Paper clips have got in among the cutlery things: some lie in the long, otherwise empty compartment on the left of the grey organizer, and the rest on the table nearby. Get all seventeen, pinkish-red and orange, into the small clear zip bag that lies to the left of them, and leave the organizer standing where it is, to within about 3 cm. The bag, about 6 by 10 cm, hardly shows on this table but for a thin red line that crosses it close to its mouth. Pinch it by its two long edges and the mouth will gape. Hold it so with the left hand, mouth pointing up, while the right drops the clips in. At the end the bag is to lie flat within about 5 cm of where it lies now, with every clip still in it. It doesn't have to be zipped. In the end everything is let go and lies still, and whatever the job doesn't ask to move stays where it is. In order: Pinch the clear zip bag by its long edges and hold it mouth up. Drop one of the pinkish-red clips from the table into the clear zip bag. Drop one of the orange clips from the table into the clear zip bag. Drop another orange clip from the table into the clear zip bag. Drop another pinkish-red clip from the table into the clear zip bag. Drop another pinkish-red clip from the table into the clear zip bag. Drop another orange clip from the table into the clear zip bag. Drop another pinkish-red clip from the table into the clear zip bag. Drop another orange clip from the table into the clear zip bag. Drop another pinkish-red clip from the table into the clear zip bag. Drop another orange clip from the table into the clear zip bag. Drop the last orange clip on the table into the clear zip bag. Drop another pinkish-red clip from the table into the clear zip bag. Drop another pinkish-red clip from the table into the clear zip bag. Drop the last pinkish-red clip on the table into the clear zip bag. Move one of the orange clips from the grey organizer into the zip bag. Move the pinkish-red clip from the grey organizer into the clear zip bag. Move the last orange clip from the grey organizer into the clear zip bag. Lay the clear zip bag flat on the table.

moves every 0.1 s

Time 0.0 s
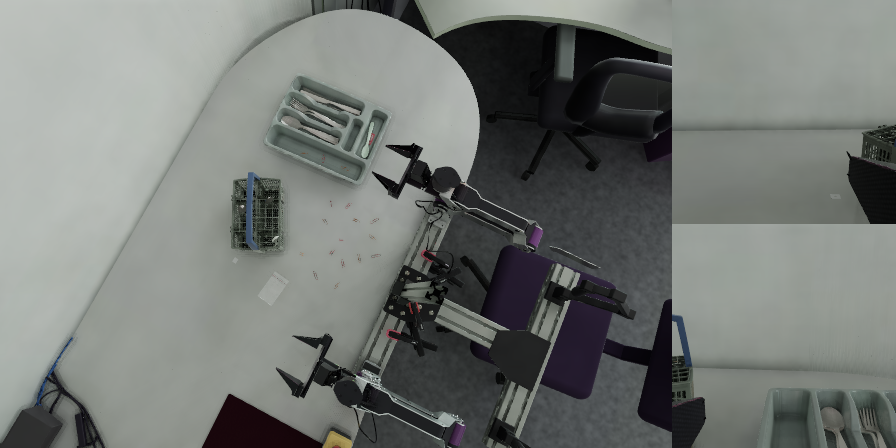C580 R534763346411503545545498590089 L469765211411504545545500589088

R497501495499499496460 L496501507494505499490
R494500489498498493460 L493502515488509497490
R486499476495494483460 L485509526475517492493
R482500467493492476465 L480515538465526489500
R479499461492490471477 L476520545457532486500
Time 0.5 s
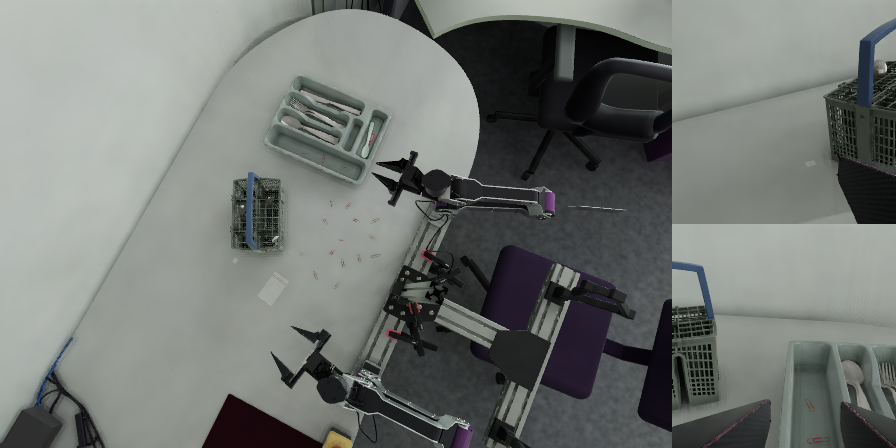C580 R530765337413529539539495592027 L466765221423521560563522574078

R479500461492490468490 L474525552450538484500
R480499462492490467500 L474532558445544482500
R480499463492491468500 L475537563441548481500
R481499462492491468500 L477546564438552480500
R482499462492492468500 L479553565435555479500
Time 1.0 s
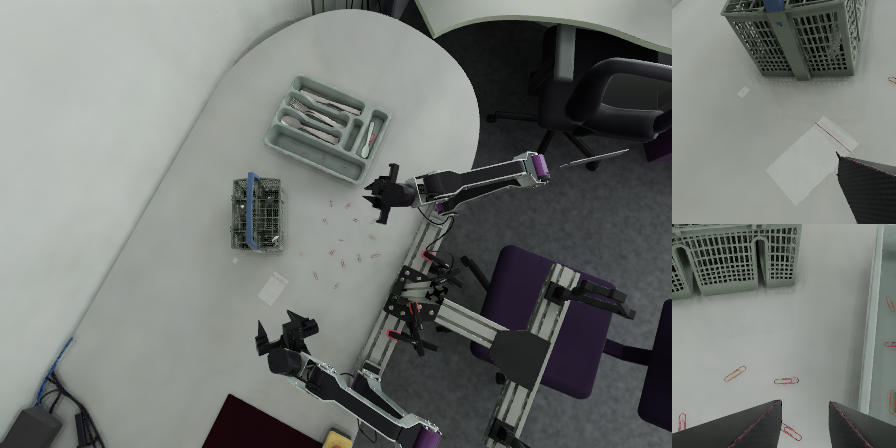C580 R523767321434572522522491597021 L459770234450562561587539531078

R482499462491492468500 L481562562432558478500
R482499462491492469500 L485570561429560478500
R483500463492493470500 L488579555435556479500
R484500462492493471500 L492587549441551480500
R486500470494495479500 L496583538454541484500
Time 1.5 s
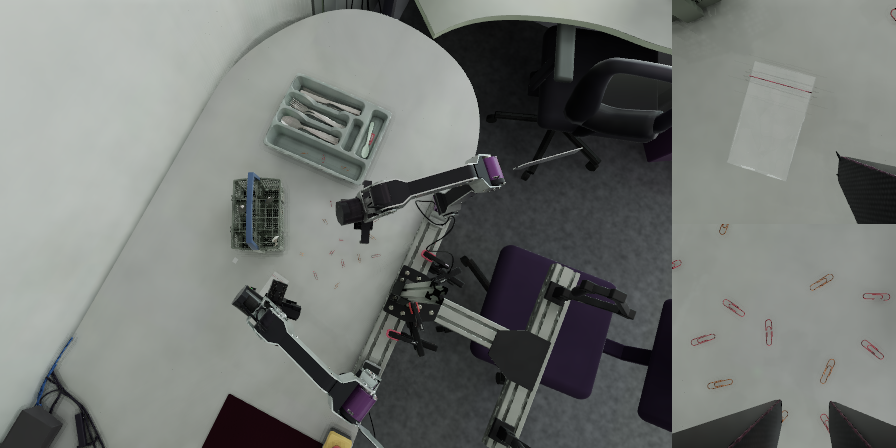C580 R518767301483599502505498600021 L453786250487596523590521463078

R488500479497497487500 L500576528466530487500
R494499489498499494500 L502557518478519490500
R496498495 L503534508490508494500
R498498499 L501511501497502498500
R499498499 L499501499
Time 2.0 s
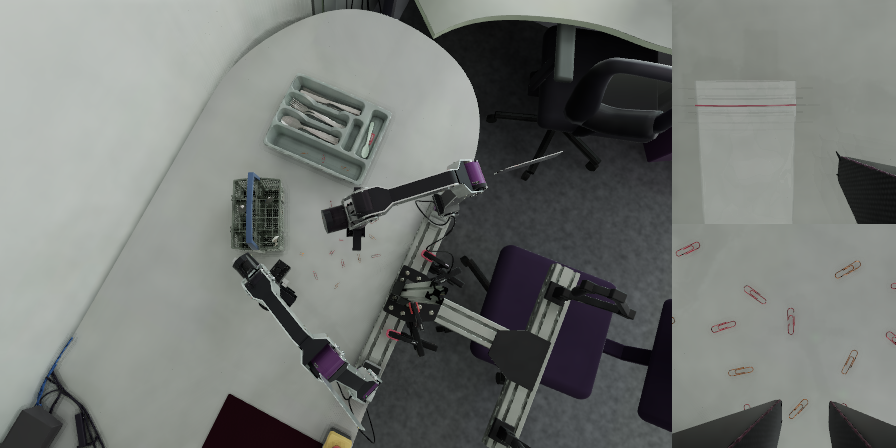C580 R515768297492600500502500600021 L454803257499600500582501442078

R499498499
L499501498
L500501498
L500502499
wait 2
L499503499
L499506498
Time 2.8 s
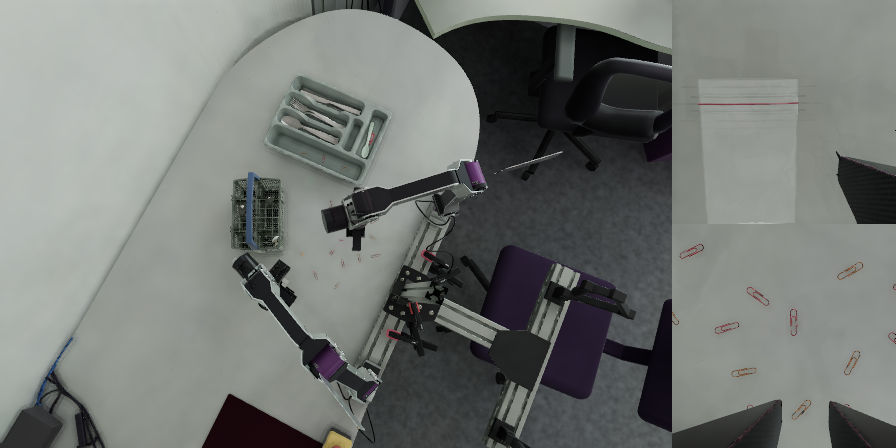C580 R515767297492600500503501600021 L454803257499600501581501442078

L499506499
L500508498
L499508499500499499500
L499507499
L499508499
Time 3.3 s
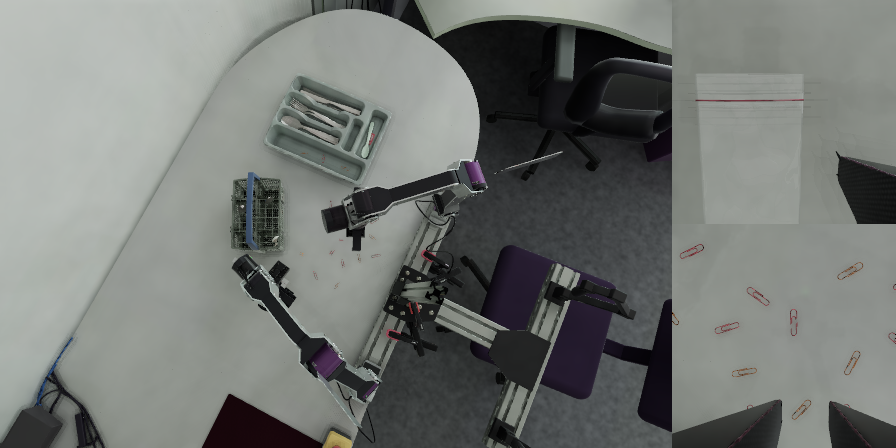C580 R515767297492600500503501600021 L453806256499600500582501442078

L499509499
L500508499
L501508499
L501508500
L501507500
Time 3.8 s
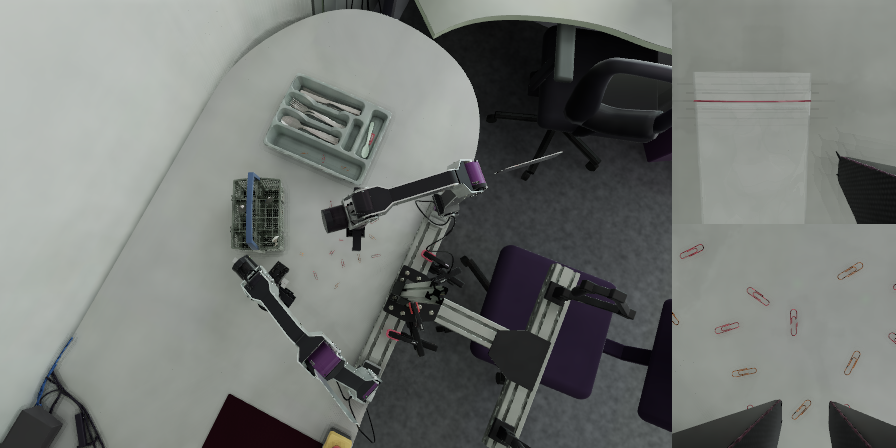C580 R515767297492600500503501600021 L452809256499600500582501442078

L501508500
L501509500
L501508500
L502508499
L501508500
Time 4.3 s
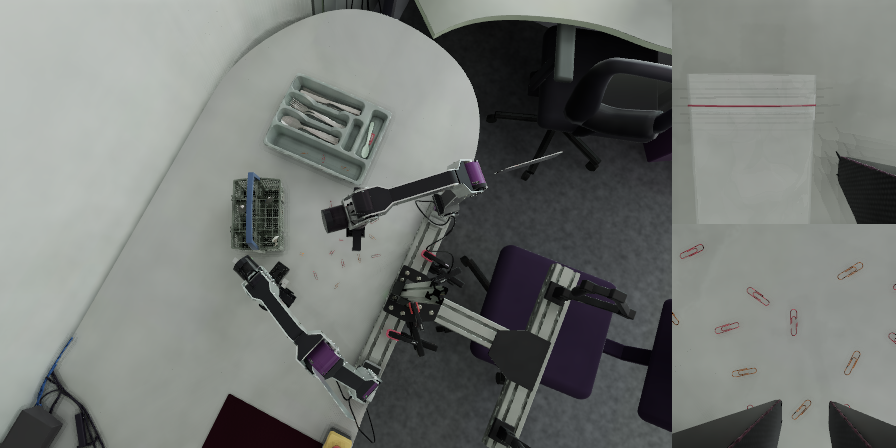C580 R515767297492600500503501600021 L452812256499600500582501442078

L501507500
L501508500
L501509500
L502508499
L502507499
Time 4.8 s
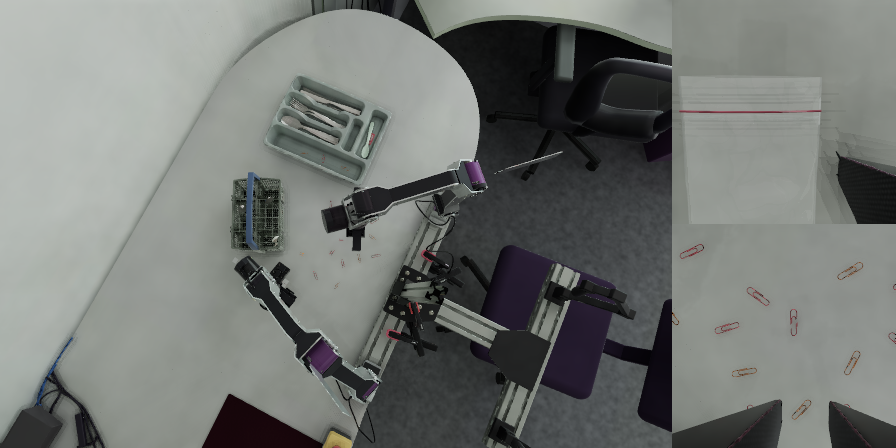C580 R515767297492600500503501600021 L452815256499600500582501442078

L501507500
L501508500
L501508500
L502507500
L501507500
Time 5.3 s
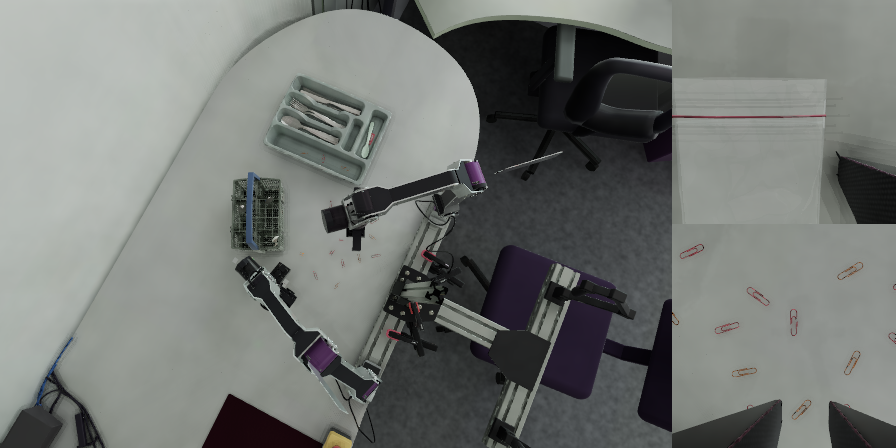C580 R515767297492600500503501600021 L452817256499600500582501442078

L500500500
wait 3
L501501500500500500462
L501500500500500500462
L500499500500500500475
L500500500500500500487
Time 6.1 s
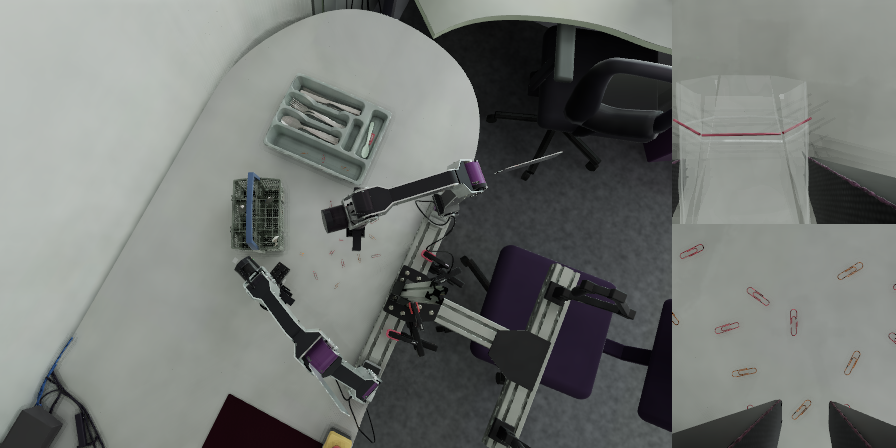C580 R515767297492600500503501600021 L452815256499600501582501442048

L501504500500500500492
L501504499499500500494
L501504499499500500494
L501504500500500499495
L501504500500500499505
L501504500
R495503494500504500500 L502495499
R489505487500509500500 L502486499
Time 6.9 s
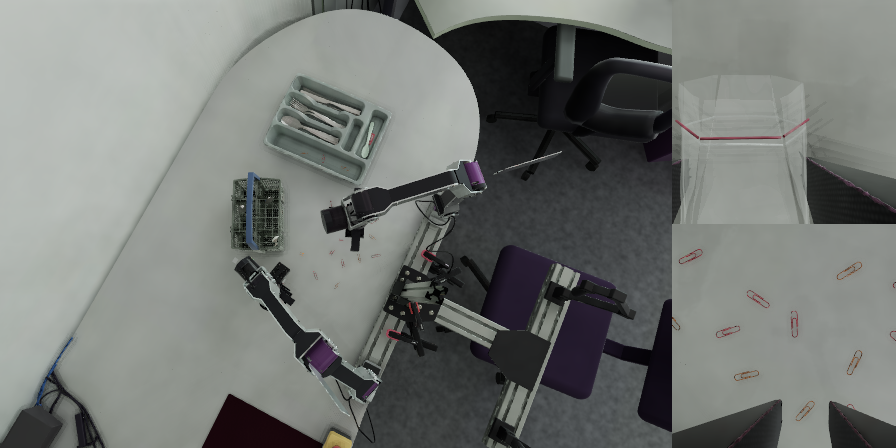C580 R514767296492600500508501600021 L453815256499600500582500442045

R477513475500517499500 L506469496505498498500
R468520466500523498500 L509455495512496496500
R464529462499526498500 L512448491525492493500
R465533462499527498500 L515450487535489489500
R467537465499527497500 L518467480539486487500
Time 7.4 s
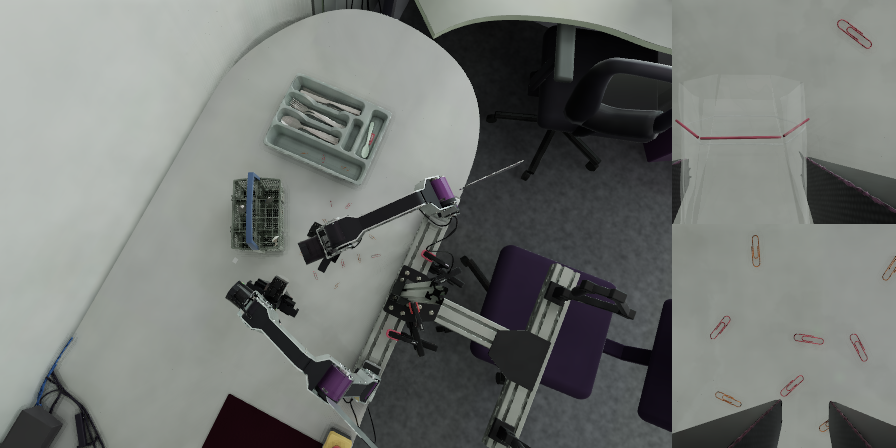C580 R501778281494600501552502585021 L459797254513592538588507453045

R468539466499527498500 L520481478540485487500
R471544469499527498500 L524497476539485485500
R474547470499527497500 L525506476539485484500
R479551475499527497500 L523512478537486484500
R482554479499526498500 L522515481536487483500
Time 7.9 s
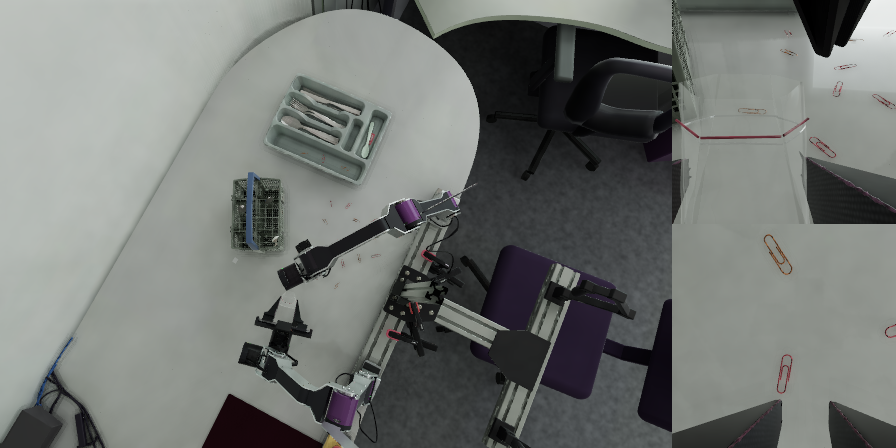C580 R489798268498600501588502548021 L468794246515539591597510480045

R490545487500519498500 L517515486525490486500
R495534493500512498500 L514515489515494489500
R498517497500505499500 L508507495508497494500
R499505498 L503504498502499497500
L502501499
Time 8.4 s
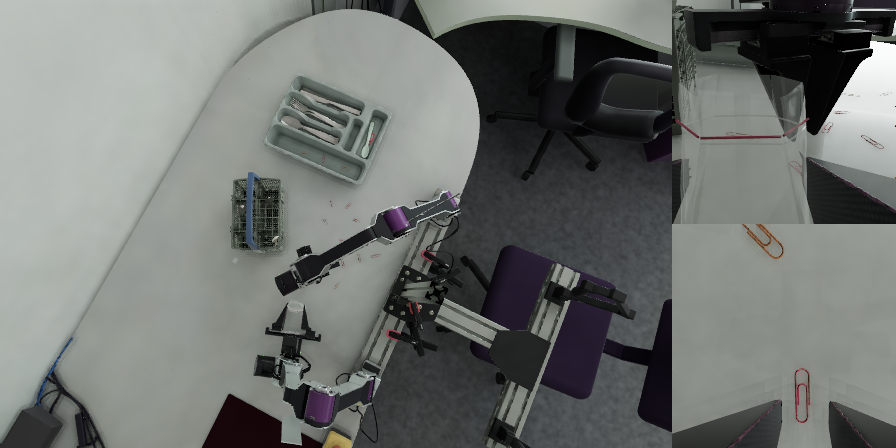C580 R487809265500600502594499534021 L472799242512518598599500488045

hold
hold
L499498500
L499499500
hold
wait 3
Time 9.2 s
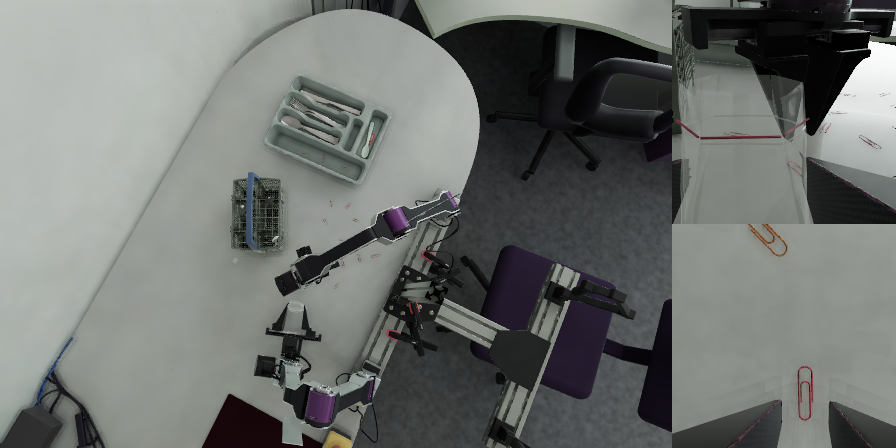C580 R487809265500600501594500535021 L472799242512519598599500488045

R501508498
R501516496
R503523497
R504526499
R504521502
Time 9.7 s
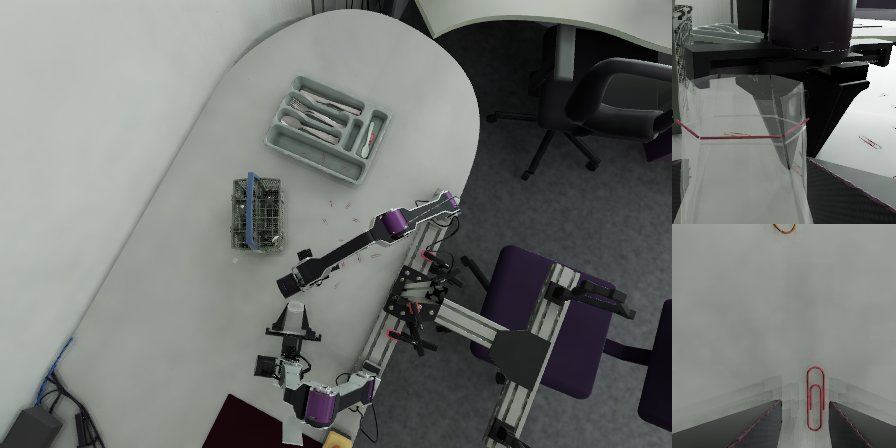C580 R486815263498600500594501535021 L472799242512519598599500488045

R502514502
R501507501500500499485
R501506501500500499485
R501506502500500499492
R502506502
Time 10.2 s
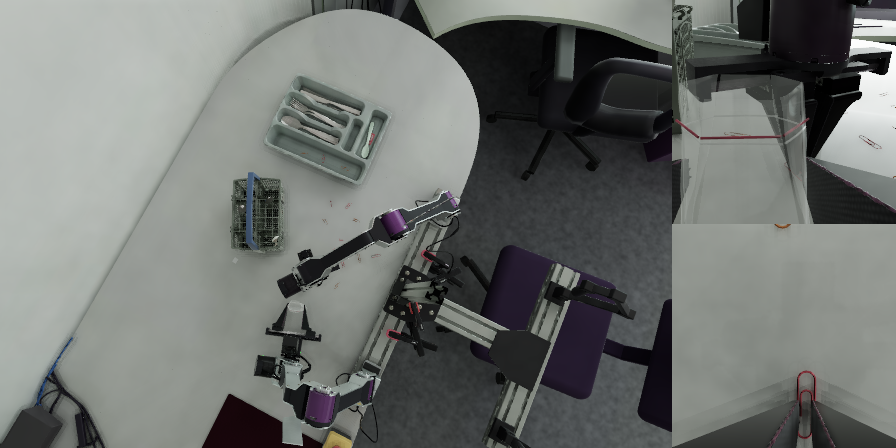C580 R486816263498600500594502535006 L472799242512519598599500488045

R502506502
R502506502
R502506502
R502506501
R502506501
R502506501
R501495501500496501500
R501485500500492502500
R497461494500481508500
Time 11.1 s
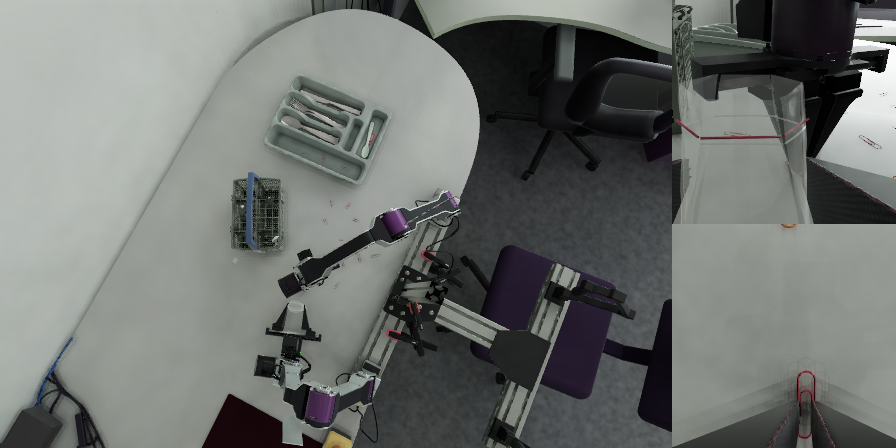C580 R487816263498600500592502540006 L472799242512519598599500488045

R492440488499471514500
R485429476497467517500
R482431470497467517500
R476446461497467517500
R473458454497467517500
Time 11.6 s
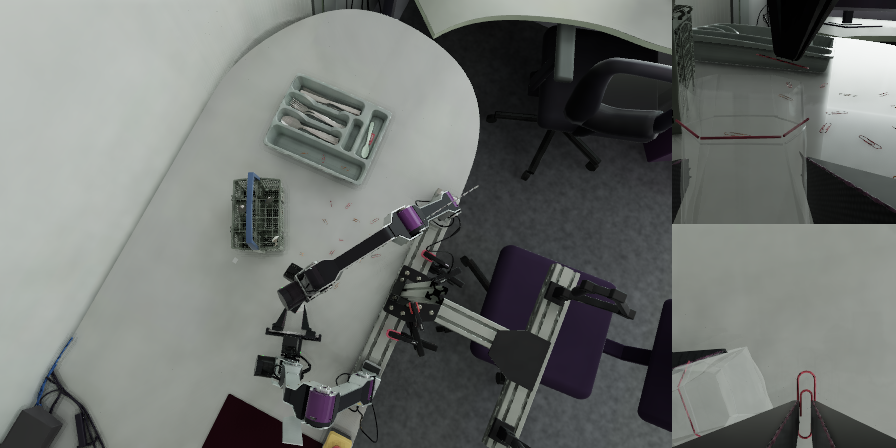C580 R479788250475596487547524585006 L472799242512519598599500488045

R477480460498474513500
R483497469499481509500
R491504485499490504500
R497502495500497501500
R500498500
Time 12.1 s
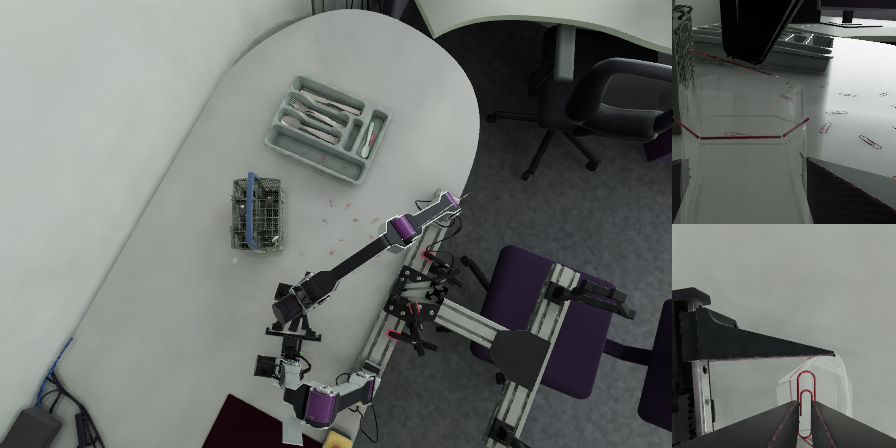C580 R473787240470593479524528593007 L472799242512519598599500488045

R499495500
R500496500
R500495500
R501497501
R500497501
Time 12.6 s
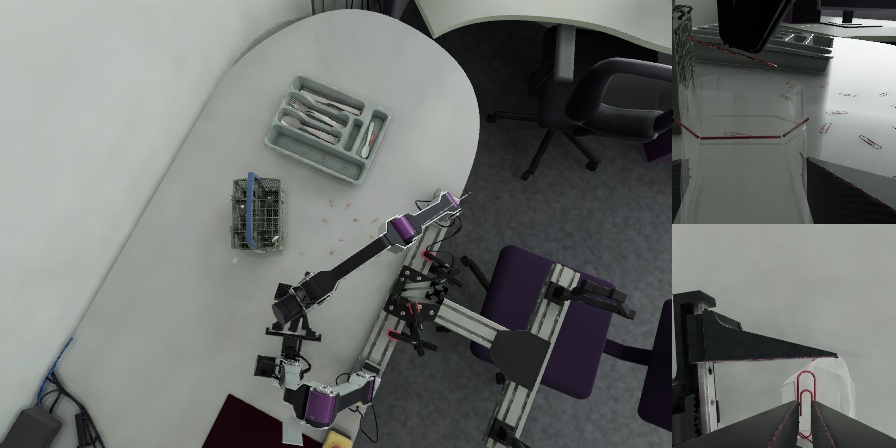C580 R473786239469593479524529593007 L472799242512519598599500488045

hold
hold
hold
R500500500500500500515
R500500500500500500515
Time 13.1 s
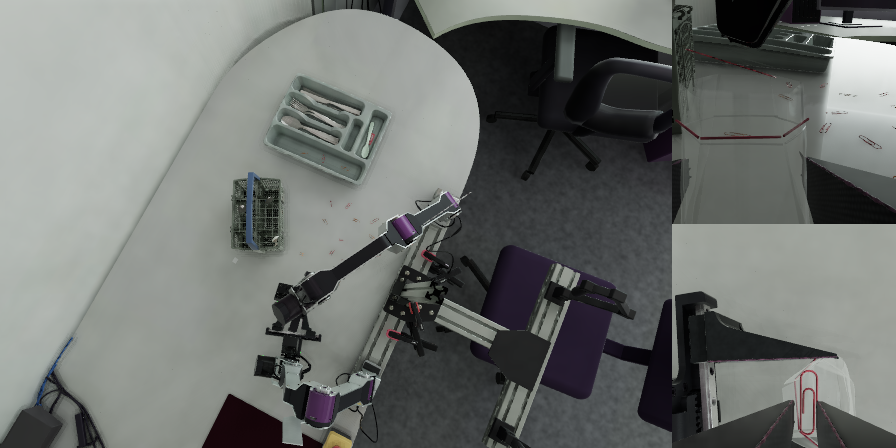C580 R473786240469593479524529593015 L472799242512519598599500488045

R500500500500500500510
hold
hold
hold
hold
R509498505502493499500
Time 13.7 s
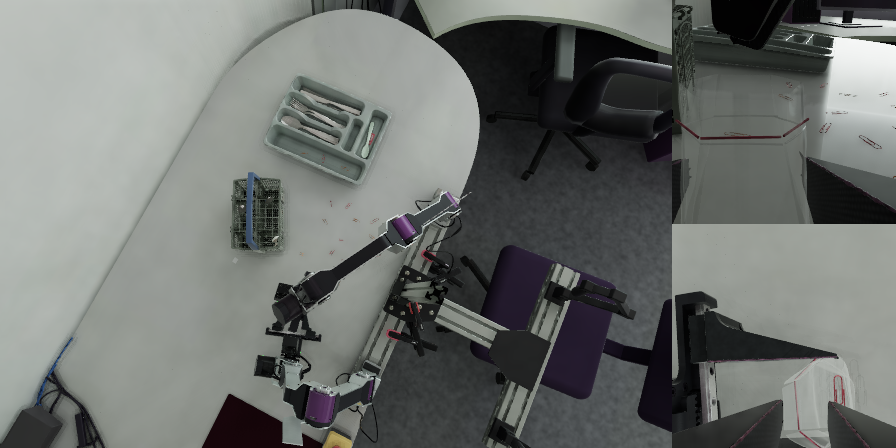C580 R473786240469593479524529593020 L472799242512519598599500488045

R518495510505487497500
R536499520508478495500
R549505526510471493500
R554520530511470492500
R552531529512470492500
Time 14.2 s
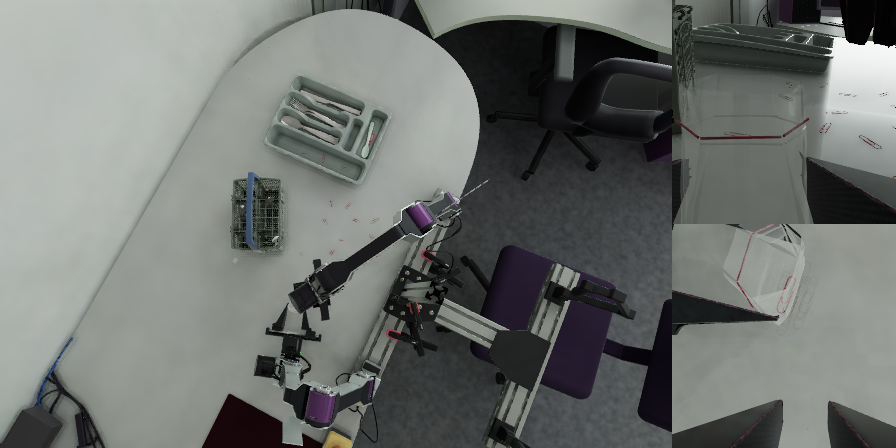C580 R490787248483597484483513598020 L472799242512519598599500488045

R544545524513470491500
R538554520513469491500
R523547512510476493500
R513538507508483494500
R504520502504491497500
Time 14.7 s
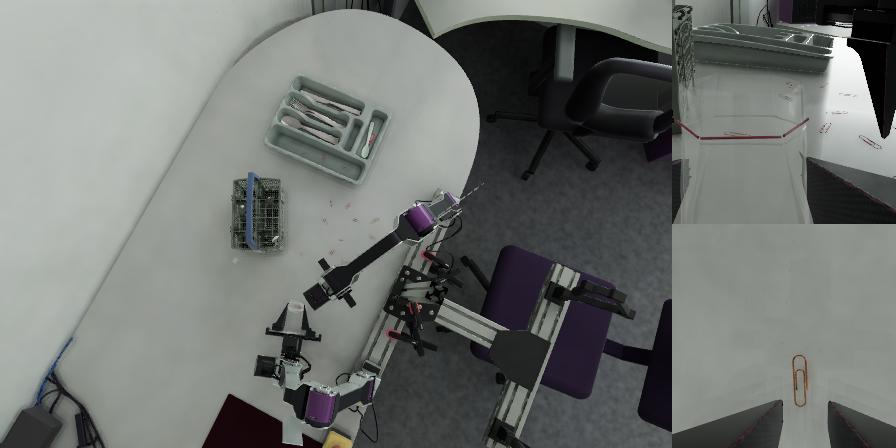C580 R504807257500600498441501581020 L472799242512519598599500488045

R501509500502497499500
R499502499
hold
hold
hold
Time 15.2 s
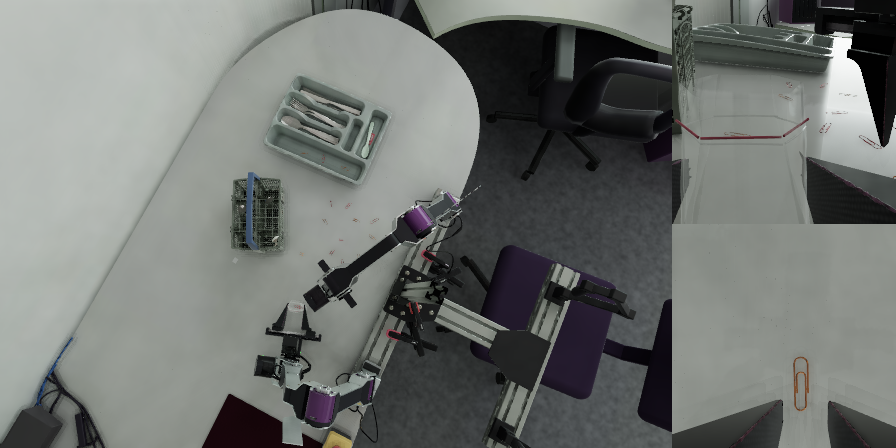C580 R504809257500600500439500579020 L472799242512519598599500488045

hold
R500508499
R501516498
R501521499
R503524501
R502518501
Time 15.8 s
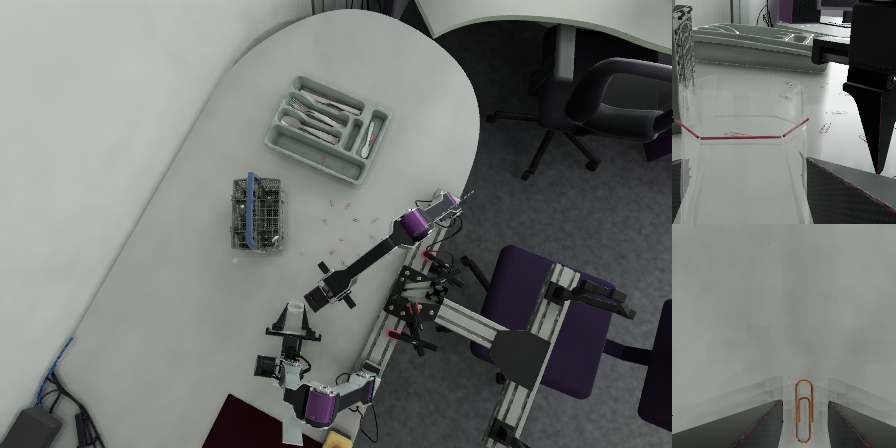C580 R504816256500600500439500579020 L472799242512519598599500488045

R502512501
R501505501500500499485
R501505501500500499485
R501505501500501499493
R502505500
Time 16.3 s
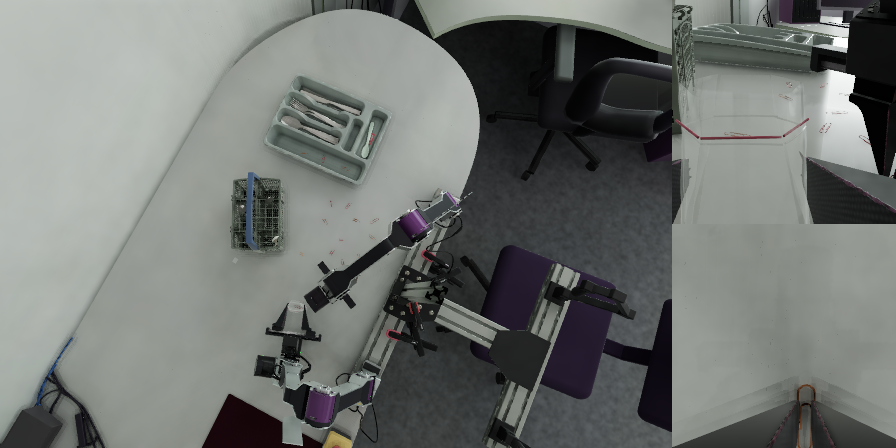C580 R504816256499600500439500579007 L472799242512519598599500488045

R502505501
R502505501
R502505501
R502505500
R502505500
R502505500
R501493500498503500500
R500481499497505501500
R490456495493511505500
R478435489490517510500
R462427482487520513500
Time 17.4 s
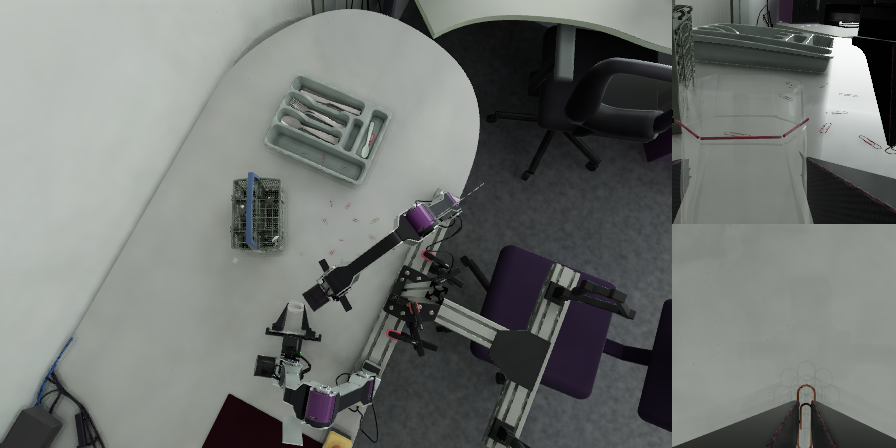C580 R500803253493599492454504589007 L472799242512519598599500488045

R454431477487520513500
R445449473488520512500
R439464470488519512500
R450486475491516509500
R463499483494512507500
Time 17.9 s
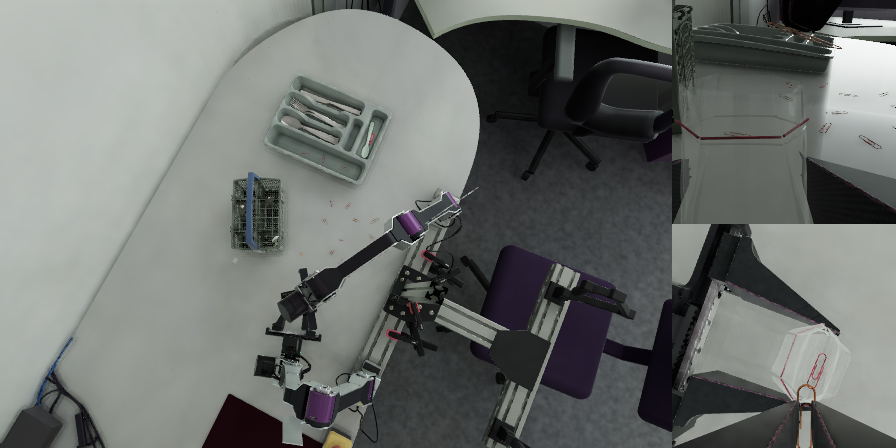C580 R477785241472594479482516597007 L472799242512519598599500488045

R481502492497506504500
R492499498499502502500
R497495501
R498494501
R498495502
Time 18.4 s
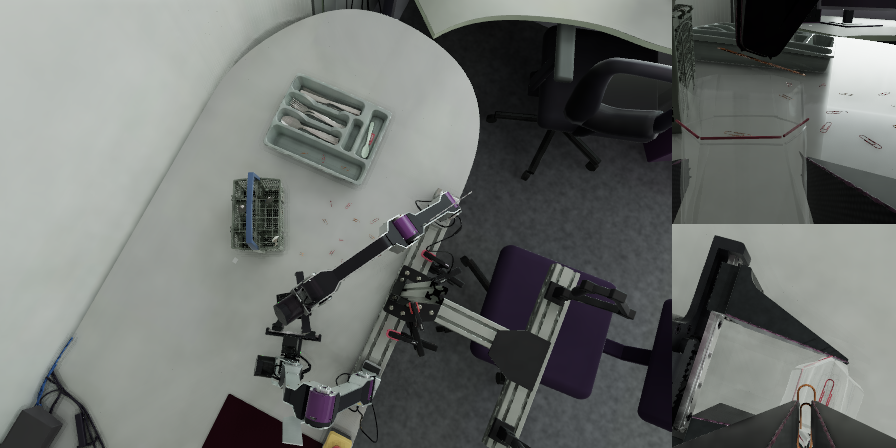C580 R474786239470593479484517597007 L472799242512519598599500488045

R499496502
R499496502
R499497501
R499497501
R499498500
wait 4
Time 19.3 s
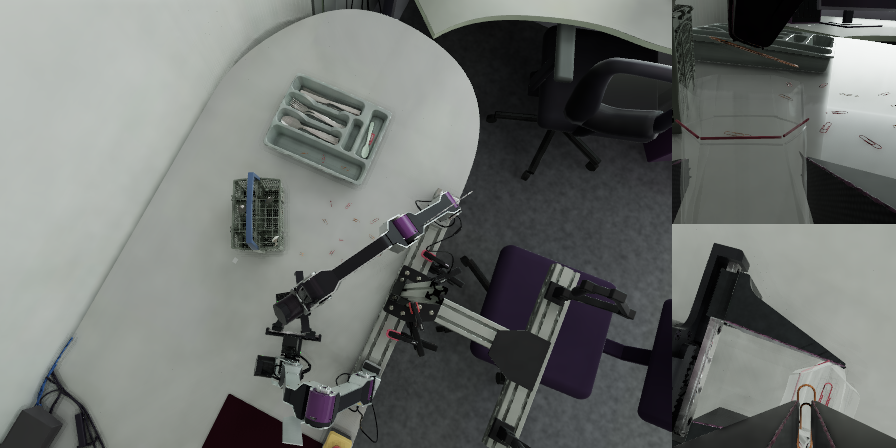C580 R474786239469593479485517597007 L472799242512519598599500488045

R501500500500500500515
R501500500500500500515
R500500500500500500510
hold
hold
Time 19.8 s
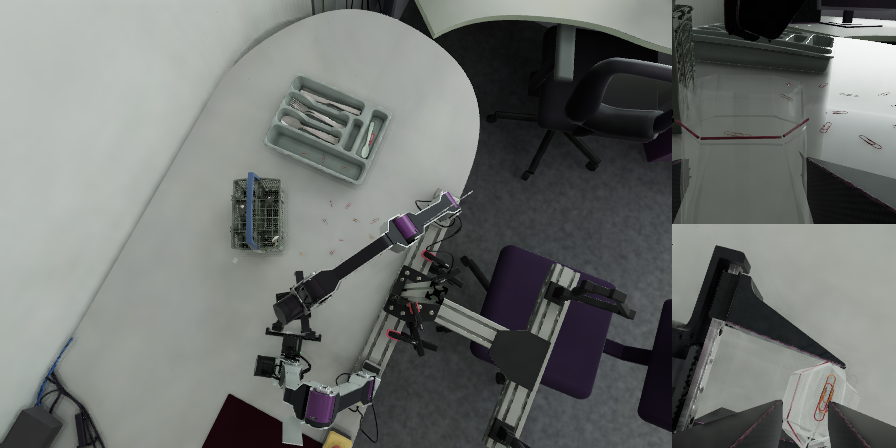C580 R473785239469593479485517597021 L472799242512519598599500488045

hold
hold
R501498511501504500500
R502495523502509501500
R505498546505515503500
R506502563506518505500
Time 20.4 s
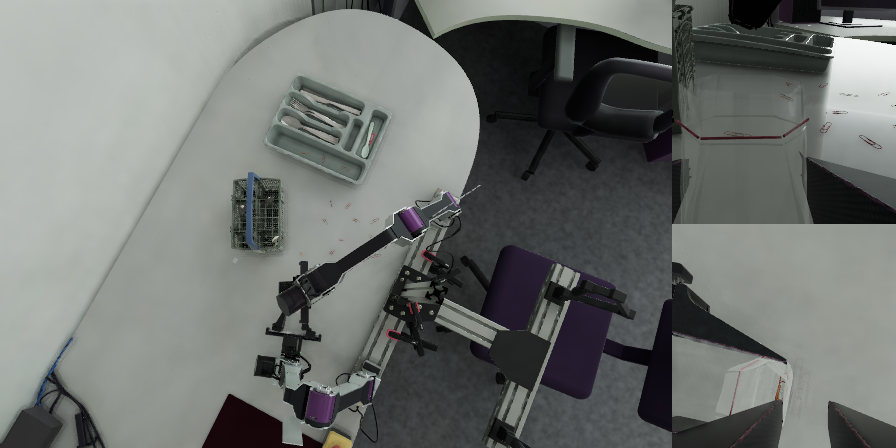C580 R474785251463592488499512599021 L472799242512519598599500488045

R510517570507520504500
R511530568507521503500
R512546557507520502500
R512556549507520502500
R510551530506516501500
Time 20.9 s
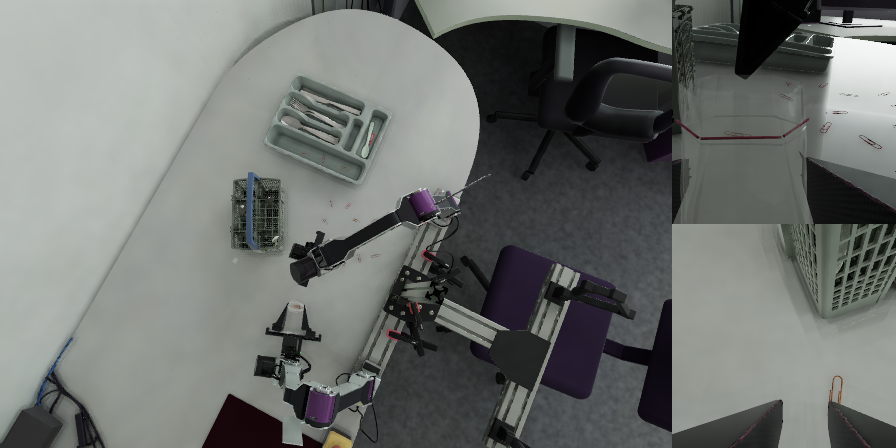C580 R476798277455589510531505595021 L472799242512519598599500488045

R508542515504511499500
R504523504502505499500
R502509499
R500501497
R500500497
R500500498
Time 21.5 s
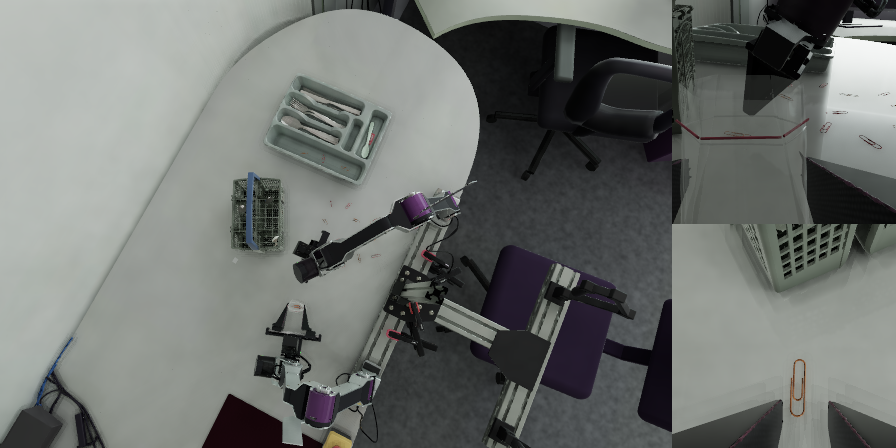C580 R478809282458589519541500591021 L472799242512519598599500488045

hold
hold
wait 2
R496503501500501500500
R493507502500502500500
R490513504500503500500
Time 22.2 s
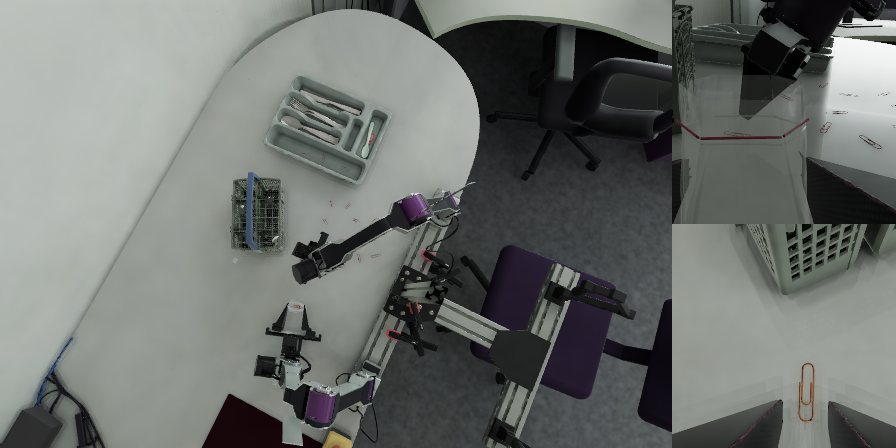C580 R476810281457588519541501591021 L472799242512519598599500488045

R489518505501504500500
R492517505501503500500
R496514503
R499510503
R499508503
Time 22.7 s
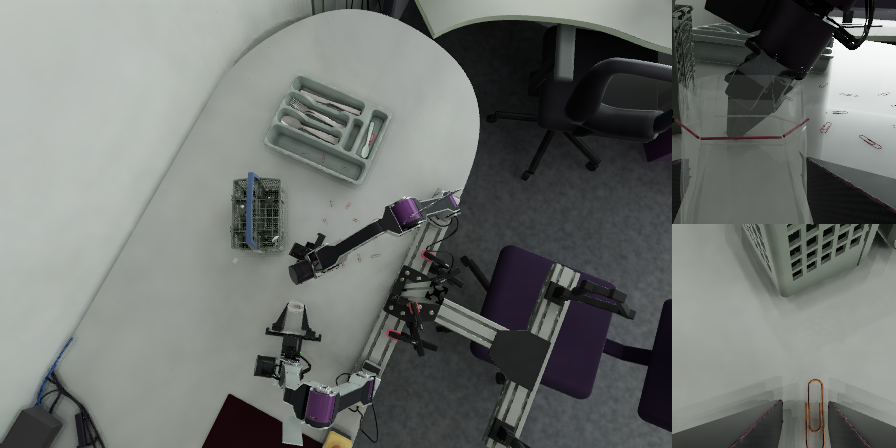C580 R474816281457588520544501590021 L472799242512519598599500488045

R500506503500501499485
R501505503500501499485
R502505503500500499493
R502505502
R503505502
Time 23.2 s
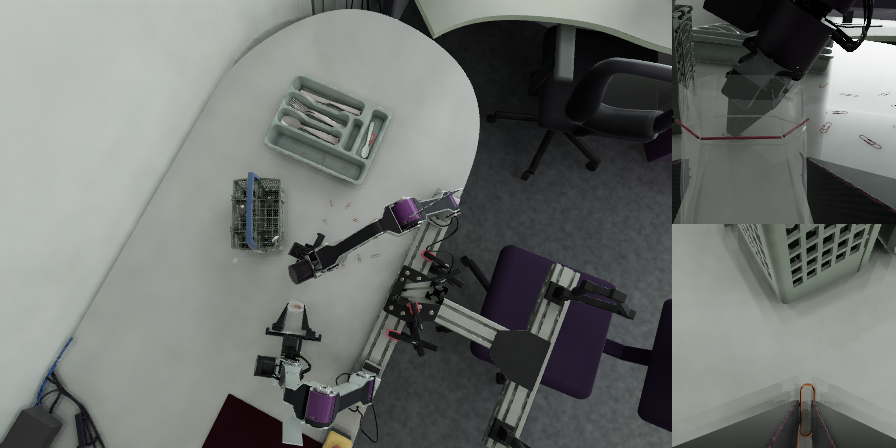C580 R473816281456587520544502590007 L472799242512519598599500488045

R503505502
R502505502
R502505502
R502505502
R502505502
R502495501499501498500
R502484500
R501463490494501499500
R497443479489502502500
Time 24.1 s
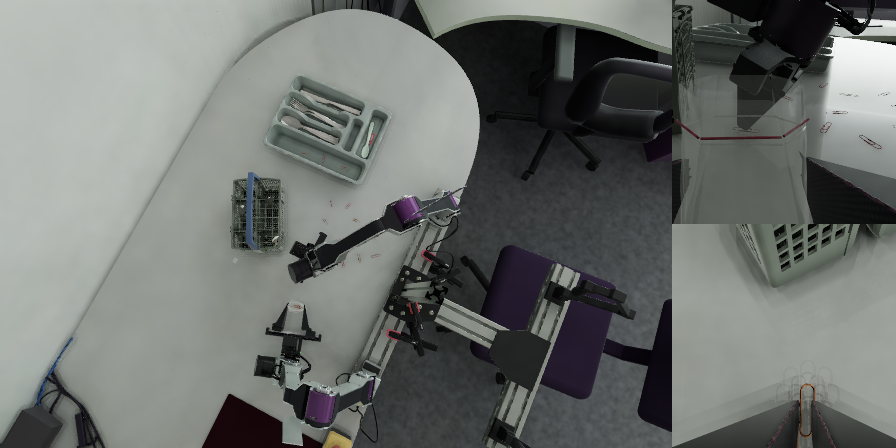C580 R476811281462591517546503589007 L472799242512519598599500488045

R491432465487502505500
R491434456486502505500
R493446446486501504500
R494455442487501504500
R494470437487501503500
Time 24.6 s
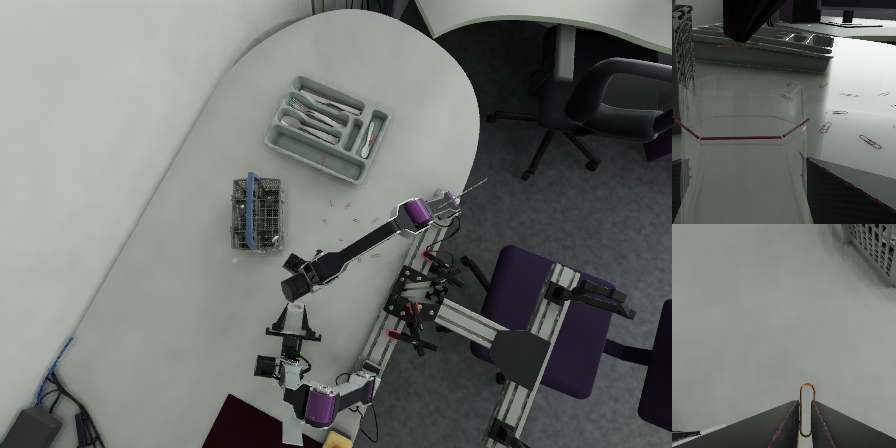C580 R473789262459591501551522583007 L472799242512519598599500488045

R495481434487501502500
R497493448491500502500
R498499462494500502500
R498499481496500501500
R498497492
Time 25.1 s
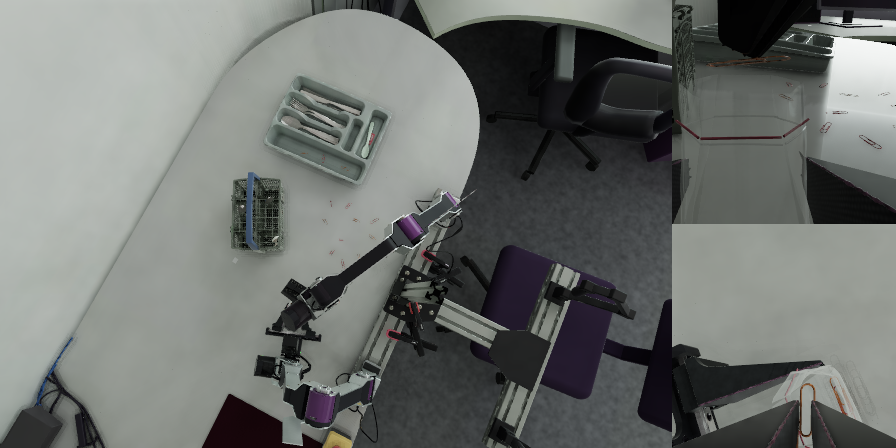C580 R473787240458590489552534579007 L472799242512519598599500488045

R498494498
R498493499
R498494499
R499494499
R499495500
R499497500
R499497500
R500498500
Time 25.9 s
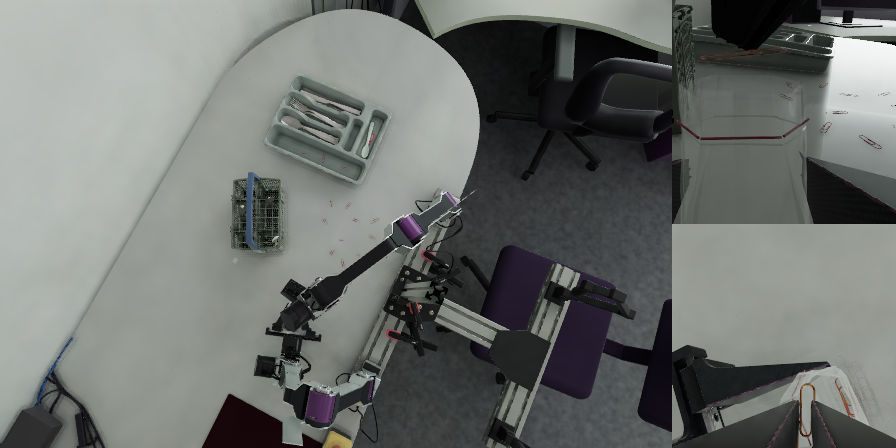C580 R472786240458590488551535578007 L472799242512519598599500488045

hold
hold
hold
hold
hold
R500501500500500500515
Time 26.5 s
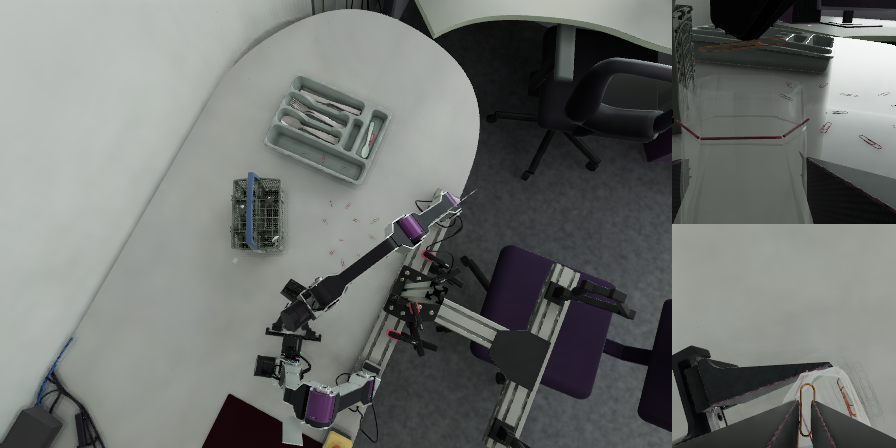C580 R472785240457590488551535578009 L472799242512519598599500488045

R500501500500500500515
R500501500500500500509
hold
hold
hold
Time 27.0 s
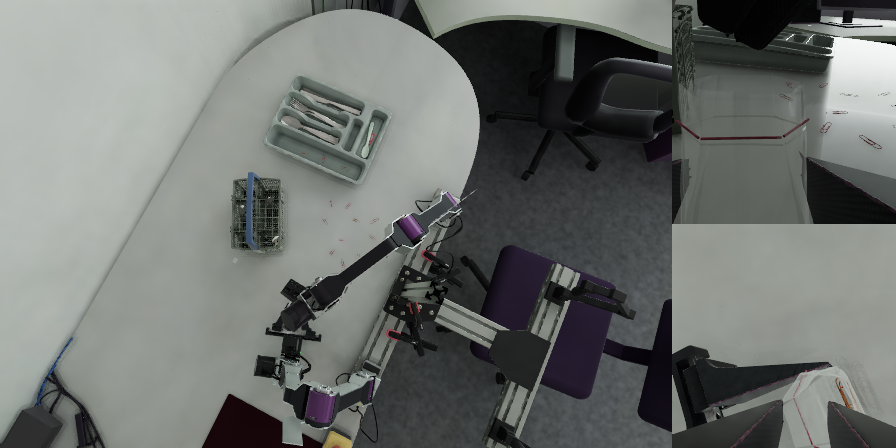C580 R472786240457590488551535578020 L472799242512519598599500488045

R508498507500503498500
R515496514500507495500
R530495528500513491500
R541497539499517488500
R548505546500519486500
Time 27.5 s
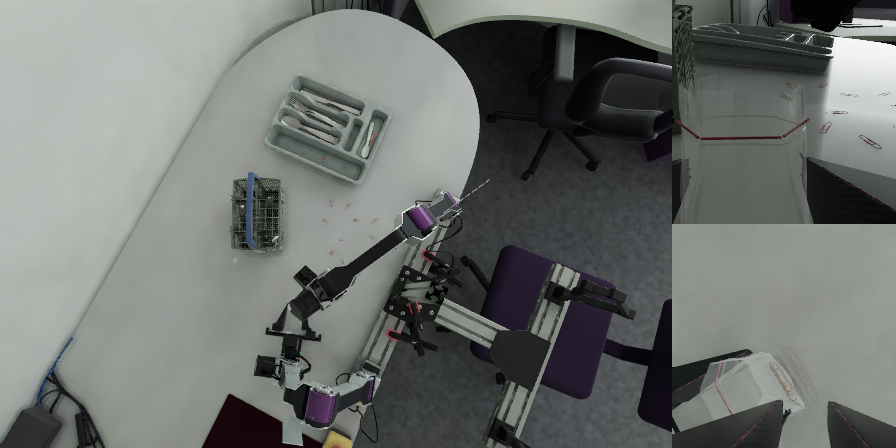C580 R482785249465593493567530568020 L472799242512519598599500488045

R549512547500519486500
R548524544500519485500
R546531542500520484500
R540541537500520484500
R535547532500519485500
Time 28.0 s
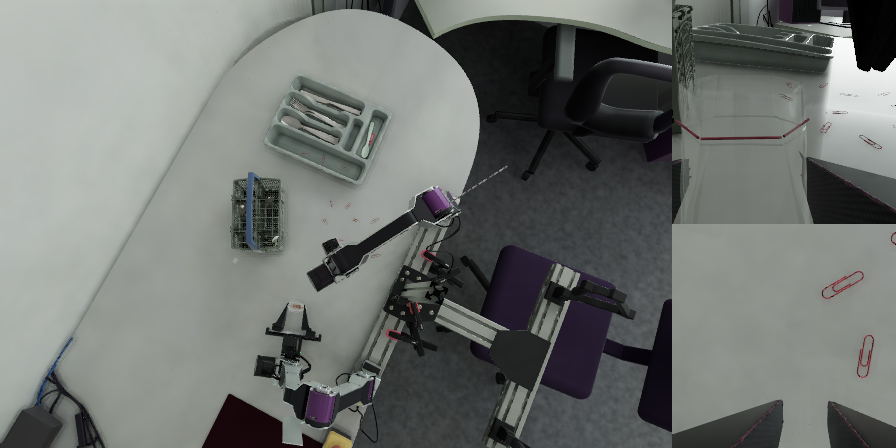C580 R503796268487599500591512540020 L472799242512519598599500488045

R523542521500514489500
R514534512500510491500
R505519503500505495500
R502508501
R501502500
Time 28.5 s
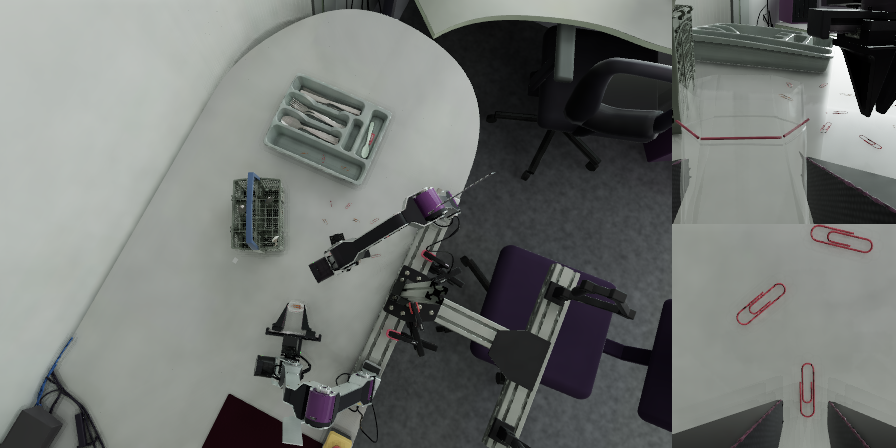C580 R509809274500600501597500525020 L472799242512519598599500488045

hold
hold
R501508499
R502516498
R503521498
R504523499
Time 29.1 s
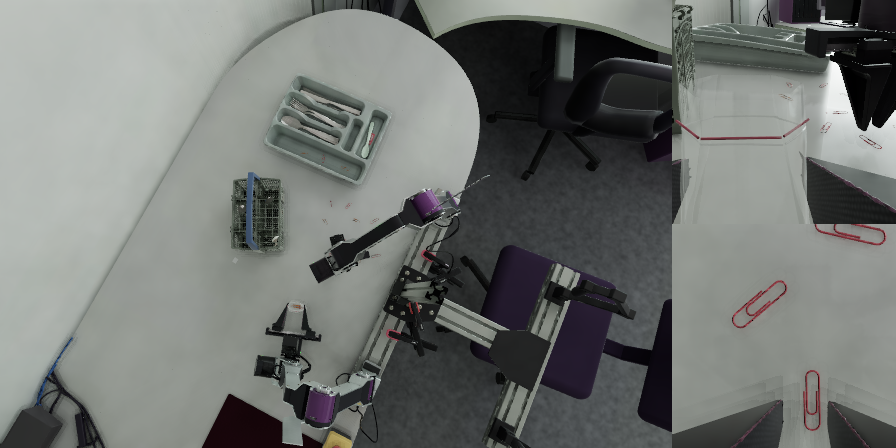C580 R509814274498600501597501525020 L472799242512519598599500488045

R503517499
R502512500
R502506499500500499486
R501505499500500500486
R501505499500500500492
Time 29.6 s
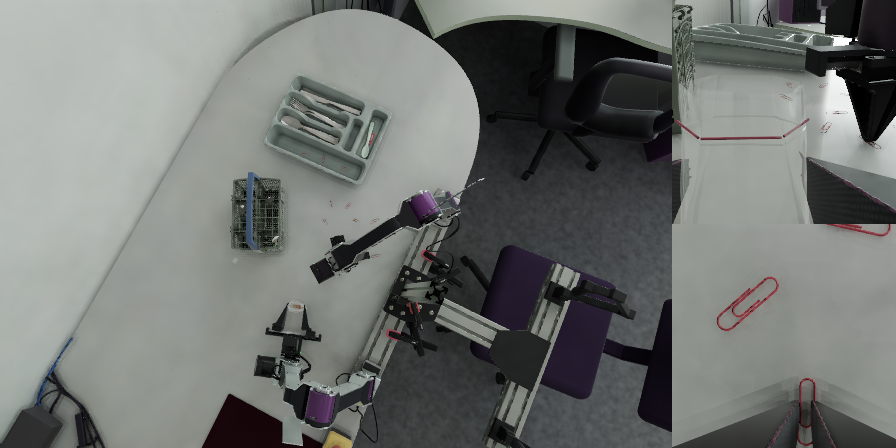C580 R509816274499600501597501524007 L472799242512519598599500488045

R501505499
R501505499
R501505500
R501505500
R501505499
R501505499
R501505500
R499494499500496501500
R498483497500494502500
R489461489500483506500
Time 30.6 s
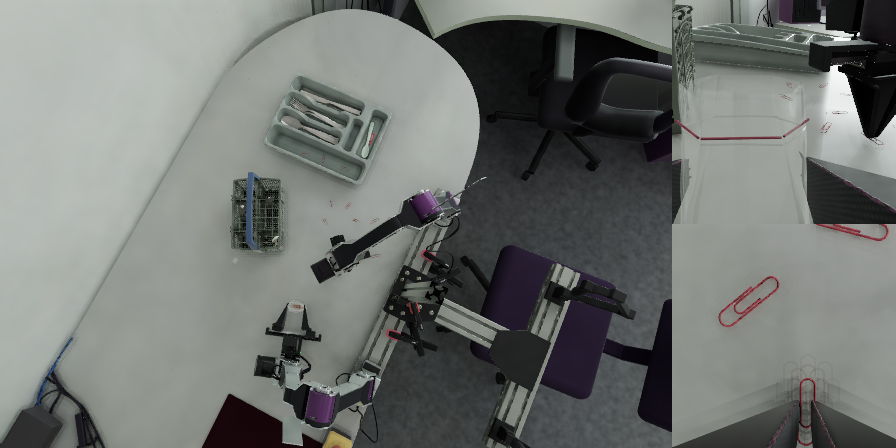C580 R510815274499600501596501527006 L472799242512519598599500488045

R479442480499472511500
R465438469498468514500
R460444464498468515500
R454456458499467515500
R452466455500467514500
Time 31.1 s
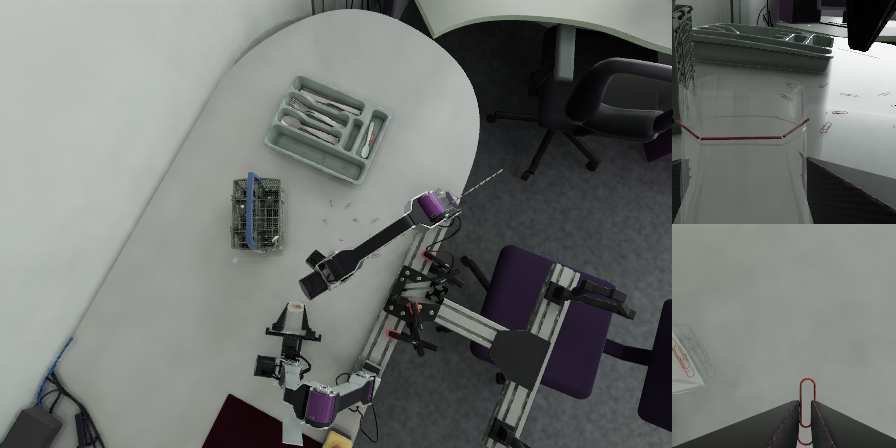C580 R492789258478597492560520577006 L472799242512519598599500488045

R449480452499467513500
R448490451499467512500
R460501462500475509500
R471507471500483507500
R487506484500491503500
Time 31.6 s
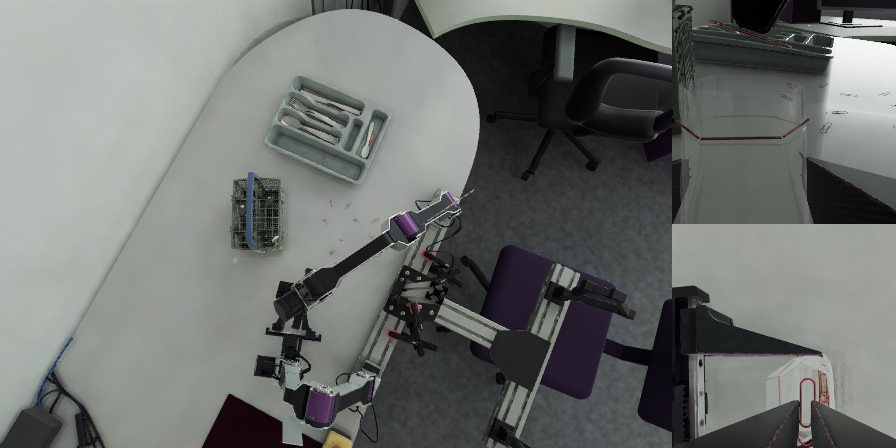C580 R473785241469593480518526595006 L472799242512519598599500488045

R495503493
R500500497
R500499498
hold
hold
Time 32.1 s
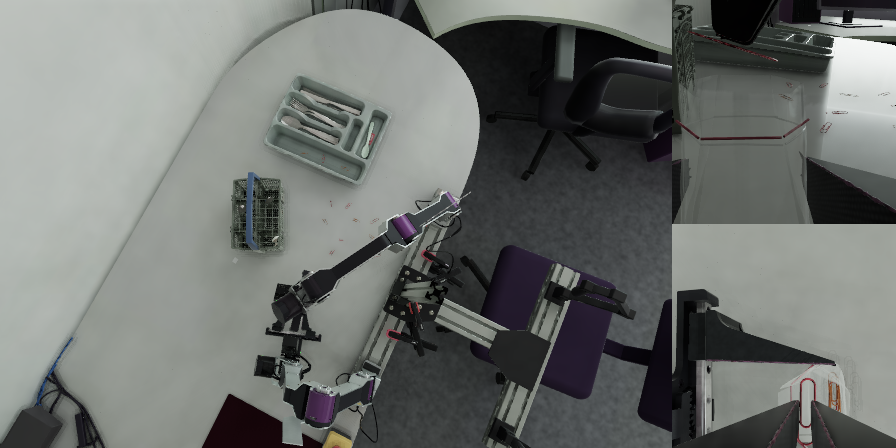C580 R472786240468593479517527595006 L472799242512519598599500488045

hold
hold
hold
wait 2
R501500500500500500515
R501500500500500500515
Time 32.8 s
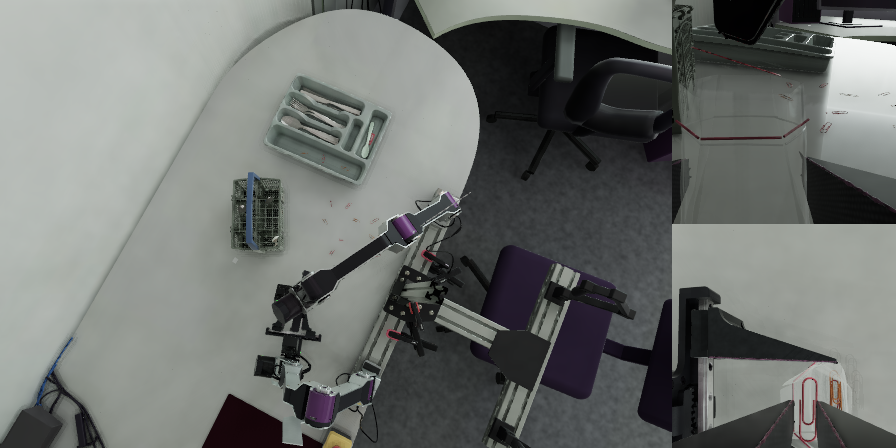C580 R473786240468593479516527595015 L472799242512519598599500488045

R500500500500500500510
hold
hold
hold
hold
R505497509501495499500
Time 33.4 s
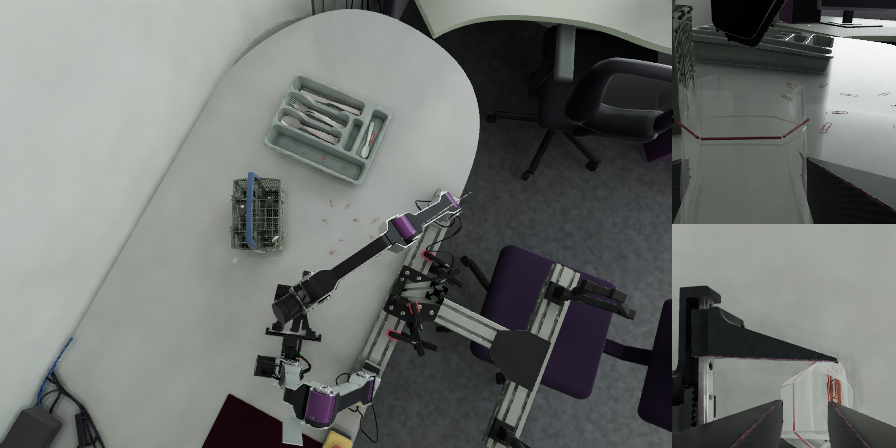C580 R473786240469593479515526595020 L472799242512519598599500488045

R511495518503489498500
R522496537507481497500
R530496552510474496500
R535504559511472495500
R536511559510471494500
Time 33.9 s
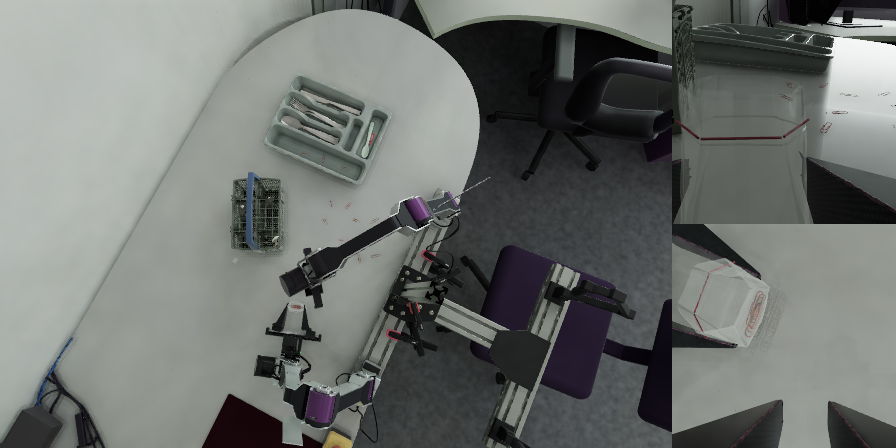C580 R485786258483597482472513595020 L472799242512519598599500488045

R536523556511471493500
R534530554511472493500
R531540547511471494500
R527547543511471494500
R519541528509479495500
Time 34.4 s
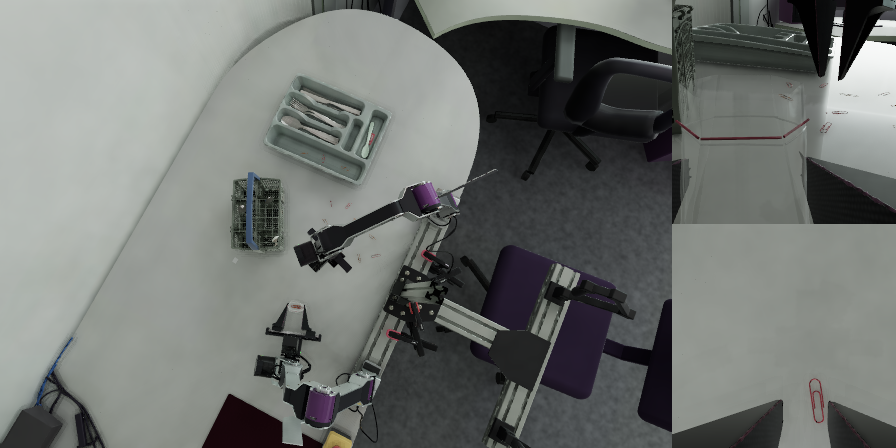C580 R498800279497600494429503571020 L472799242512519598599500488045

R511534516507487496500
R503519506504493498500
R501508502
R500502501
hold
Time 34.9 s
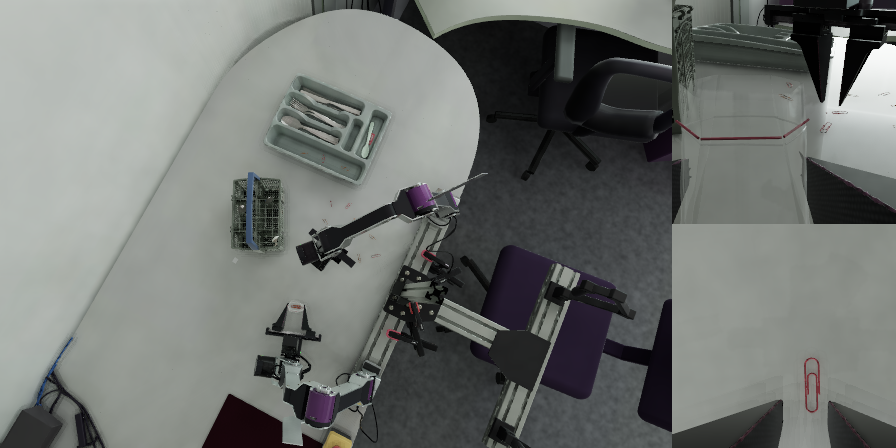C580 R501809283502600499422502562020 L472799242512519598599500488045

hold
R498508502
R498515502
R499521502
R501523503
R501518502
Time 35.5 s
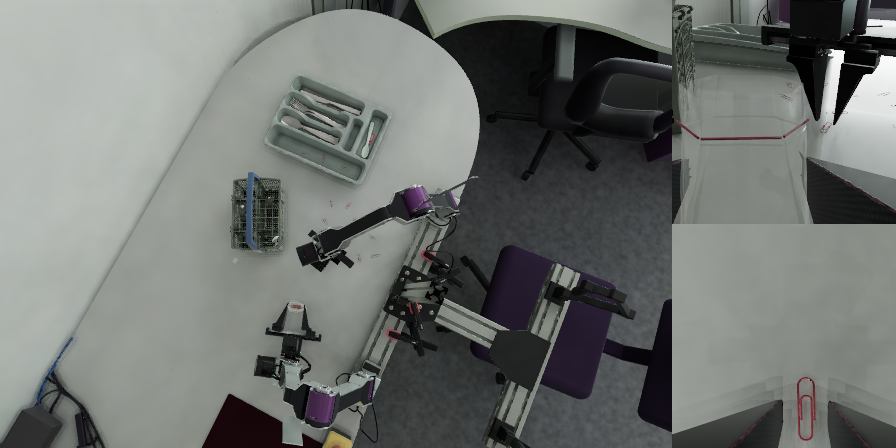C580 R500815283501600499421501562020 L472799242512519598599500488045

R501512502
R500506502500500500485
R500505502500500501485
R502505501500500500493
R504505501
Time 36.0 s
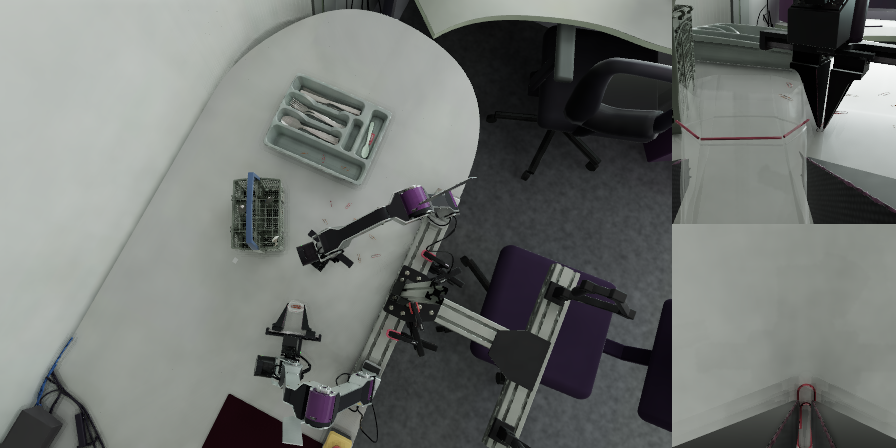C580 R499816283499600499421499562006 L472799242512519598599500488045

R504505502
R504505502
R503505502
R503505502
R504505502
R504505501
R503493500500503498500
R502482499499506499500
R492459486494518502500
R479439473490527507500
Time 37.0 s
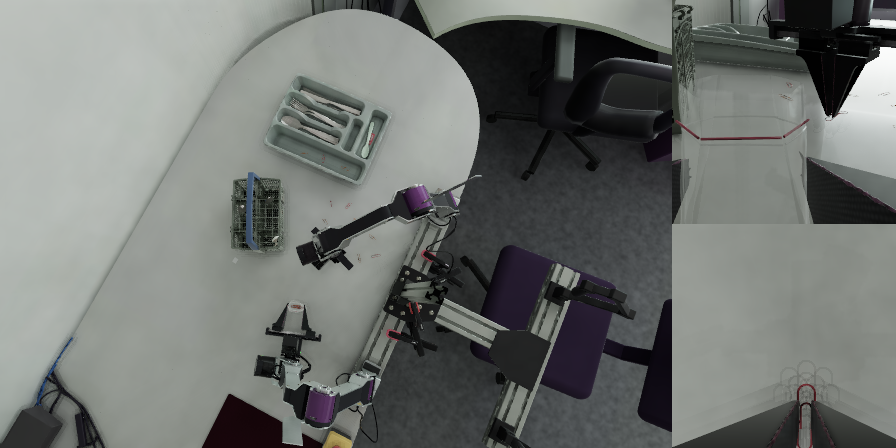C580 R501813283503600498430503572006 L472799242512519598599500488045

R468434459488530510500
R465440452487531510500
R463453445487532509500
R462462441488532508500
R462476438488531507500
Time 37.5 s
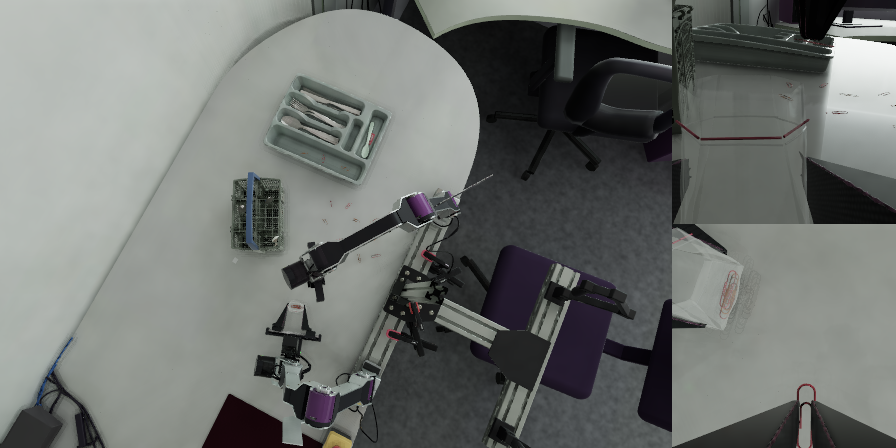C580 R484787257482597482488516598006 L472799242512519598599500488045

R461485437489531508500
R468496451492523506500
R477501463494515505500
R487500482496508503500
R494497493498502502500
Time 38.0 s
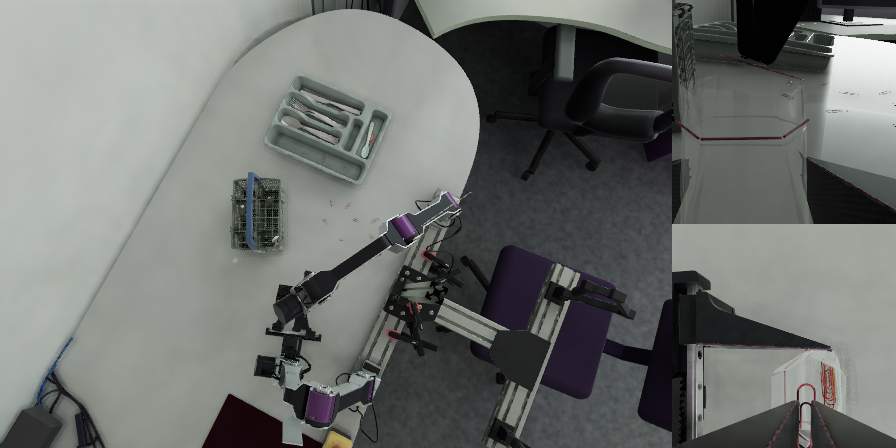C580 R474787240471593480516526595006 L472799242512519598599500488045

R497495498
R497494499
R497494499
R498494500
R499496500
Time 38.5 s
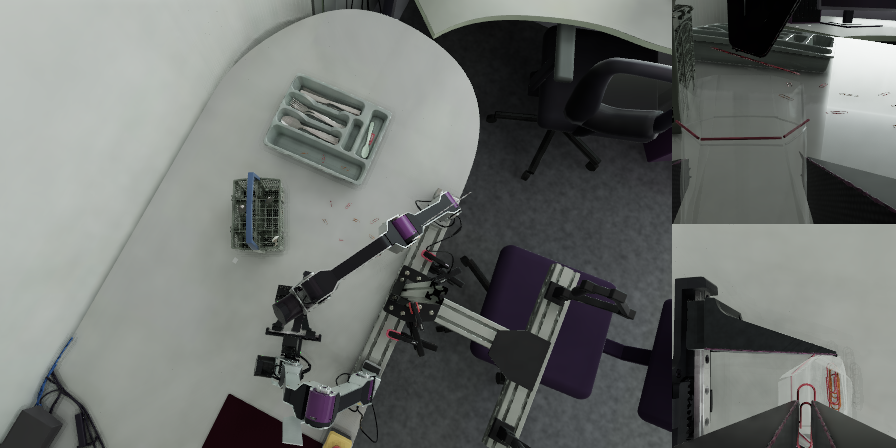C580 R474787240470593479516526595007 L472799242512519598599500488045

R499498500
R499497500
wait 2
R500499500500500500515
R500500500500500500515
R500500500500500500510
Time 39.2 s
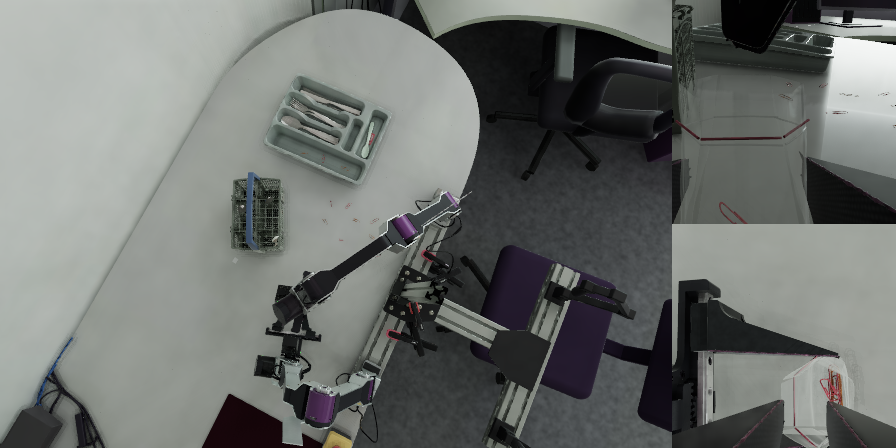C580 R473786239469593479516527595020 L472799242512519598599500488045

hold
hold
hold
hold
R509498508500506498500
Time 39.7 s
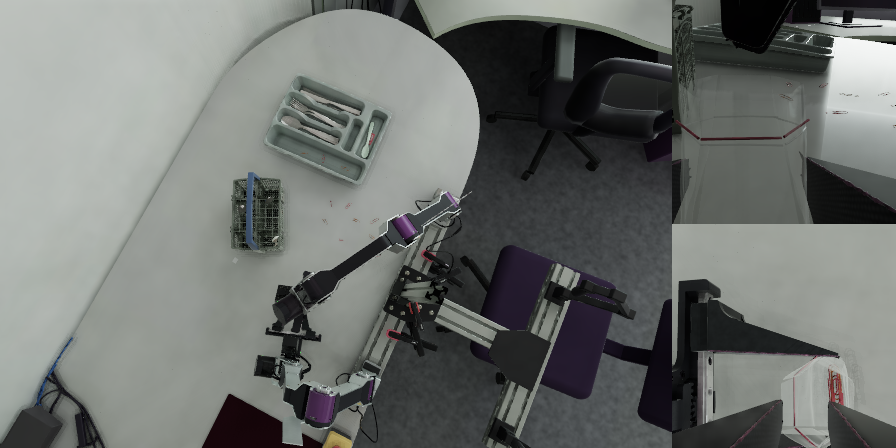C580 R474786240469593479518527595021 L472799242512519598599500488045

R519496515500511496500
R539496530501520493500 L504500510500501500500
R554497541501528490500 L507500520500503500500
R564504548501530488500 L516500533500507502500
R565510547501530488500 L520501540500508501500
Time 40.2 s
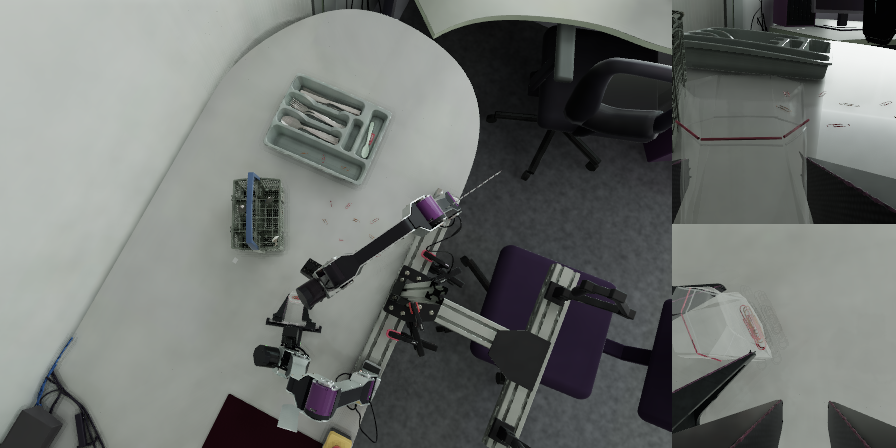C580 R491785254475596489556523580021 L473798249514518597599500486045

R563521547502530487500 L523502543500509502500
R561528546502530487500 L522503543500509501500
R556540543501530487500 L521502544500509500500
R552548540501530487500 L519502545500509500500
R535544527501523490500 L516502537500507500500
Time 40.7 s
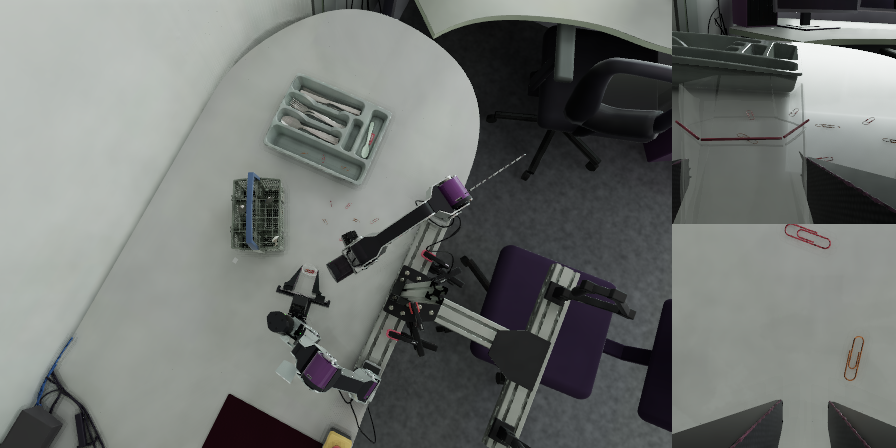C580 R517799274492600499593508537021 L483798270527518595596500472045

R522537516501515492500 L513501530500505501500
R508521505500507496500 L507501517
R503509502501502497500 L503501507
R501503500 L500501502
L499501501
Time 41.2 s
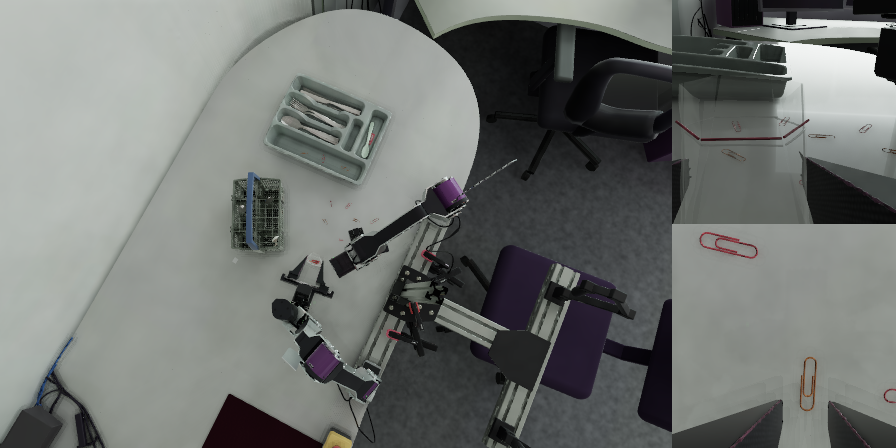C580 R523808278499600501597501525021 L487798277532518593595501467045

hold
L498501500
hold
hold
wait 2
R501507500499504500500
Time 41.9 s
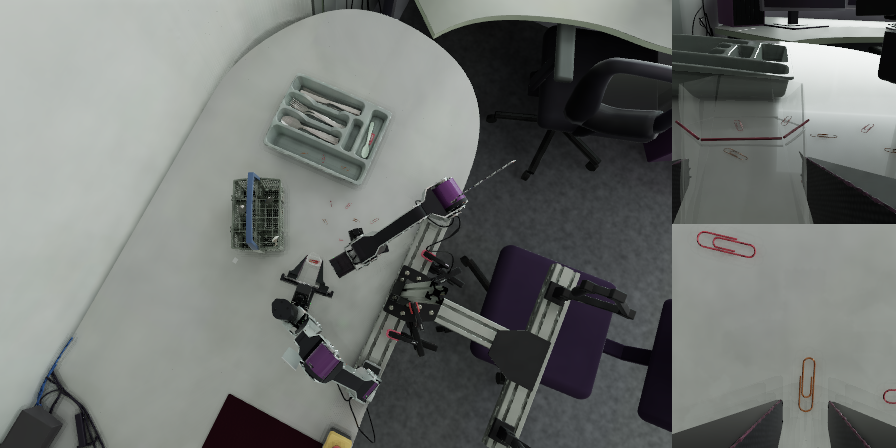C580 R523809278500600501597500525021 L486798277531518593595501468045

R501515501499507500500
R501521502500505500500
R502523503
R502517502
R502511502
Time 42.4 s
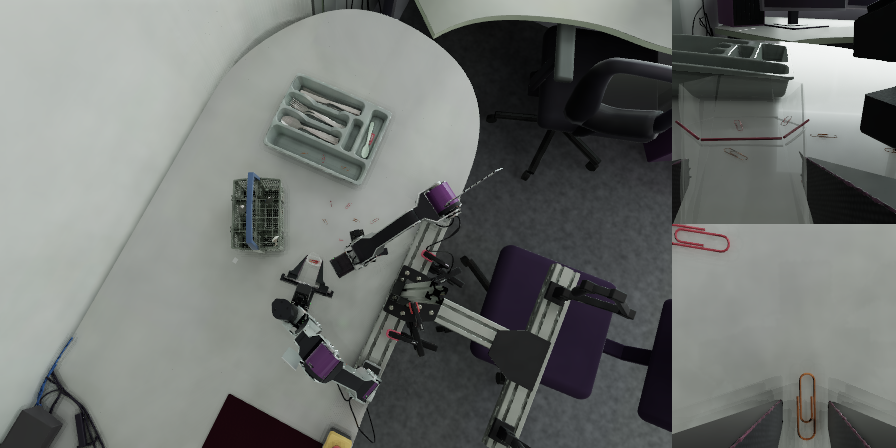C580 R523816278499600500598500518021 L486798277531518593595501468045

R501505501500501500485
R500504501500501500485
R499504501500500501493
R499504501
R499504500
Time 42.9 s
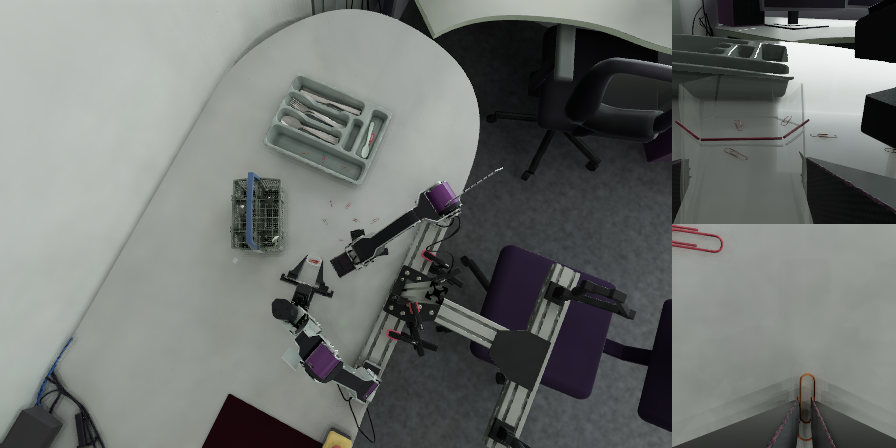C580 R523816278500600500598500518007 L486798277531518593595501468045

R499504500
R499504500
R499504500
R499504500
R499504501
R498492500500497500500
R496480500500494500500
R484455500500485501500
R471436497499479503500
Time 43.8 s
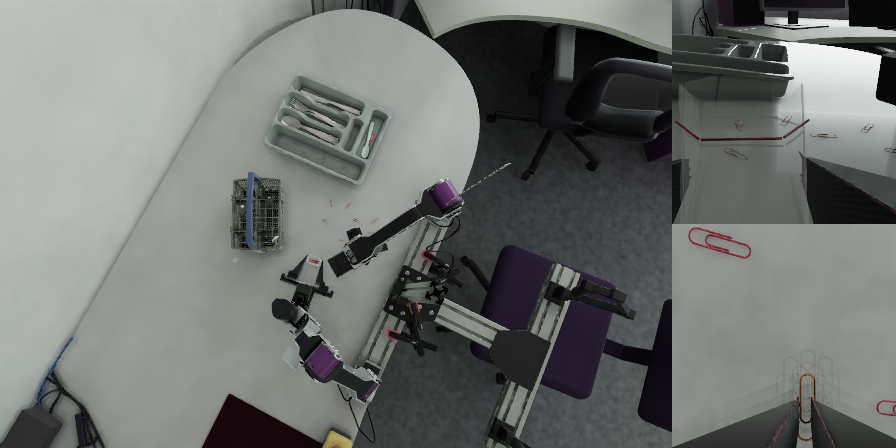C580 R522807279503600502594497533007 L486798277531518593595501468045

R452433494498477504500
R442439493498476504500
R431458493499477503500
R426472493500477502500
R438491495500481501500
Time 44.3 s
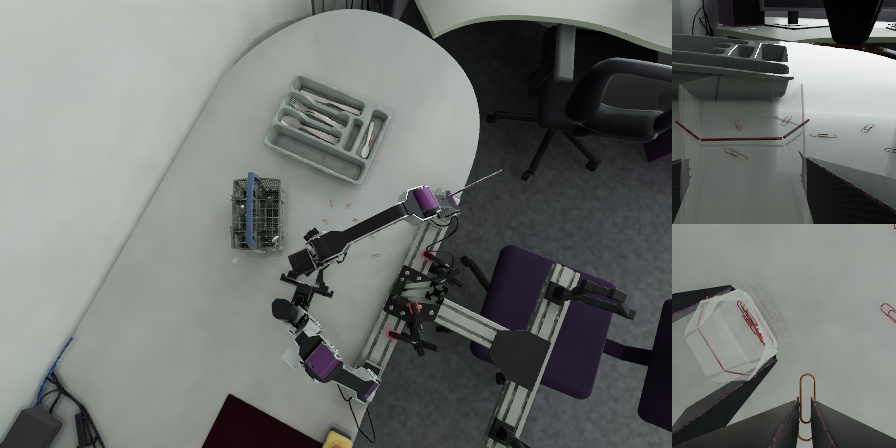C580 R496785276500600500573500568007 L486798277531518593595501468045

R450502497500484501500
R472505499500492501500
R490503499
hold
R499498500
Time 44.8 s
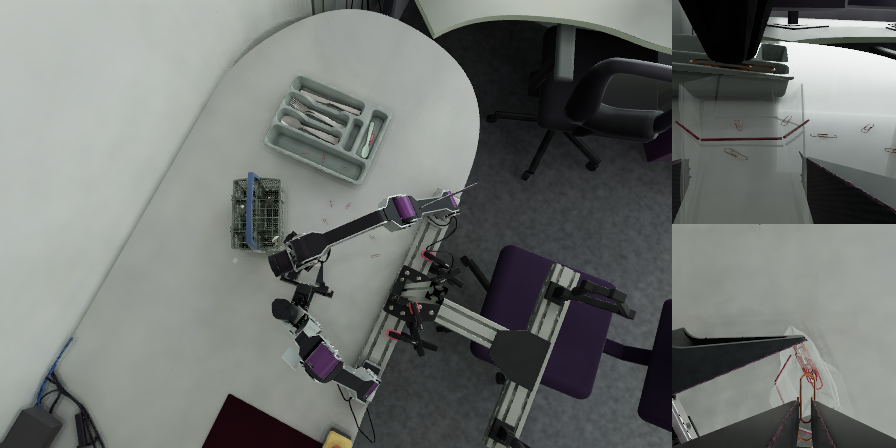C580 R486786275500600500566500575007 L486798277531518593595501468045

hold
hold
R500499501500500500515
R500499500500500500515
R500499500500500500509
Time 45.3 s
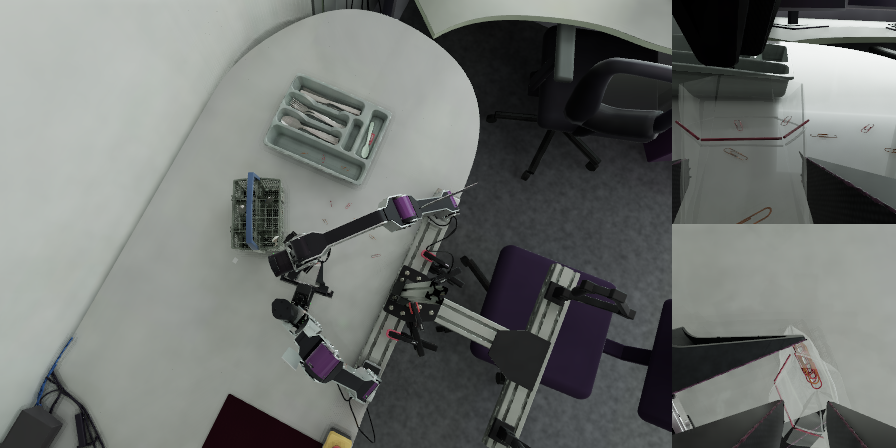C580 R486786275500600500566500575020 L486798277531518593595501468045

hold
hold
hold
R509497508500492500500
R519494516500485500500
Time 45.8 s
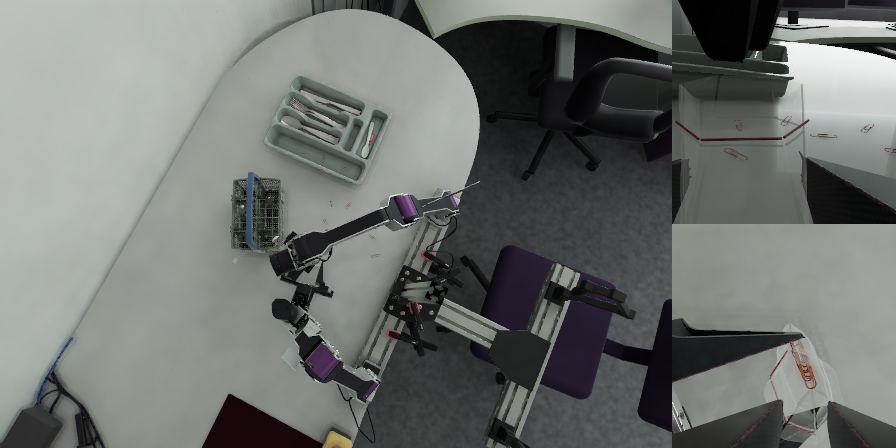C580 R488785276500600500559500581020 L486798277531518593595501468045

R536506531500479500500
R548520542500474500500
R552544542501472499500
R549562538501469498500
R537561526501473498500
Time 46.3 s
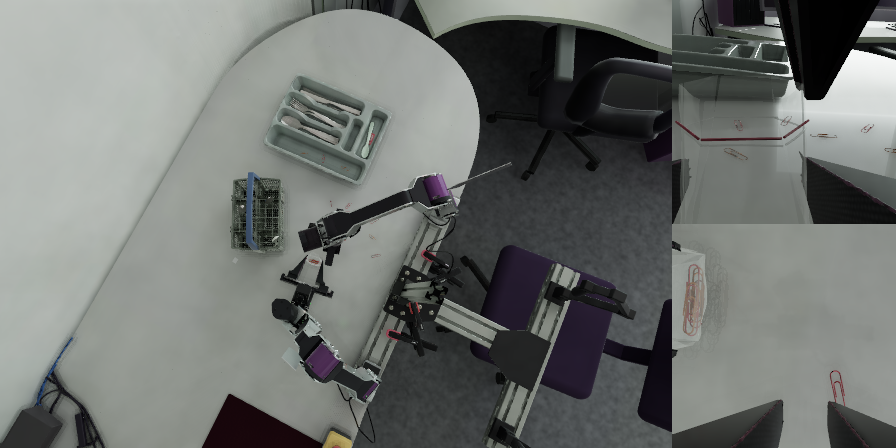C580 R503798290498600499516502599020 L486798278531518593595501468045

R526553517502479497500
R513528507501490498500
R504510503
R500502502
hold
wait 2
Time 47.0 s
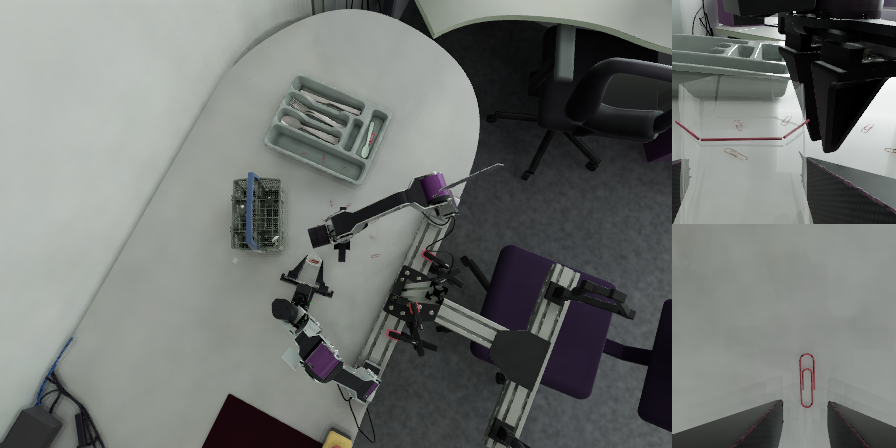C580 R508809293500600500503500600020 L486798278531518593595501468045

hold
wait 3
R499508501
R498516501
R500522501
R502523502
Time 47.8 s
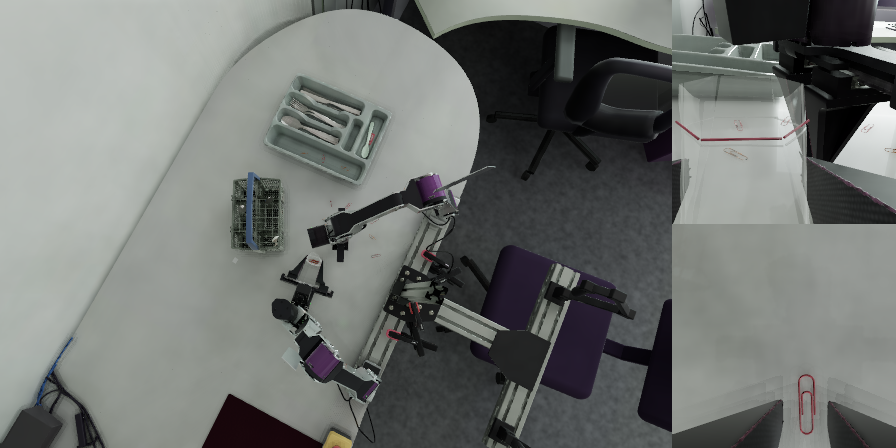C580 R507814294499600499503501600020 L486798277531518593595501468045

R503517501
R502511501
R501506500500500499486
R501505500500500499486
R502505499500500499493
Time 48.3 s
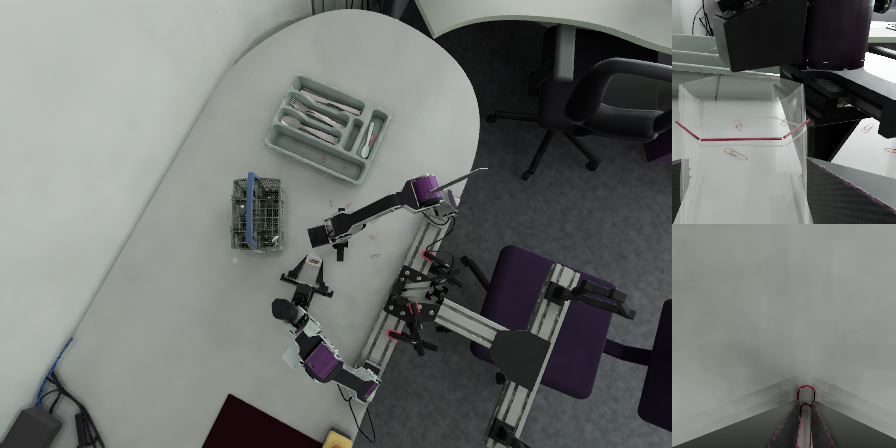C580 R507816294499600500503500600007 L486798277531518593595501468045

R502505498
R502505499
R502504499
R502504499
R502505499
R502505499
R502504499
R502494498500502499500
R501483498500504499500
R494459493500511499500
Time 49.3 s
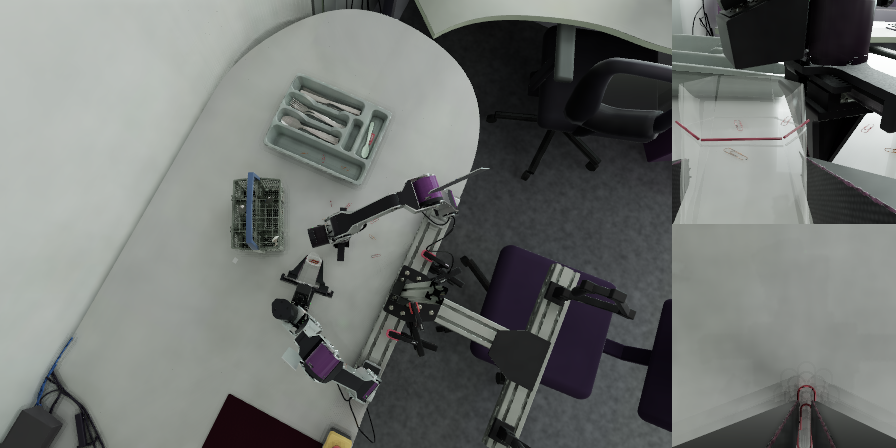C580 R508815295502600501506499600007 L486798277531518593595501468045

R484439486499516502500
R471432477499518504500
R466436472499518504500
R458451465499518503500
R454464460499518502500
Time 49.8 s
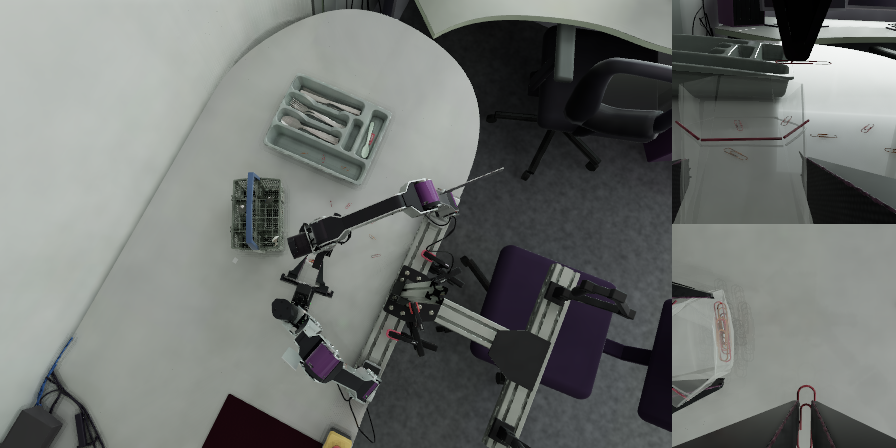C580 R495787284500600501541499591007 L486798277531518593595501468045

R460485465499514501500
R469498471499511500500
R483503484500506500500
R494502493
R500498498
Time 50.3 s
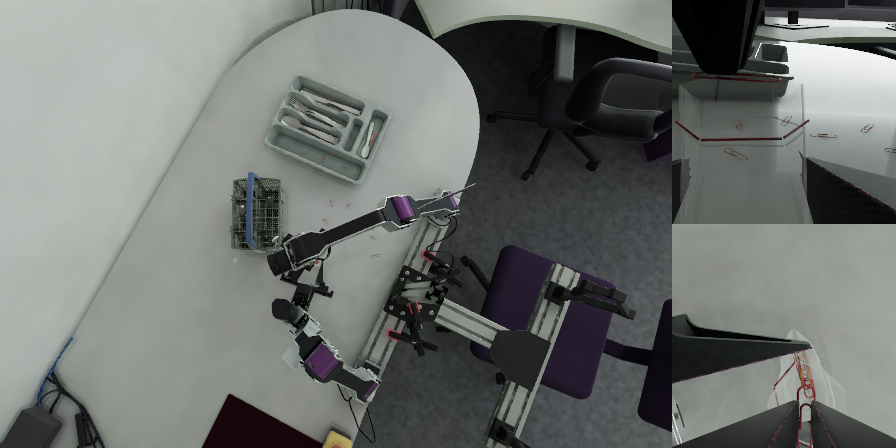C580 R485787276500600500553500585007 L486798277531518593595501468045

R501496499
R502496499
R502496499
R501497499
R500498499
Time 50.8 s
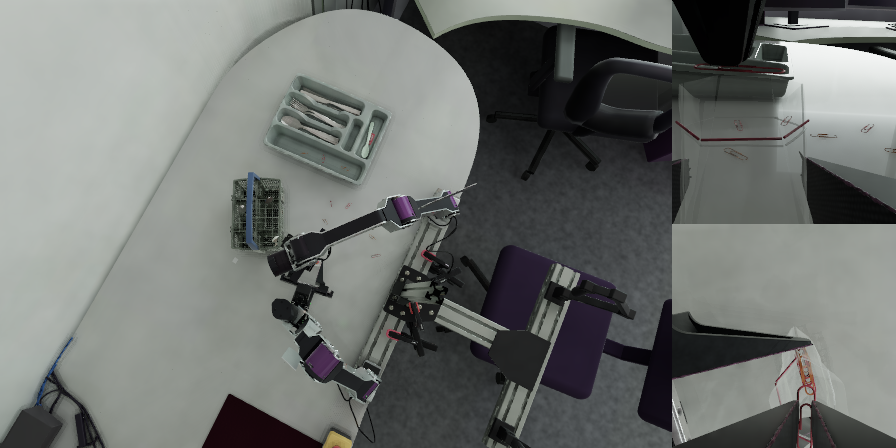C580 R486786275500600500553500585007 L486798278531518593595501468045

hold
hold
hold
R500500500500500500514
R500500500500500500514
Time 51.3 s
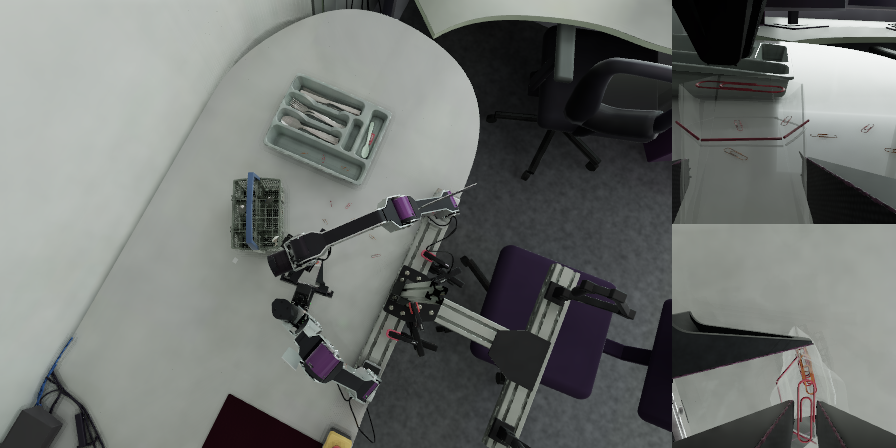C580 R486786275500600500553500585015 L486798278531518593595501468045

R500500500500500500510
hold
hold
hold
hold
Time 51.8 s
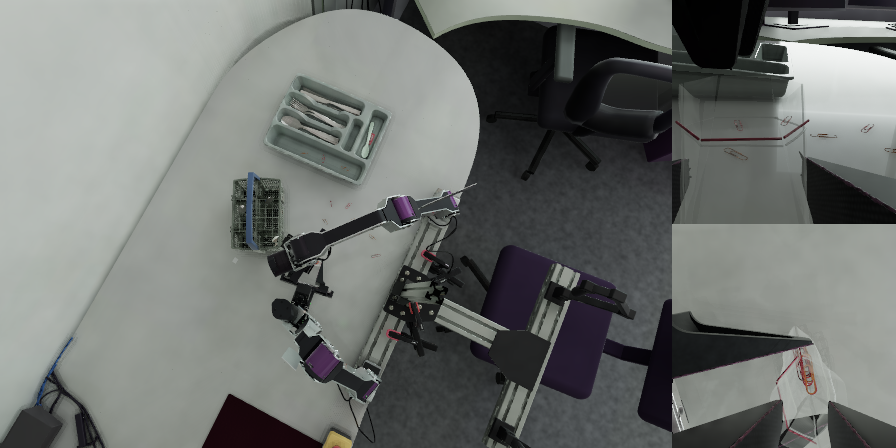C580 R486786275500600500553500585021 L486798278531518593595501468045

R503497510500503500500
R505495520500507500500
R509499542500514500500
R511505558500518500500
R515520564500520499500
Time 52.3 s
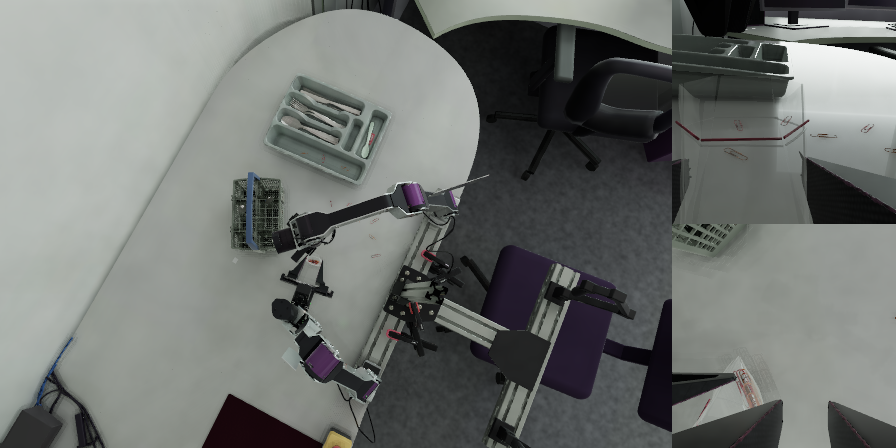C580 R488785287500600500565500576021 L486798278531518593595501468045

R516531560500520499500
R516545550500520499500
R515554542500520498500
R512547526500515498500
R509538513500511498500
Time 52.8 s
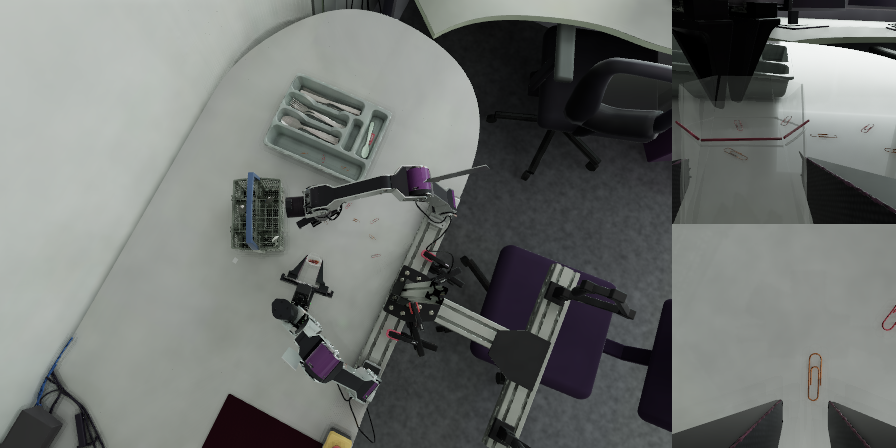C580 R493803309498600500586501551021 L486798277531518593595501468045

R505521504500506498500
R502509502
R501503501
R500502501
R500502501
R500502501
R501502501
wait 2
R500508500
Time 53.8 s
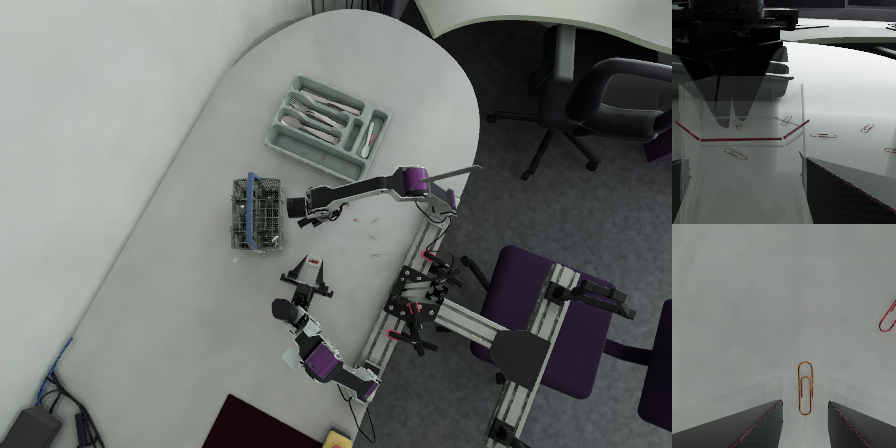C580 R494809310500600500588500547021 L486798277531518593595501468045

R501516499
R502522499
R504523499
R503517499
R502511499
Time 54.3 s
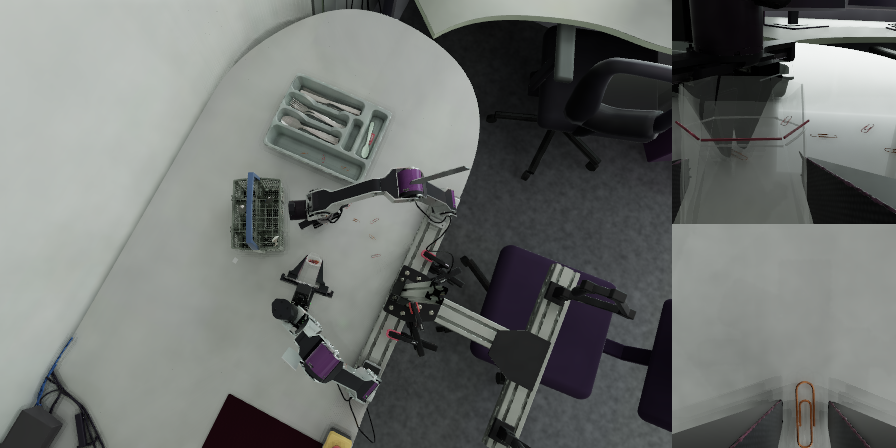C580 R494816310500600500588500547021 L486798277531518593595501468045

R501506499500500500485
R501506499500500500485
R501506499500500500492
R501506499
R500506499
R500506499
R501506499
R501506499
R501506499
R501506499
R500494498500497500500
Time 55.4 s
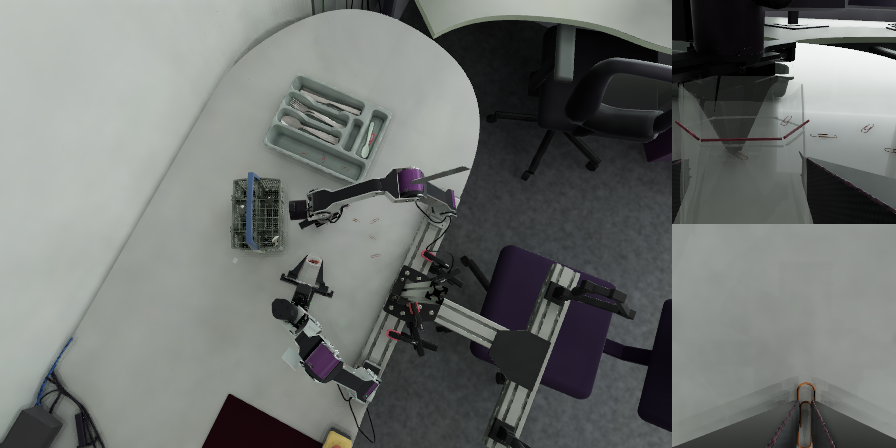C580 R494816310499600500589501547006 L486798277531518593595501468045

R500482496500495500500
R497457486500489500500
R491436476500484501500
R484431461499481504500
R482436452499481504500
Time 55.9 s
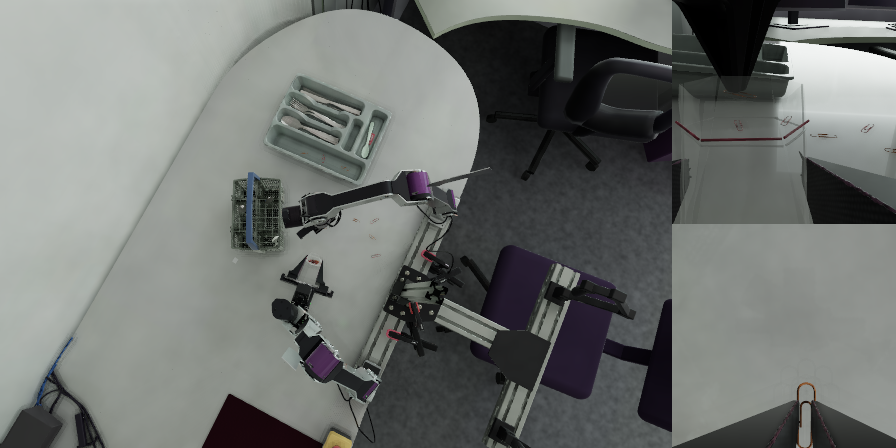C580 R493798303502600501579498562007 L486798277531518593595501468045

R482453440499481503500
R481468432499481502500
R485489443499484501500
R489501458500487500500
R495504481500493499500
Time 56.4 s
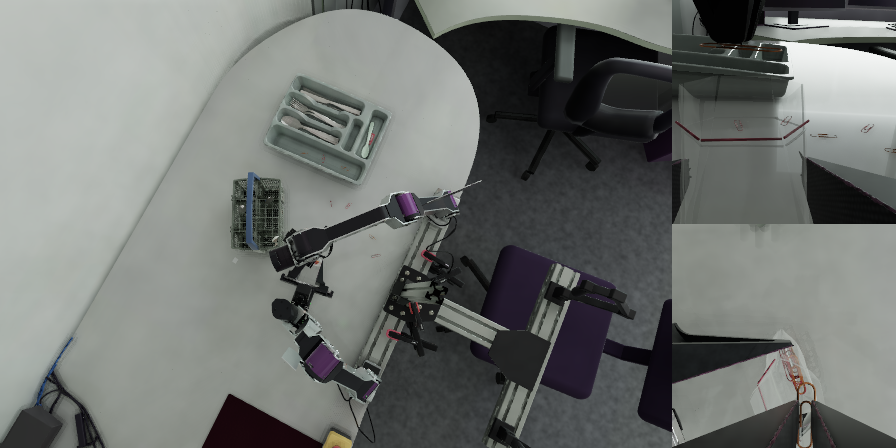C580 R486785277500600500558500581007 L486798277531518593595501468045

R497502493
hold
R500498499
R501499499
hold
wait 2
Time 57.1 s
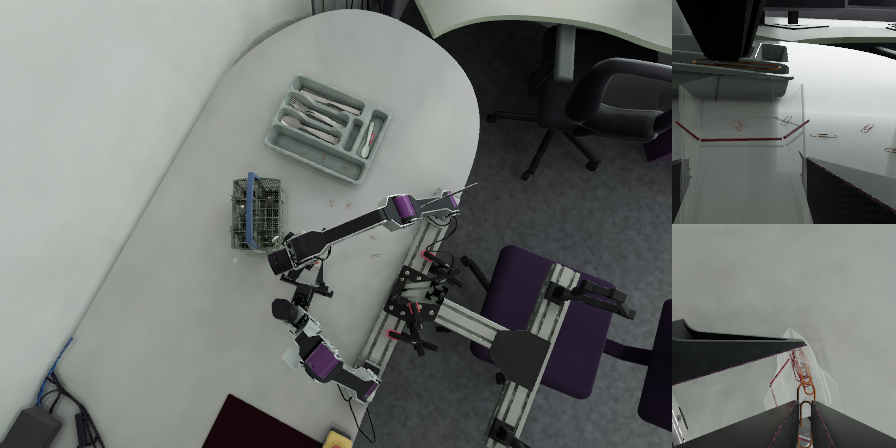C580 R486786276500600500557500582007 L486798277531518593595501468045

R500499499500500501515
R500499499500500500515
R500499500500500500510
hold
hold
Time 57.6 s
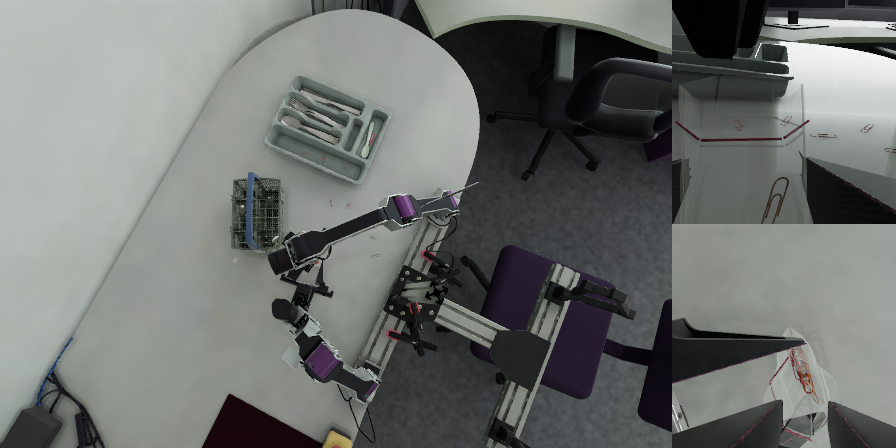C580 R486785276500600500557500582020 L486798277531518593595501468045

hold
hold
R510498501500498500500
R521496502500496500500
R543496504500491500500
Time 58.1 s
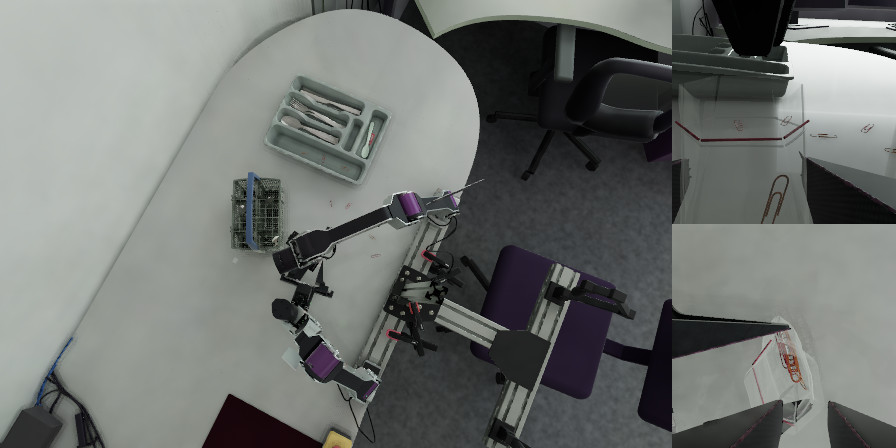C580 R489785277500600500555500583020 L486798277531518593595501468045

R559497505500487501500
R569504507501485500500
R569511507501485500500
R566523508501486499500
R564530509501486499500
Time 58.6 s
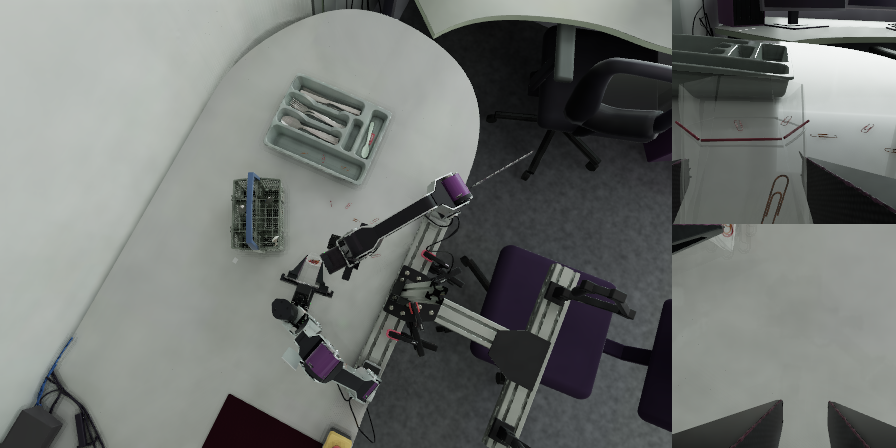C580 R517789278499600499534501594020 L486798277531518593595501468045

R557540509501486499500
R551546508501486499500
R533541506501489499500
R520534505501492499500
R507518502501496500500
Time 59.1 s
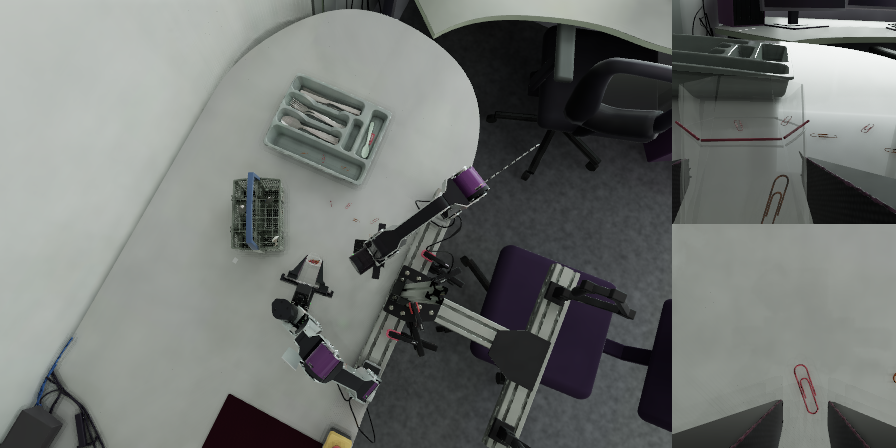C580 R536807281499600499514501599020 L486798277531518593595501468045

R503507501
R501502501
hold
hold
R501508500501499500500
R501516499500498500500
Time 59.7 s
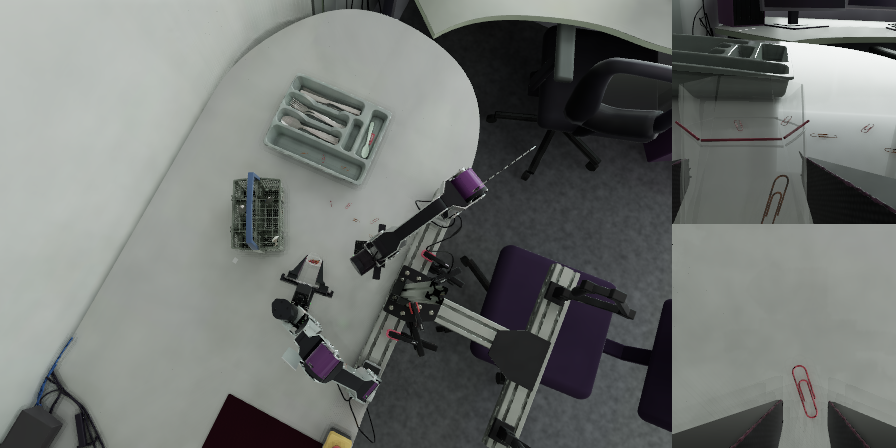C580 R536810280499600499513501599020 L486798277531518593595501468045

R502521500
R503522502
R503516502
R503511502
R501505501500499500485
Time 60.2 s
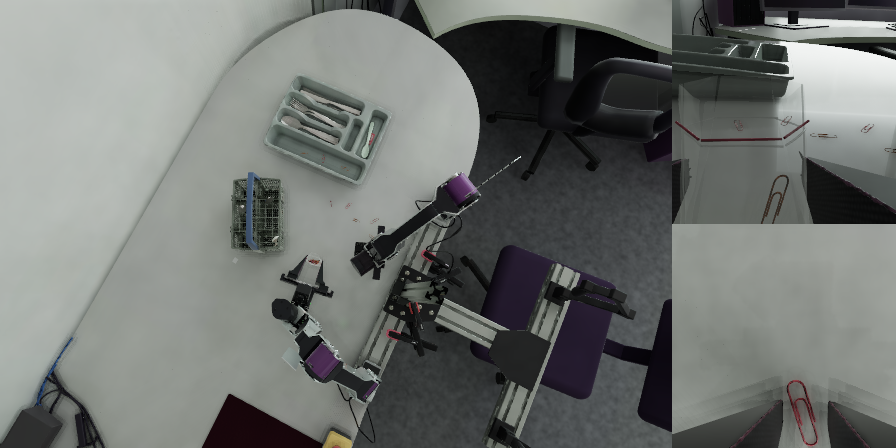C580 R536816281500600500512500599020 L486798277531518593595501468045

R500504500500499500485
R501504499500500500493
R501504498
R501504498
R501504498
R501504498
R501504498
R501504498
R501504498
R499492498
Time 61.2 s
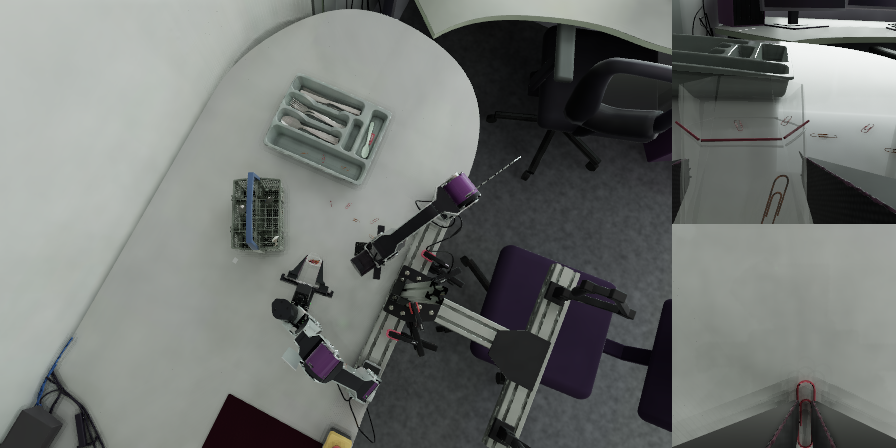C580 R536816281499600501511499599007 L486798277531518593595501468045

R498480498499502499500
R484459497499506500500
R468442494498509502500
R450440492498510503500
R442445491498511503500
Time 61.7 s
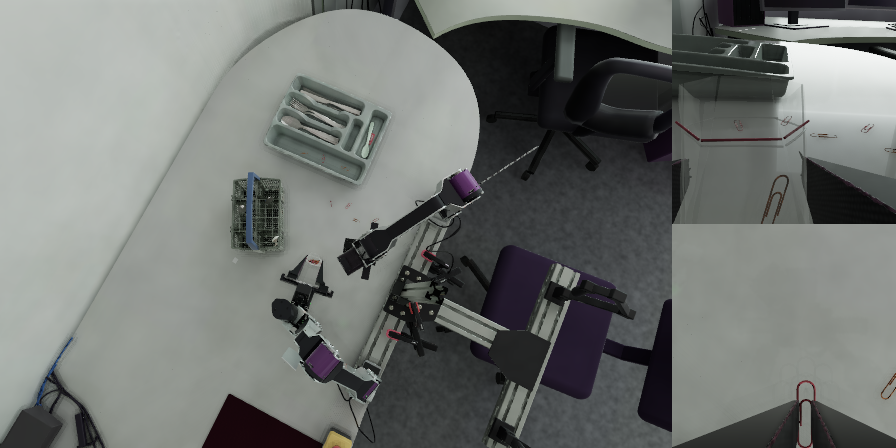C580 R526796280501600501521499598007 L486798277531518593595501468045

R434458491498512502500
R430467492499511501500
R427481492499511500500
R425490492499512501500
R440500494499509500500
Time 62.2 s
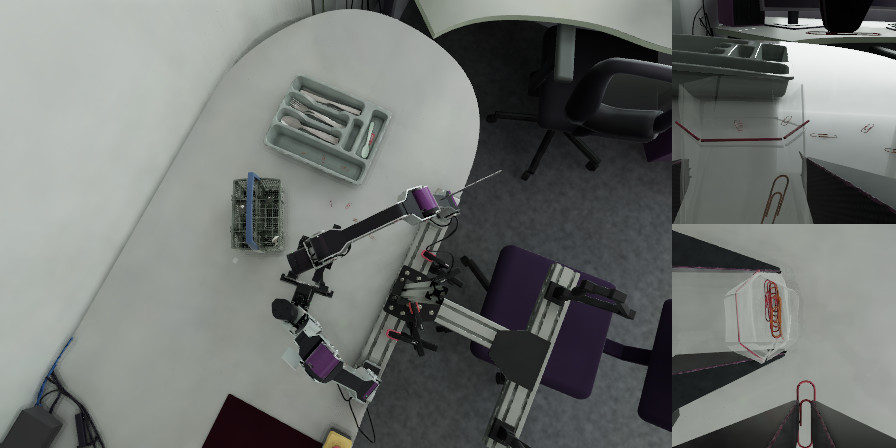C580 R495784276500600501538500593007 L486798277531518593595501468045

R454505495500507500500
R475505497500504500500
R490503499
hold
R499498501
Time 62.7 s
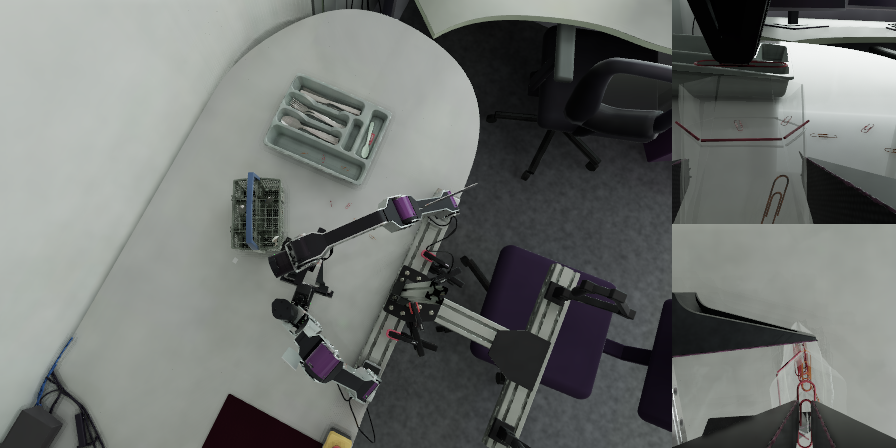C580 R486786275500600501541499591006 L486798277531518593595501468045

R499498501
R500499501
hold
hold
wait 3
R500500500500500500515
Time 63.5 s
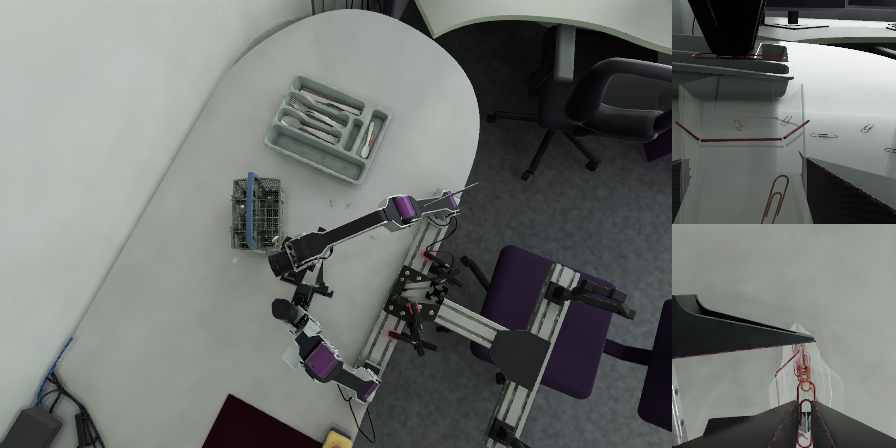C580 R486785275500600501542500591007 L486798277531518593595501468045

R500500500500500500515
R500500500500500500510
hold
hold
hold
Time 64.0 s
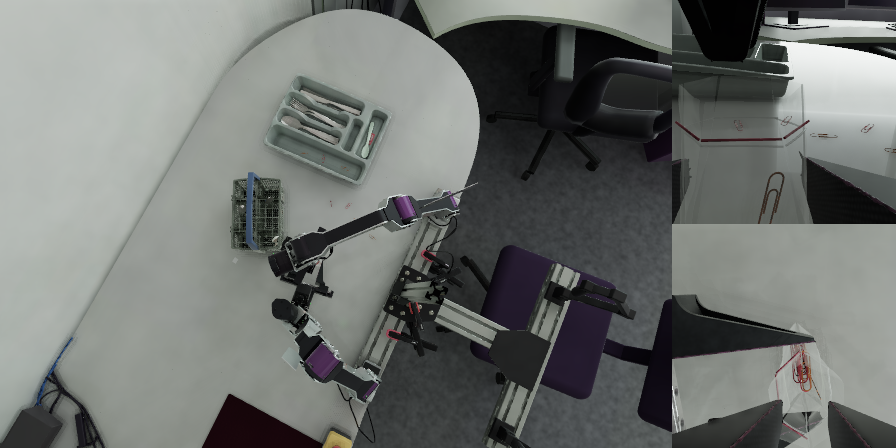C580 R486785275500600501542500591021 L486798277531518593595501468045

hold
R510498504500502500500
R519496508500503500500
R540495517500506500500
R555497523499509501500
R566505527500509499500
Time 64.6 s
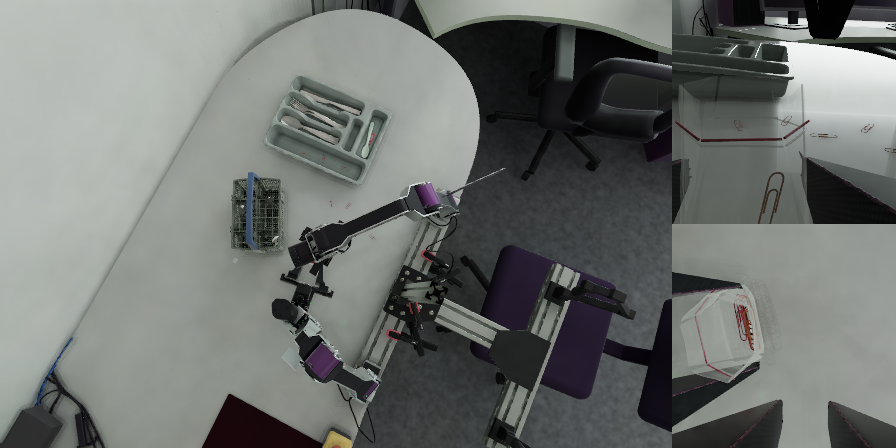C580 R498785280499600500550500587021 L486798277531518593595501468045

R567512528500509499500
R565523527500509499500
R562530526500509499500
R555540522500509499500
R549547519500509499500
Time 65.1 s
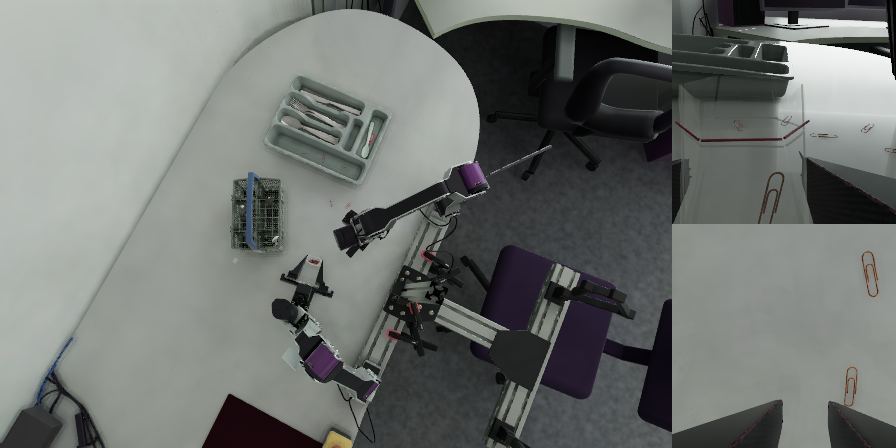C580 R527798293498600500565502576021 L486798277531518593595501468045

R533542513500507499500
R521534508501505498500
R507518503
R503508501
R501503500
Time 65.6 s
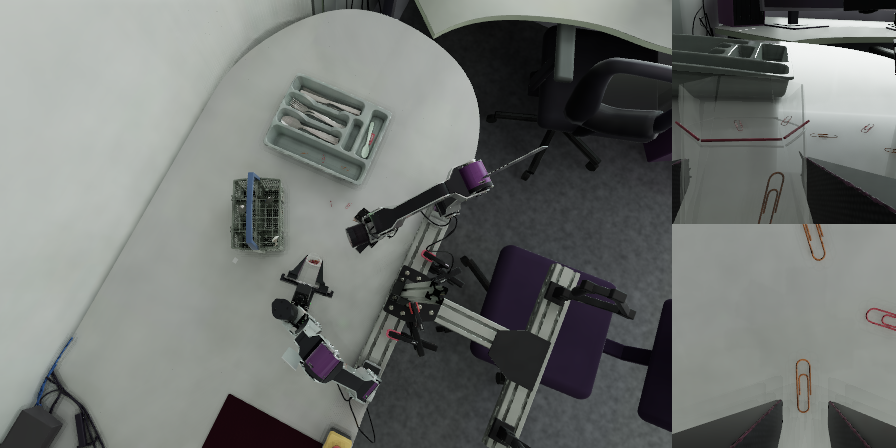C580 R534808296499600500570501572021 L486798277531518593595501468045

hold
hold
hold
hold
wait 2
R500507499
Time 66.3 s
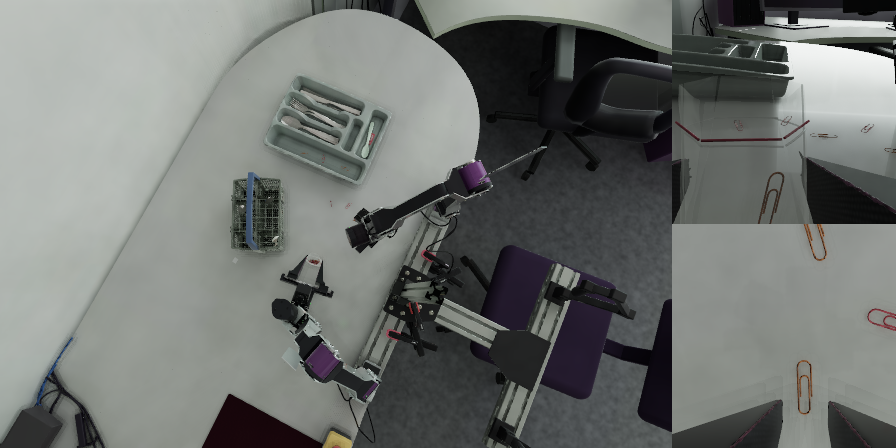C580 R534809296499600500570501572021 L486798277531518593595501468045

R501515499500498500500
R502521500
R503522501
R503515500
R503509500
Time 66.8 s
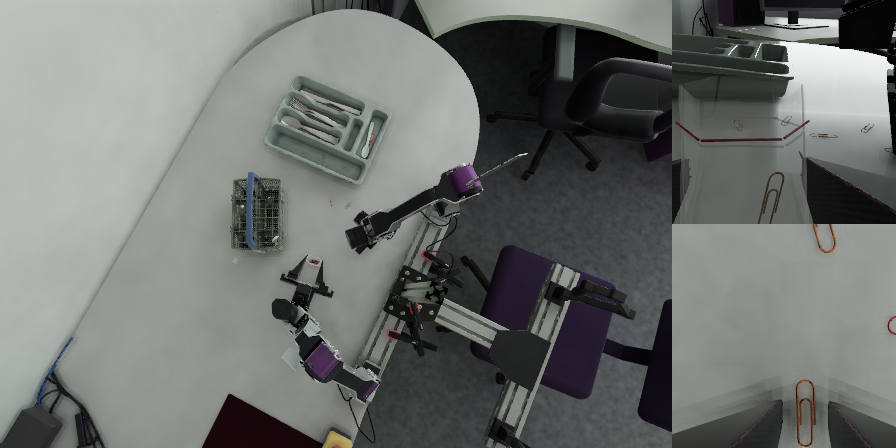C580 R534816296499600500569501572021 L486798277531518593595501468045

R501504500500500499485
R501504500500500499485
R499504498499500500492
R498503497
R498503497
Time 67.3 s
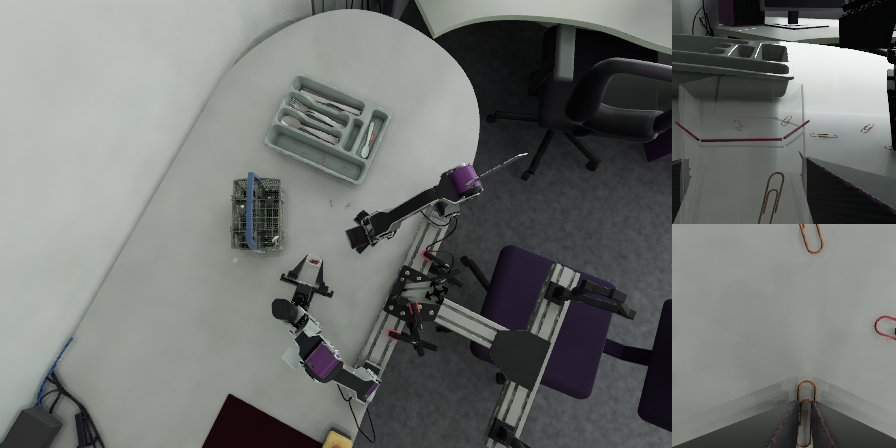C580 R535816297500600502569499572007 L486798277531518593595501468045

R498503496
R498503496
R498503497
R498503497
R498503497
R497491496
R495480495498499501500
R483458491499497501500
R468441486499496502500
R451439479498496503500
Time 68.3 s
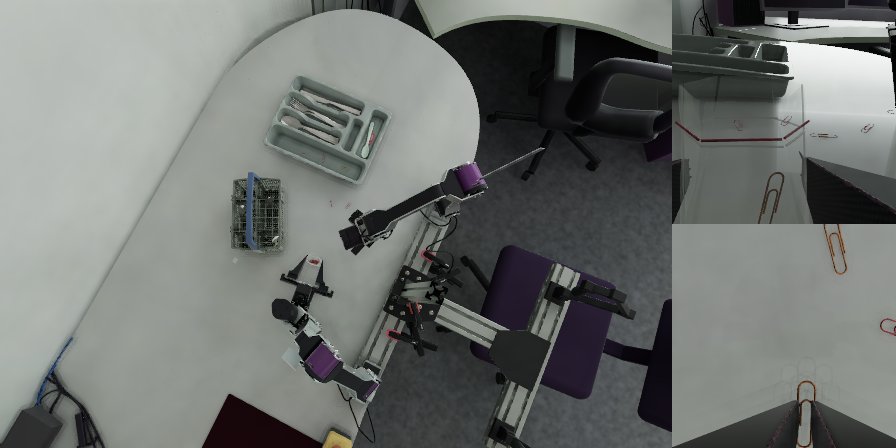C580 R529801294502600501567498575007 L486798277531518593595501468045

R443445476498495503500
R437459473499495502500
R434467471499496501500
R431480470499496501500
R429489469499495500500
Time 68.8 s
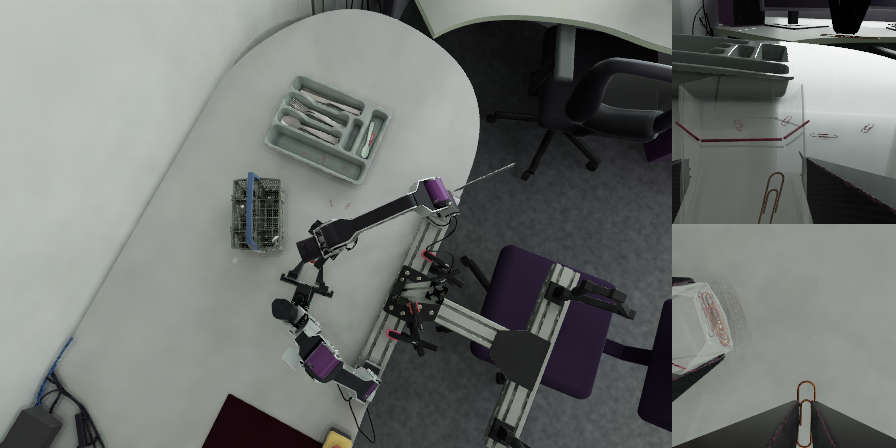C580 R503785283500600500562500579007 L486798277531518593595501468045

R442499474499496500500
R454505479500497500500
R475505488
R492502495
R500498498
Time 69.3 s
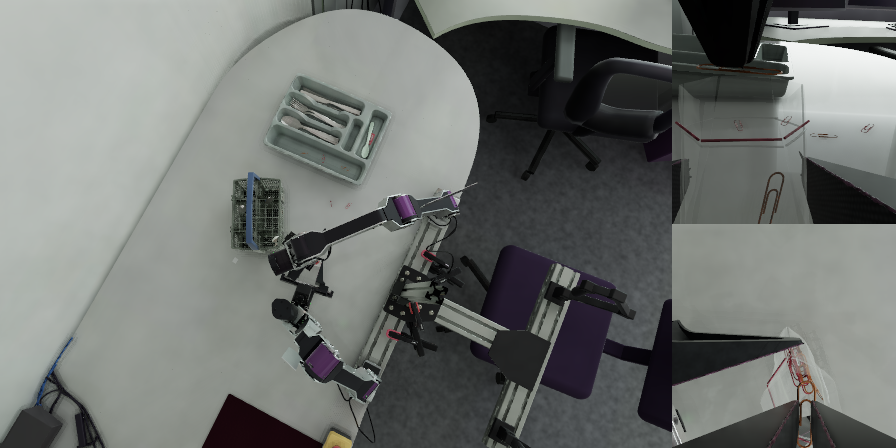C580 R486786276500600500559500581006 L486798277531518593595501468045

R500497498
R501497499
R501498499
hold
hold
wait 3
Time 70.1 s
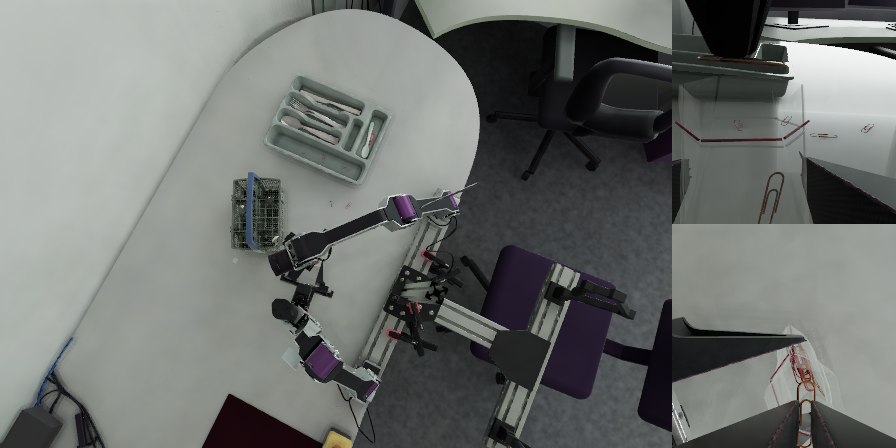C580 R486786276500600500559500581006 L486798277531518593595501468045

R500500500500500500515
R500500500500500500515
R500500500500500500510
hold
hold
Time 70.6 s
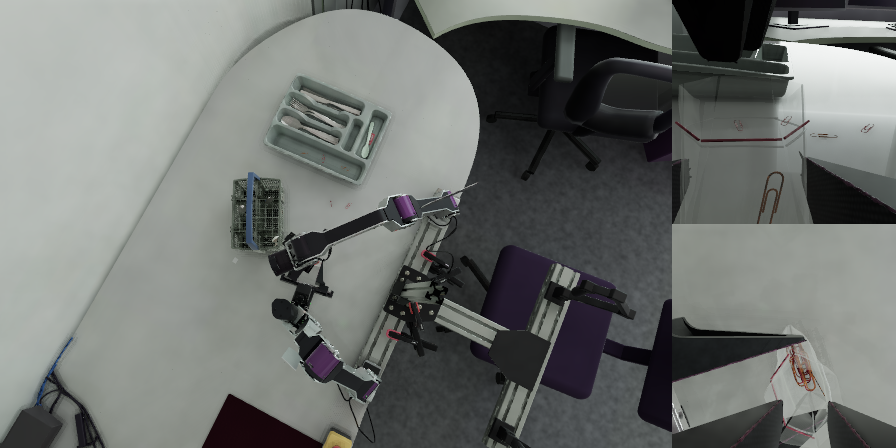C580 R486786276500600500559500581020 L486798277531518593595501468045

hold
hold
R507498507
R514496515500498500500
R528496530500497500500
R538498543499498500500
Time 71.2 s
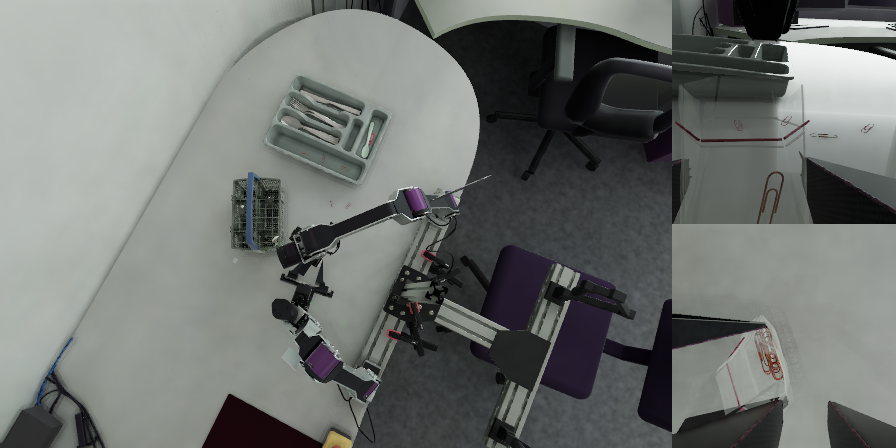C580 R493785282500600500554500584020 L486798277531518593595501468045

R546506550500498500500
R547513549500498500500
R546524545500498499500
R544531544500498499500
R539541538500498499500
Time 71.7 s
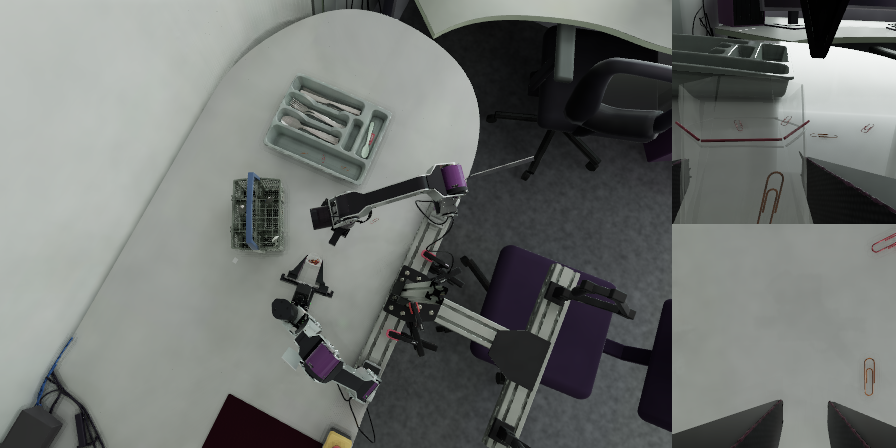C580 R510792302499600499549501587020 L486798277531518593595501468045

R536548533500498499500
R524542521
R516534512500500498500
R505518504
R502508502
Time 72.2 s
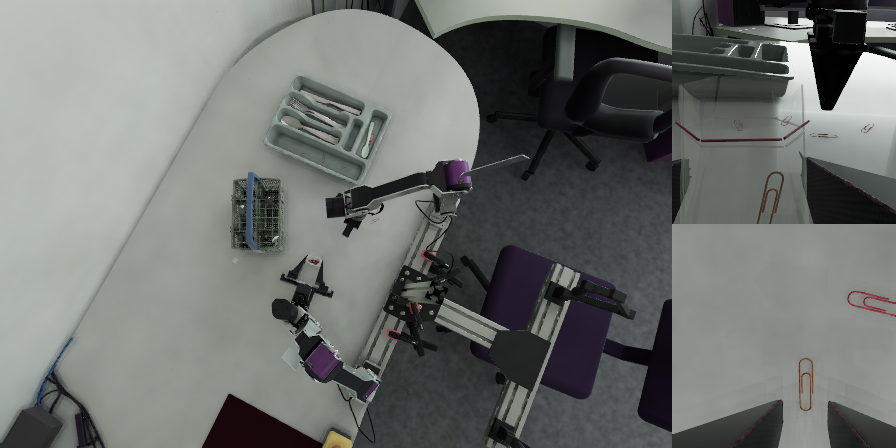C580 R520808310499600499546501589020 L486798277531518593595501468045

R501503501
R500502501
R500502501
R500502501
hold
hold
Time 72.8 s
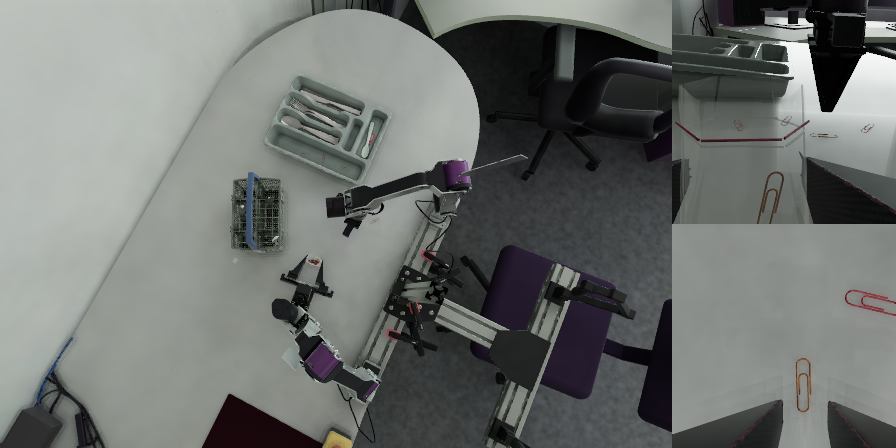C580 R520808311500600499547501588020 L486798277531518593595501468045

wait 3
R500508500
R500515499501501500500
R502521499
R503522500
R502516500
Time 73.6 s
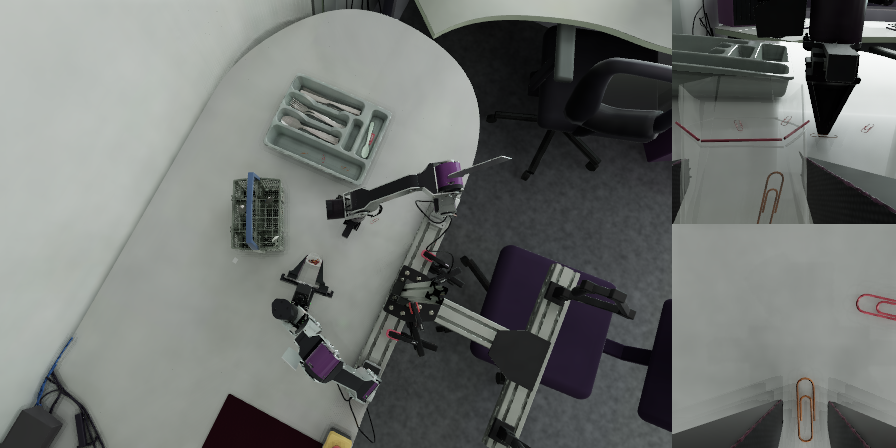C580 R520816311499600499547501588020 L486798277531518593595501468045

R502510500
R501504500500500499485
R501504500500500499485
R500505498500499499493
R500504498
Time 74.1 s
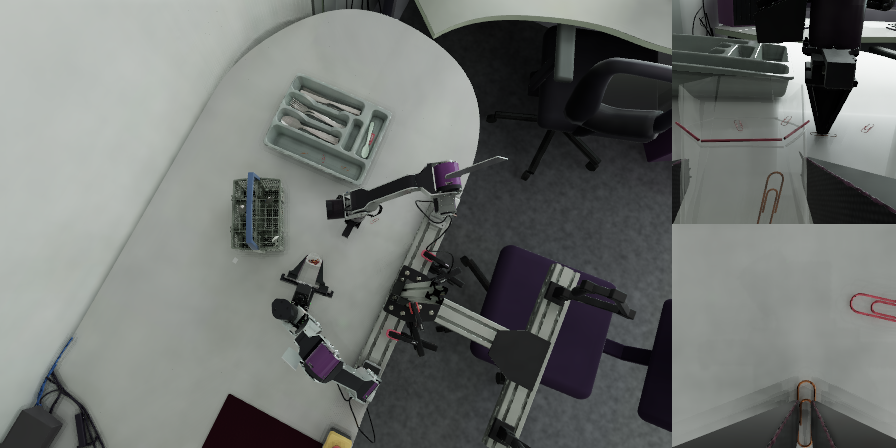C580 R520816311500600500548500588006 L486798277531518593595501468045

R500504498
R500504498
R500505498
R500505498
R500504498
R500504498
R499493497500501500500
R498482496
R490460487500504500500
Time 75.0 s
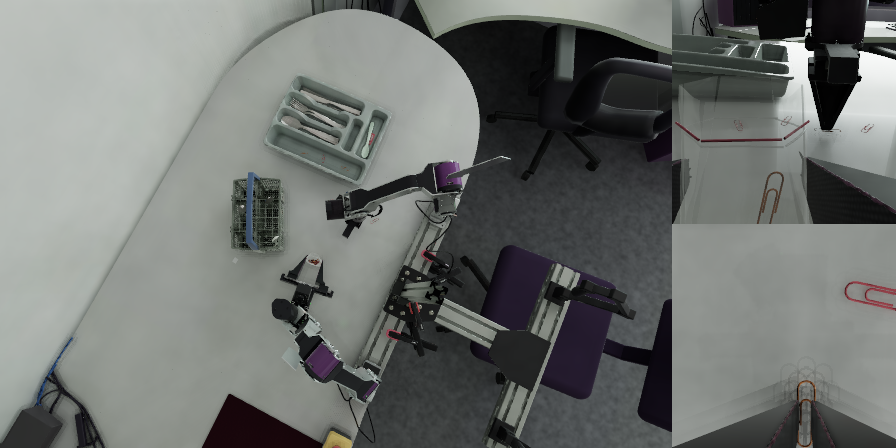C580 R521813310503600500550498587007 L486798277531518593595501468045

R478442479500508502500
R464439468499508504500
R458444462499508504500
R454456456500508502500
R452465453500508501500
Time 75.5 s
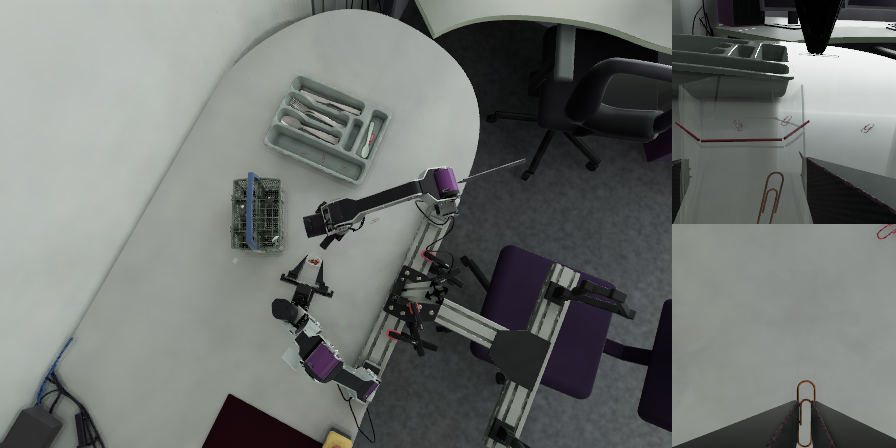C580 R505789295501600500564499577007 L486798277531518593595501468045

R449479449500507501500
R448489448500508501500
R459499458500506501500
R470505468500504501500
R484503483
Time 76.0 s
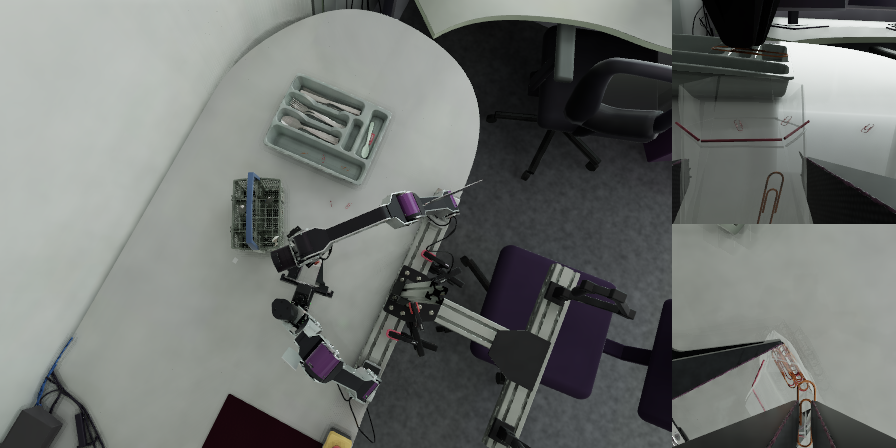C580 R487786277500600500573500569007 L486798277531518593595501468045

R494501493
hold
R501497499
R501498499
R501497499
R501498499
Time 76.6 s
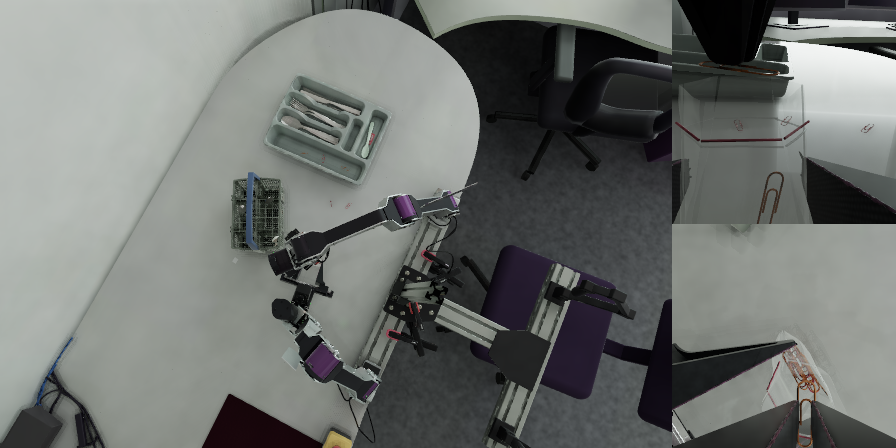C580 R486786276500600500573500568007 L486798277531518593595501468045

R500498499
hold
hold
hold
hold
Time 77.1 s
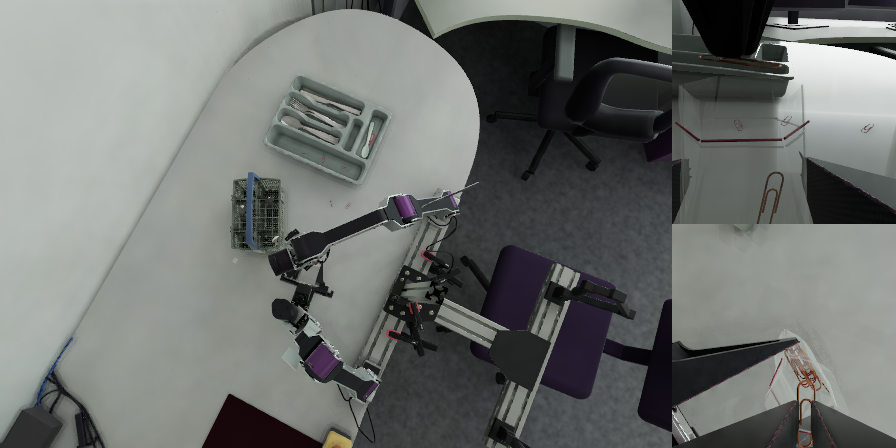C580 R486786276500600500573500569007 L486798277531518593595501468045

R500500500500500500515
R500500500500500500515
R500500500500500500510
hold
hold
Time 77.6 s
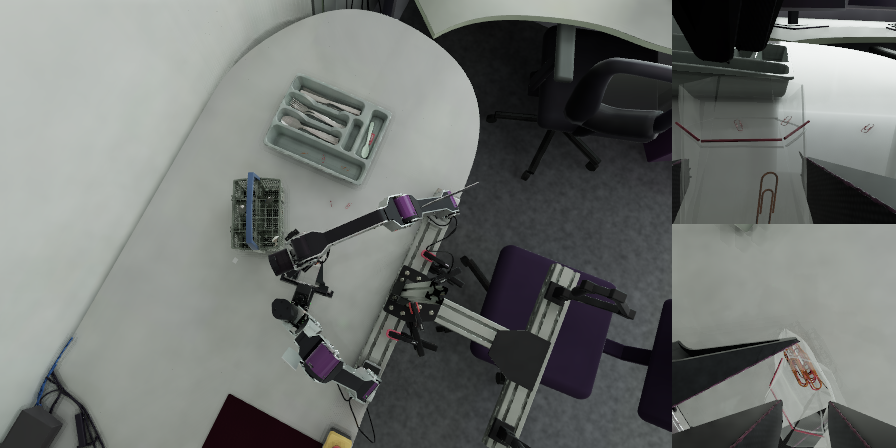C580 R486786275500600500573500569021 L486798277531518593595501468045

hold
hold
R503498511500504500500
R506496521500508500500
R511496543500516500500
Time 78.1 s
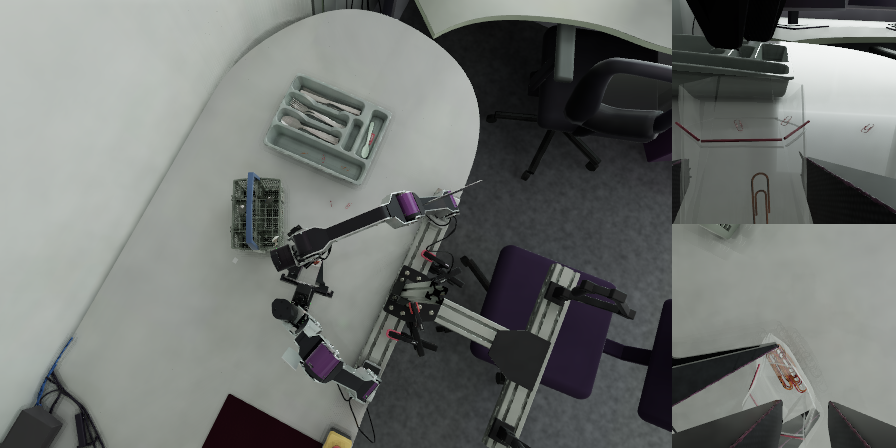C580 R488785280500600500577500563021 L486798277531518593595501468045

R513498559500522500500
R517506568500524500500
R519513567500524500500
R520523563500524499500
R519530560500524499500
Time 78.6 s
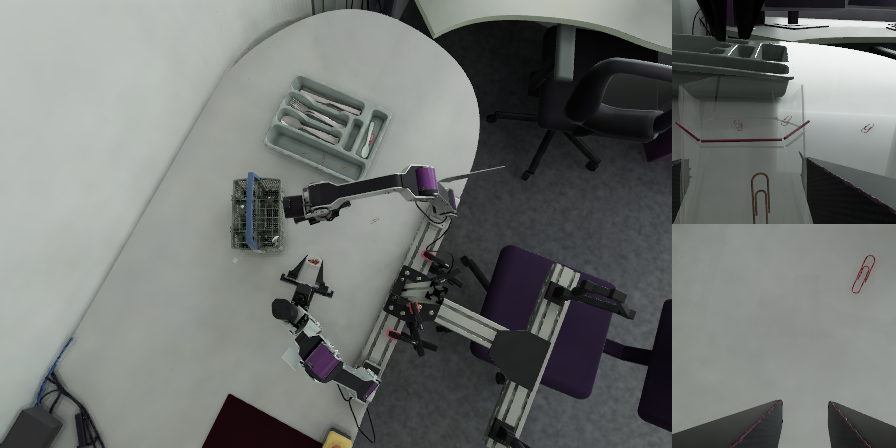C580 R494790310499600500596501528021 L486798277531518593595501468045

R517540553500524499500
R517548547500524499500
R513543529500519498500
R510536515500513498500
R504520504500505499500
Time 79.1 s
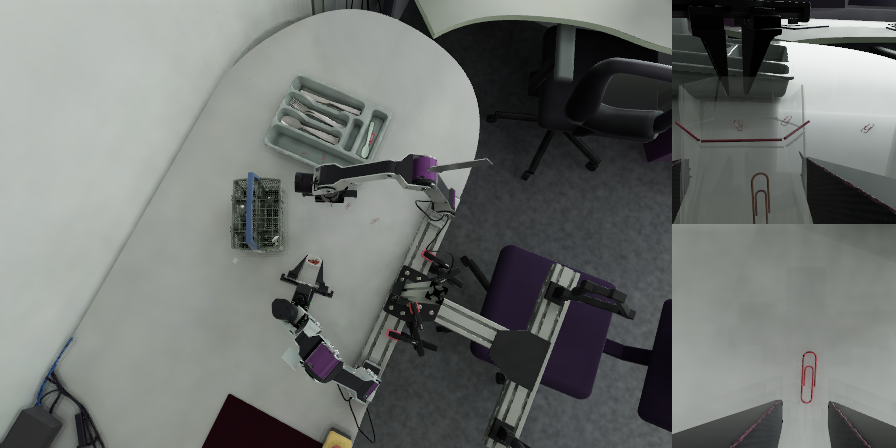C580 R499808325500600500600500497021 L486798277531518593595501468045

R503509502
R501502502
R500501502
R500501502
R500501502
hold
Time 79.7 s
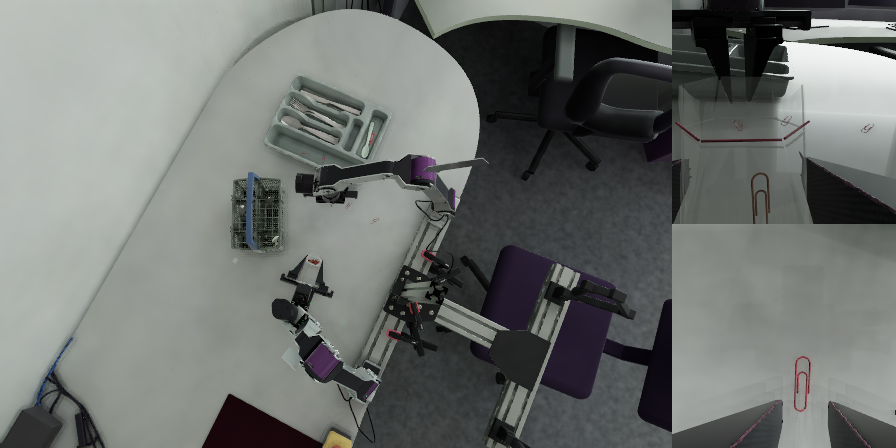C580 R500809325500600500600500496021 L486798277531518593595501468045

hold
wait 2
R499507500500503500500
R499515500500506500500
R500520500500505499500
R502523500
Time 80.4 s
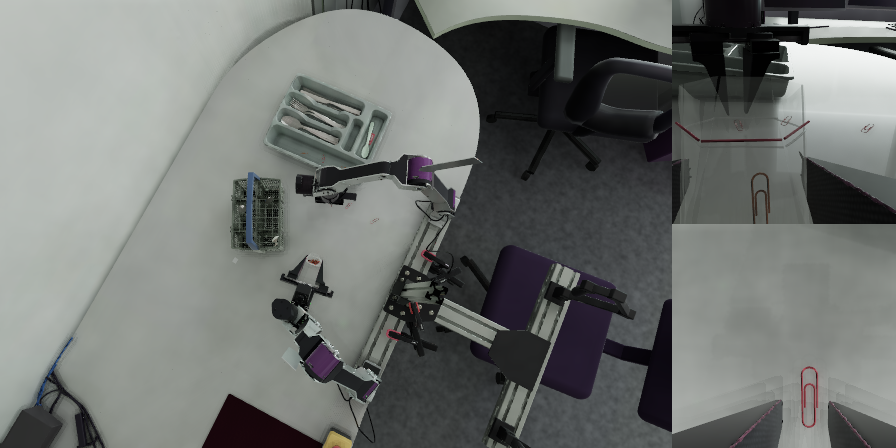C580 R499814325499600500600501491021 L486798277531518593595501468045

R502517500
R502512500
R501506500500500500485
R501506500500500500485
R501506500500500500492
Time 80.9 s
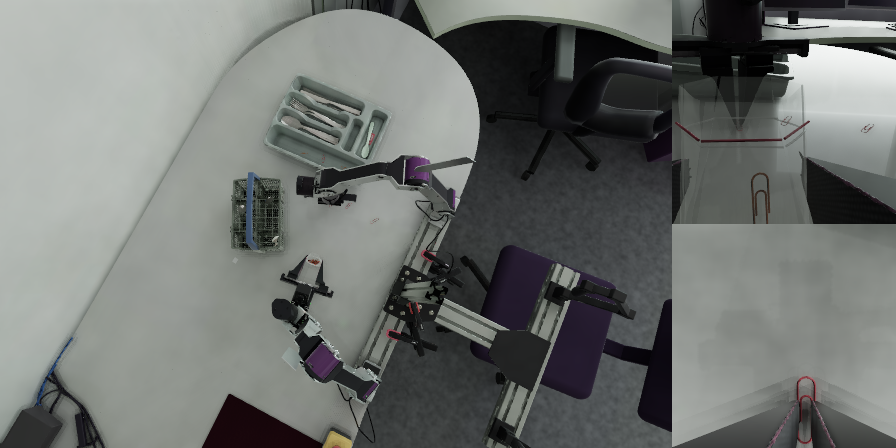C580 R499816325499600500600501491007 L486798277531518593595501468045

R500506500
R500506500
R501506500
R501506500
R501506500
R501506500
R500506500
R500494498500497499500
R500482497500494499500
R496460484500481499500
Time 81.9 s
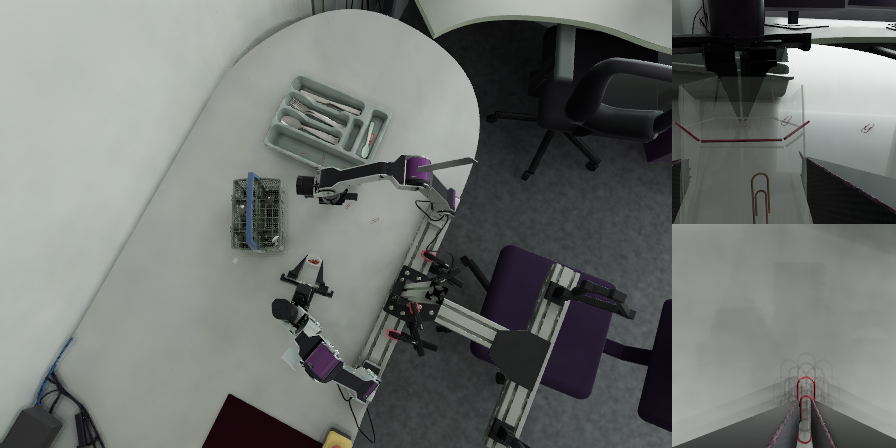C580 R500813325502600500600498498006 L486798277531518593595501468045

R489441472500469501500
R482438455499463503500
R480443447499462504500
R480456438499461503500
R480465433499461501500
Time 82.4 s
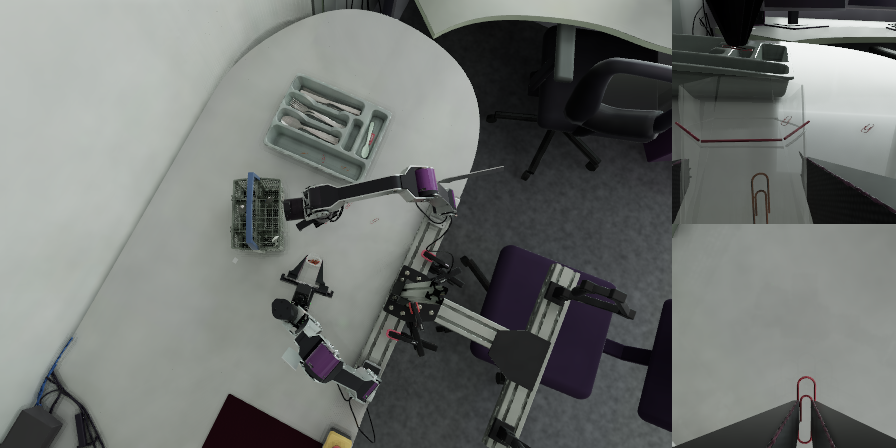C580 R494788303500600500582500558006 L486798277531518593595501468045

R480480429500461500500
R479489428500462500500
R484499442499470500500
R488505458499479500500
R495504480500490500500
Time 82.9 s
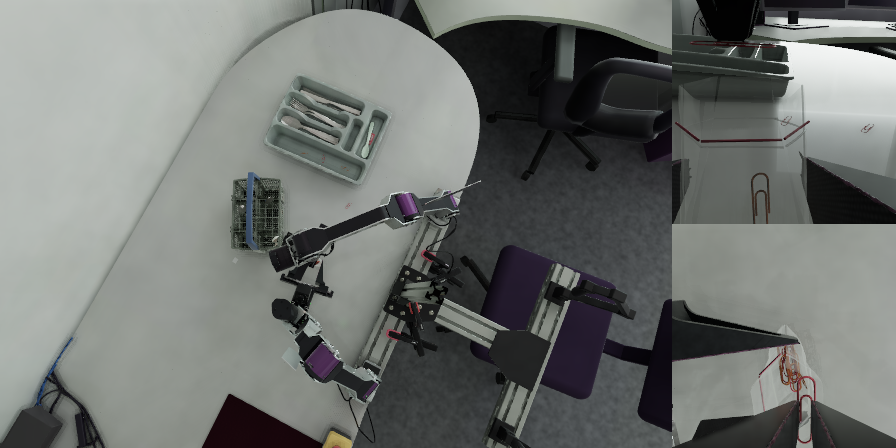C580 R486785277500600500543500590007 L486798277531518593595501468045

R498502492500497500500
R501500497
R501499498
R501499498
R501499498
hold
R501500499500499500515
R501499499500499500515
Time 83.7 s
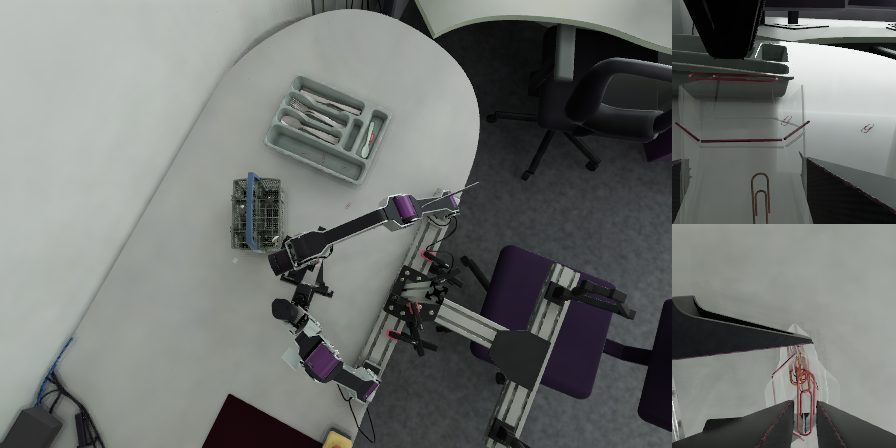C580 R486786276500600500542500591015 L486798277531518593595501468045

R500499500500500500510
hold
hold
hold
hold
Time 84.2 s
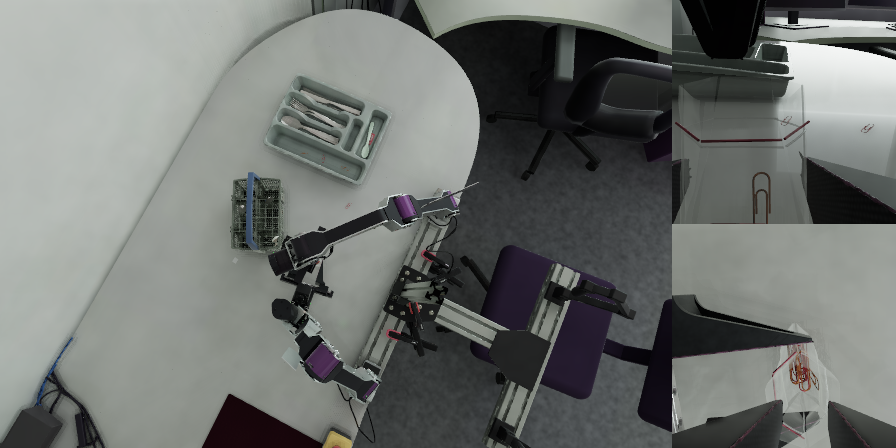C580 R486785276500600500542500591021 L486798277531518593595501468045

R506499510500494500500
R511496519500487500500
R523496540500478500500
R530497556500470500500
R538505564500468499500
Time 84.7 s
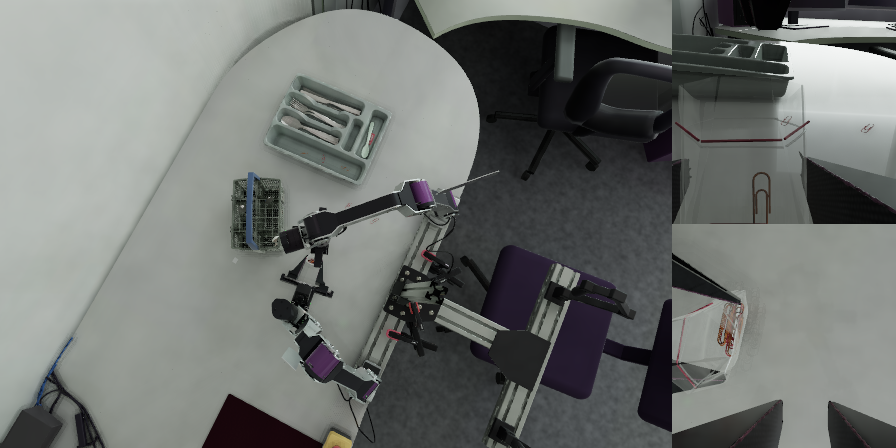C580 R494785291500600500502500600021 L486798277531518593595501468045

R539512563500468500500
R539523560500468499500
R539529558500468499500
R535539552500468499500
R532548546500468499500
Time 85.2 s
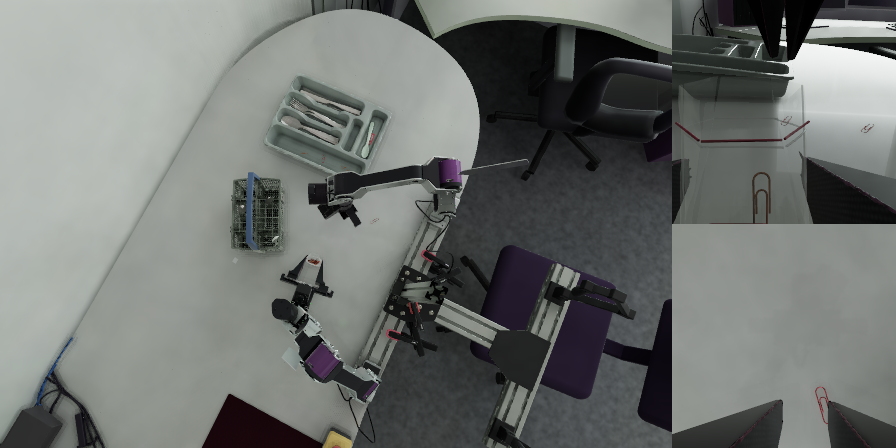C580 R509797317499600500441500581021 L486798277531518593595501468045

R522544529500476499500
R516536515500485498500
R507520504500492498500
R503509502
R501503501
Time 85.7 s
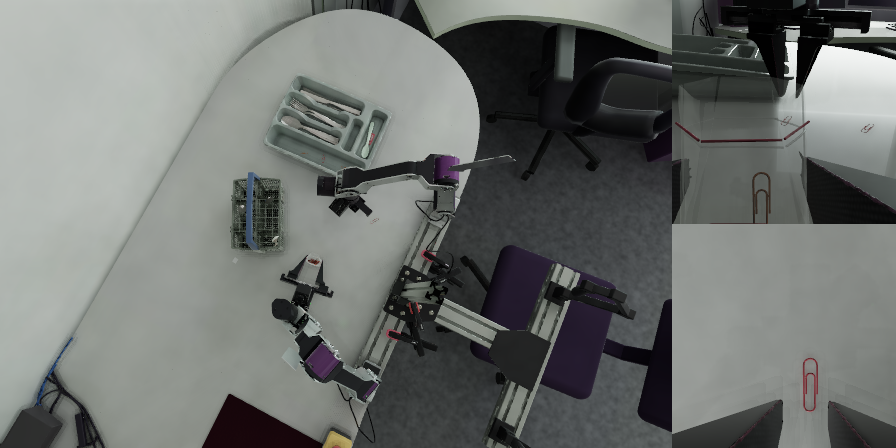C580 R514808323502600499426502568021 L486798277531518593595501468045

hold
hold
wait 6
R499507501
R499515501
R501521501
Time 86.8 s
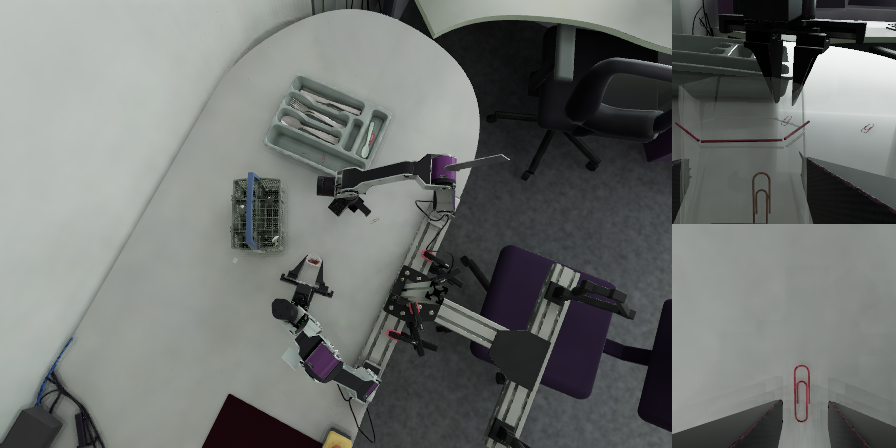C580 R513812323501600500426501568021 L486798277531518593595501468045

R502522500
R502516500
R502510500
R501505500500501500485
R501504500500501500485
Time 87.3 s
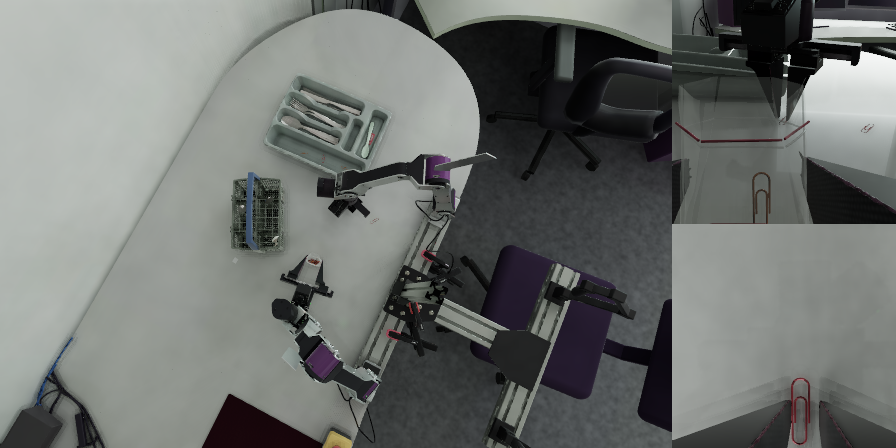C580 R513816324500600500427500568013 L486798277531518593595501468045

R503504499499500499493
R505504497
R506504497
R506504497
R506504497
R505504497
R505504497
R505504497
R504492495499502498500
R503480494499504498500
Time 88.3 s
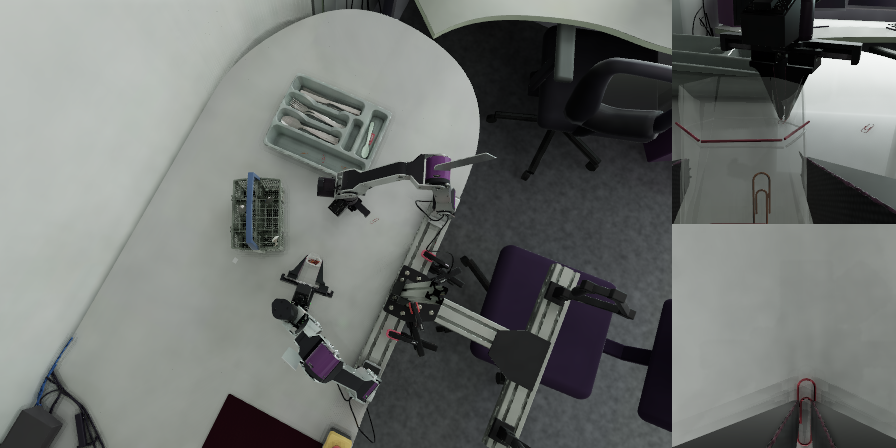C580 R514815324502600500428502570006 L486798277531518593595501468045

R492457482500510499500
R478439470500515502500
R467437455500516504500
R464444448500517504500
R461457439500517503500
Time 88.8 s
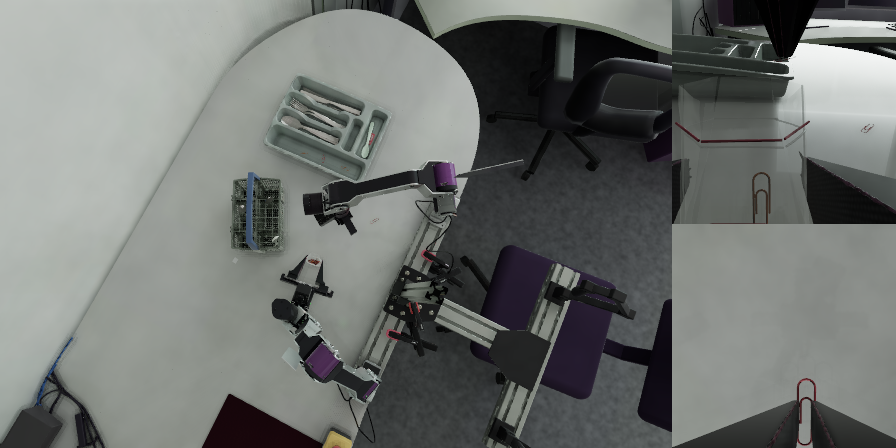C580 R505791307502600500454501589006 L486798277531518593595501468045

R461467436500517501500
R460480432500517501500
R459490431500517501500
R468499445500512501500
R476505460499508500500
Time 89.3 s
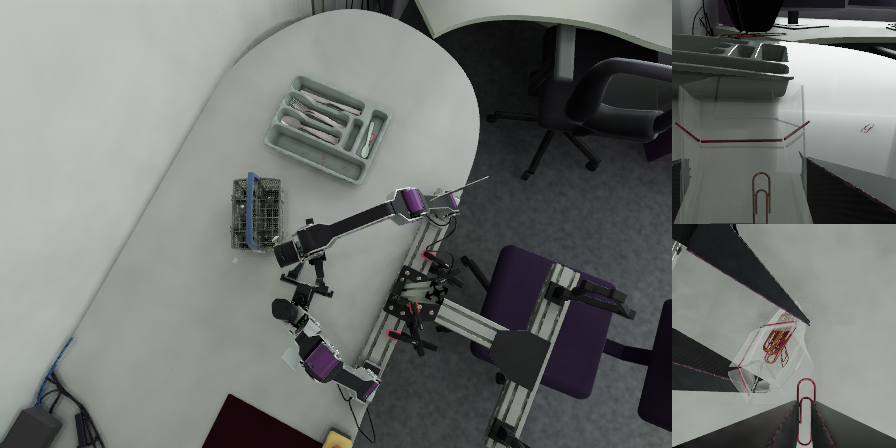C580 R488785279500600500481500598006 L486798277531518593595501468045

R488504481500505500500
R494501492
R500498498
R501497498
R501498499
R501498499
R501498499
R501498499
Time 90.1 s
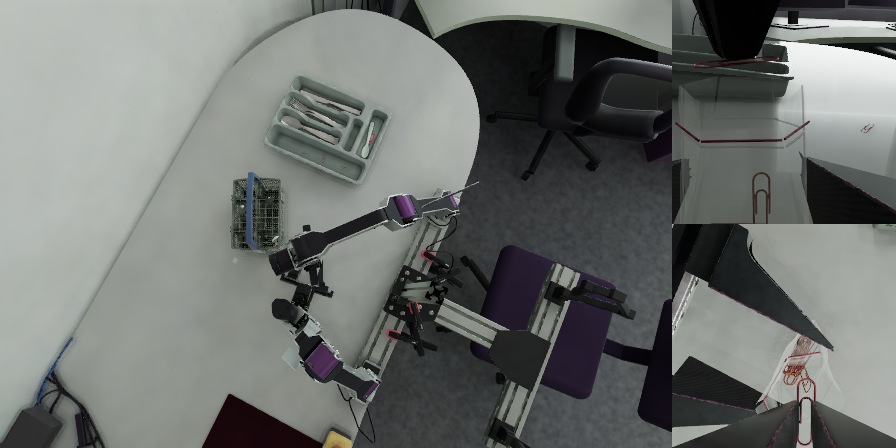C580 R486786276501600500484500599007 L486798277531518593595501468045

hold
hold
hold
hold
R500500500500500500515
R500500500500500500515
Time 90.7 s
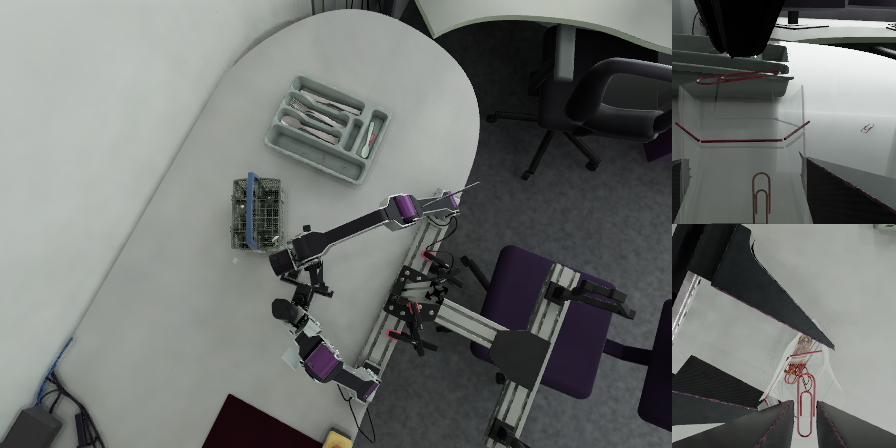C580 R486785275500600500484500599015 L486798277531518593595501468045

R500500500500500500510
hold
hold
hold
hold
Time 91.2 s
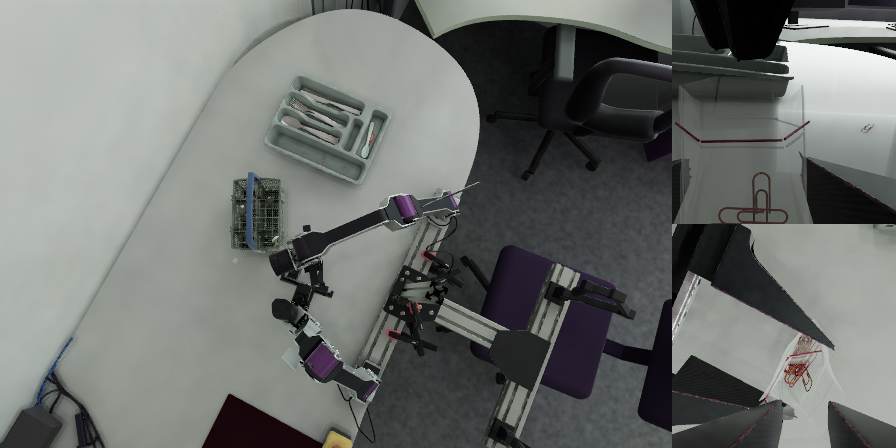C580 R486785275500600500484500599021 L486798277531518593595501468045

R509498507500498500500
R519496514500496500500
R539496528500493499500 L504500510
R553498540499491500500 L508500520
R563505547500491499500 L514500533
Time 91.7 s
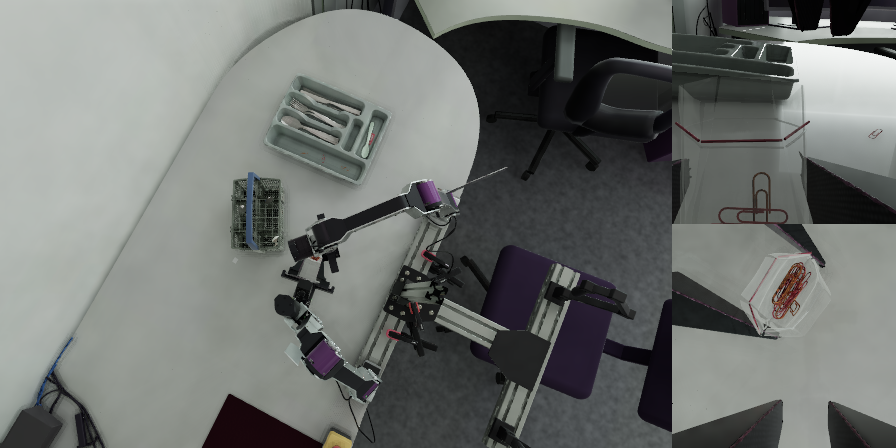C580 R498784283501600500474500597021 L487798281530518594595501469045

R566511547500491500500 L518500541
R566523545500490499500 L520500545
R564530544500490499500 L520500545
R557540539500491499500 L520500545
R553549535500492499500 L520500545
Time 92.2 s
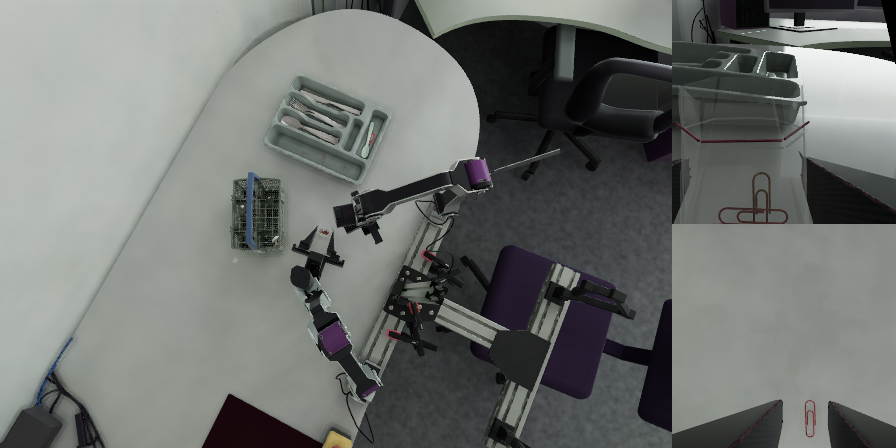C580 R527797305499600499455500589021 L495797303530518594595501469045

R536545522500494498500 L517500538
R523538512500496497500 L514500531
R508520504 L508500517
R504509502 L503501507
R502503501 L501501502
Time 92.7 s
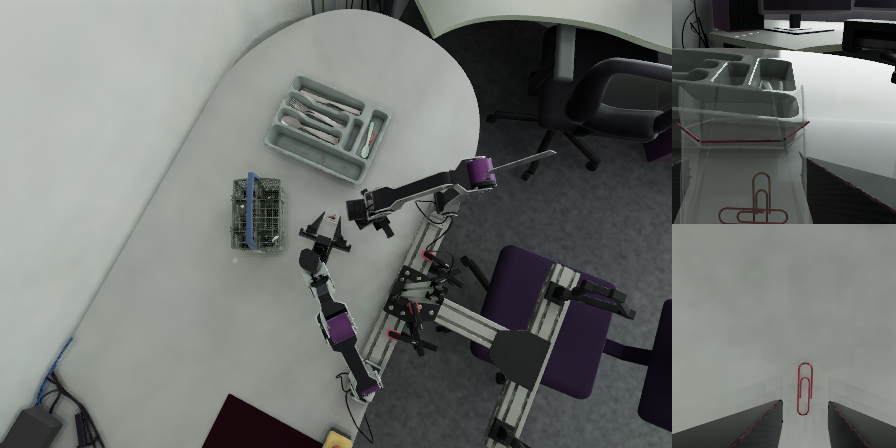C580 R535808310501600500450501587021 L500797312531517593595502468045

hold
hold
hold
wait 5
R501508500500503501500
R502516500500506501500
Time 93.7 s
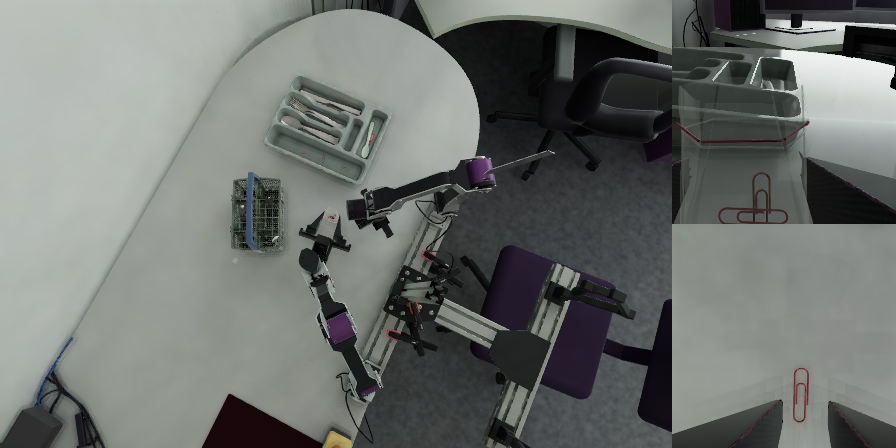C580 R534810310500600499452500588021 L499797313531517593595501468045

R505520501500505499500
R505521501
R503515501
R502510500
R501504500500501500485
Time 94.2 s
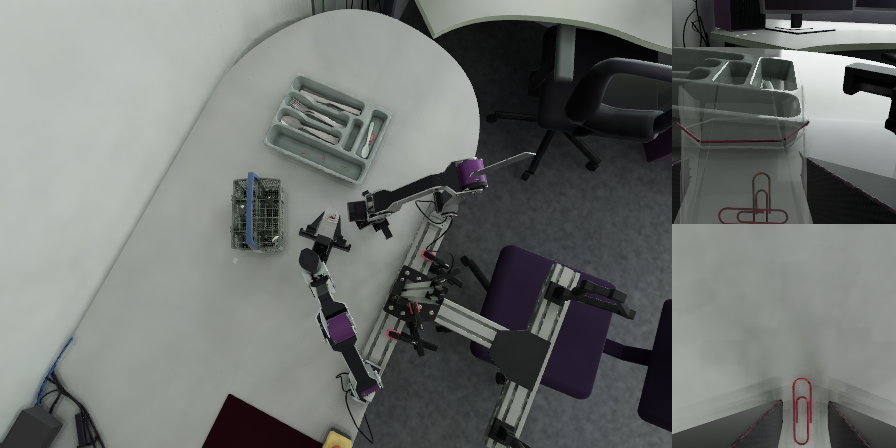C580 R535816310500600499454501589021 L499797313531517593595501468045

R501504500500501500485
R502504498499500499493
R504504497
R504504497
R504504497
R504504497
R504504497
R504504497
R504504497
R504494497
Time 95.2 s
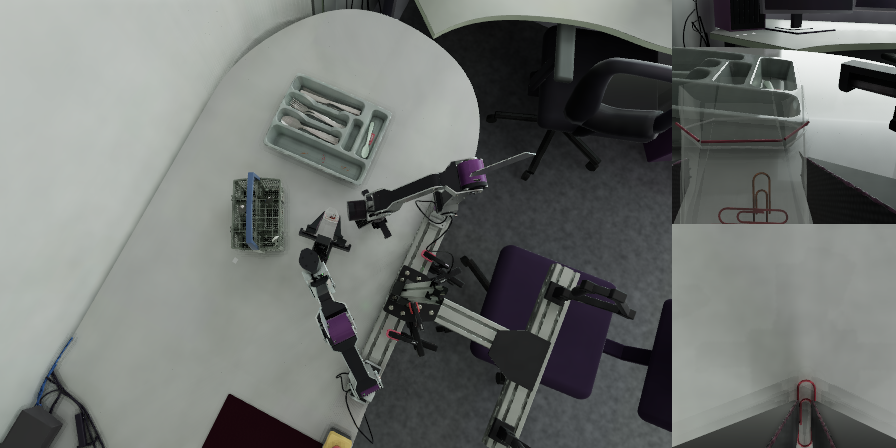C580 R535816311499600500455500589007 L499797313531517593595501468045

R503483497
R496461498500503499500
R485442498500507502500
R473436498500511504500
R465437499500514504500
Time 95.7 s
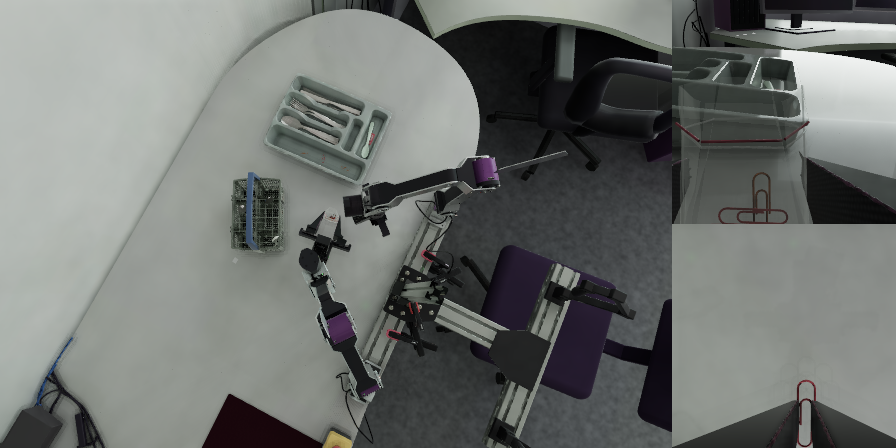C580 R532796310503600500466501594007 L499797313531517593595501468045

R454447499500514503500
R445457500500514503500
R438477500500515502500
R436492501500515501500
R450505501500512499500
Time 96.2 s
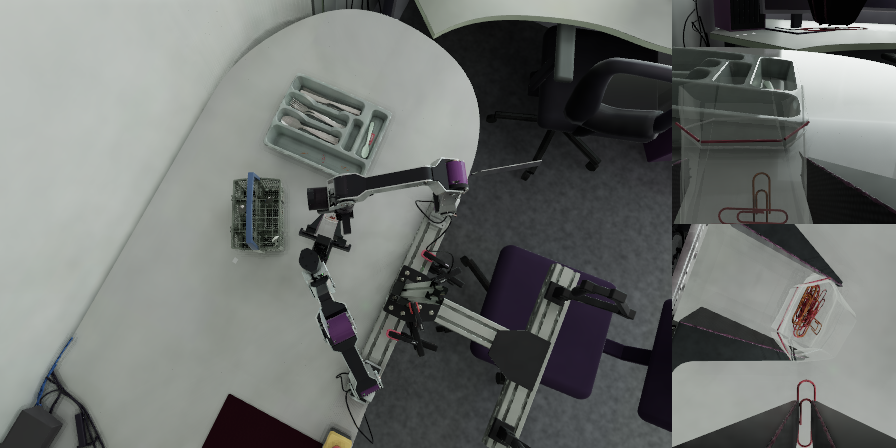C580 R506783310499600500490500600007 L499797313531517593595501468045

R465511500500509499500
R484507500500504499500
R493502500
R498498500
R499498500
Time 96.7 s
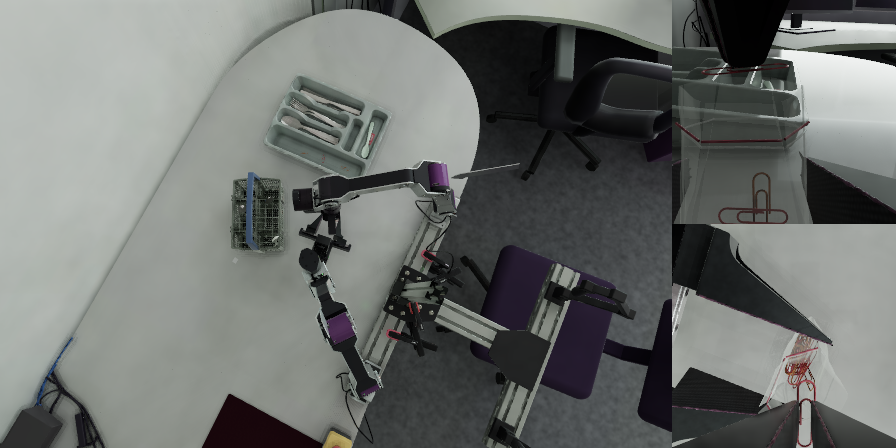C580 R500786311501600500496500600007 L499797313531517593595501468045

R499498500
R500498500
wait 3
R500499500500500500515
R500499500499500500515
R500500500499500500509
hold
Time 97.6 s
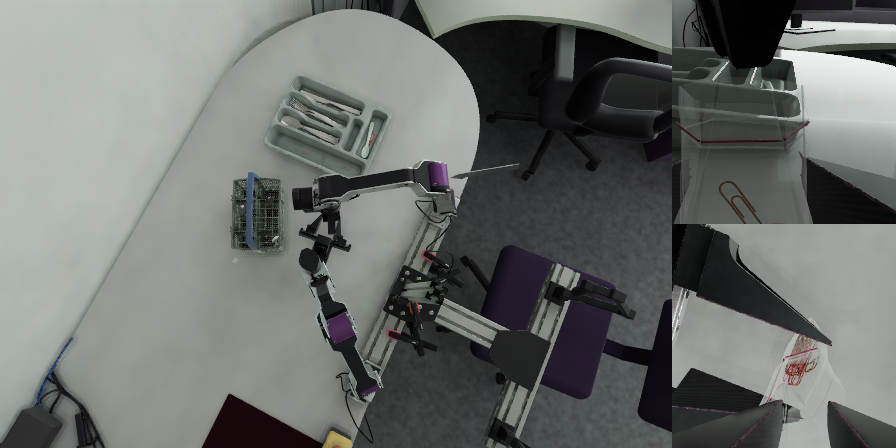C580 R500786311501600499496501600020 L499797313531517593595501468045

hold
hold
R503497510500503500500
R505495521500507500500
R511496545500512500500
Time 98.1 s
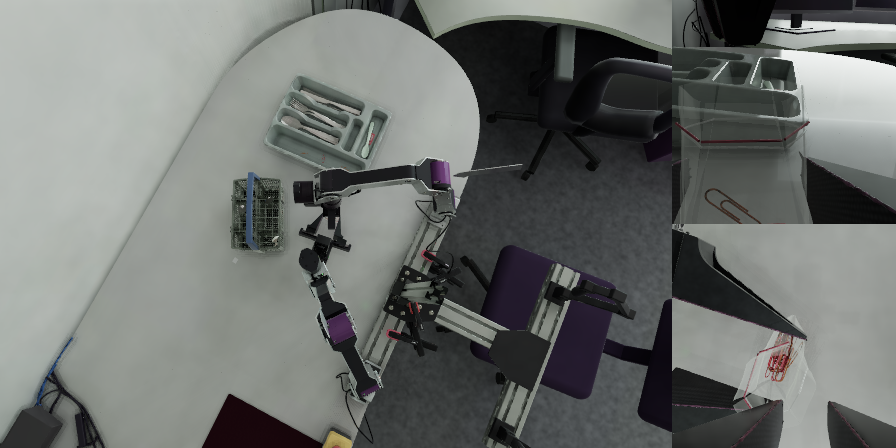C580 R501784316500600499502501600020 L499797313531517593595501468045

R516500561500514500500
R519509569500517500500
R519517568500517500500
R518530562500516499500
R517539558500516499500
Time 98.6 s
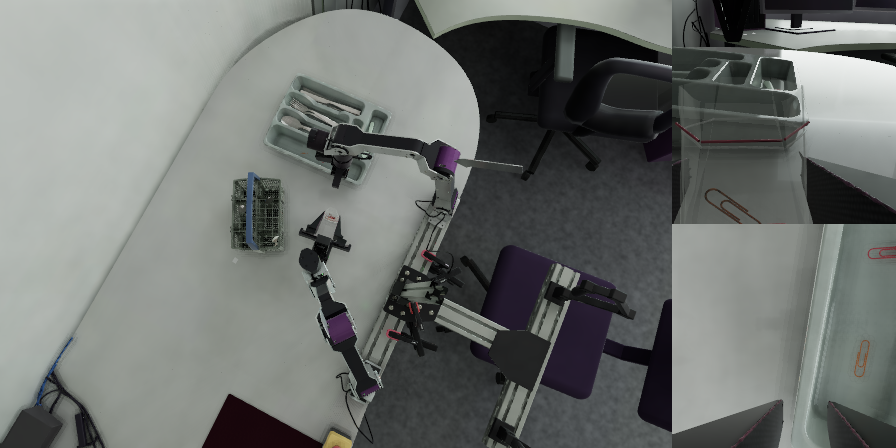C580 R508790347498600500528501596020 L499797313531517593595501468045

R513540538499513498500
R510536520499510497500
R504521506500505498500
R502509501
R501503500
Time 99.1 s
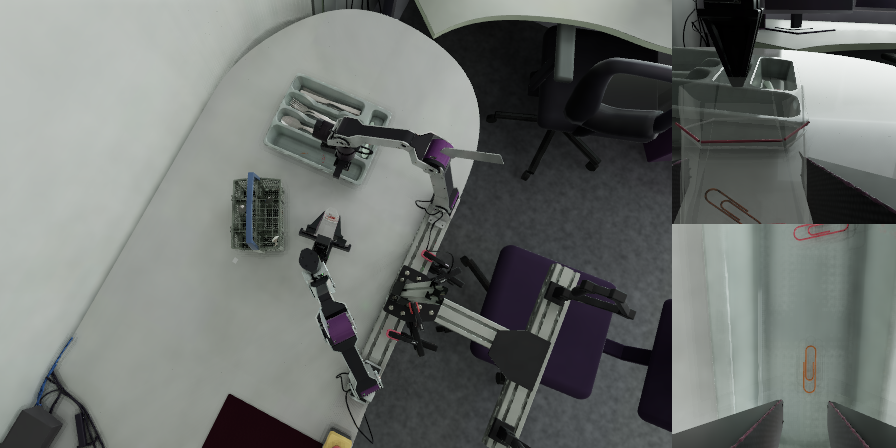C580 R511801355501600499538501592020 L499797313531517593595501468045

hold
hold
R500508502
R501515502500501500500
R502526502500502500500
R503535501499503499500
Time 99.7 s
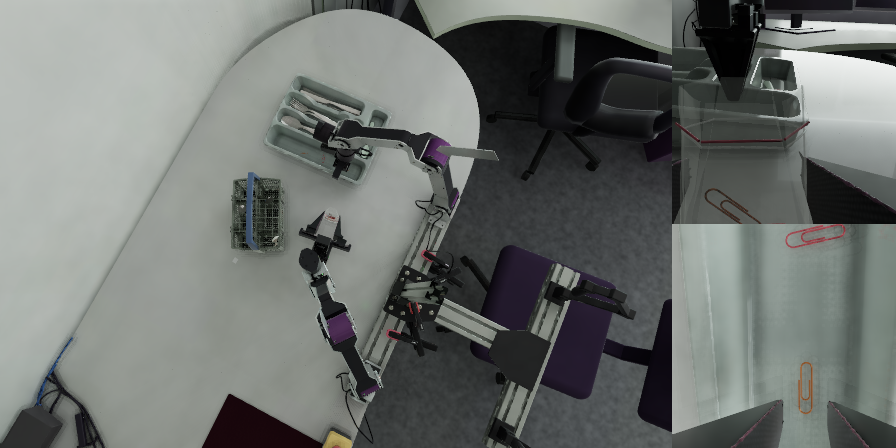C580 R510807356498600500540501592020 L499797313531517593595501468045

R504533500499502498500
R504527499
R503517499
R502511500
R502508500500501499486
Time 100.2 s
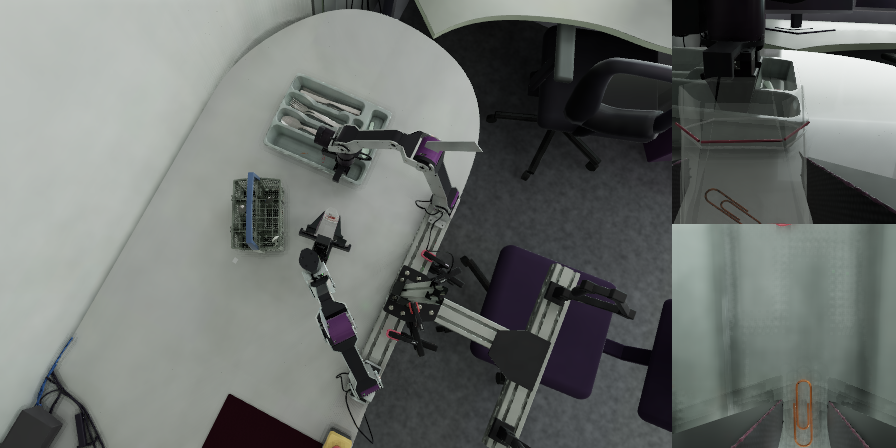C580 R511815356499600500541500591017 L499797313531517593595501468045

R501508500500501499486
R501508498499500499493
R502508496
R502508496
R501507496
R501507496
R502508496
R502507496
R501508496
R501496496
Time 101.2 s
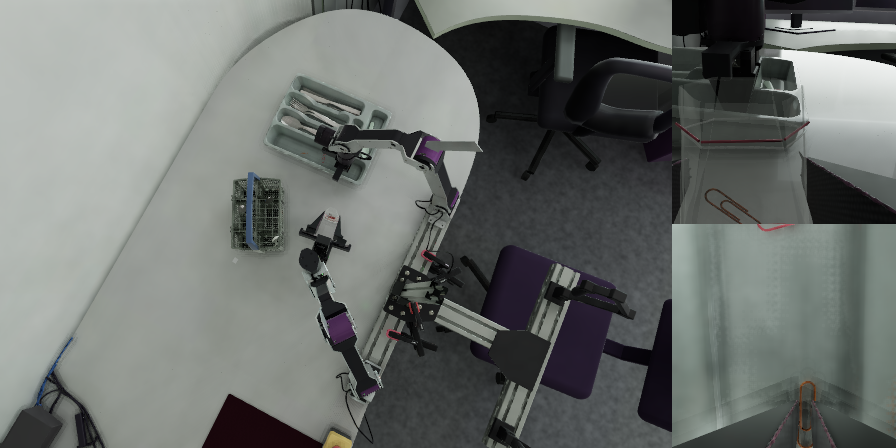C580 R511815357499600501542499591007 L499797313531517593595501468045

R501484495
R499458487498495499500
R492437483500490502500
R484431469501483504500
R482437458501480504500
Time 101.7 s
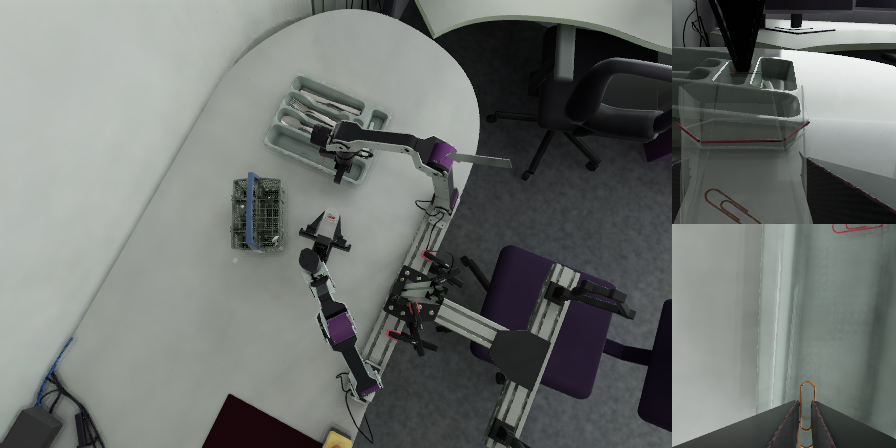C580 R510794348502600499528500596007 L499797313531517593595501468045

R481453444500478502500
R481465436500478501500
R481484430499477501500
R481496429499477501500
R486506445500483500500
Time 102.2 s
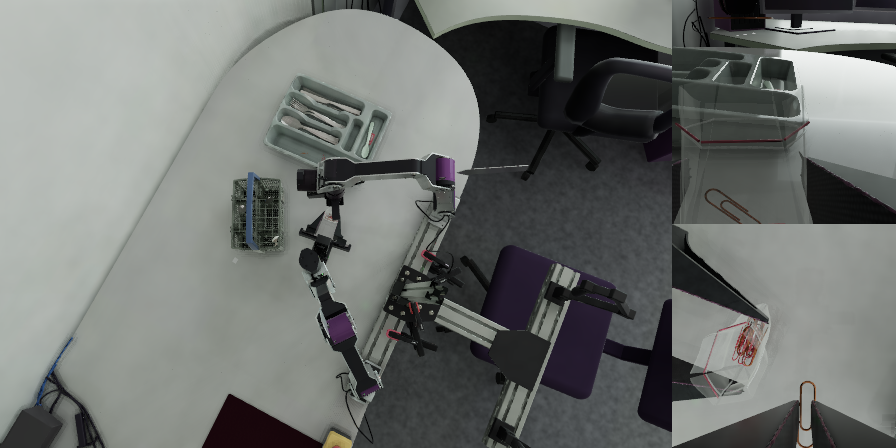C580 R502783317500600500492500600007 L499797313531517593595501468045

R490511461500487499500
R495508482500493499500
R497504493
R499501498
hold
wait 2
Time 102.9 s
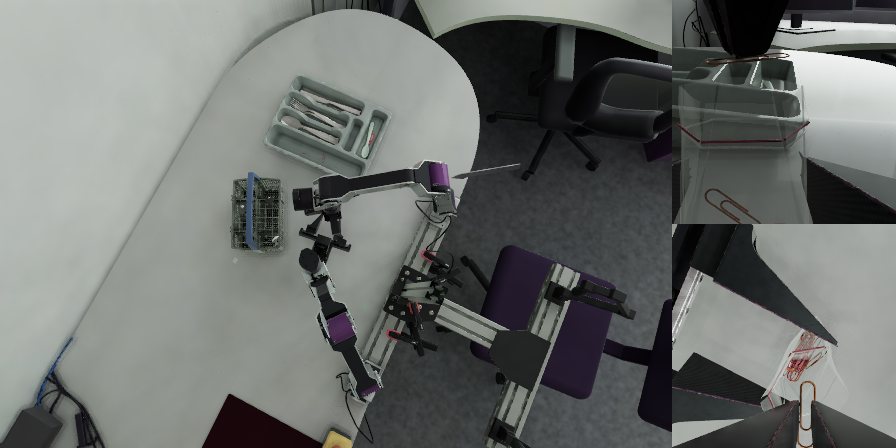C580 R500785310501600500484500599007 L499797313531517593595501468045

R499501500500500500515
R499501500500500500515
R500500500500500500509
hold
hold
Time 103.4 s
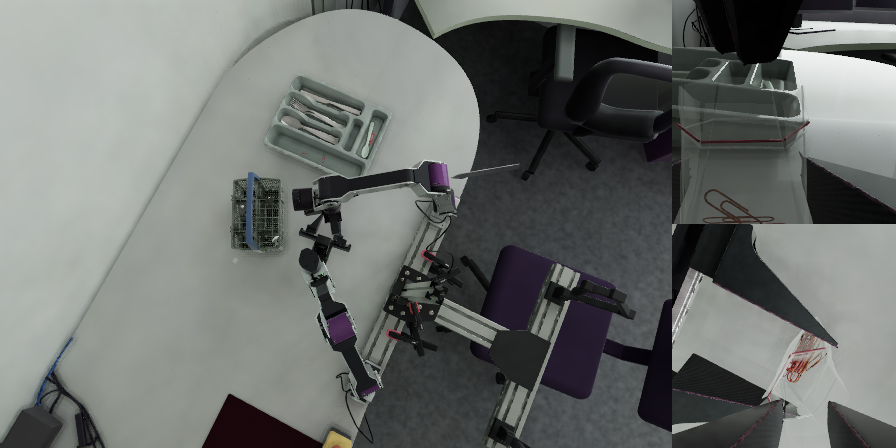C580 R500785310501600500484500599020 L499797313531517593595501468045

hold
R498498510500495500500
R497496520500490500500
R494495543500482500500
R494497559500475499500
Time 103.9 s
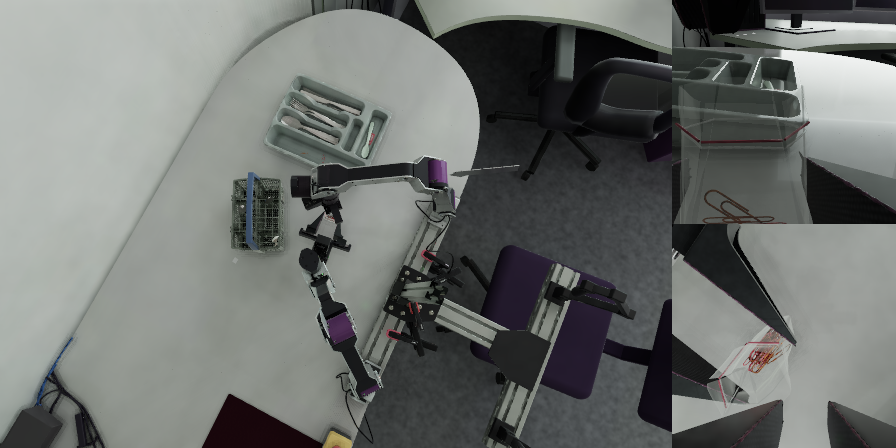C580 R498784320500600500460500592020 L499797313531517593595501468045

R493503568500474499500
R493508567500474499500
R493516565500474499500
R492521564499473499500
R493530560499473499500
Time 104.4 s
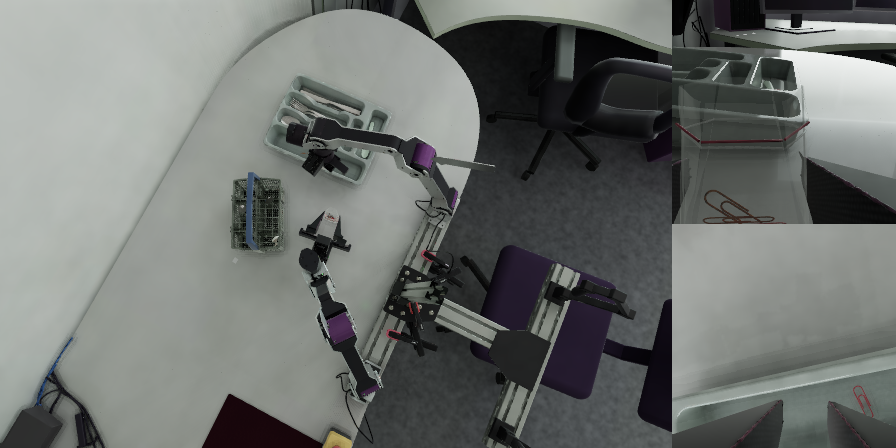C580 R494789351501600500419501558020 L499797313531517593595501468045

R493536557500474500500
R496535538500481499500
R499531521499488499500
R500518506499493499500
R501507502
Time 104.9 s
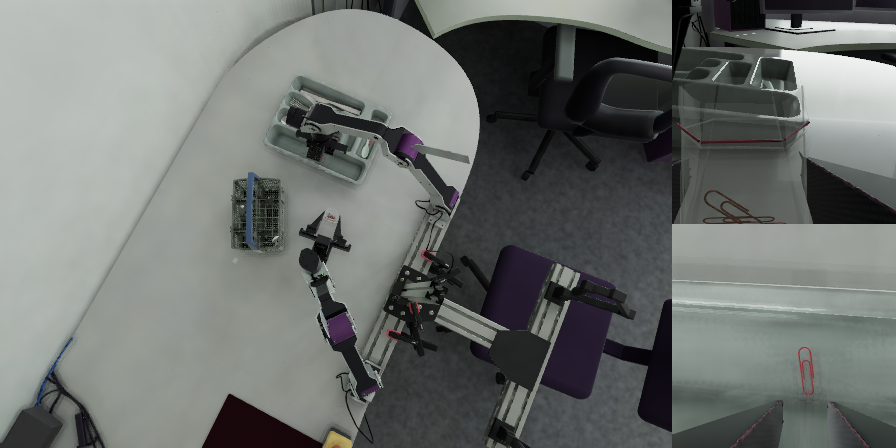C580 R492801364501600500406502534020 L499797313531517593595501468045

R501502501
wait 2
R501507501500498500500
R500514501500496500500
R500526500500494499500
R501535499499493499500
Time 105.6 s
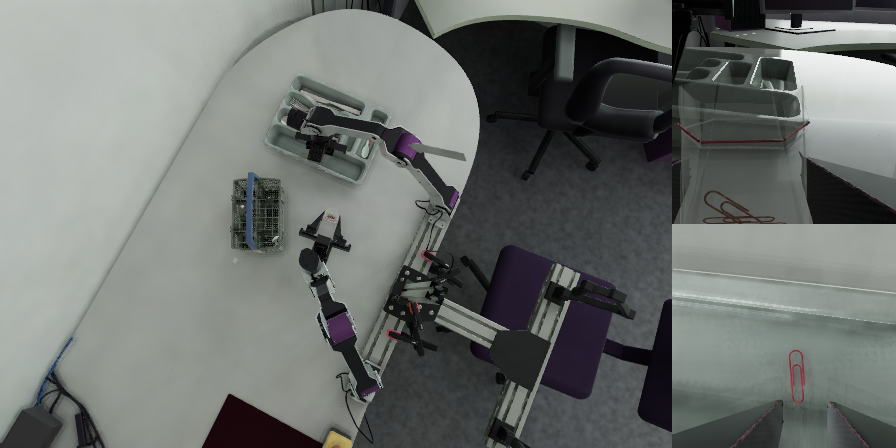C580 R491807365500600500404500528020 L499797313531517593595501468045

R502533498499495498500
R503527498
R502517499
R502511499
R502508499500500500485
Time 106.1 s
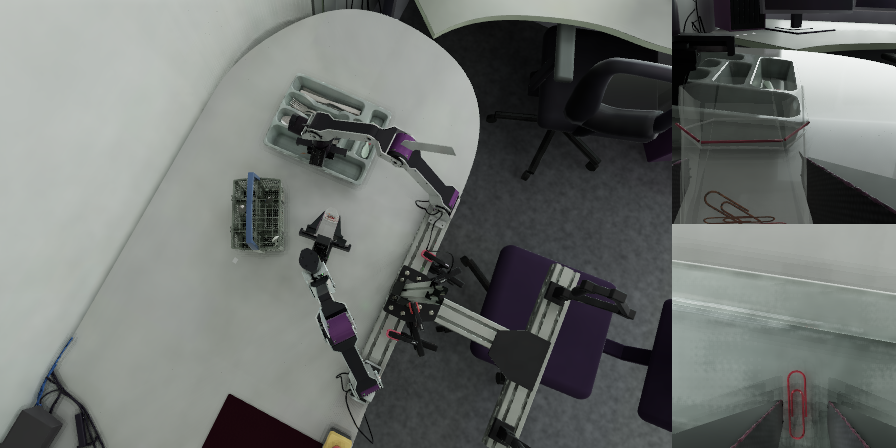C580 R491814365500600500403500525016 L499797313531517593595501468045

R502508499500500499486
R505508498499500497494
R506508497499500497500
R506508497499500497500
R506508497499500497500
R506508498499500497500
R506508498499500497500
R506508497499500497500
R506508497499500497500
R506496495499503497500
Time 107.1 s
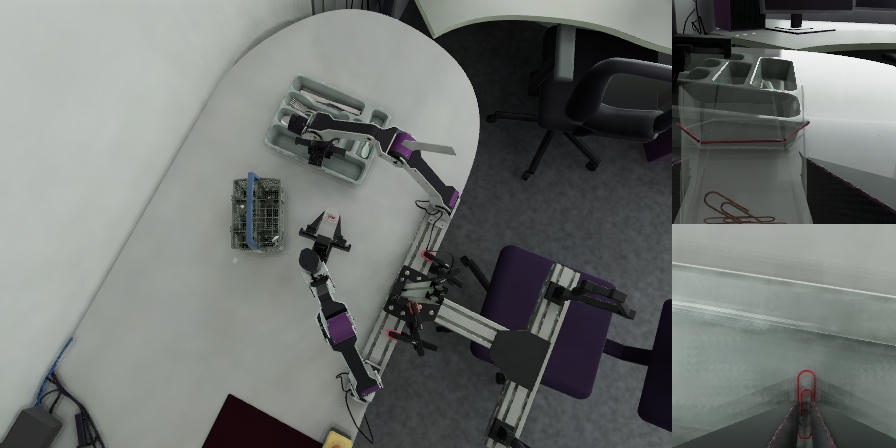C580 R490814365498600500403498525007 L499797313531517593595501468045

R506484493499506497500
R507461479499518497500
R501441467501528500500
R499436451503530502500
R501443442503531503500
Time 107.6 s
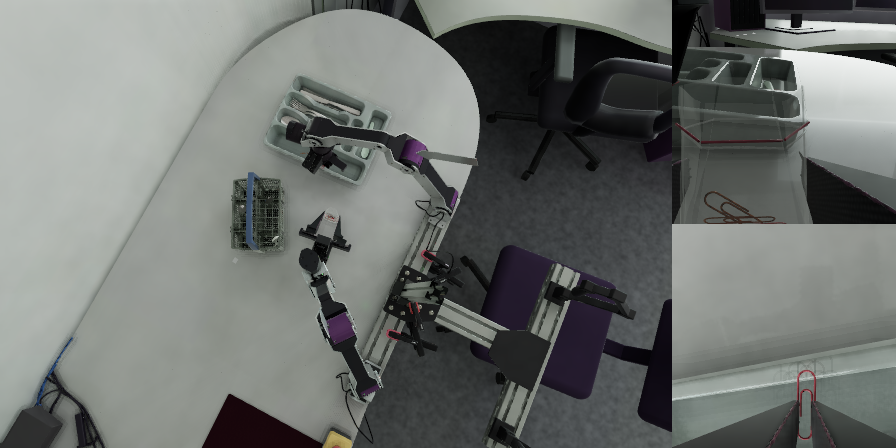C580 R494797351504600499424503565007 L499797313531517593595501468045

R506457432501532501500
R510466429501532500500
R511478427500531500500
R512487425500531501500
R511495441500523500500
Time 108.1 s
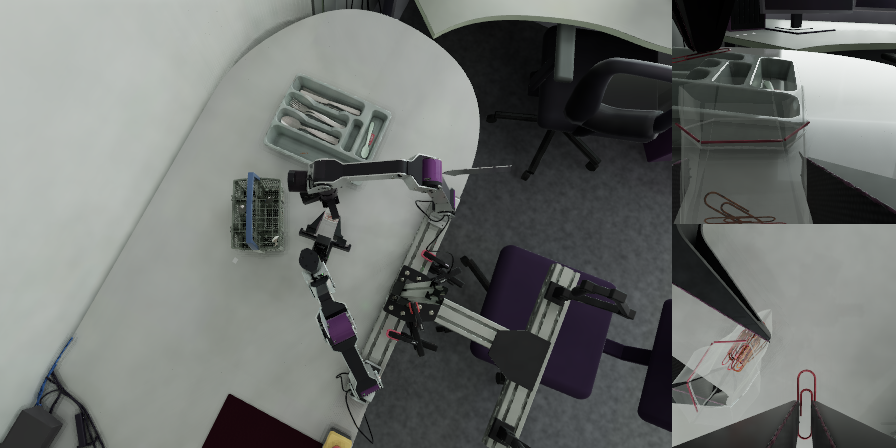C580 R499786317504600499474502597007 L499797313531517593595501468045

R508499458500515500500
R503500481500508501500
R500499493
R499497498
R499496499
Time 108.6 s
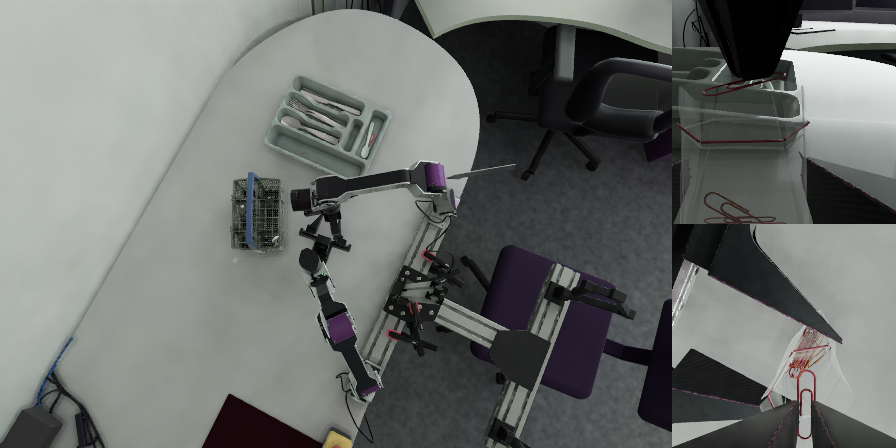C580 R501787310505600499484502599007 L499797313531517593595501468045

R499497499
R498497499
R499498499
R499498499
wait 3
R500500500500500500514
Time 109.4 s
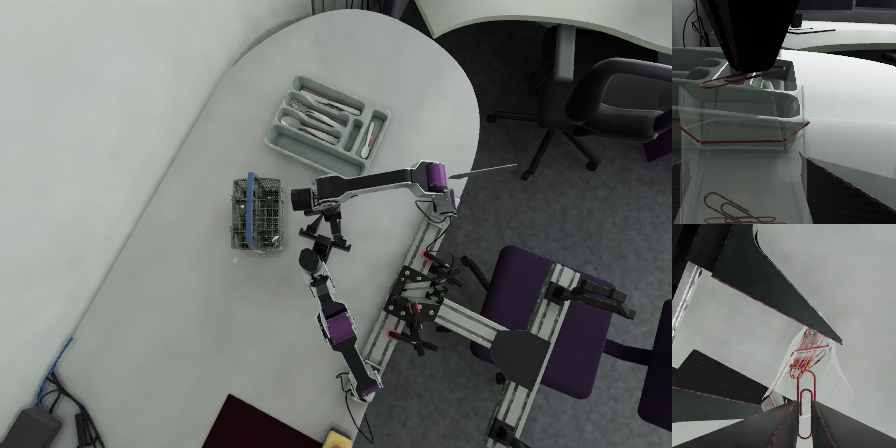C580 R501786310504600499484502599009 L499797313531517593595501468045

R500500500500500500514
R500500500500500500510
hold
hold
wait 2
R496498511500502500500
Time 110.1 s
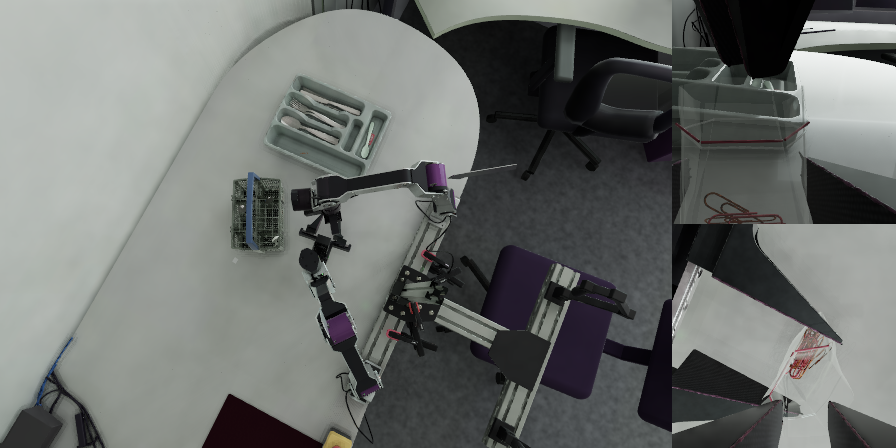C580 R500786310503600499484502599021 L499797313531517593595501468045

R491496522500503500500
R481496546500507500500
R474500563501510499500
R470506572501511499500
R470510573501511499500
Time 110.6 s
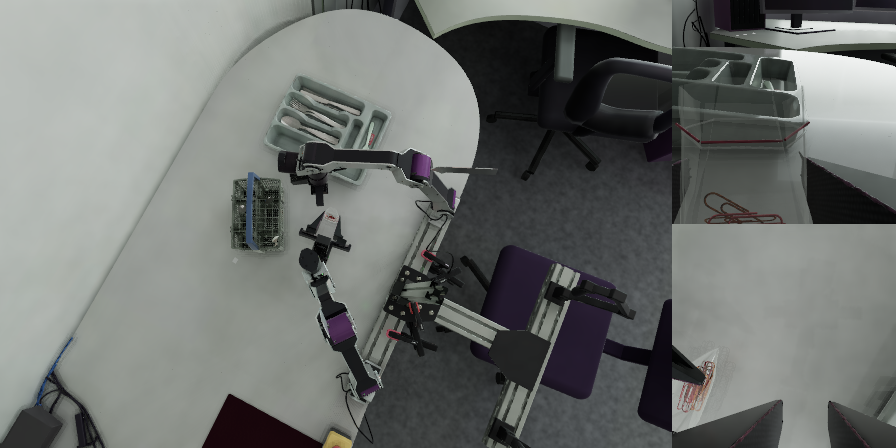C580 R490785334502600498495502600021 L499797313531517593595501468045

R471517572501511499500
R471523572501511500500
R473532568500510499500
R475538566500510499500
R482539546500508499500
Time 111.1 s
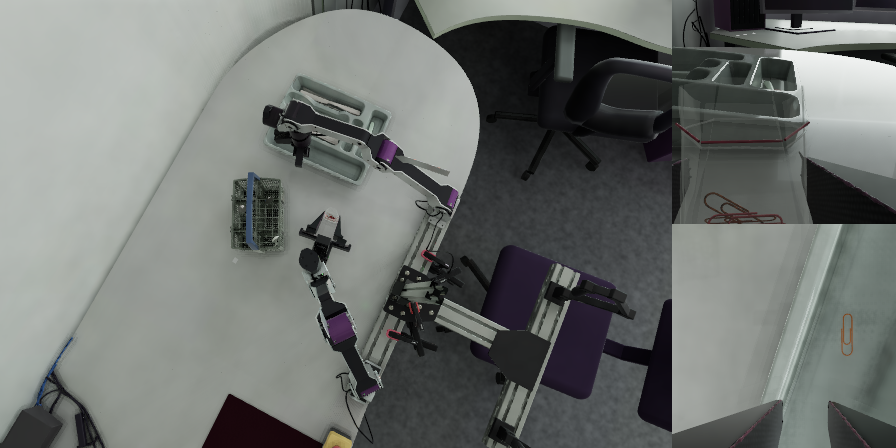C580 R477795364502600498512502599021 L499797313531517593595501468045

R489537529501506500500
R496523513
R499508504
R501501503
R501500503
R501501502
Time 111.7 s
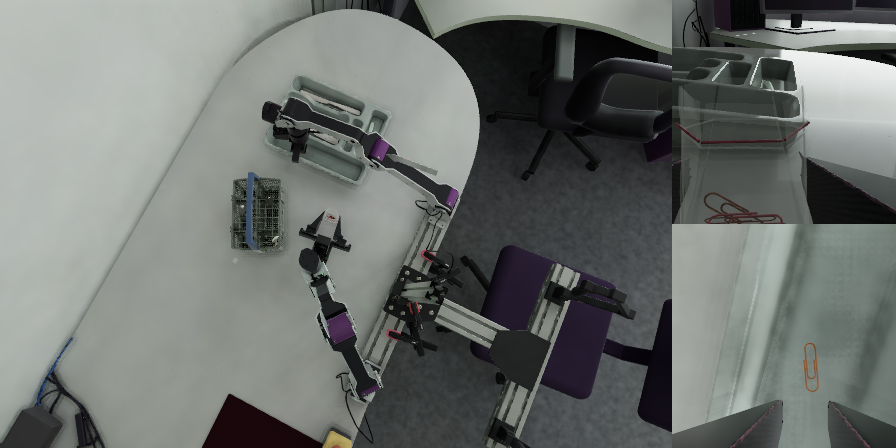C580 R475803369502600498515502599021 L499797313531517593595501468045

R500500502
hold
hold
R501502500
R502502500
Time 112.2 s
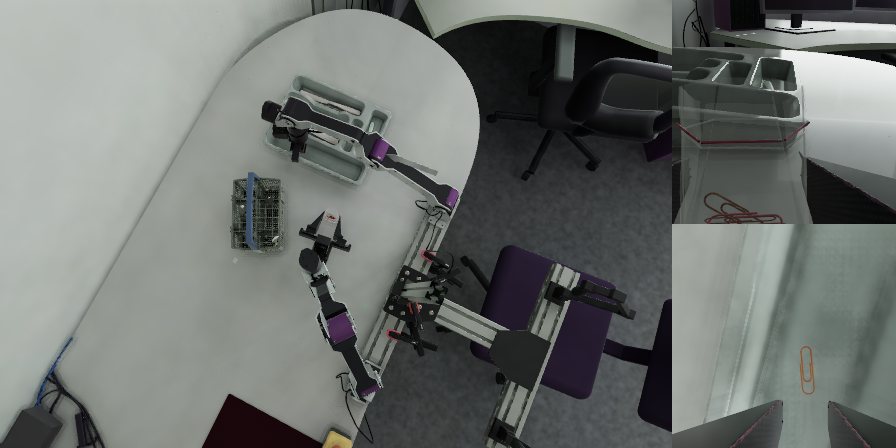C580 R475802369501600499515501599021 L499797313531517593595501468045

R501508500500498499500
R501514501500497500500
R500524501500495500500
R501531500499495500500
R502528500499497500500
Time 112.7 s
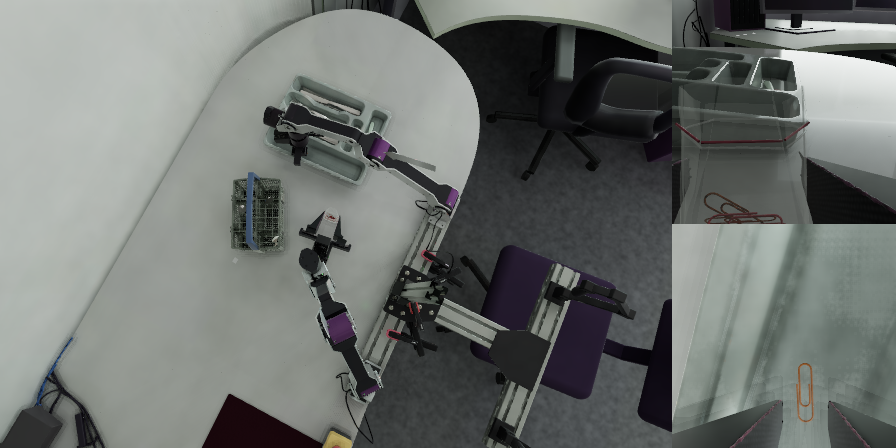C580 R475812369501600499510501600021 L499797313531517593595501468045

R503523500
R502514500
R500510500
R500509499500499499485
R500509499500499499485
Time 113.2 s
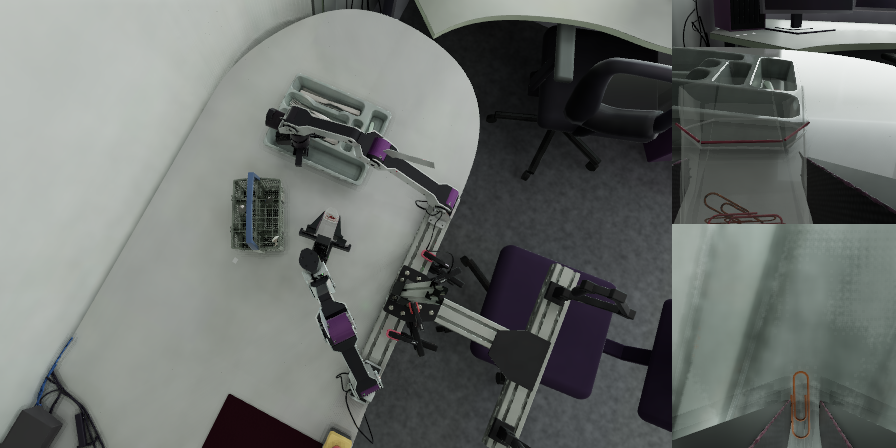C580 R475815370501600500510500600010 L499797313531517593595501468045

R501509498499499499493
R501509497
R501509497
R501509497
R501509498
R501509497
R501509497
R501509497
R501497497
R502485496
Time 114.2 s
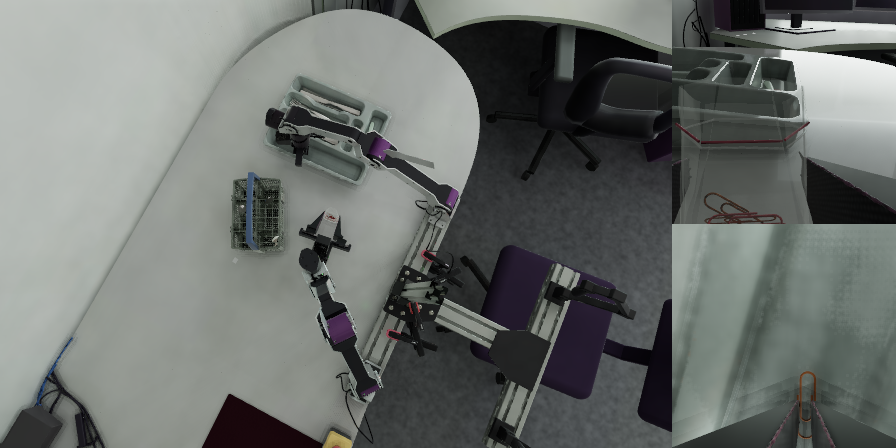C580 R475815370501600500509500600006 L499797313531517593595501468045

R505459486
R505437478
R507428463501499504500
R512432453501499504500
R521449441
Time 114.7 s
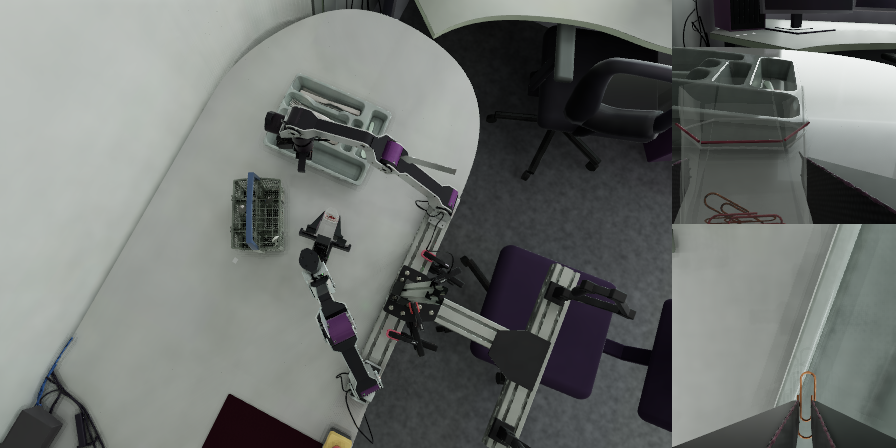C580 R481791355503600499510500600007 L499797313531517593595501468045

R526461435
R529475431
R530482430
R531492430
R531499430
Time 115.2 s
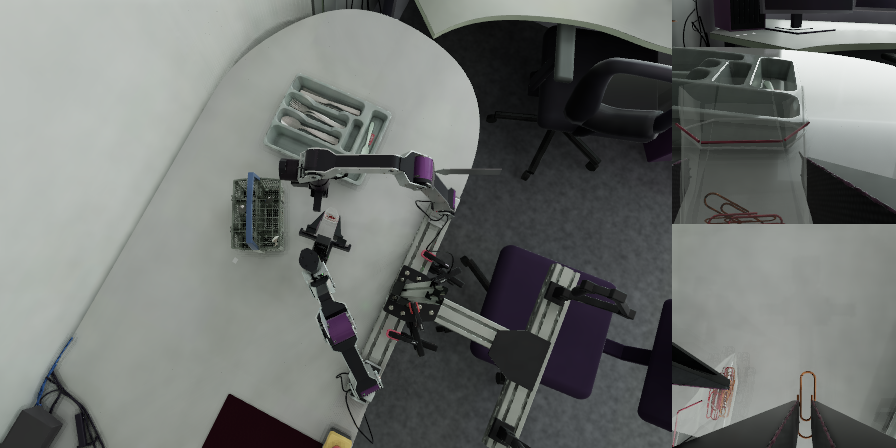C580 R493783326503600500510500600007 L499797313531517593595501468045

R525504446
R518505461
R509502483
R503499494
R499496499
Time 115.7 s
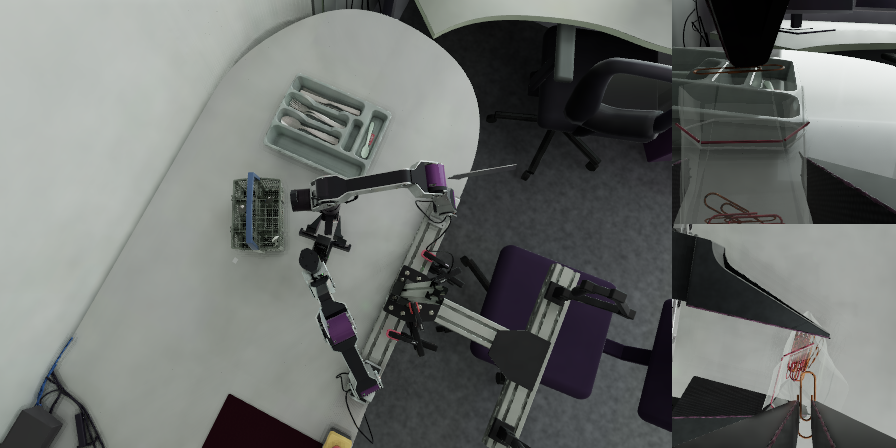C580 R500786310504600500508500600007 L499797313531517593595501468045

R499496500
R499496500
R499497500
R499497499
hold
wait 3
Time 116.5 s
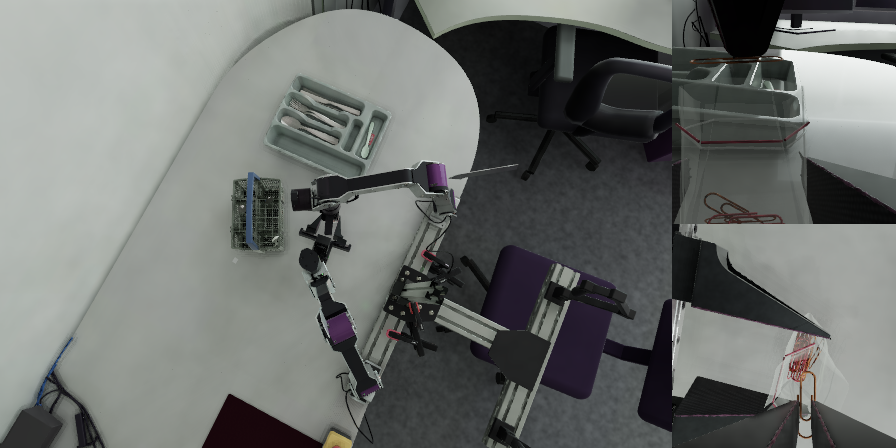C580 R500785310503600499508500600007 L499797313531517593595501468045

R500500500500500500515
R500500500500500500515
R500500500500500500510
hold
hold
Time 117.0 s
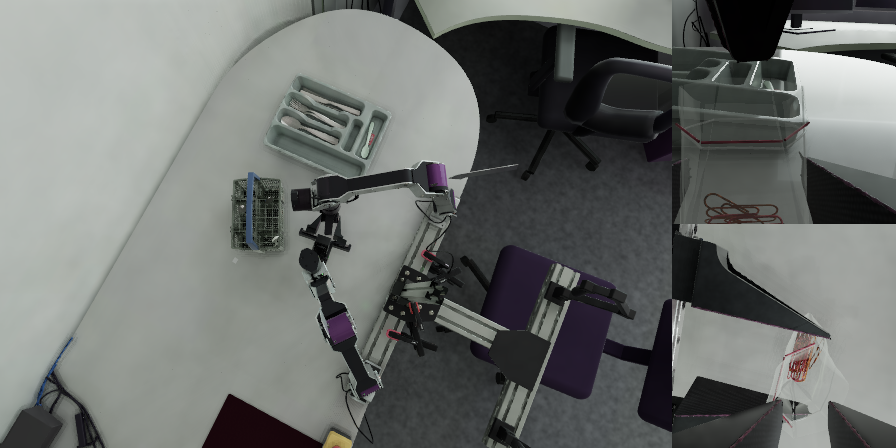C580 R500785310502600499508500600021 L499797313531517593595501468045

hold
hold
R509494506500500502500
R517488512500500504500
R535475525501501507500
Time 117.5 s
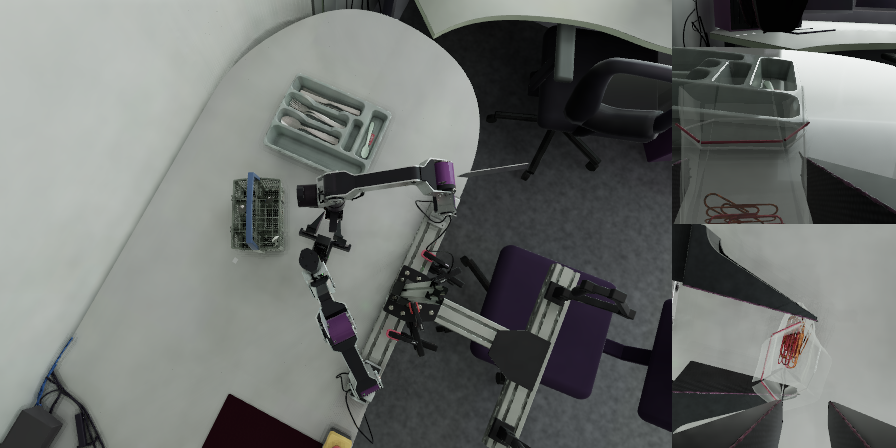C580 R504782313499600499508501600021 L499797313531517593595501468045

R549467534501501510500
R558465539501501511500
R561468540501501511500
R563474540501501510500
R564478540501502510500
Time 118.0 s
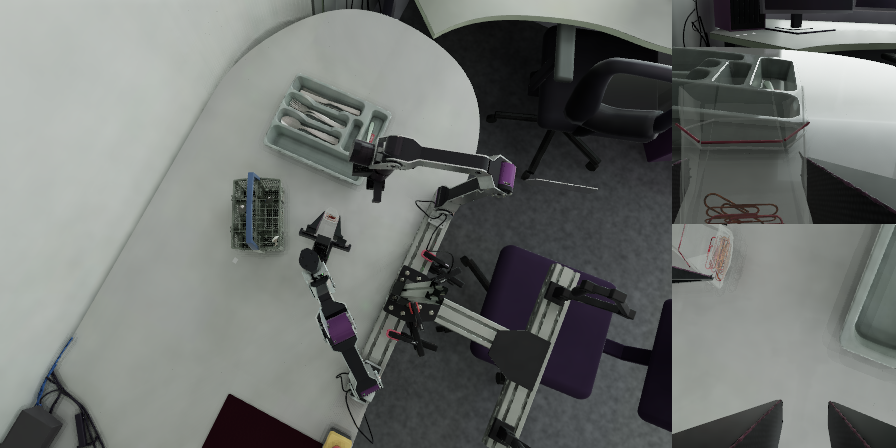C580 R531768332482598500506501600021 L499797313531517593595501468045

R550485531501503509500
R536491522501504507500
R518497510500502503500
R508500504
R502501500
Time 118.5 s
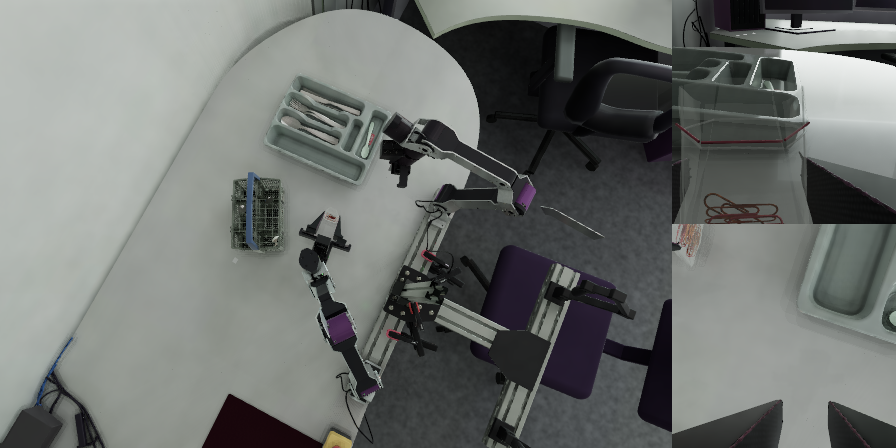C580 R542764339474597501509501600021 L499797313531517593595501468045

hold
hold
hold
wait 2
L500499494498501501500
L501498489495501502500
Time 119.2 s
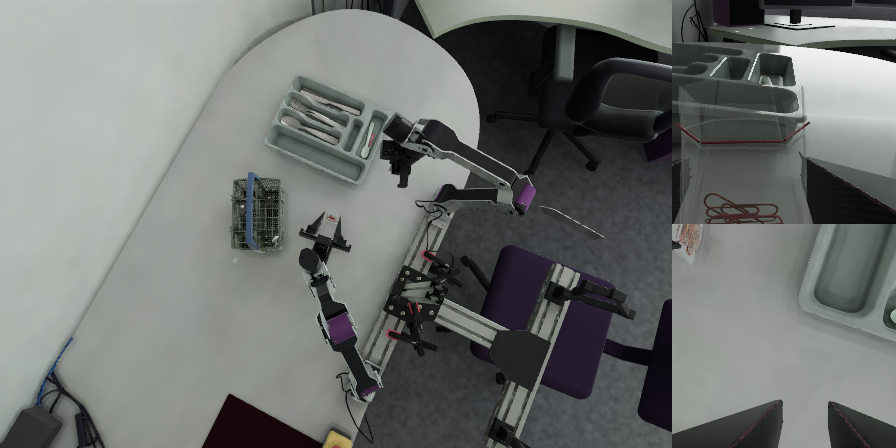C580 R543764339475597501509501600021 L500798312532520593595500468045

L500494477489502506500
L498490467484503509500
L494484458479504511500
L491480454477504513500
L484479449475504514500
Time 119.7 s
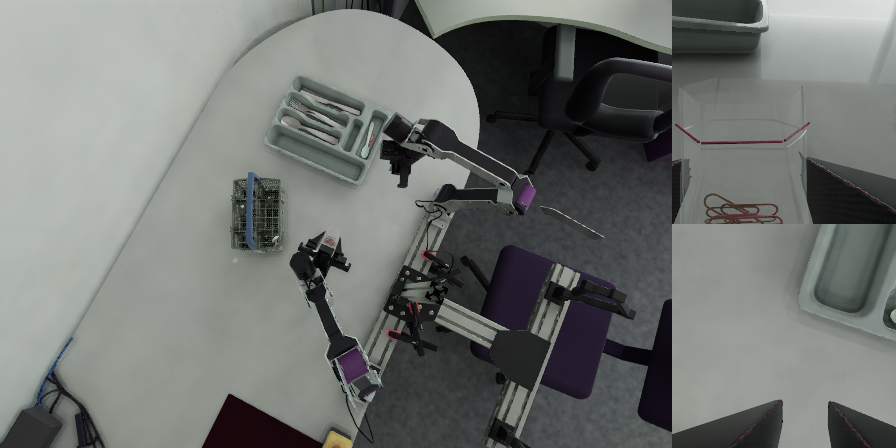C580 R543764339475597501509501600021 L499799293532556576591503460045

L478479447474504515500
L467482447473504515500
L461485448473504515500
L453493455474504514500
L450502461475504514500
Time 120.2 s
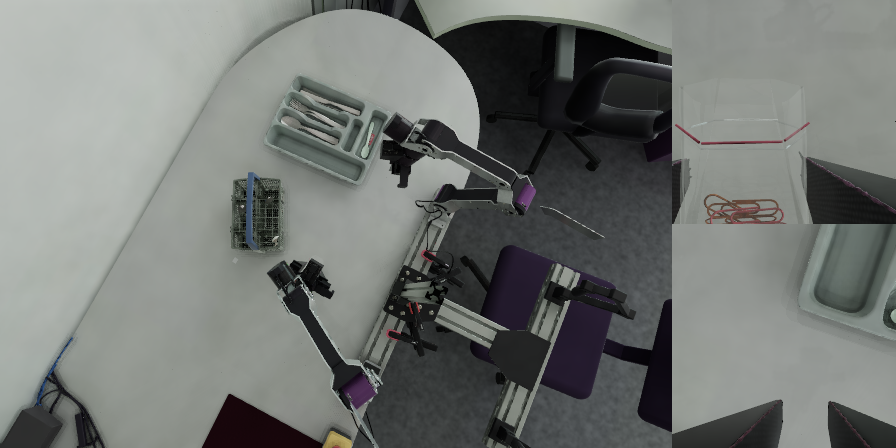C580 R543764339475597501509501600021 L485795270519589542586505450045

L446515466474503513500
L446525469474503512500
L449532476479503509500
L453536480483502506500
L463536485490501503500
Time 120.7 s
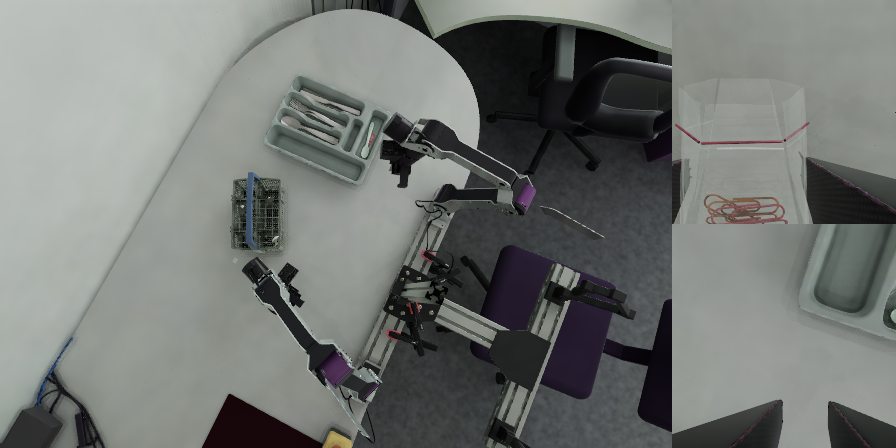C580 R543764339475597501509501600021 L459807255500600504582502443045

L472534489494500501500
L485525494
L494517497
L499509498
L499504499
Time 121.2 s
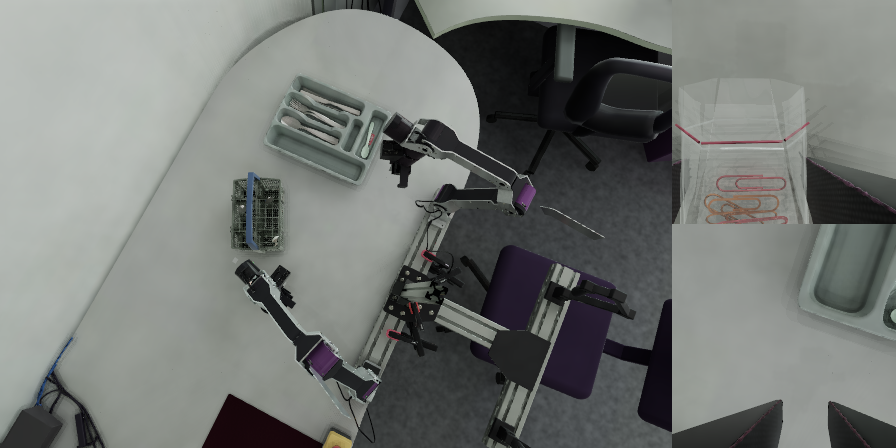C580 R543764339475597501509501600021 L453815253500600500583501444045

hold
hold
hold
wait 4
L500500500500500500517
L500500500500500500517
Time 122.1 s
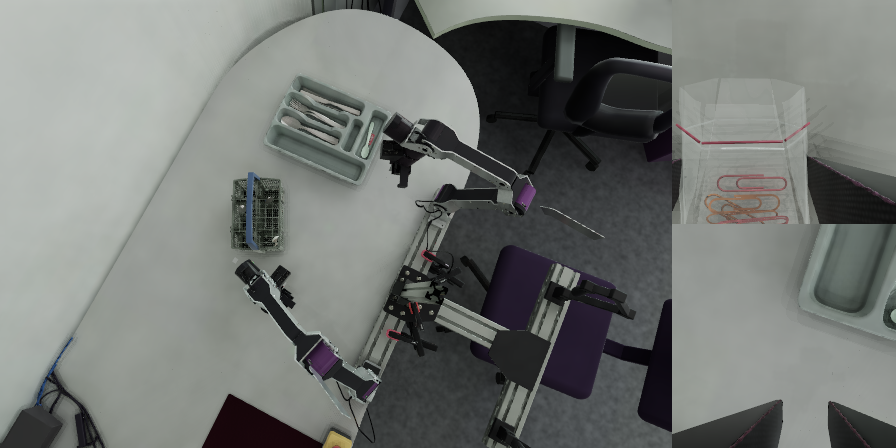C580 R543764339475597501509501600021 L453815253499600500582501443050

L500500499500500500511
hold
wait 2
L501490501
L501481501
L503470505
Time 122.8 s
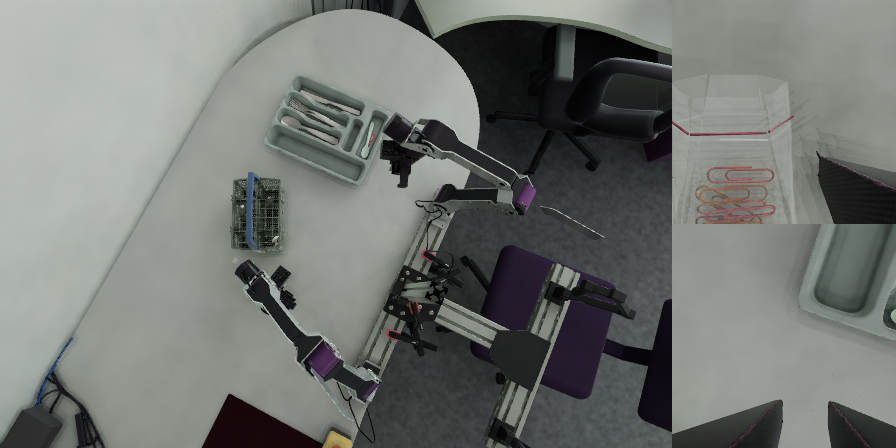C580 R543764339475597501509501600021 L454814253501600499582499443060

L503464510
L504471512502500501469
L504480512502500501469
L503492507501499500464
L502500504500500500481
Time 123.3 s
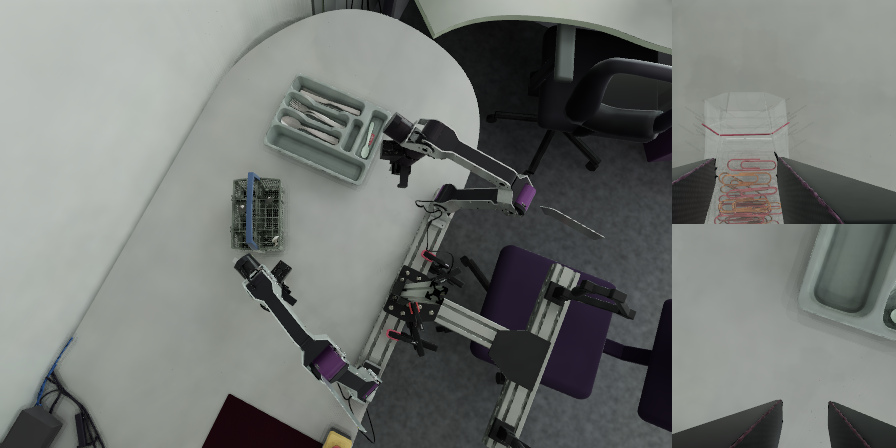C580 R543764339475597501509501600021 L455803256500600500582500443024

L501508502500500500490
L501513502
L502517501
L503518500
L503517500
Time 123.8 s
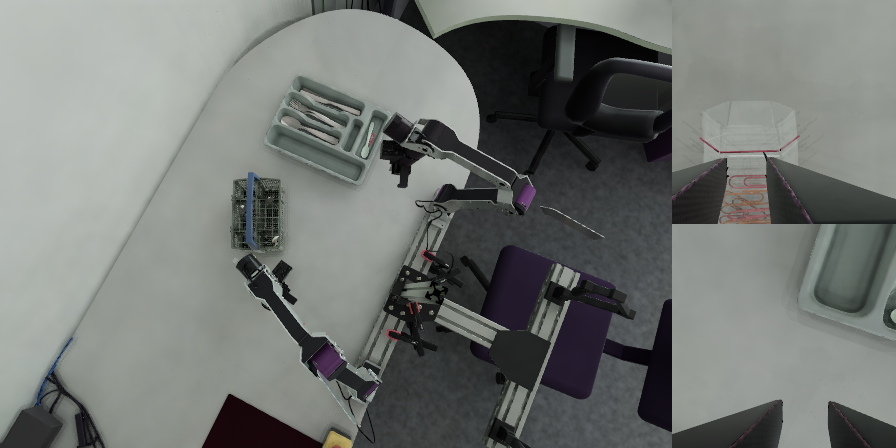C580 R543764339475597501509501600021 L455809257499600501582501443014

L502515500
L502509500
L502505500
L502502500
hold
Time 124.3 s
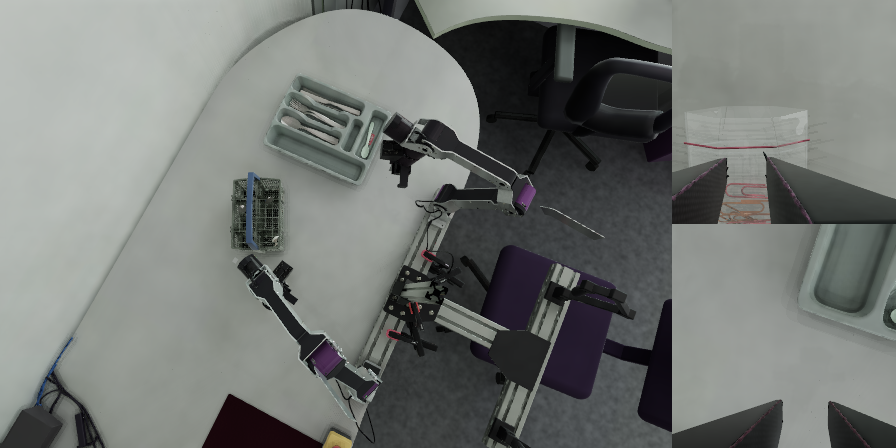C580 R543764339475597501509501600021 L455811257499600500582501443014

hold
hold
hold
L500488500500499500540
L499475500500499500540
L496453497501500500533
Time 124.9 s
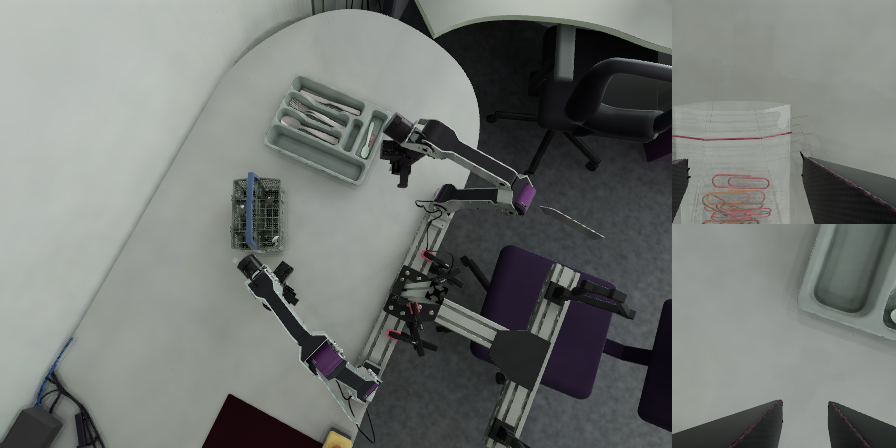C580 R543764339475597501509501600021 L456807255502600498582498443051

L491436496502500502513
L489440494502500502500
L488453494503500502500
L492475496
L496490498
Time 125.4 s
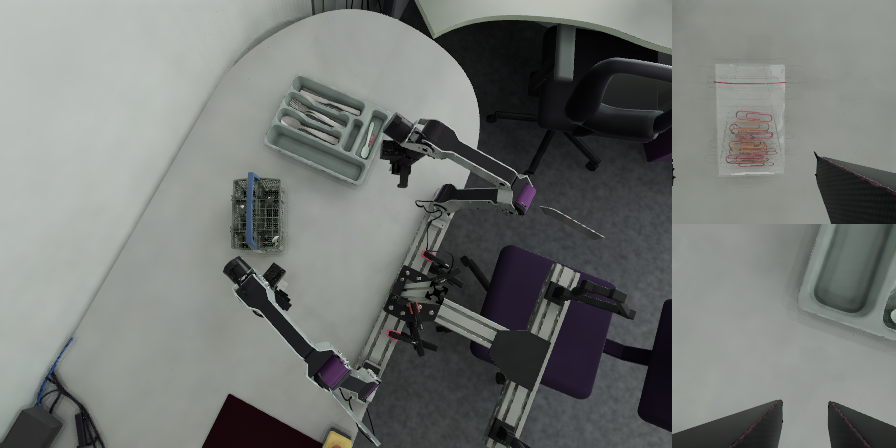C580 R543764339475597501509501600021 L453787253500600500582500443058

L499497500
L500498500
hold
hold
hold
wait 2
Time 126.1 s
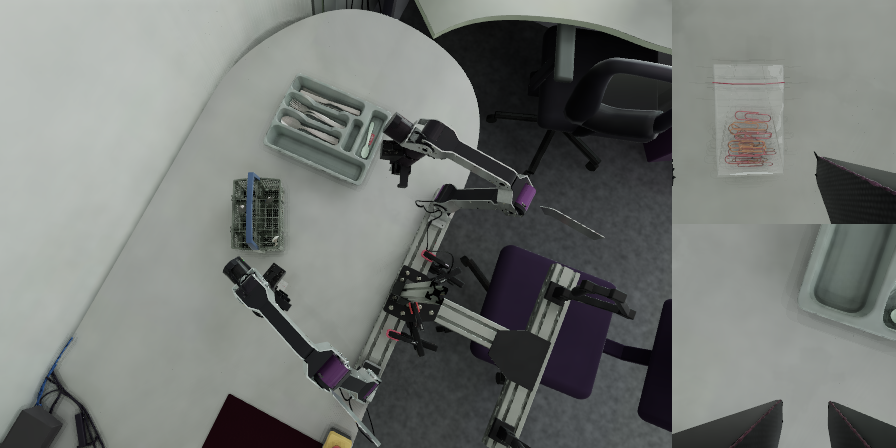C580 R543764339475597501509501600021 L453787253500600500582500443058

hold
hold
hold
hold
hold
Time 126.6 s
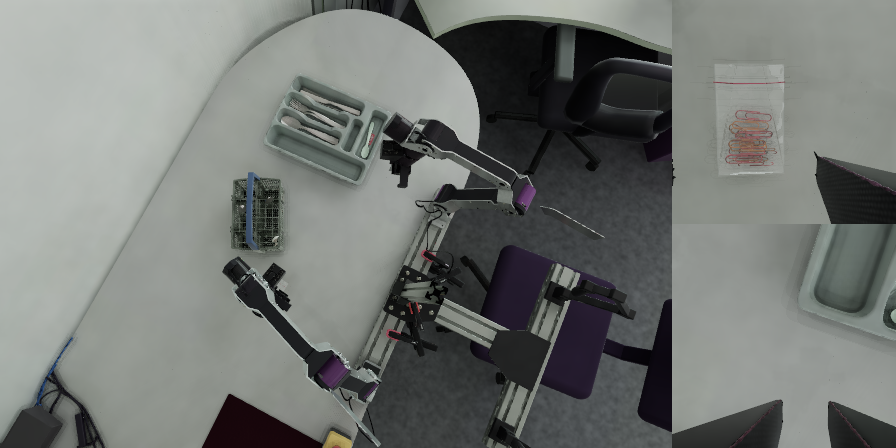C580 R543764339475597501509501600021 L453787253500600500582500443058

hold
hold
hold
hold
hold
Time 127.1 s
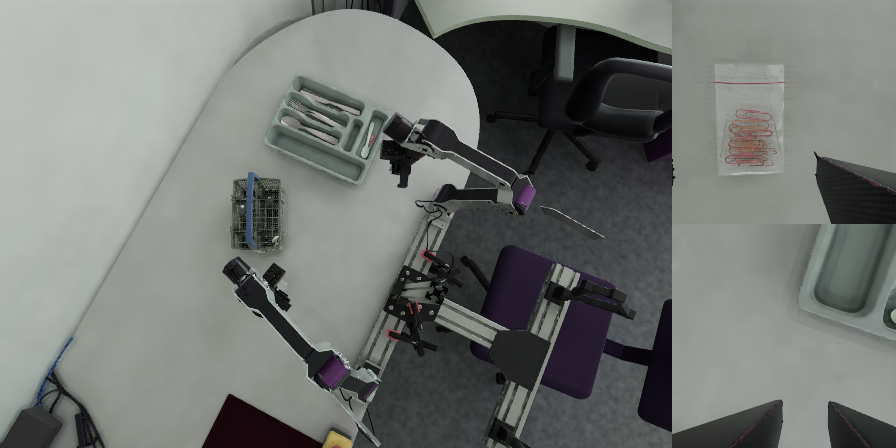C580 R543764339475597501509501600021 L453787253500600500582500443058

done
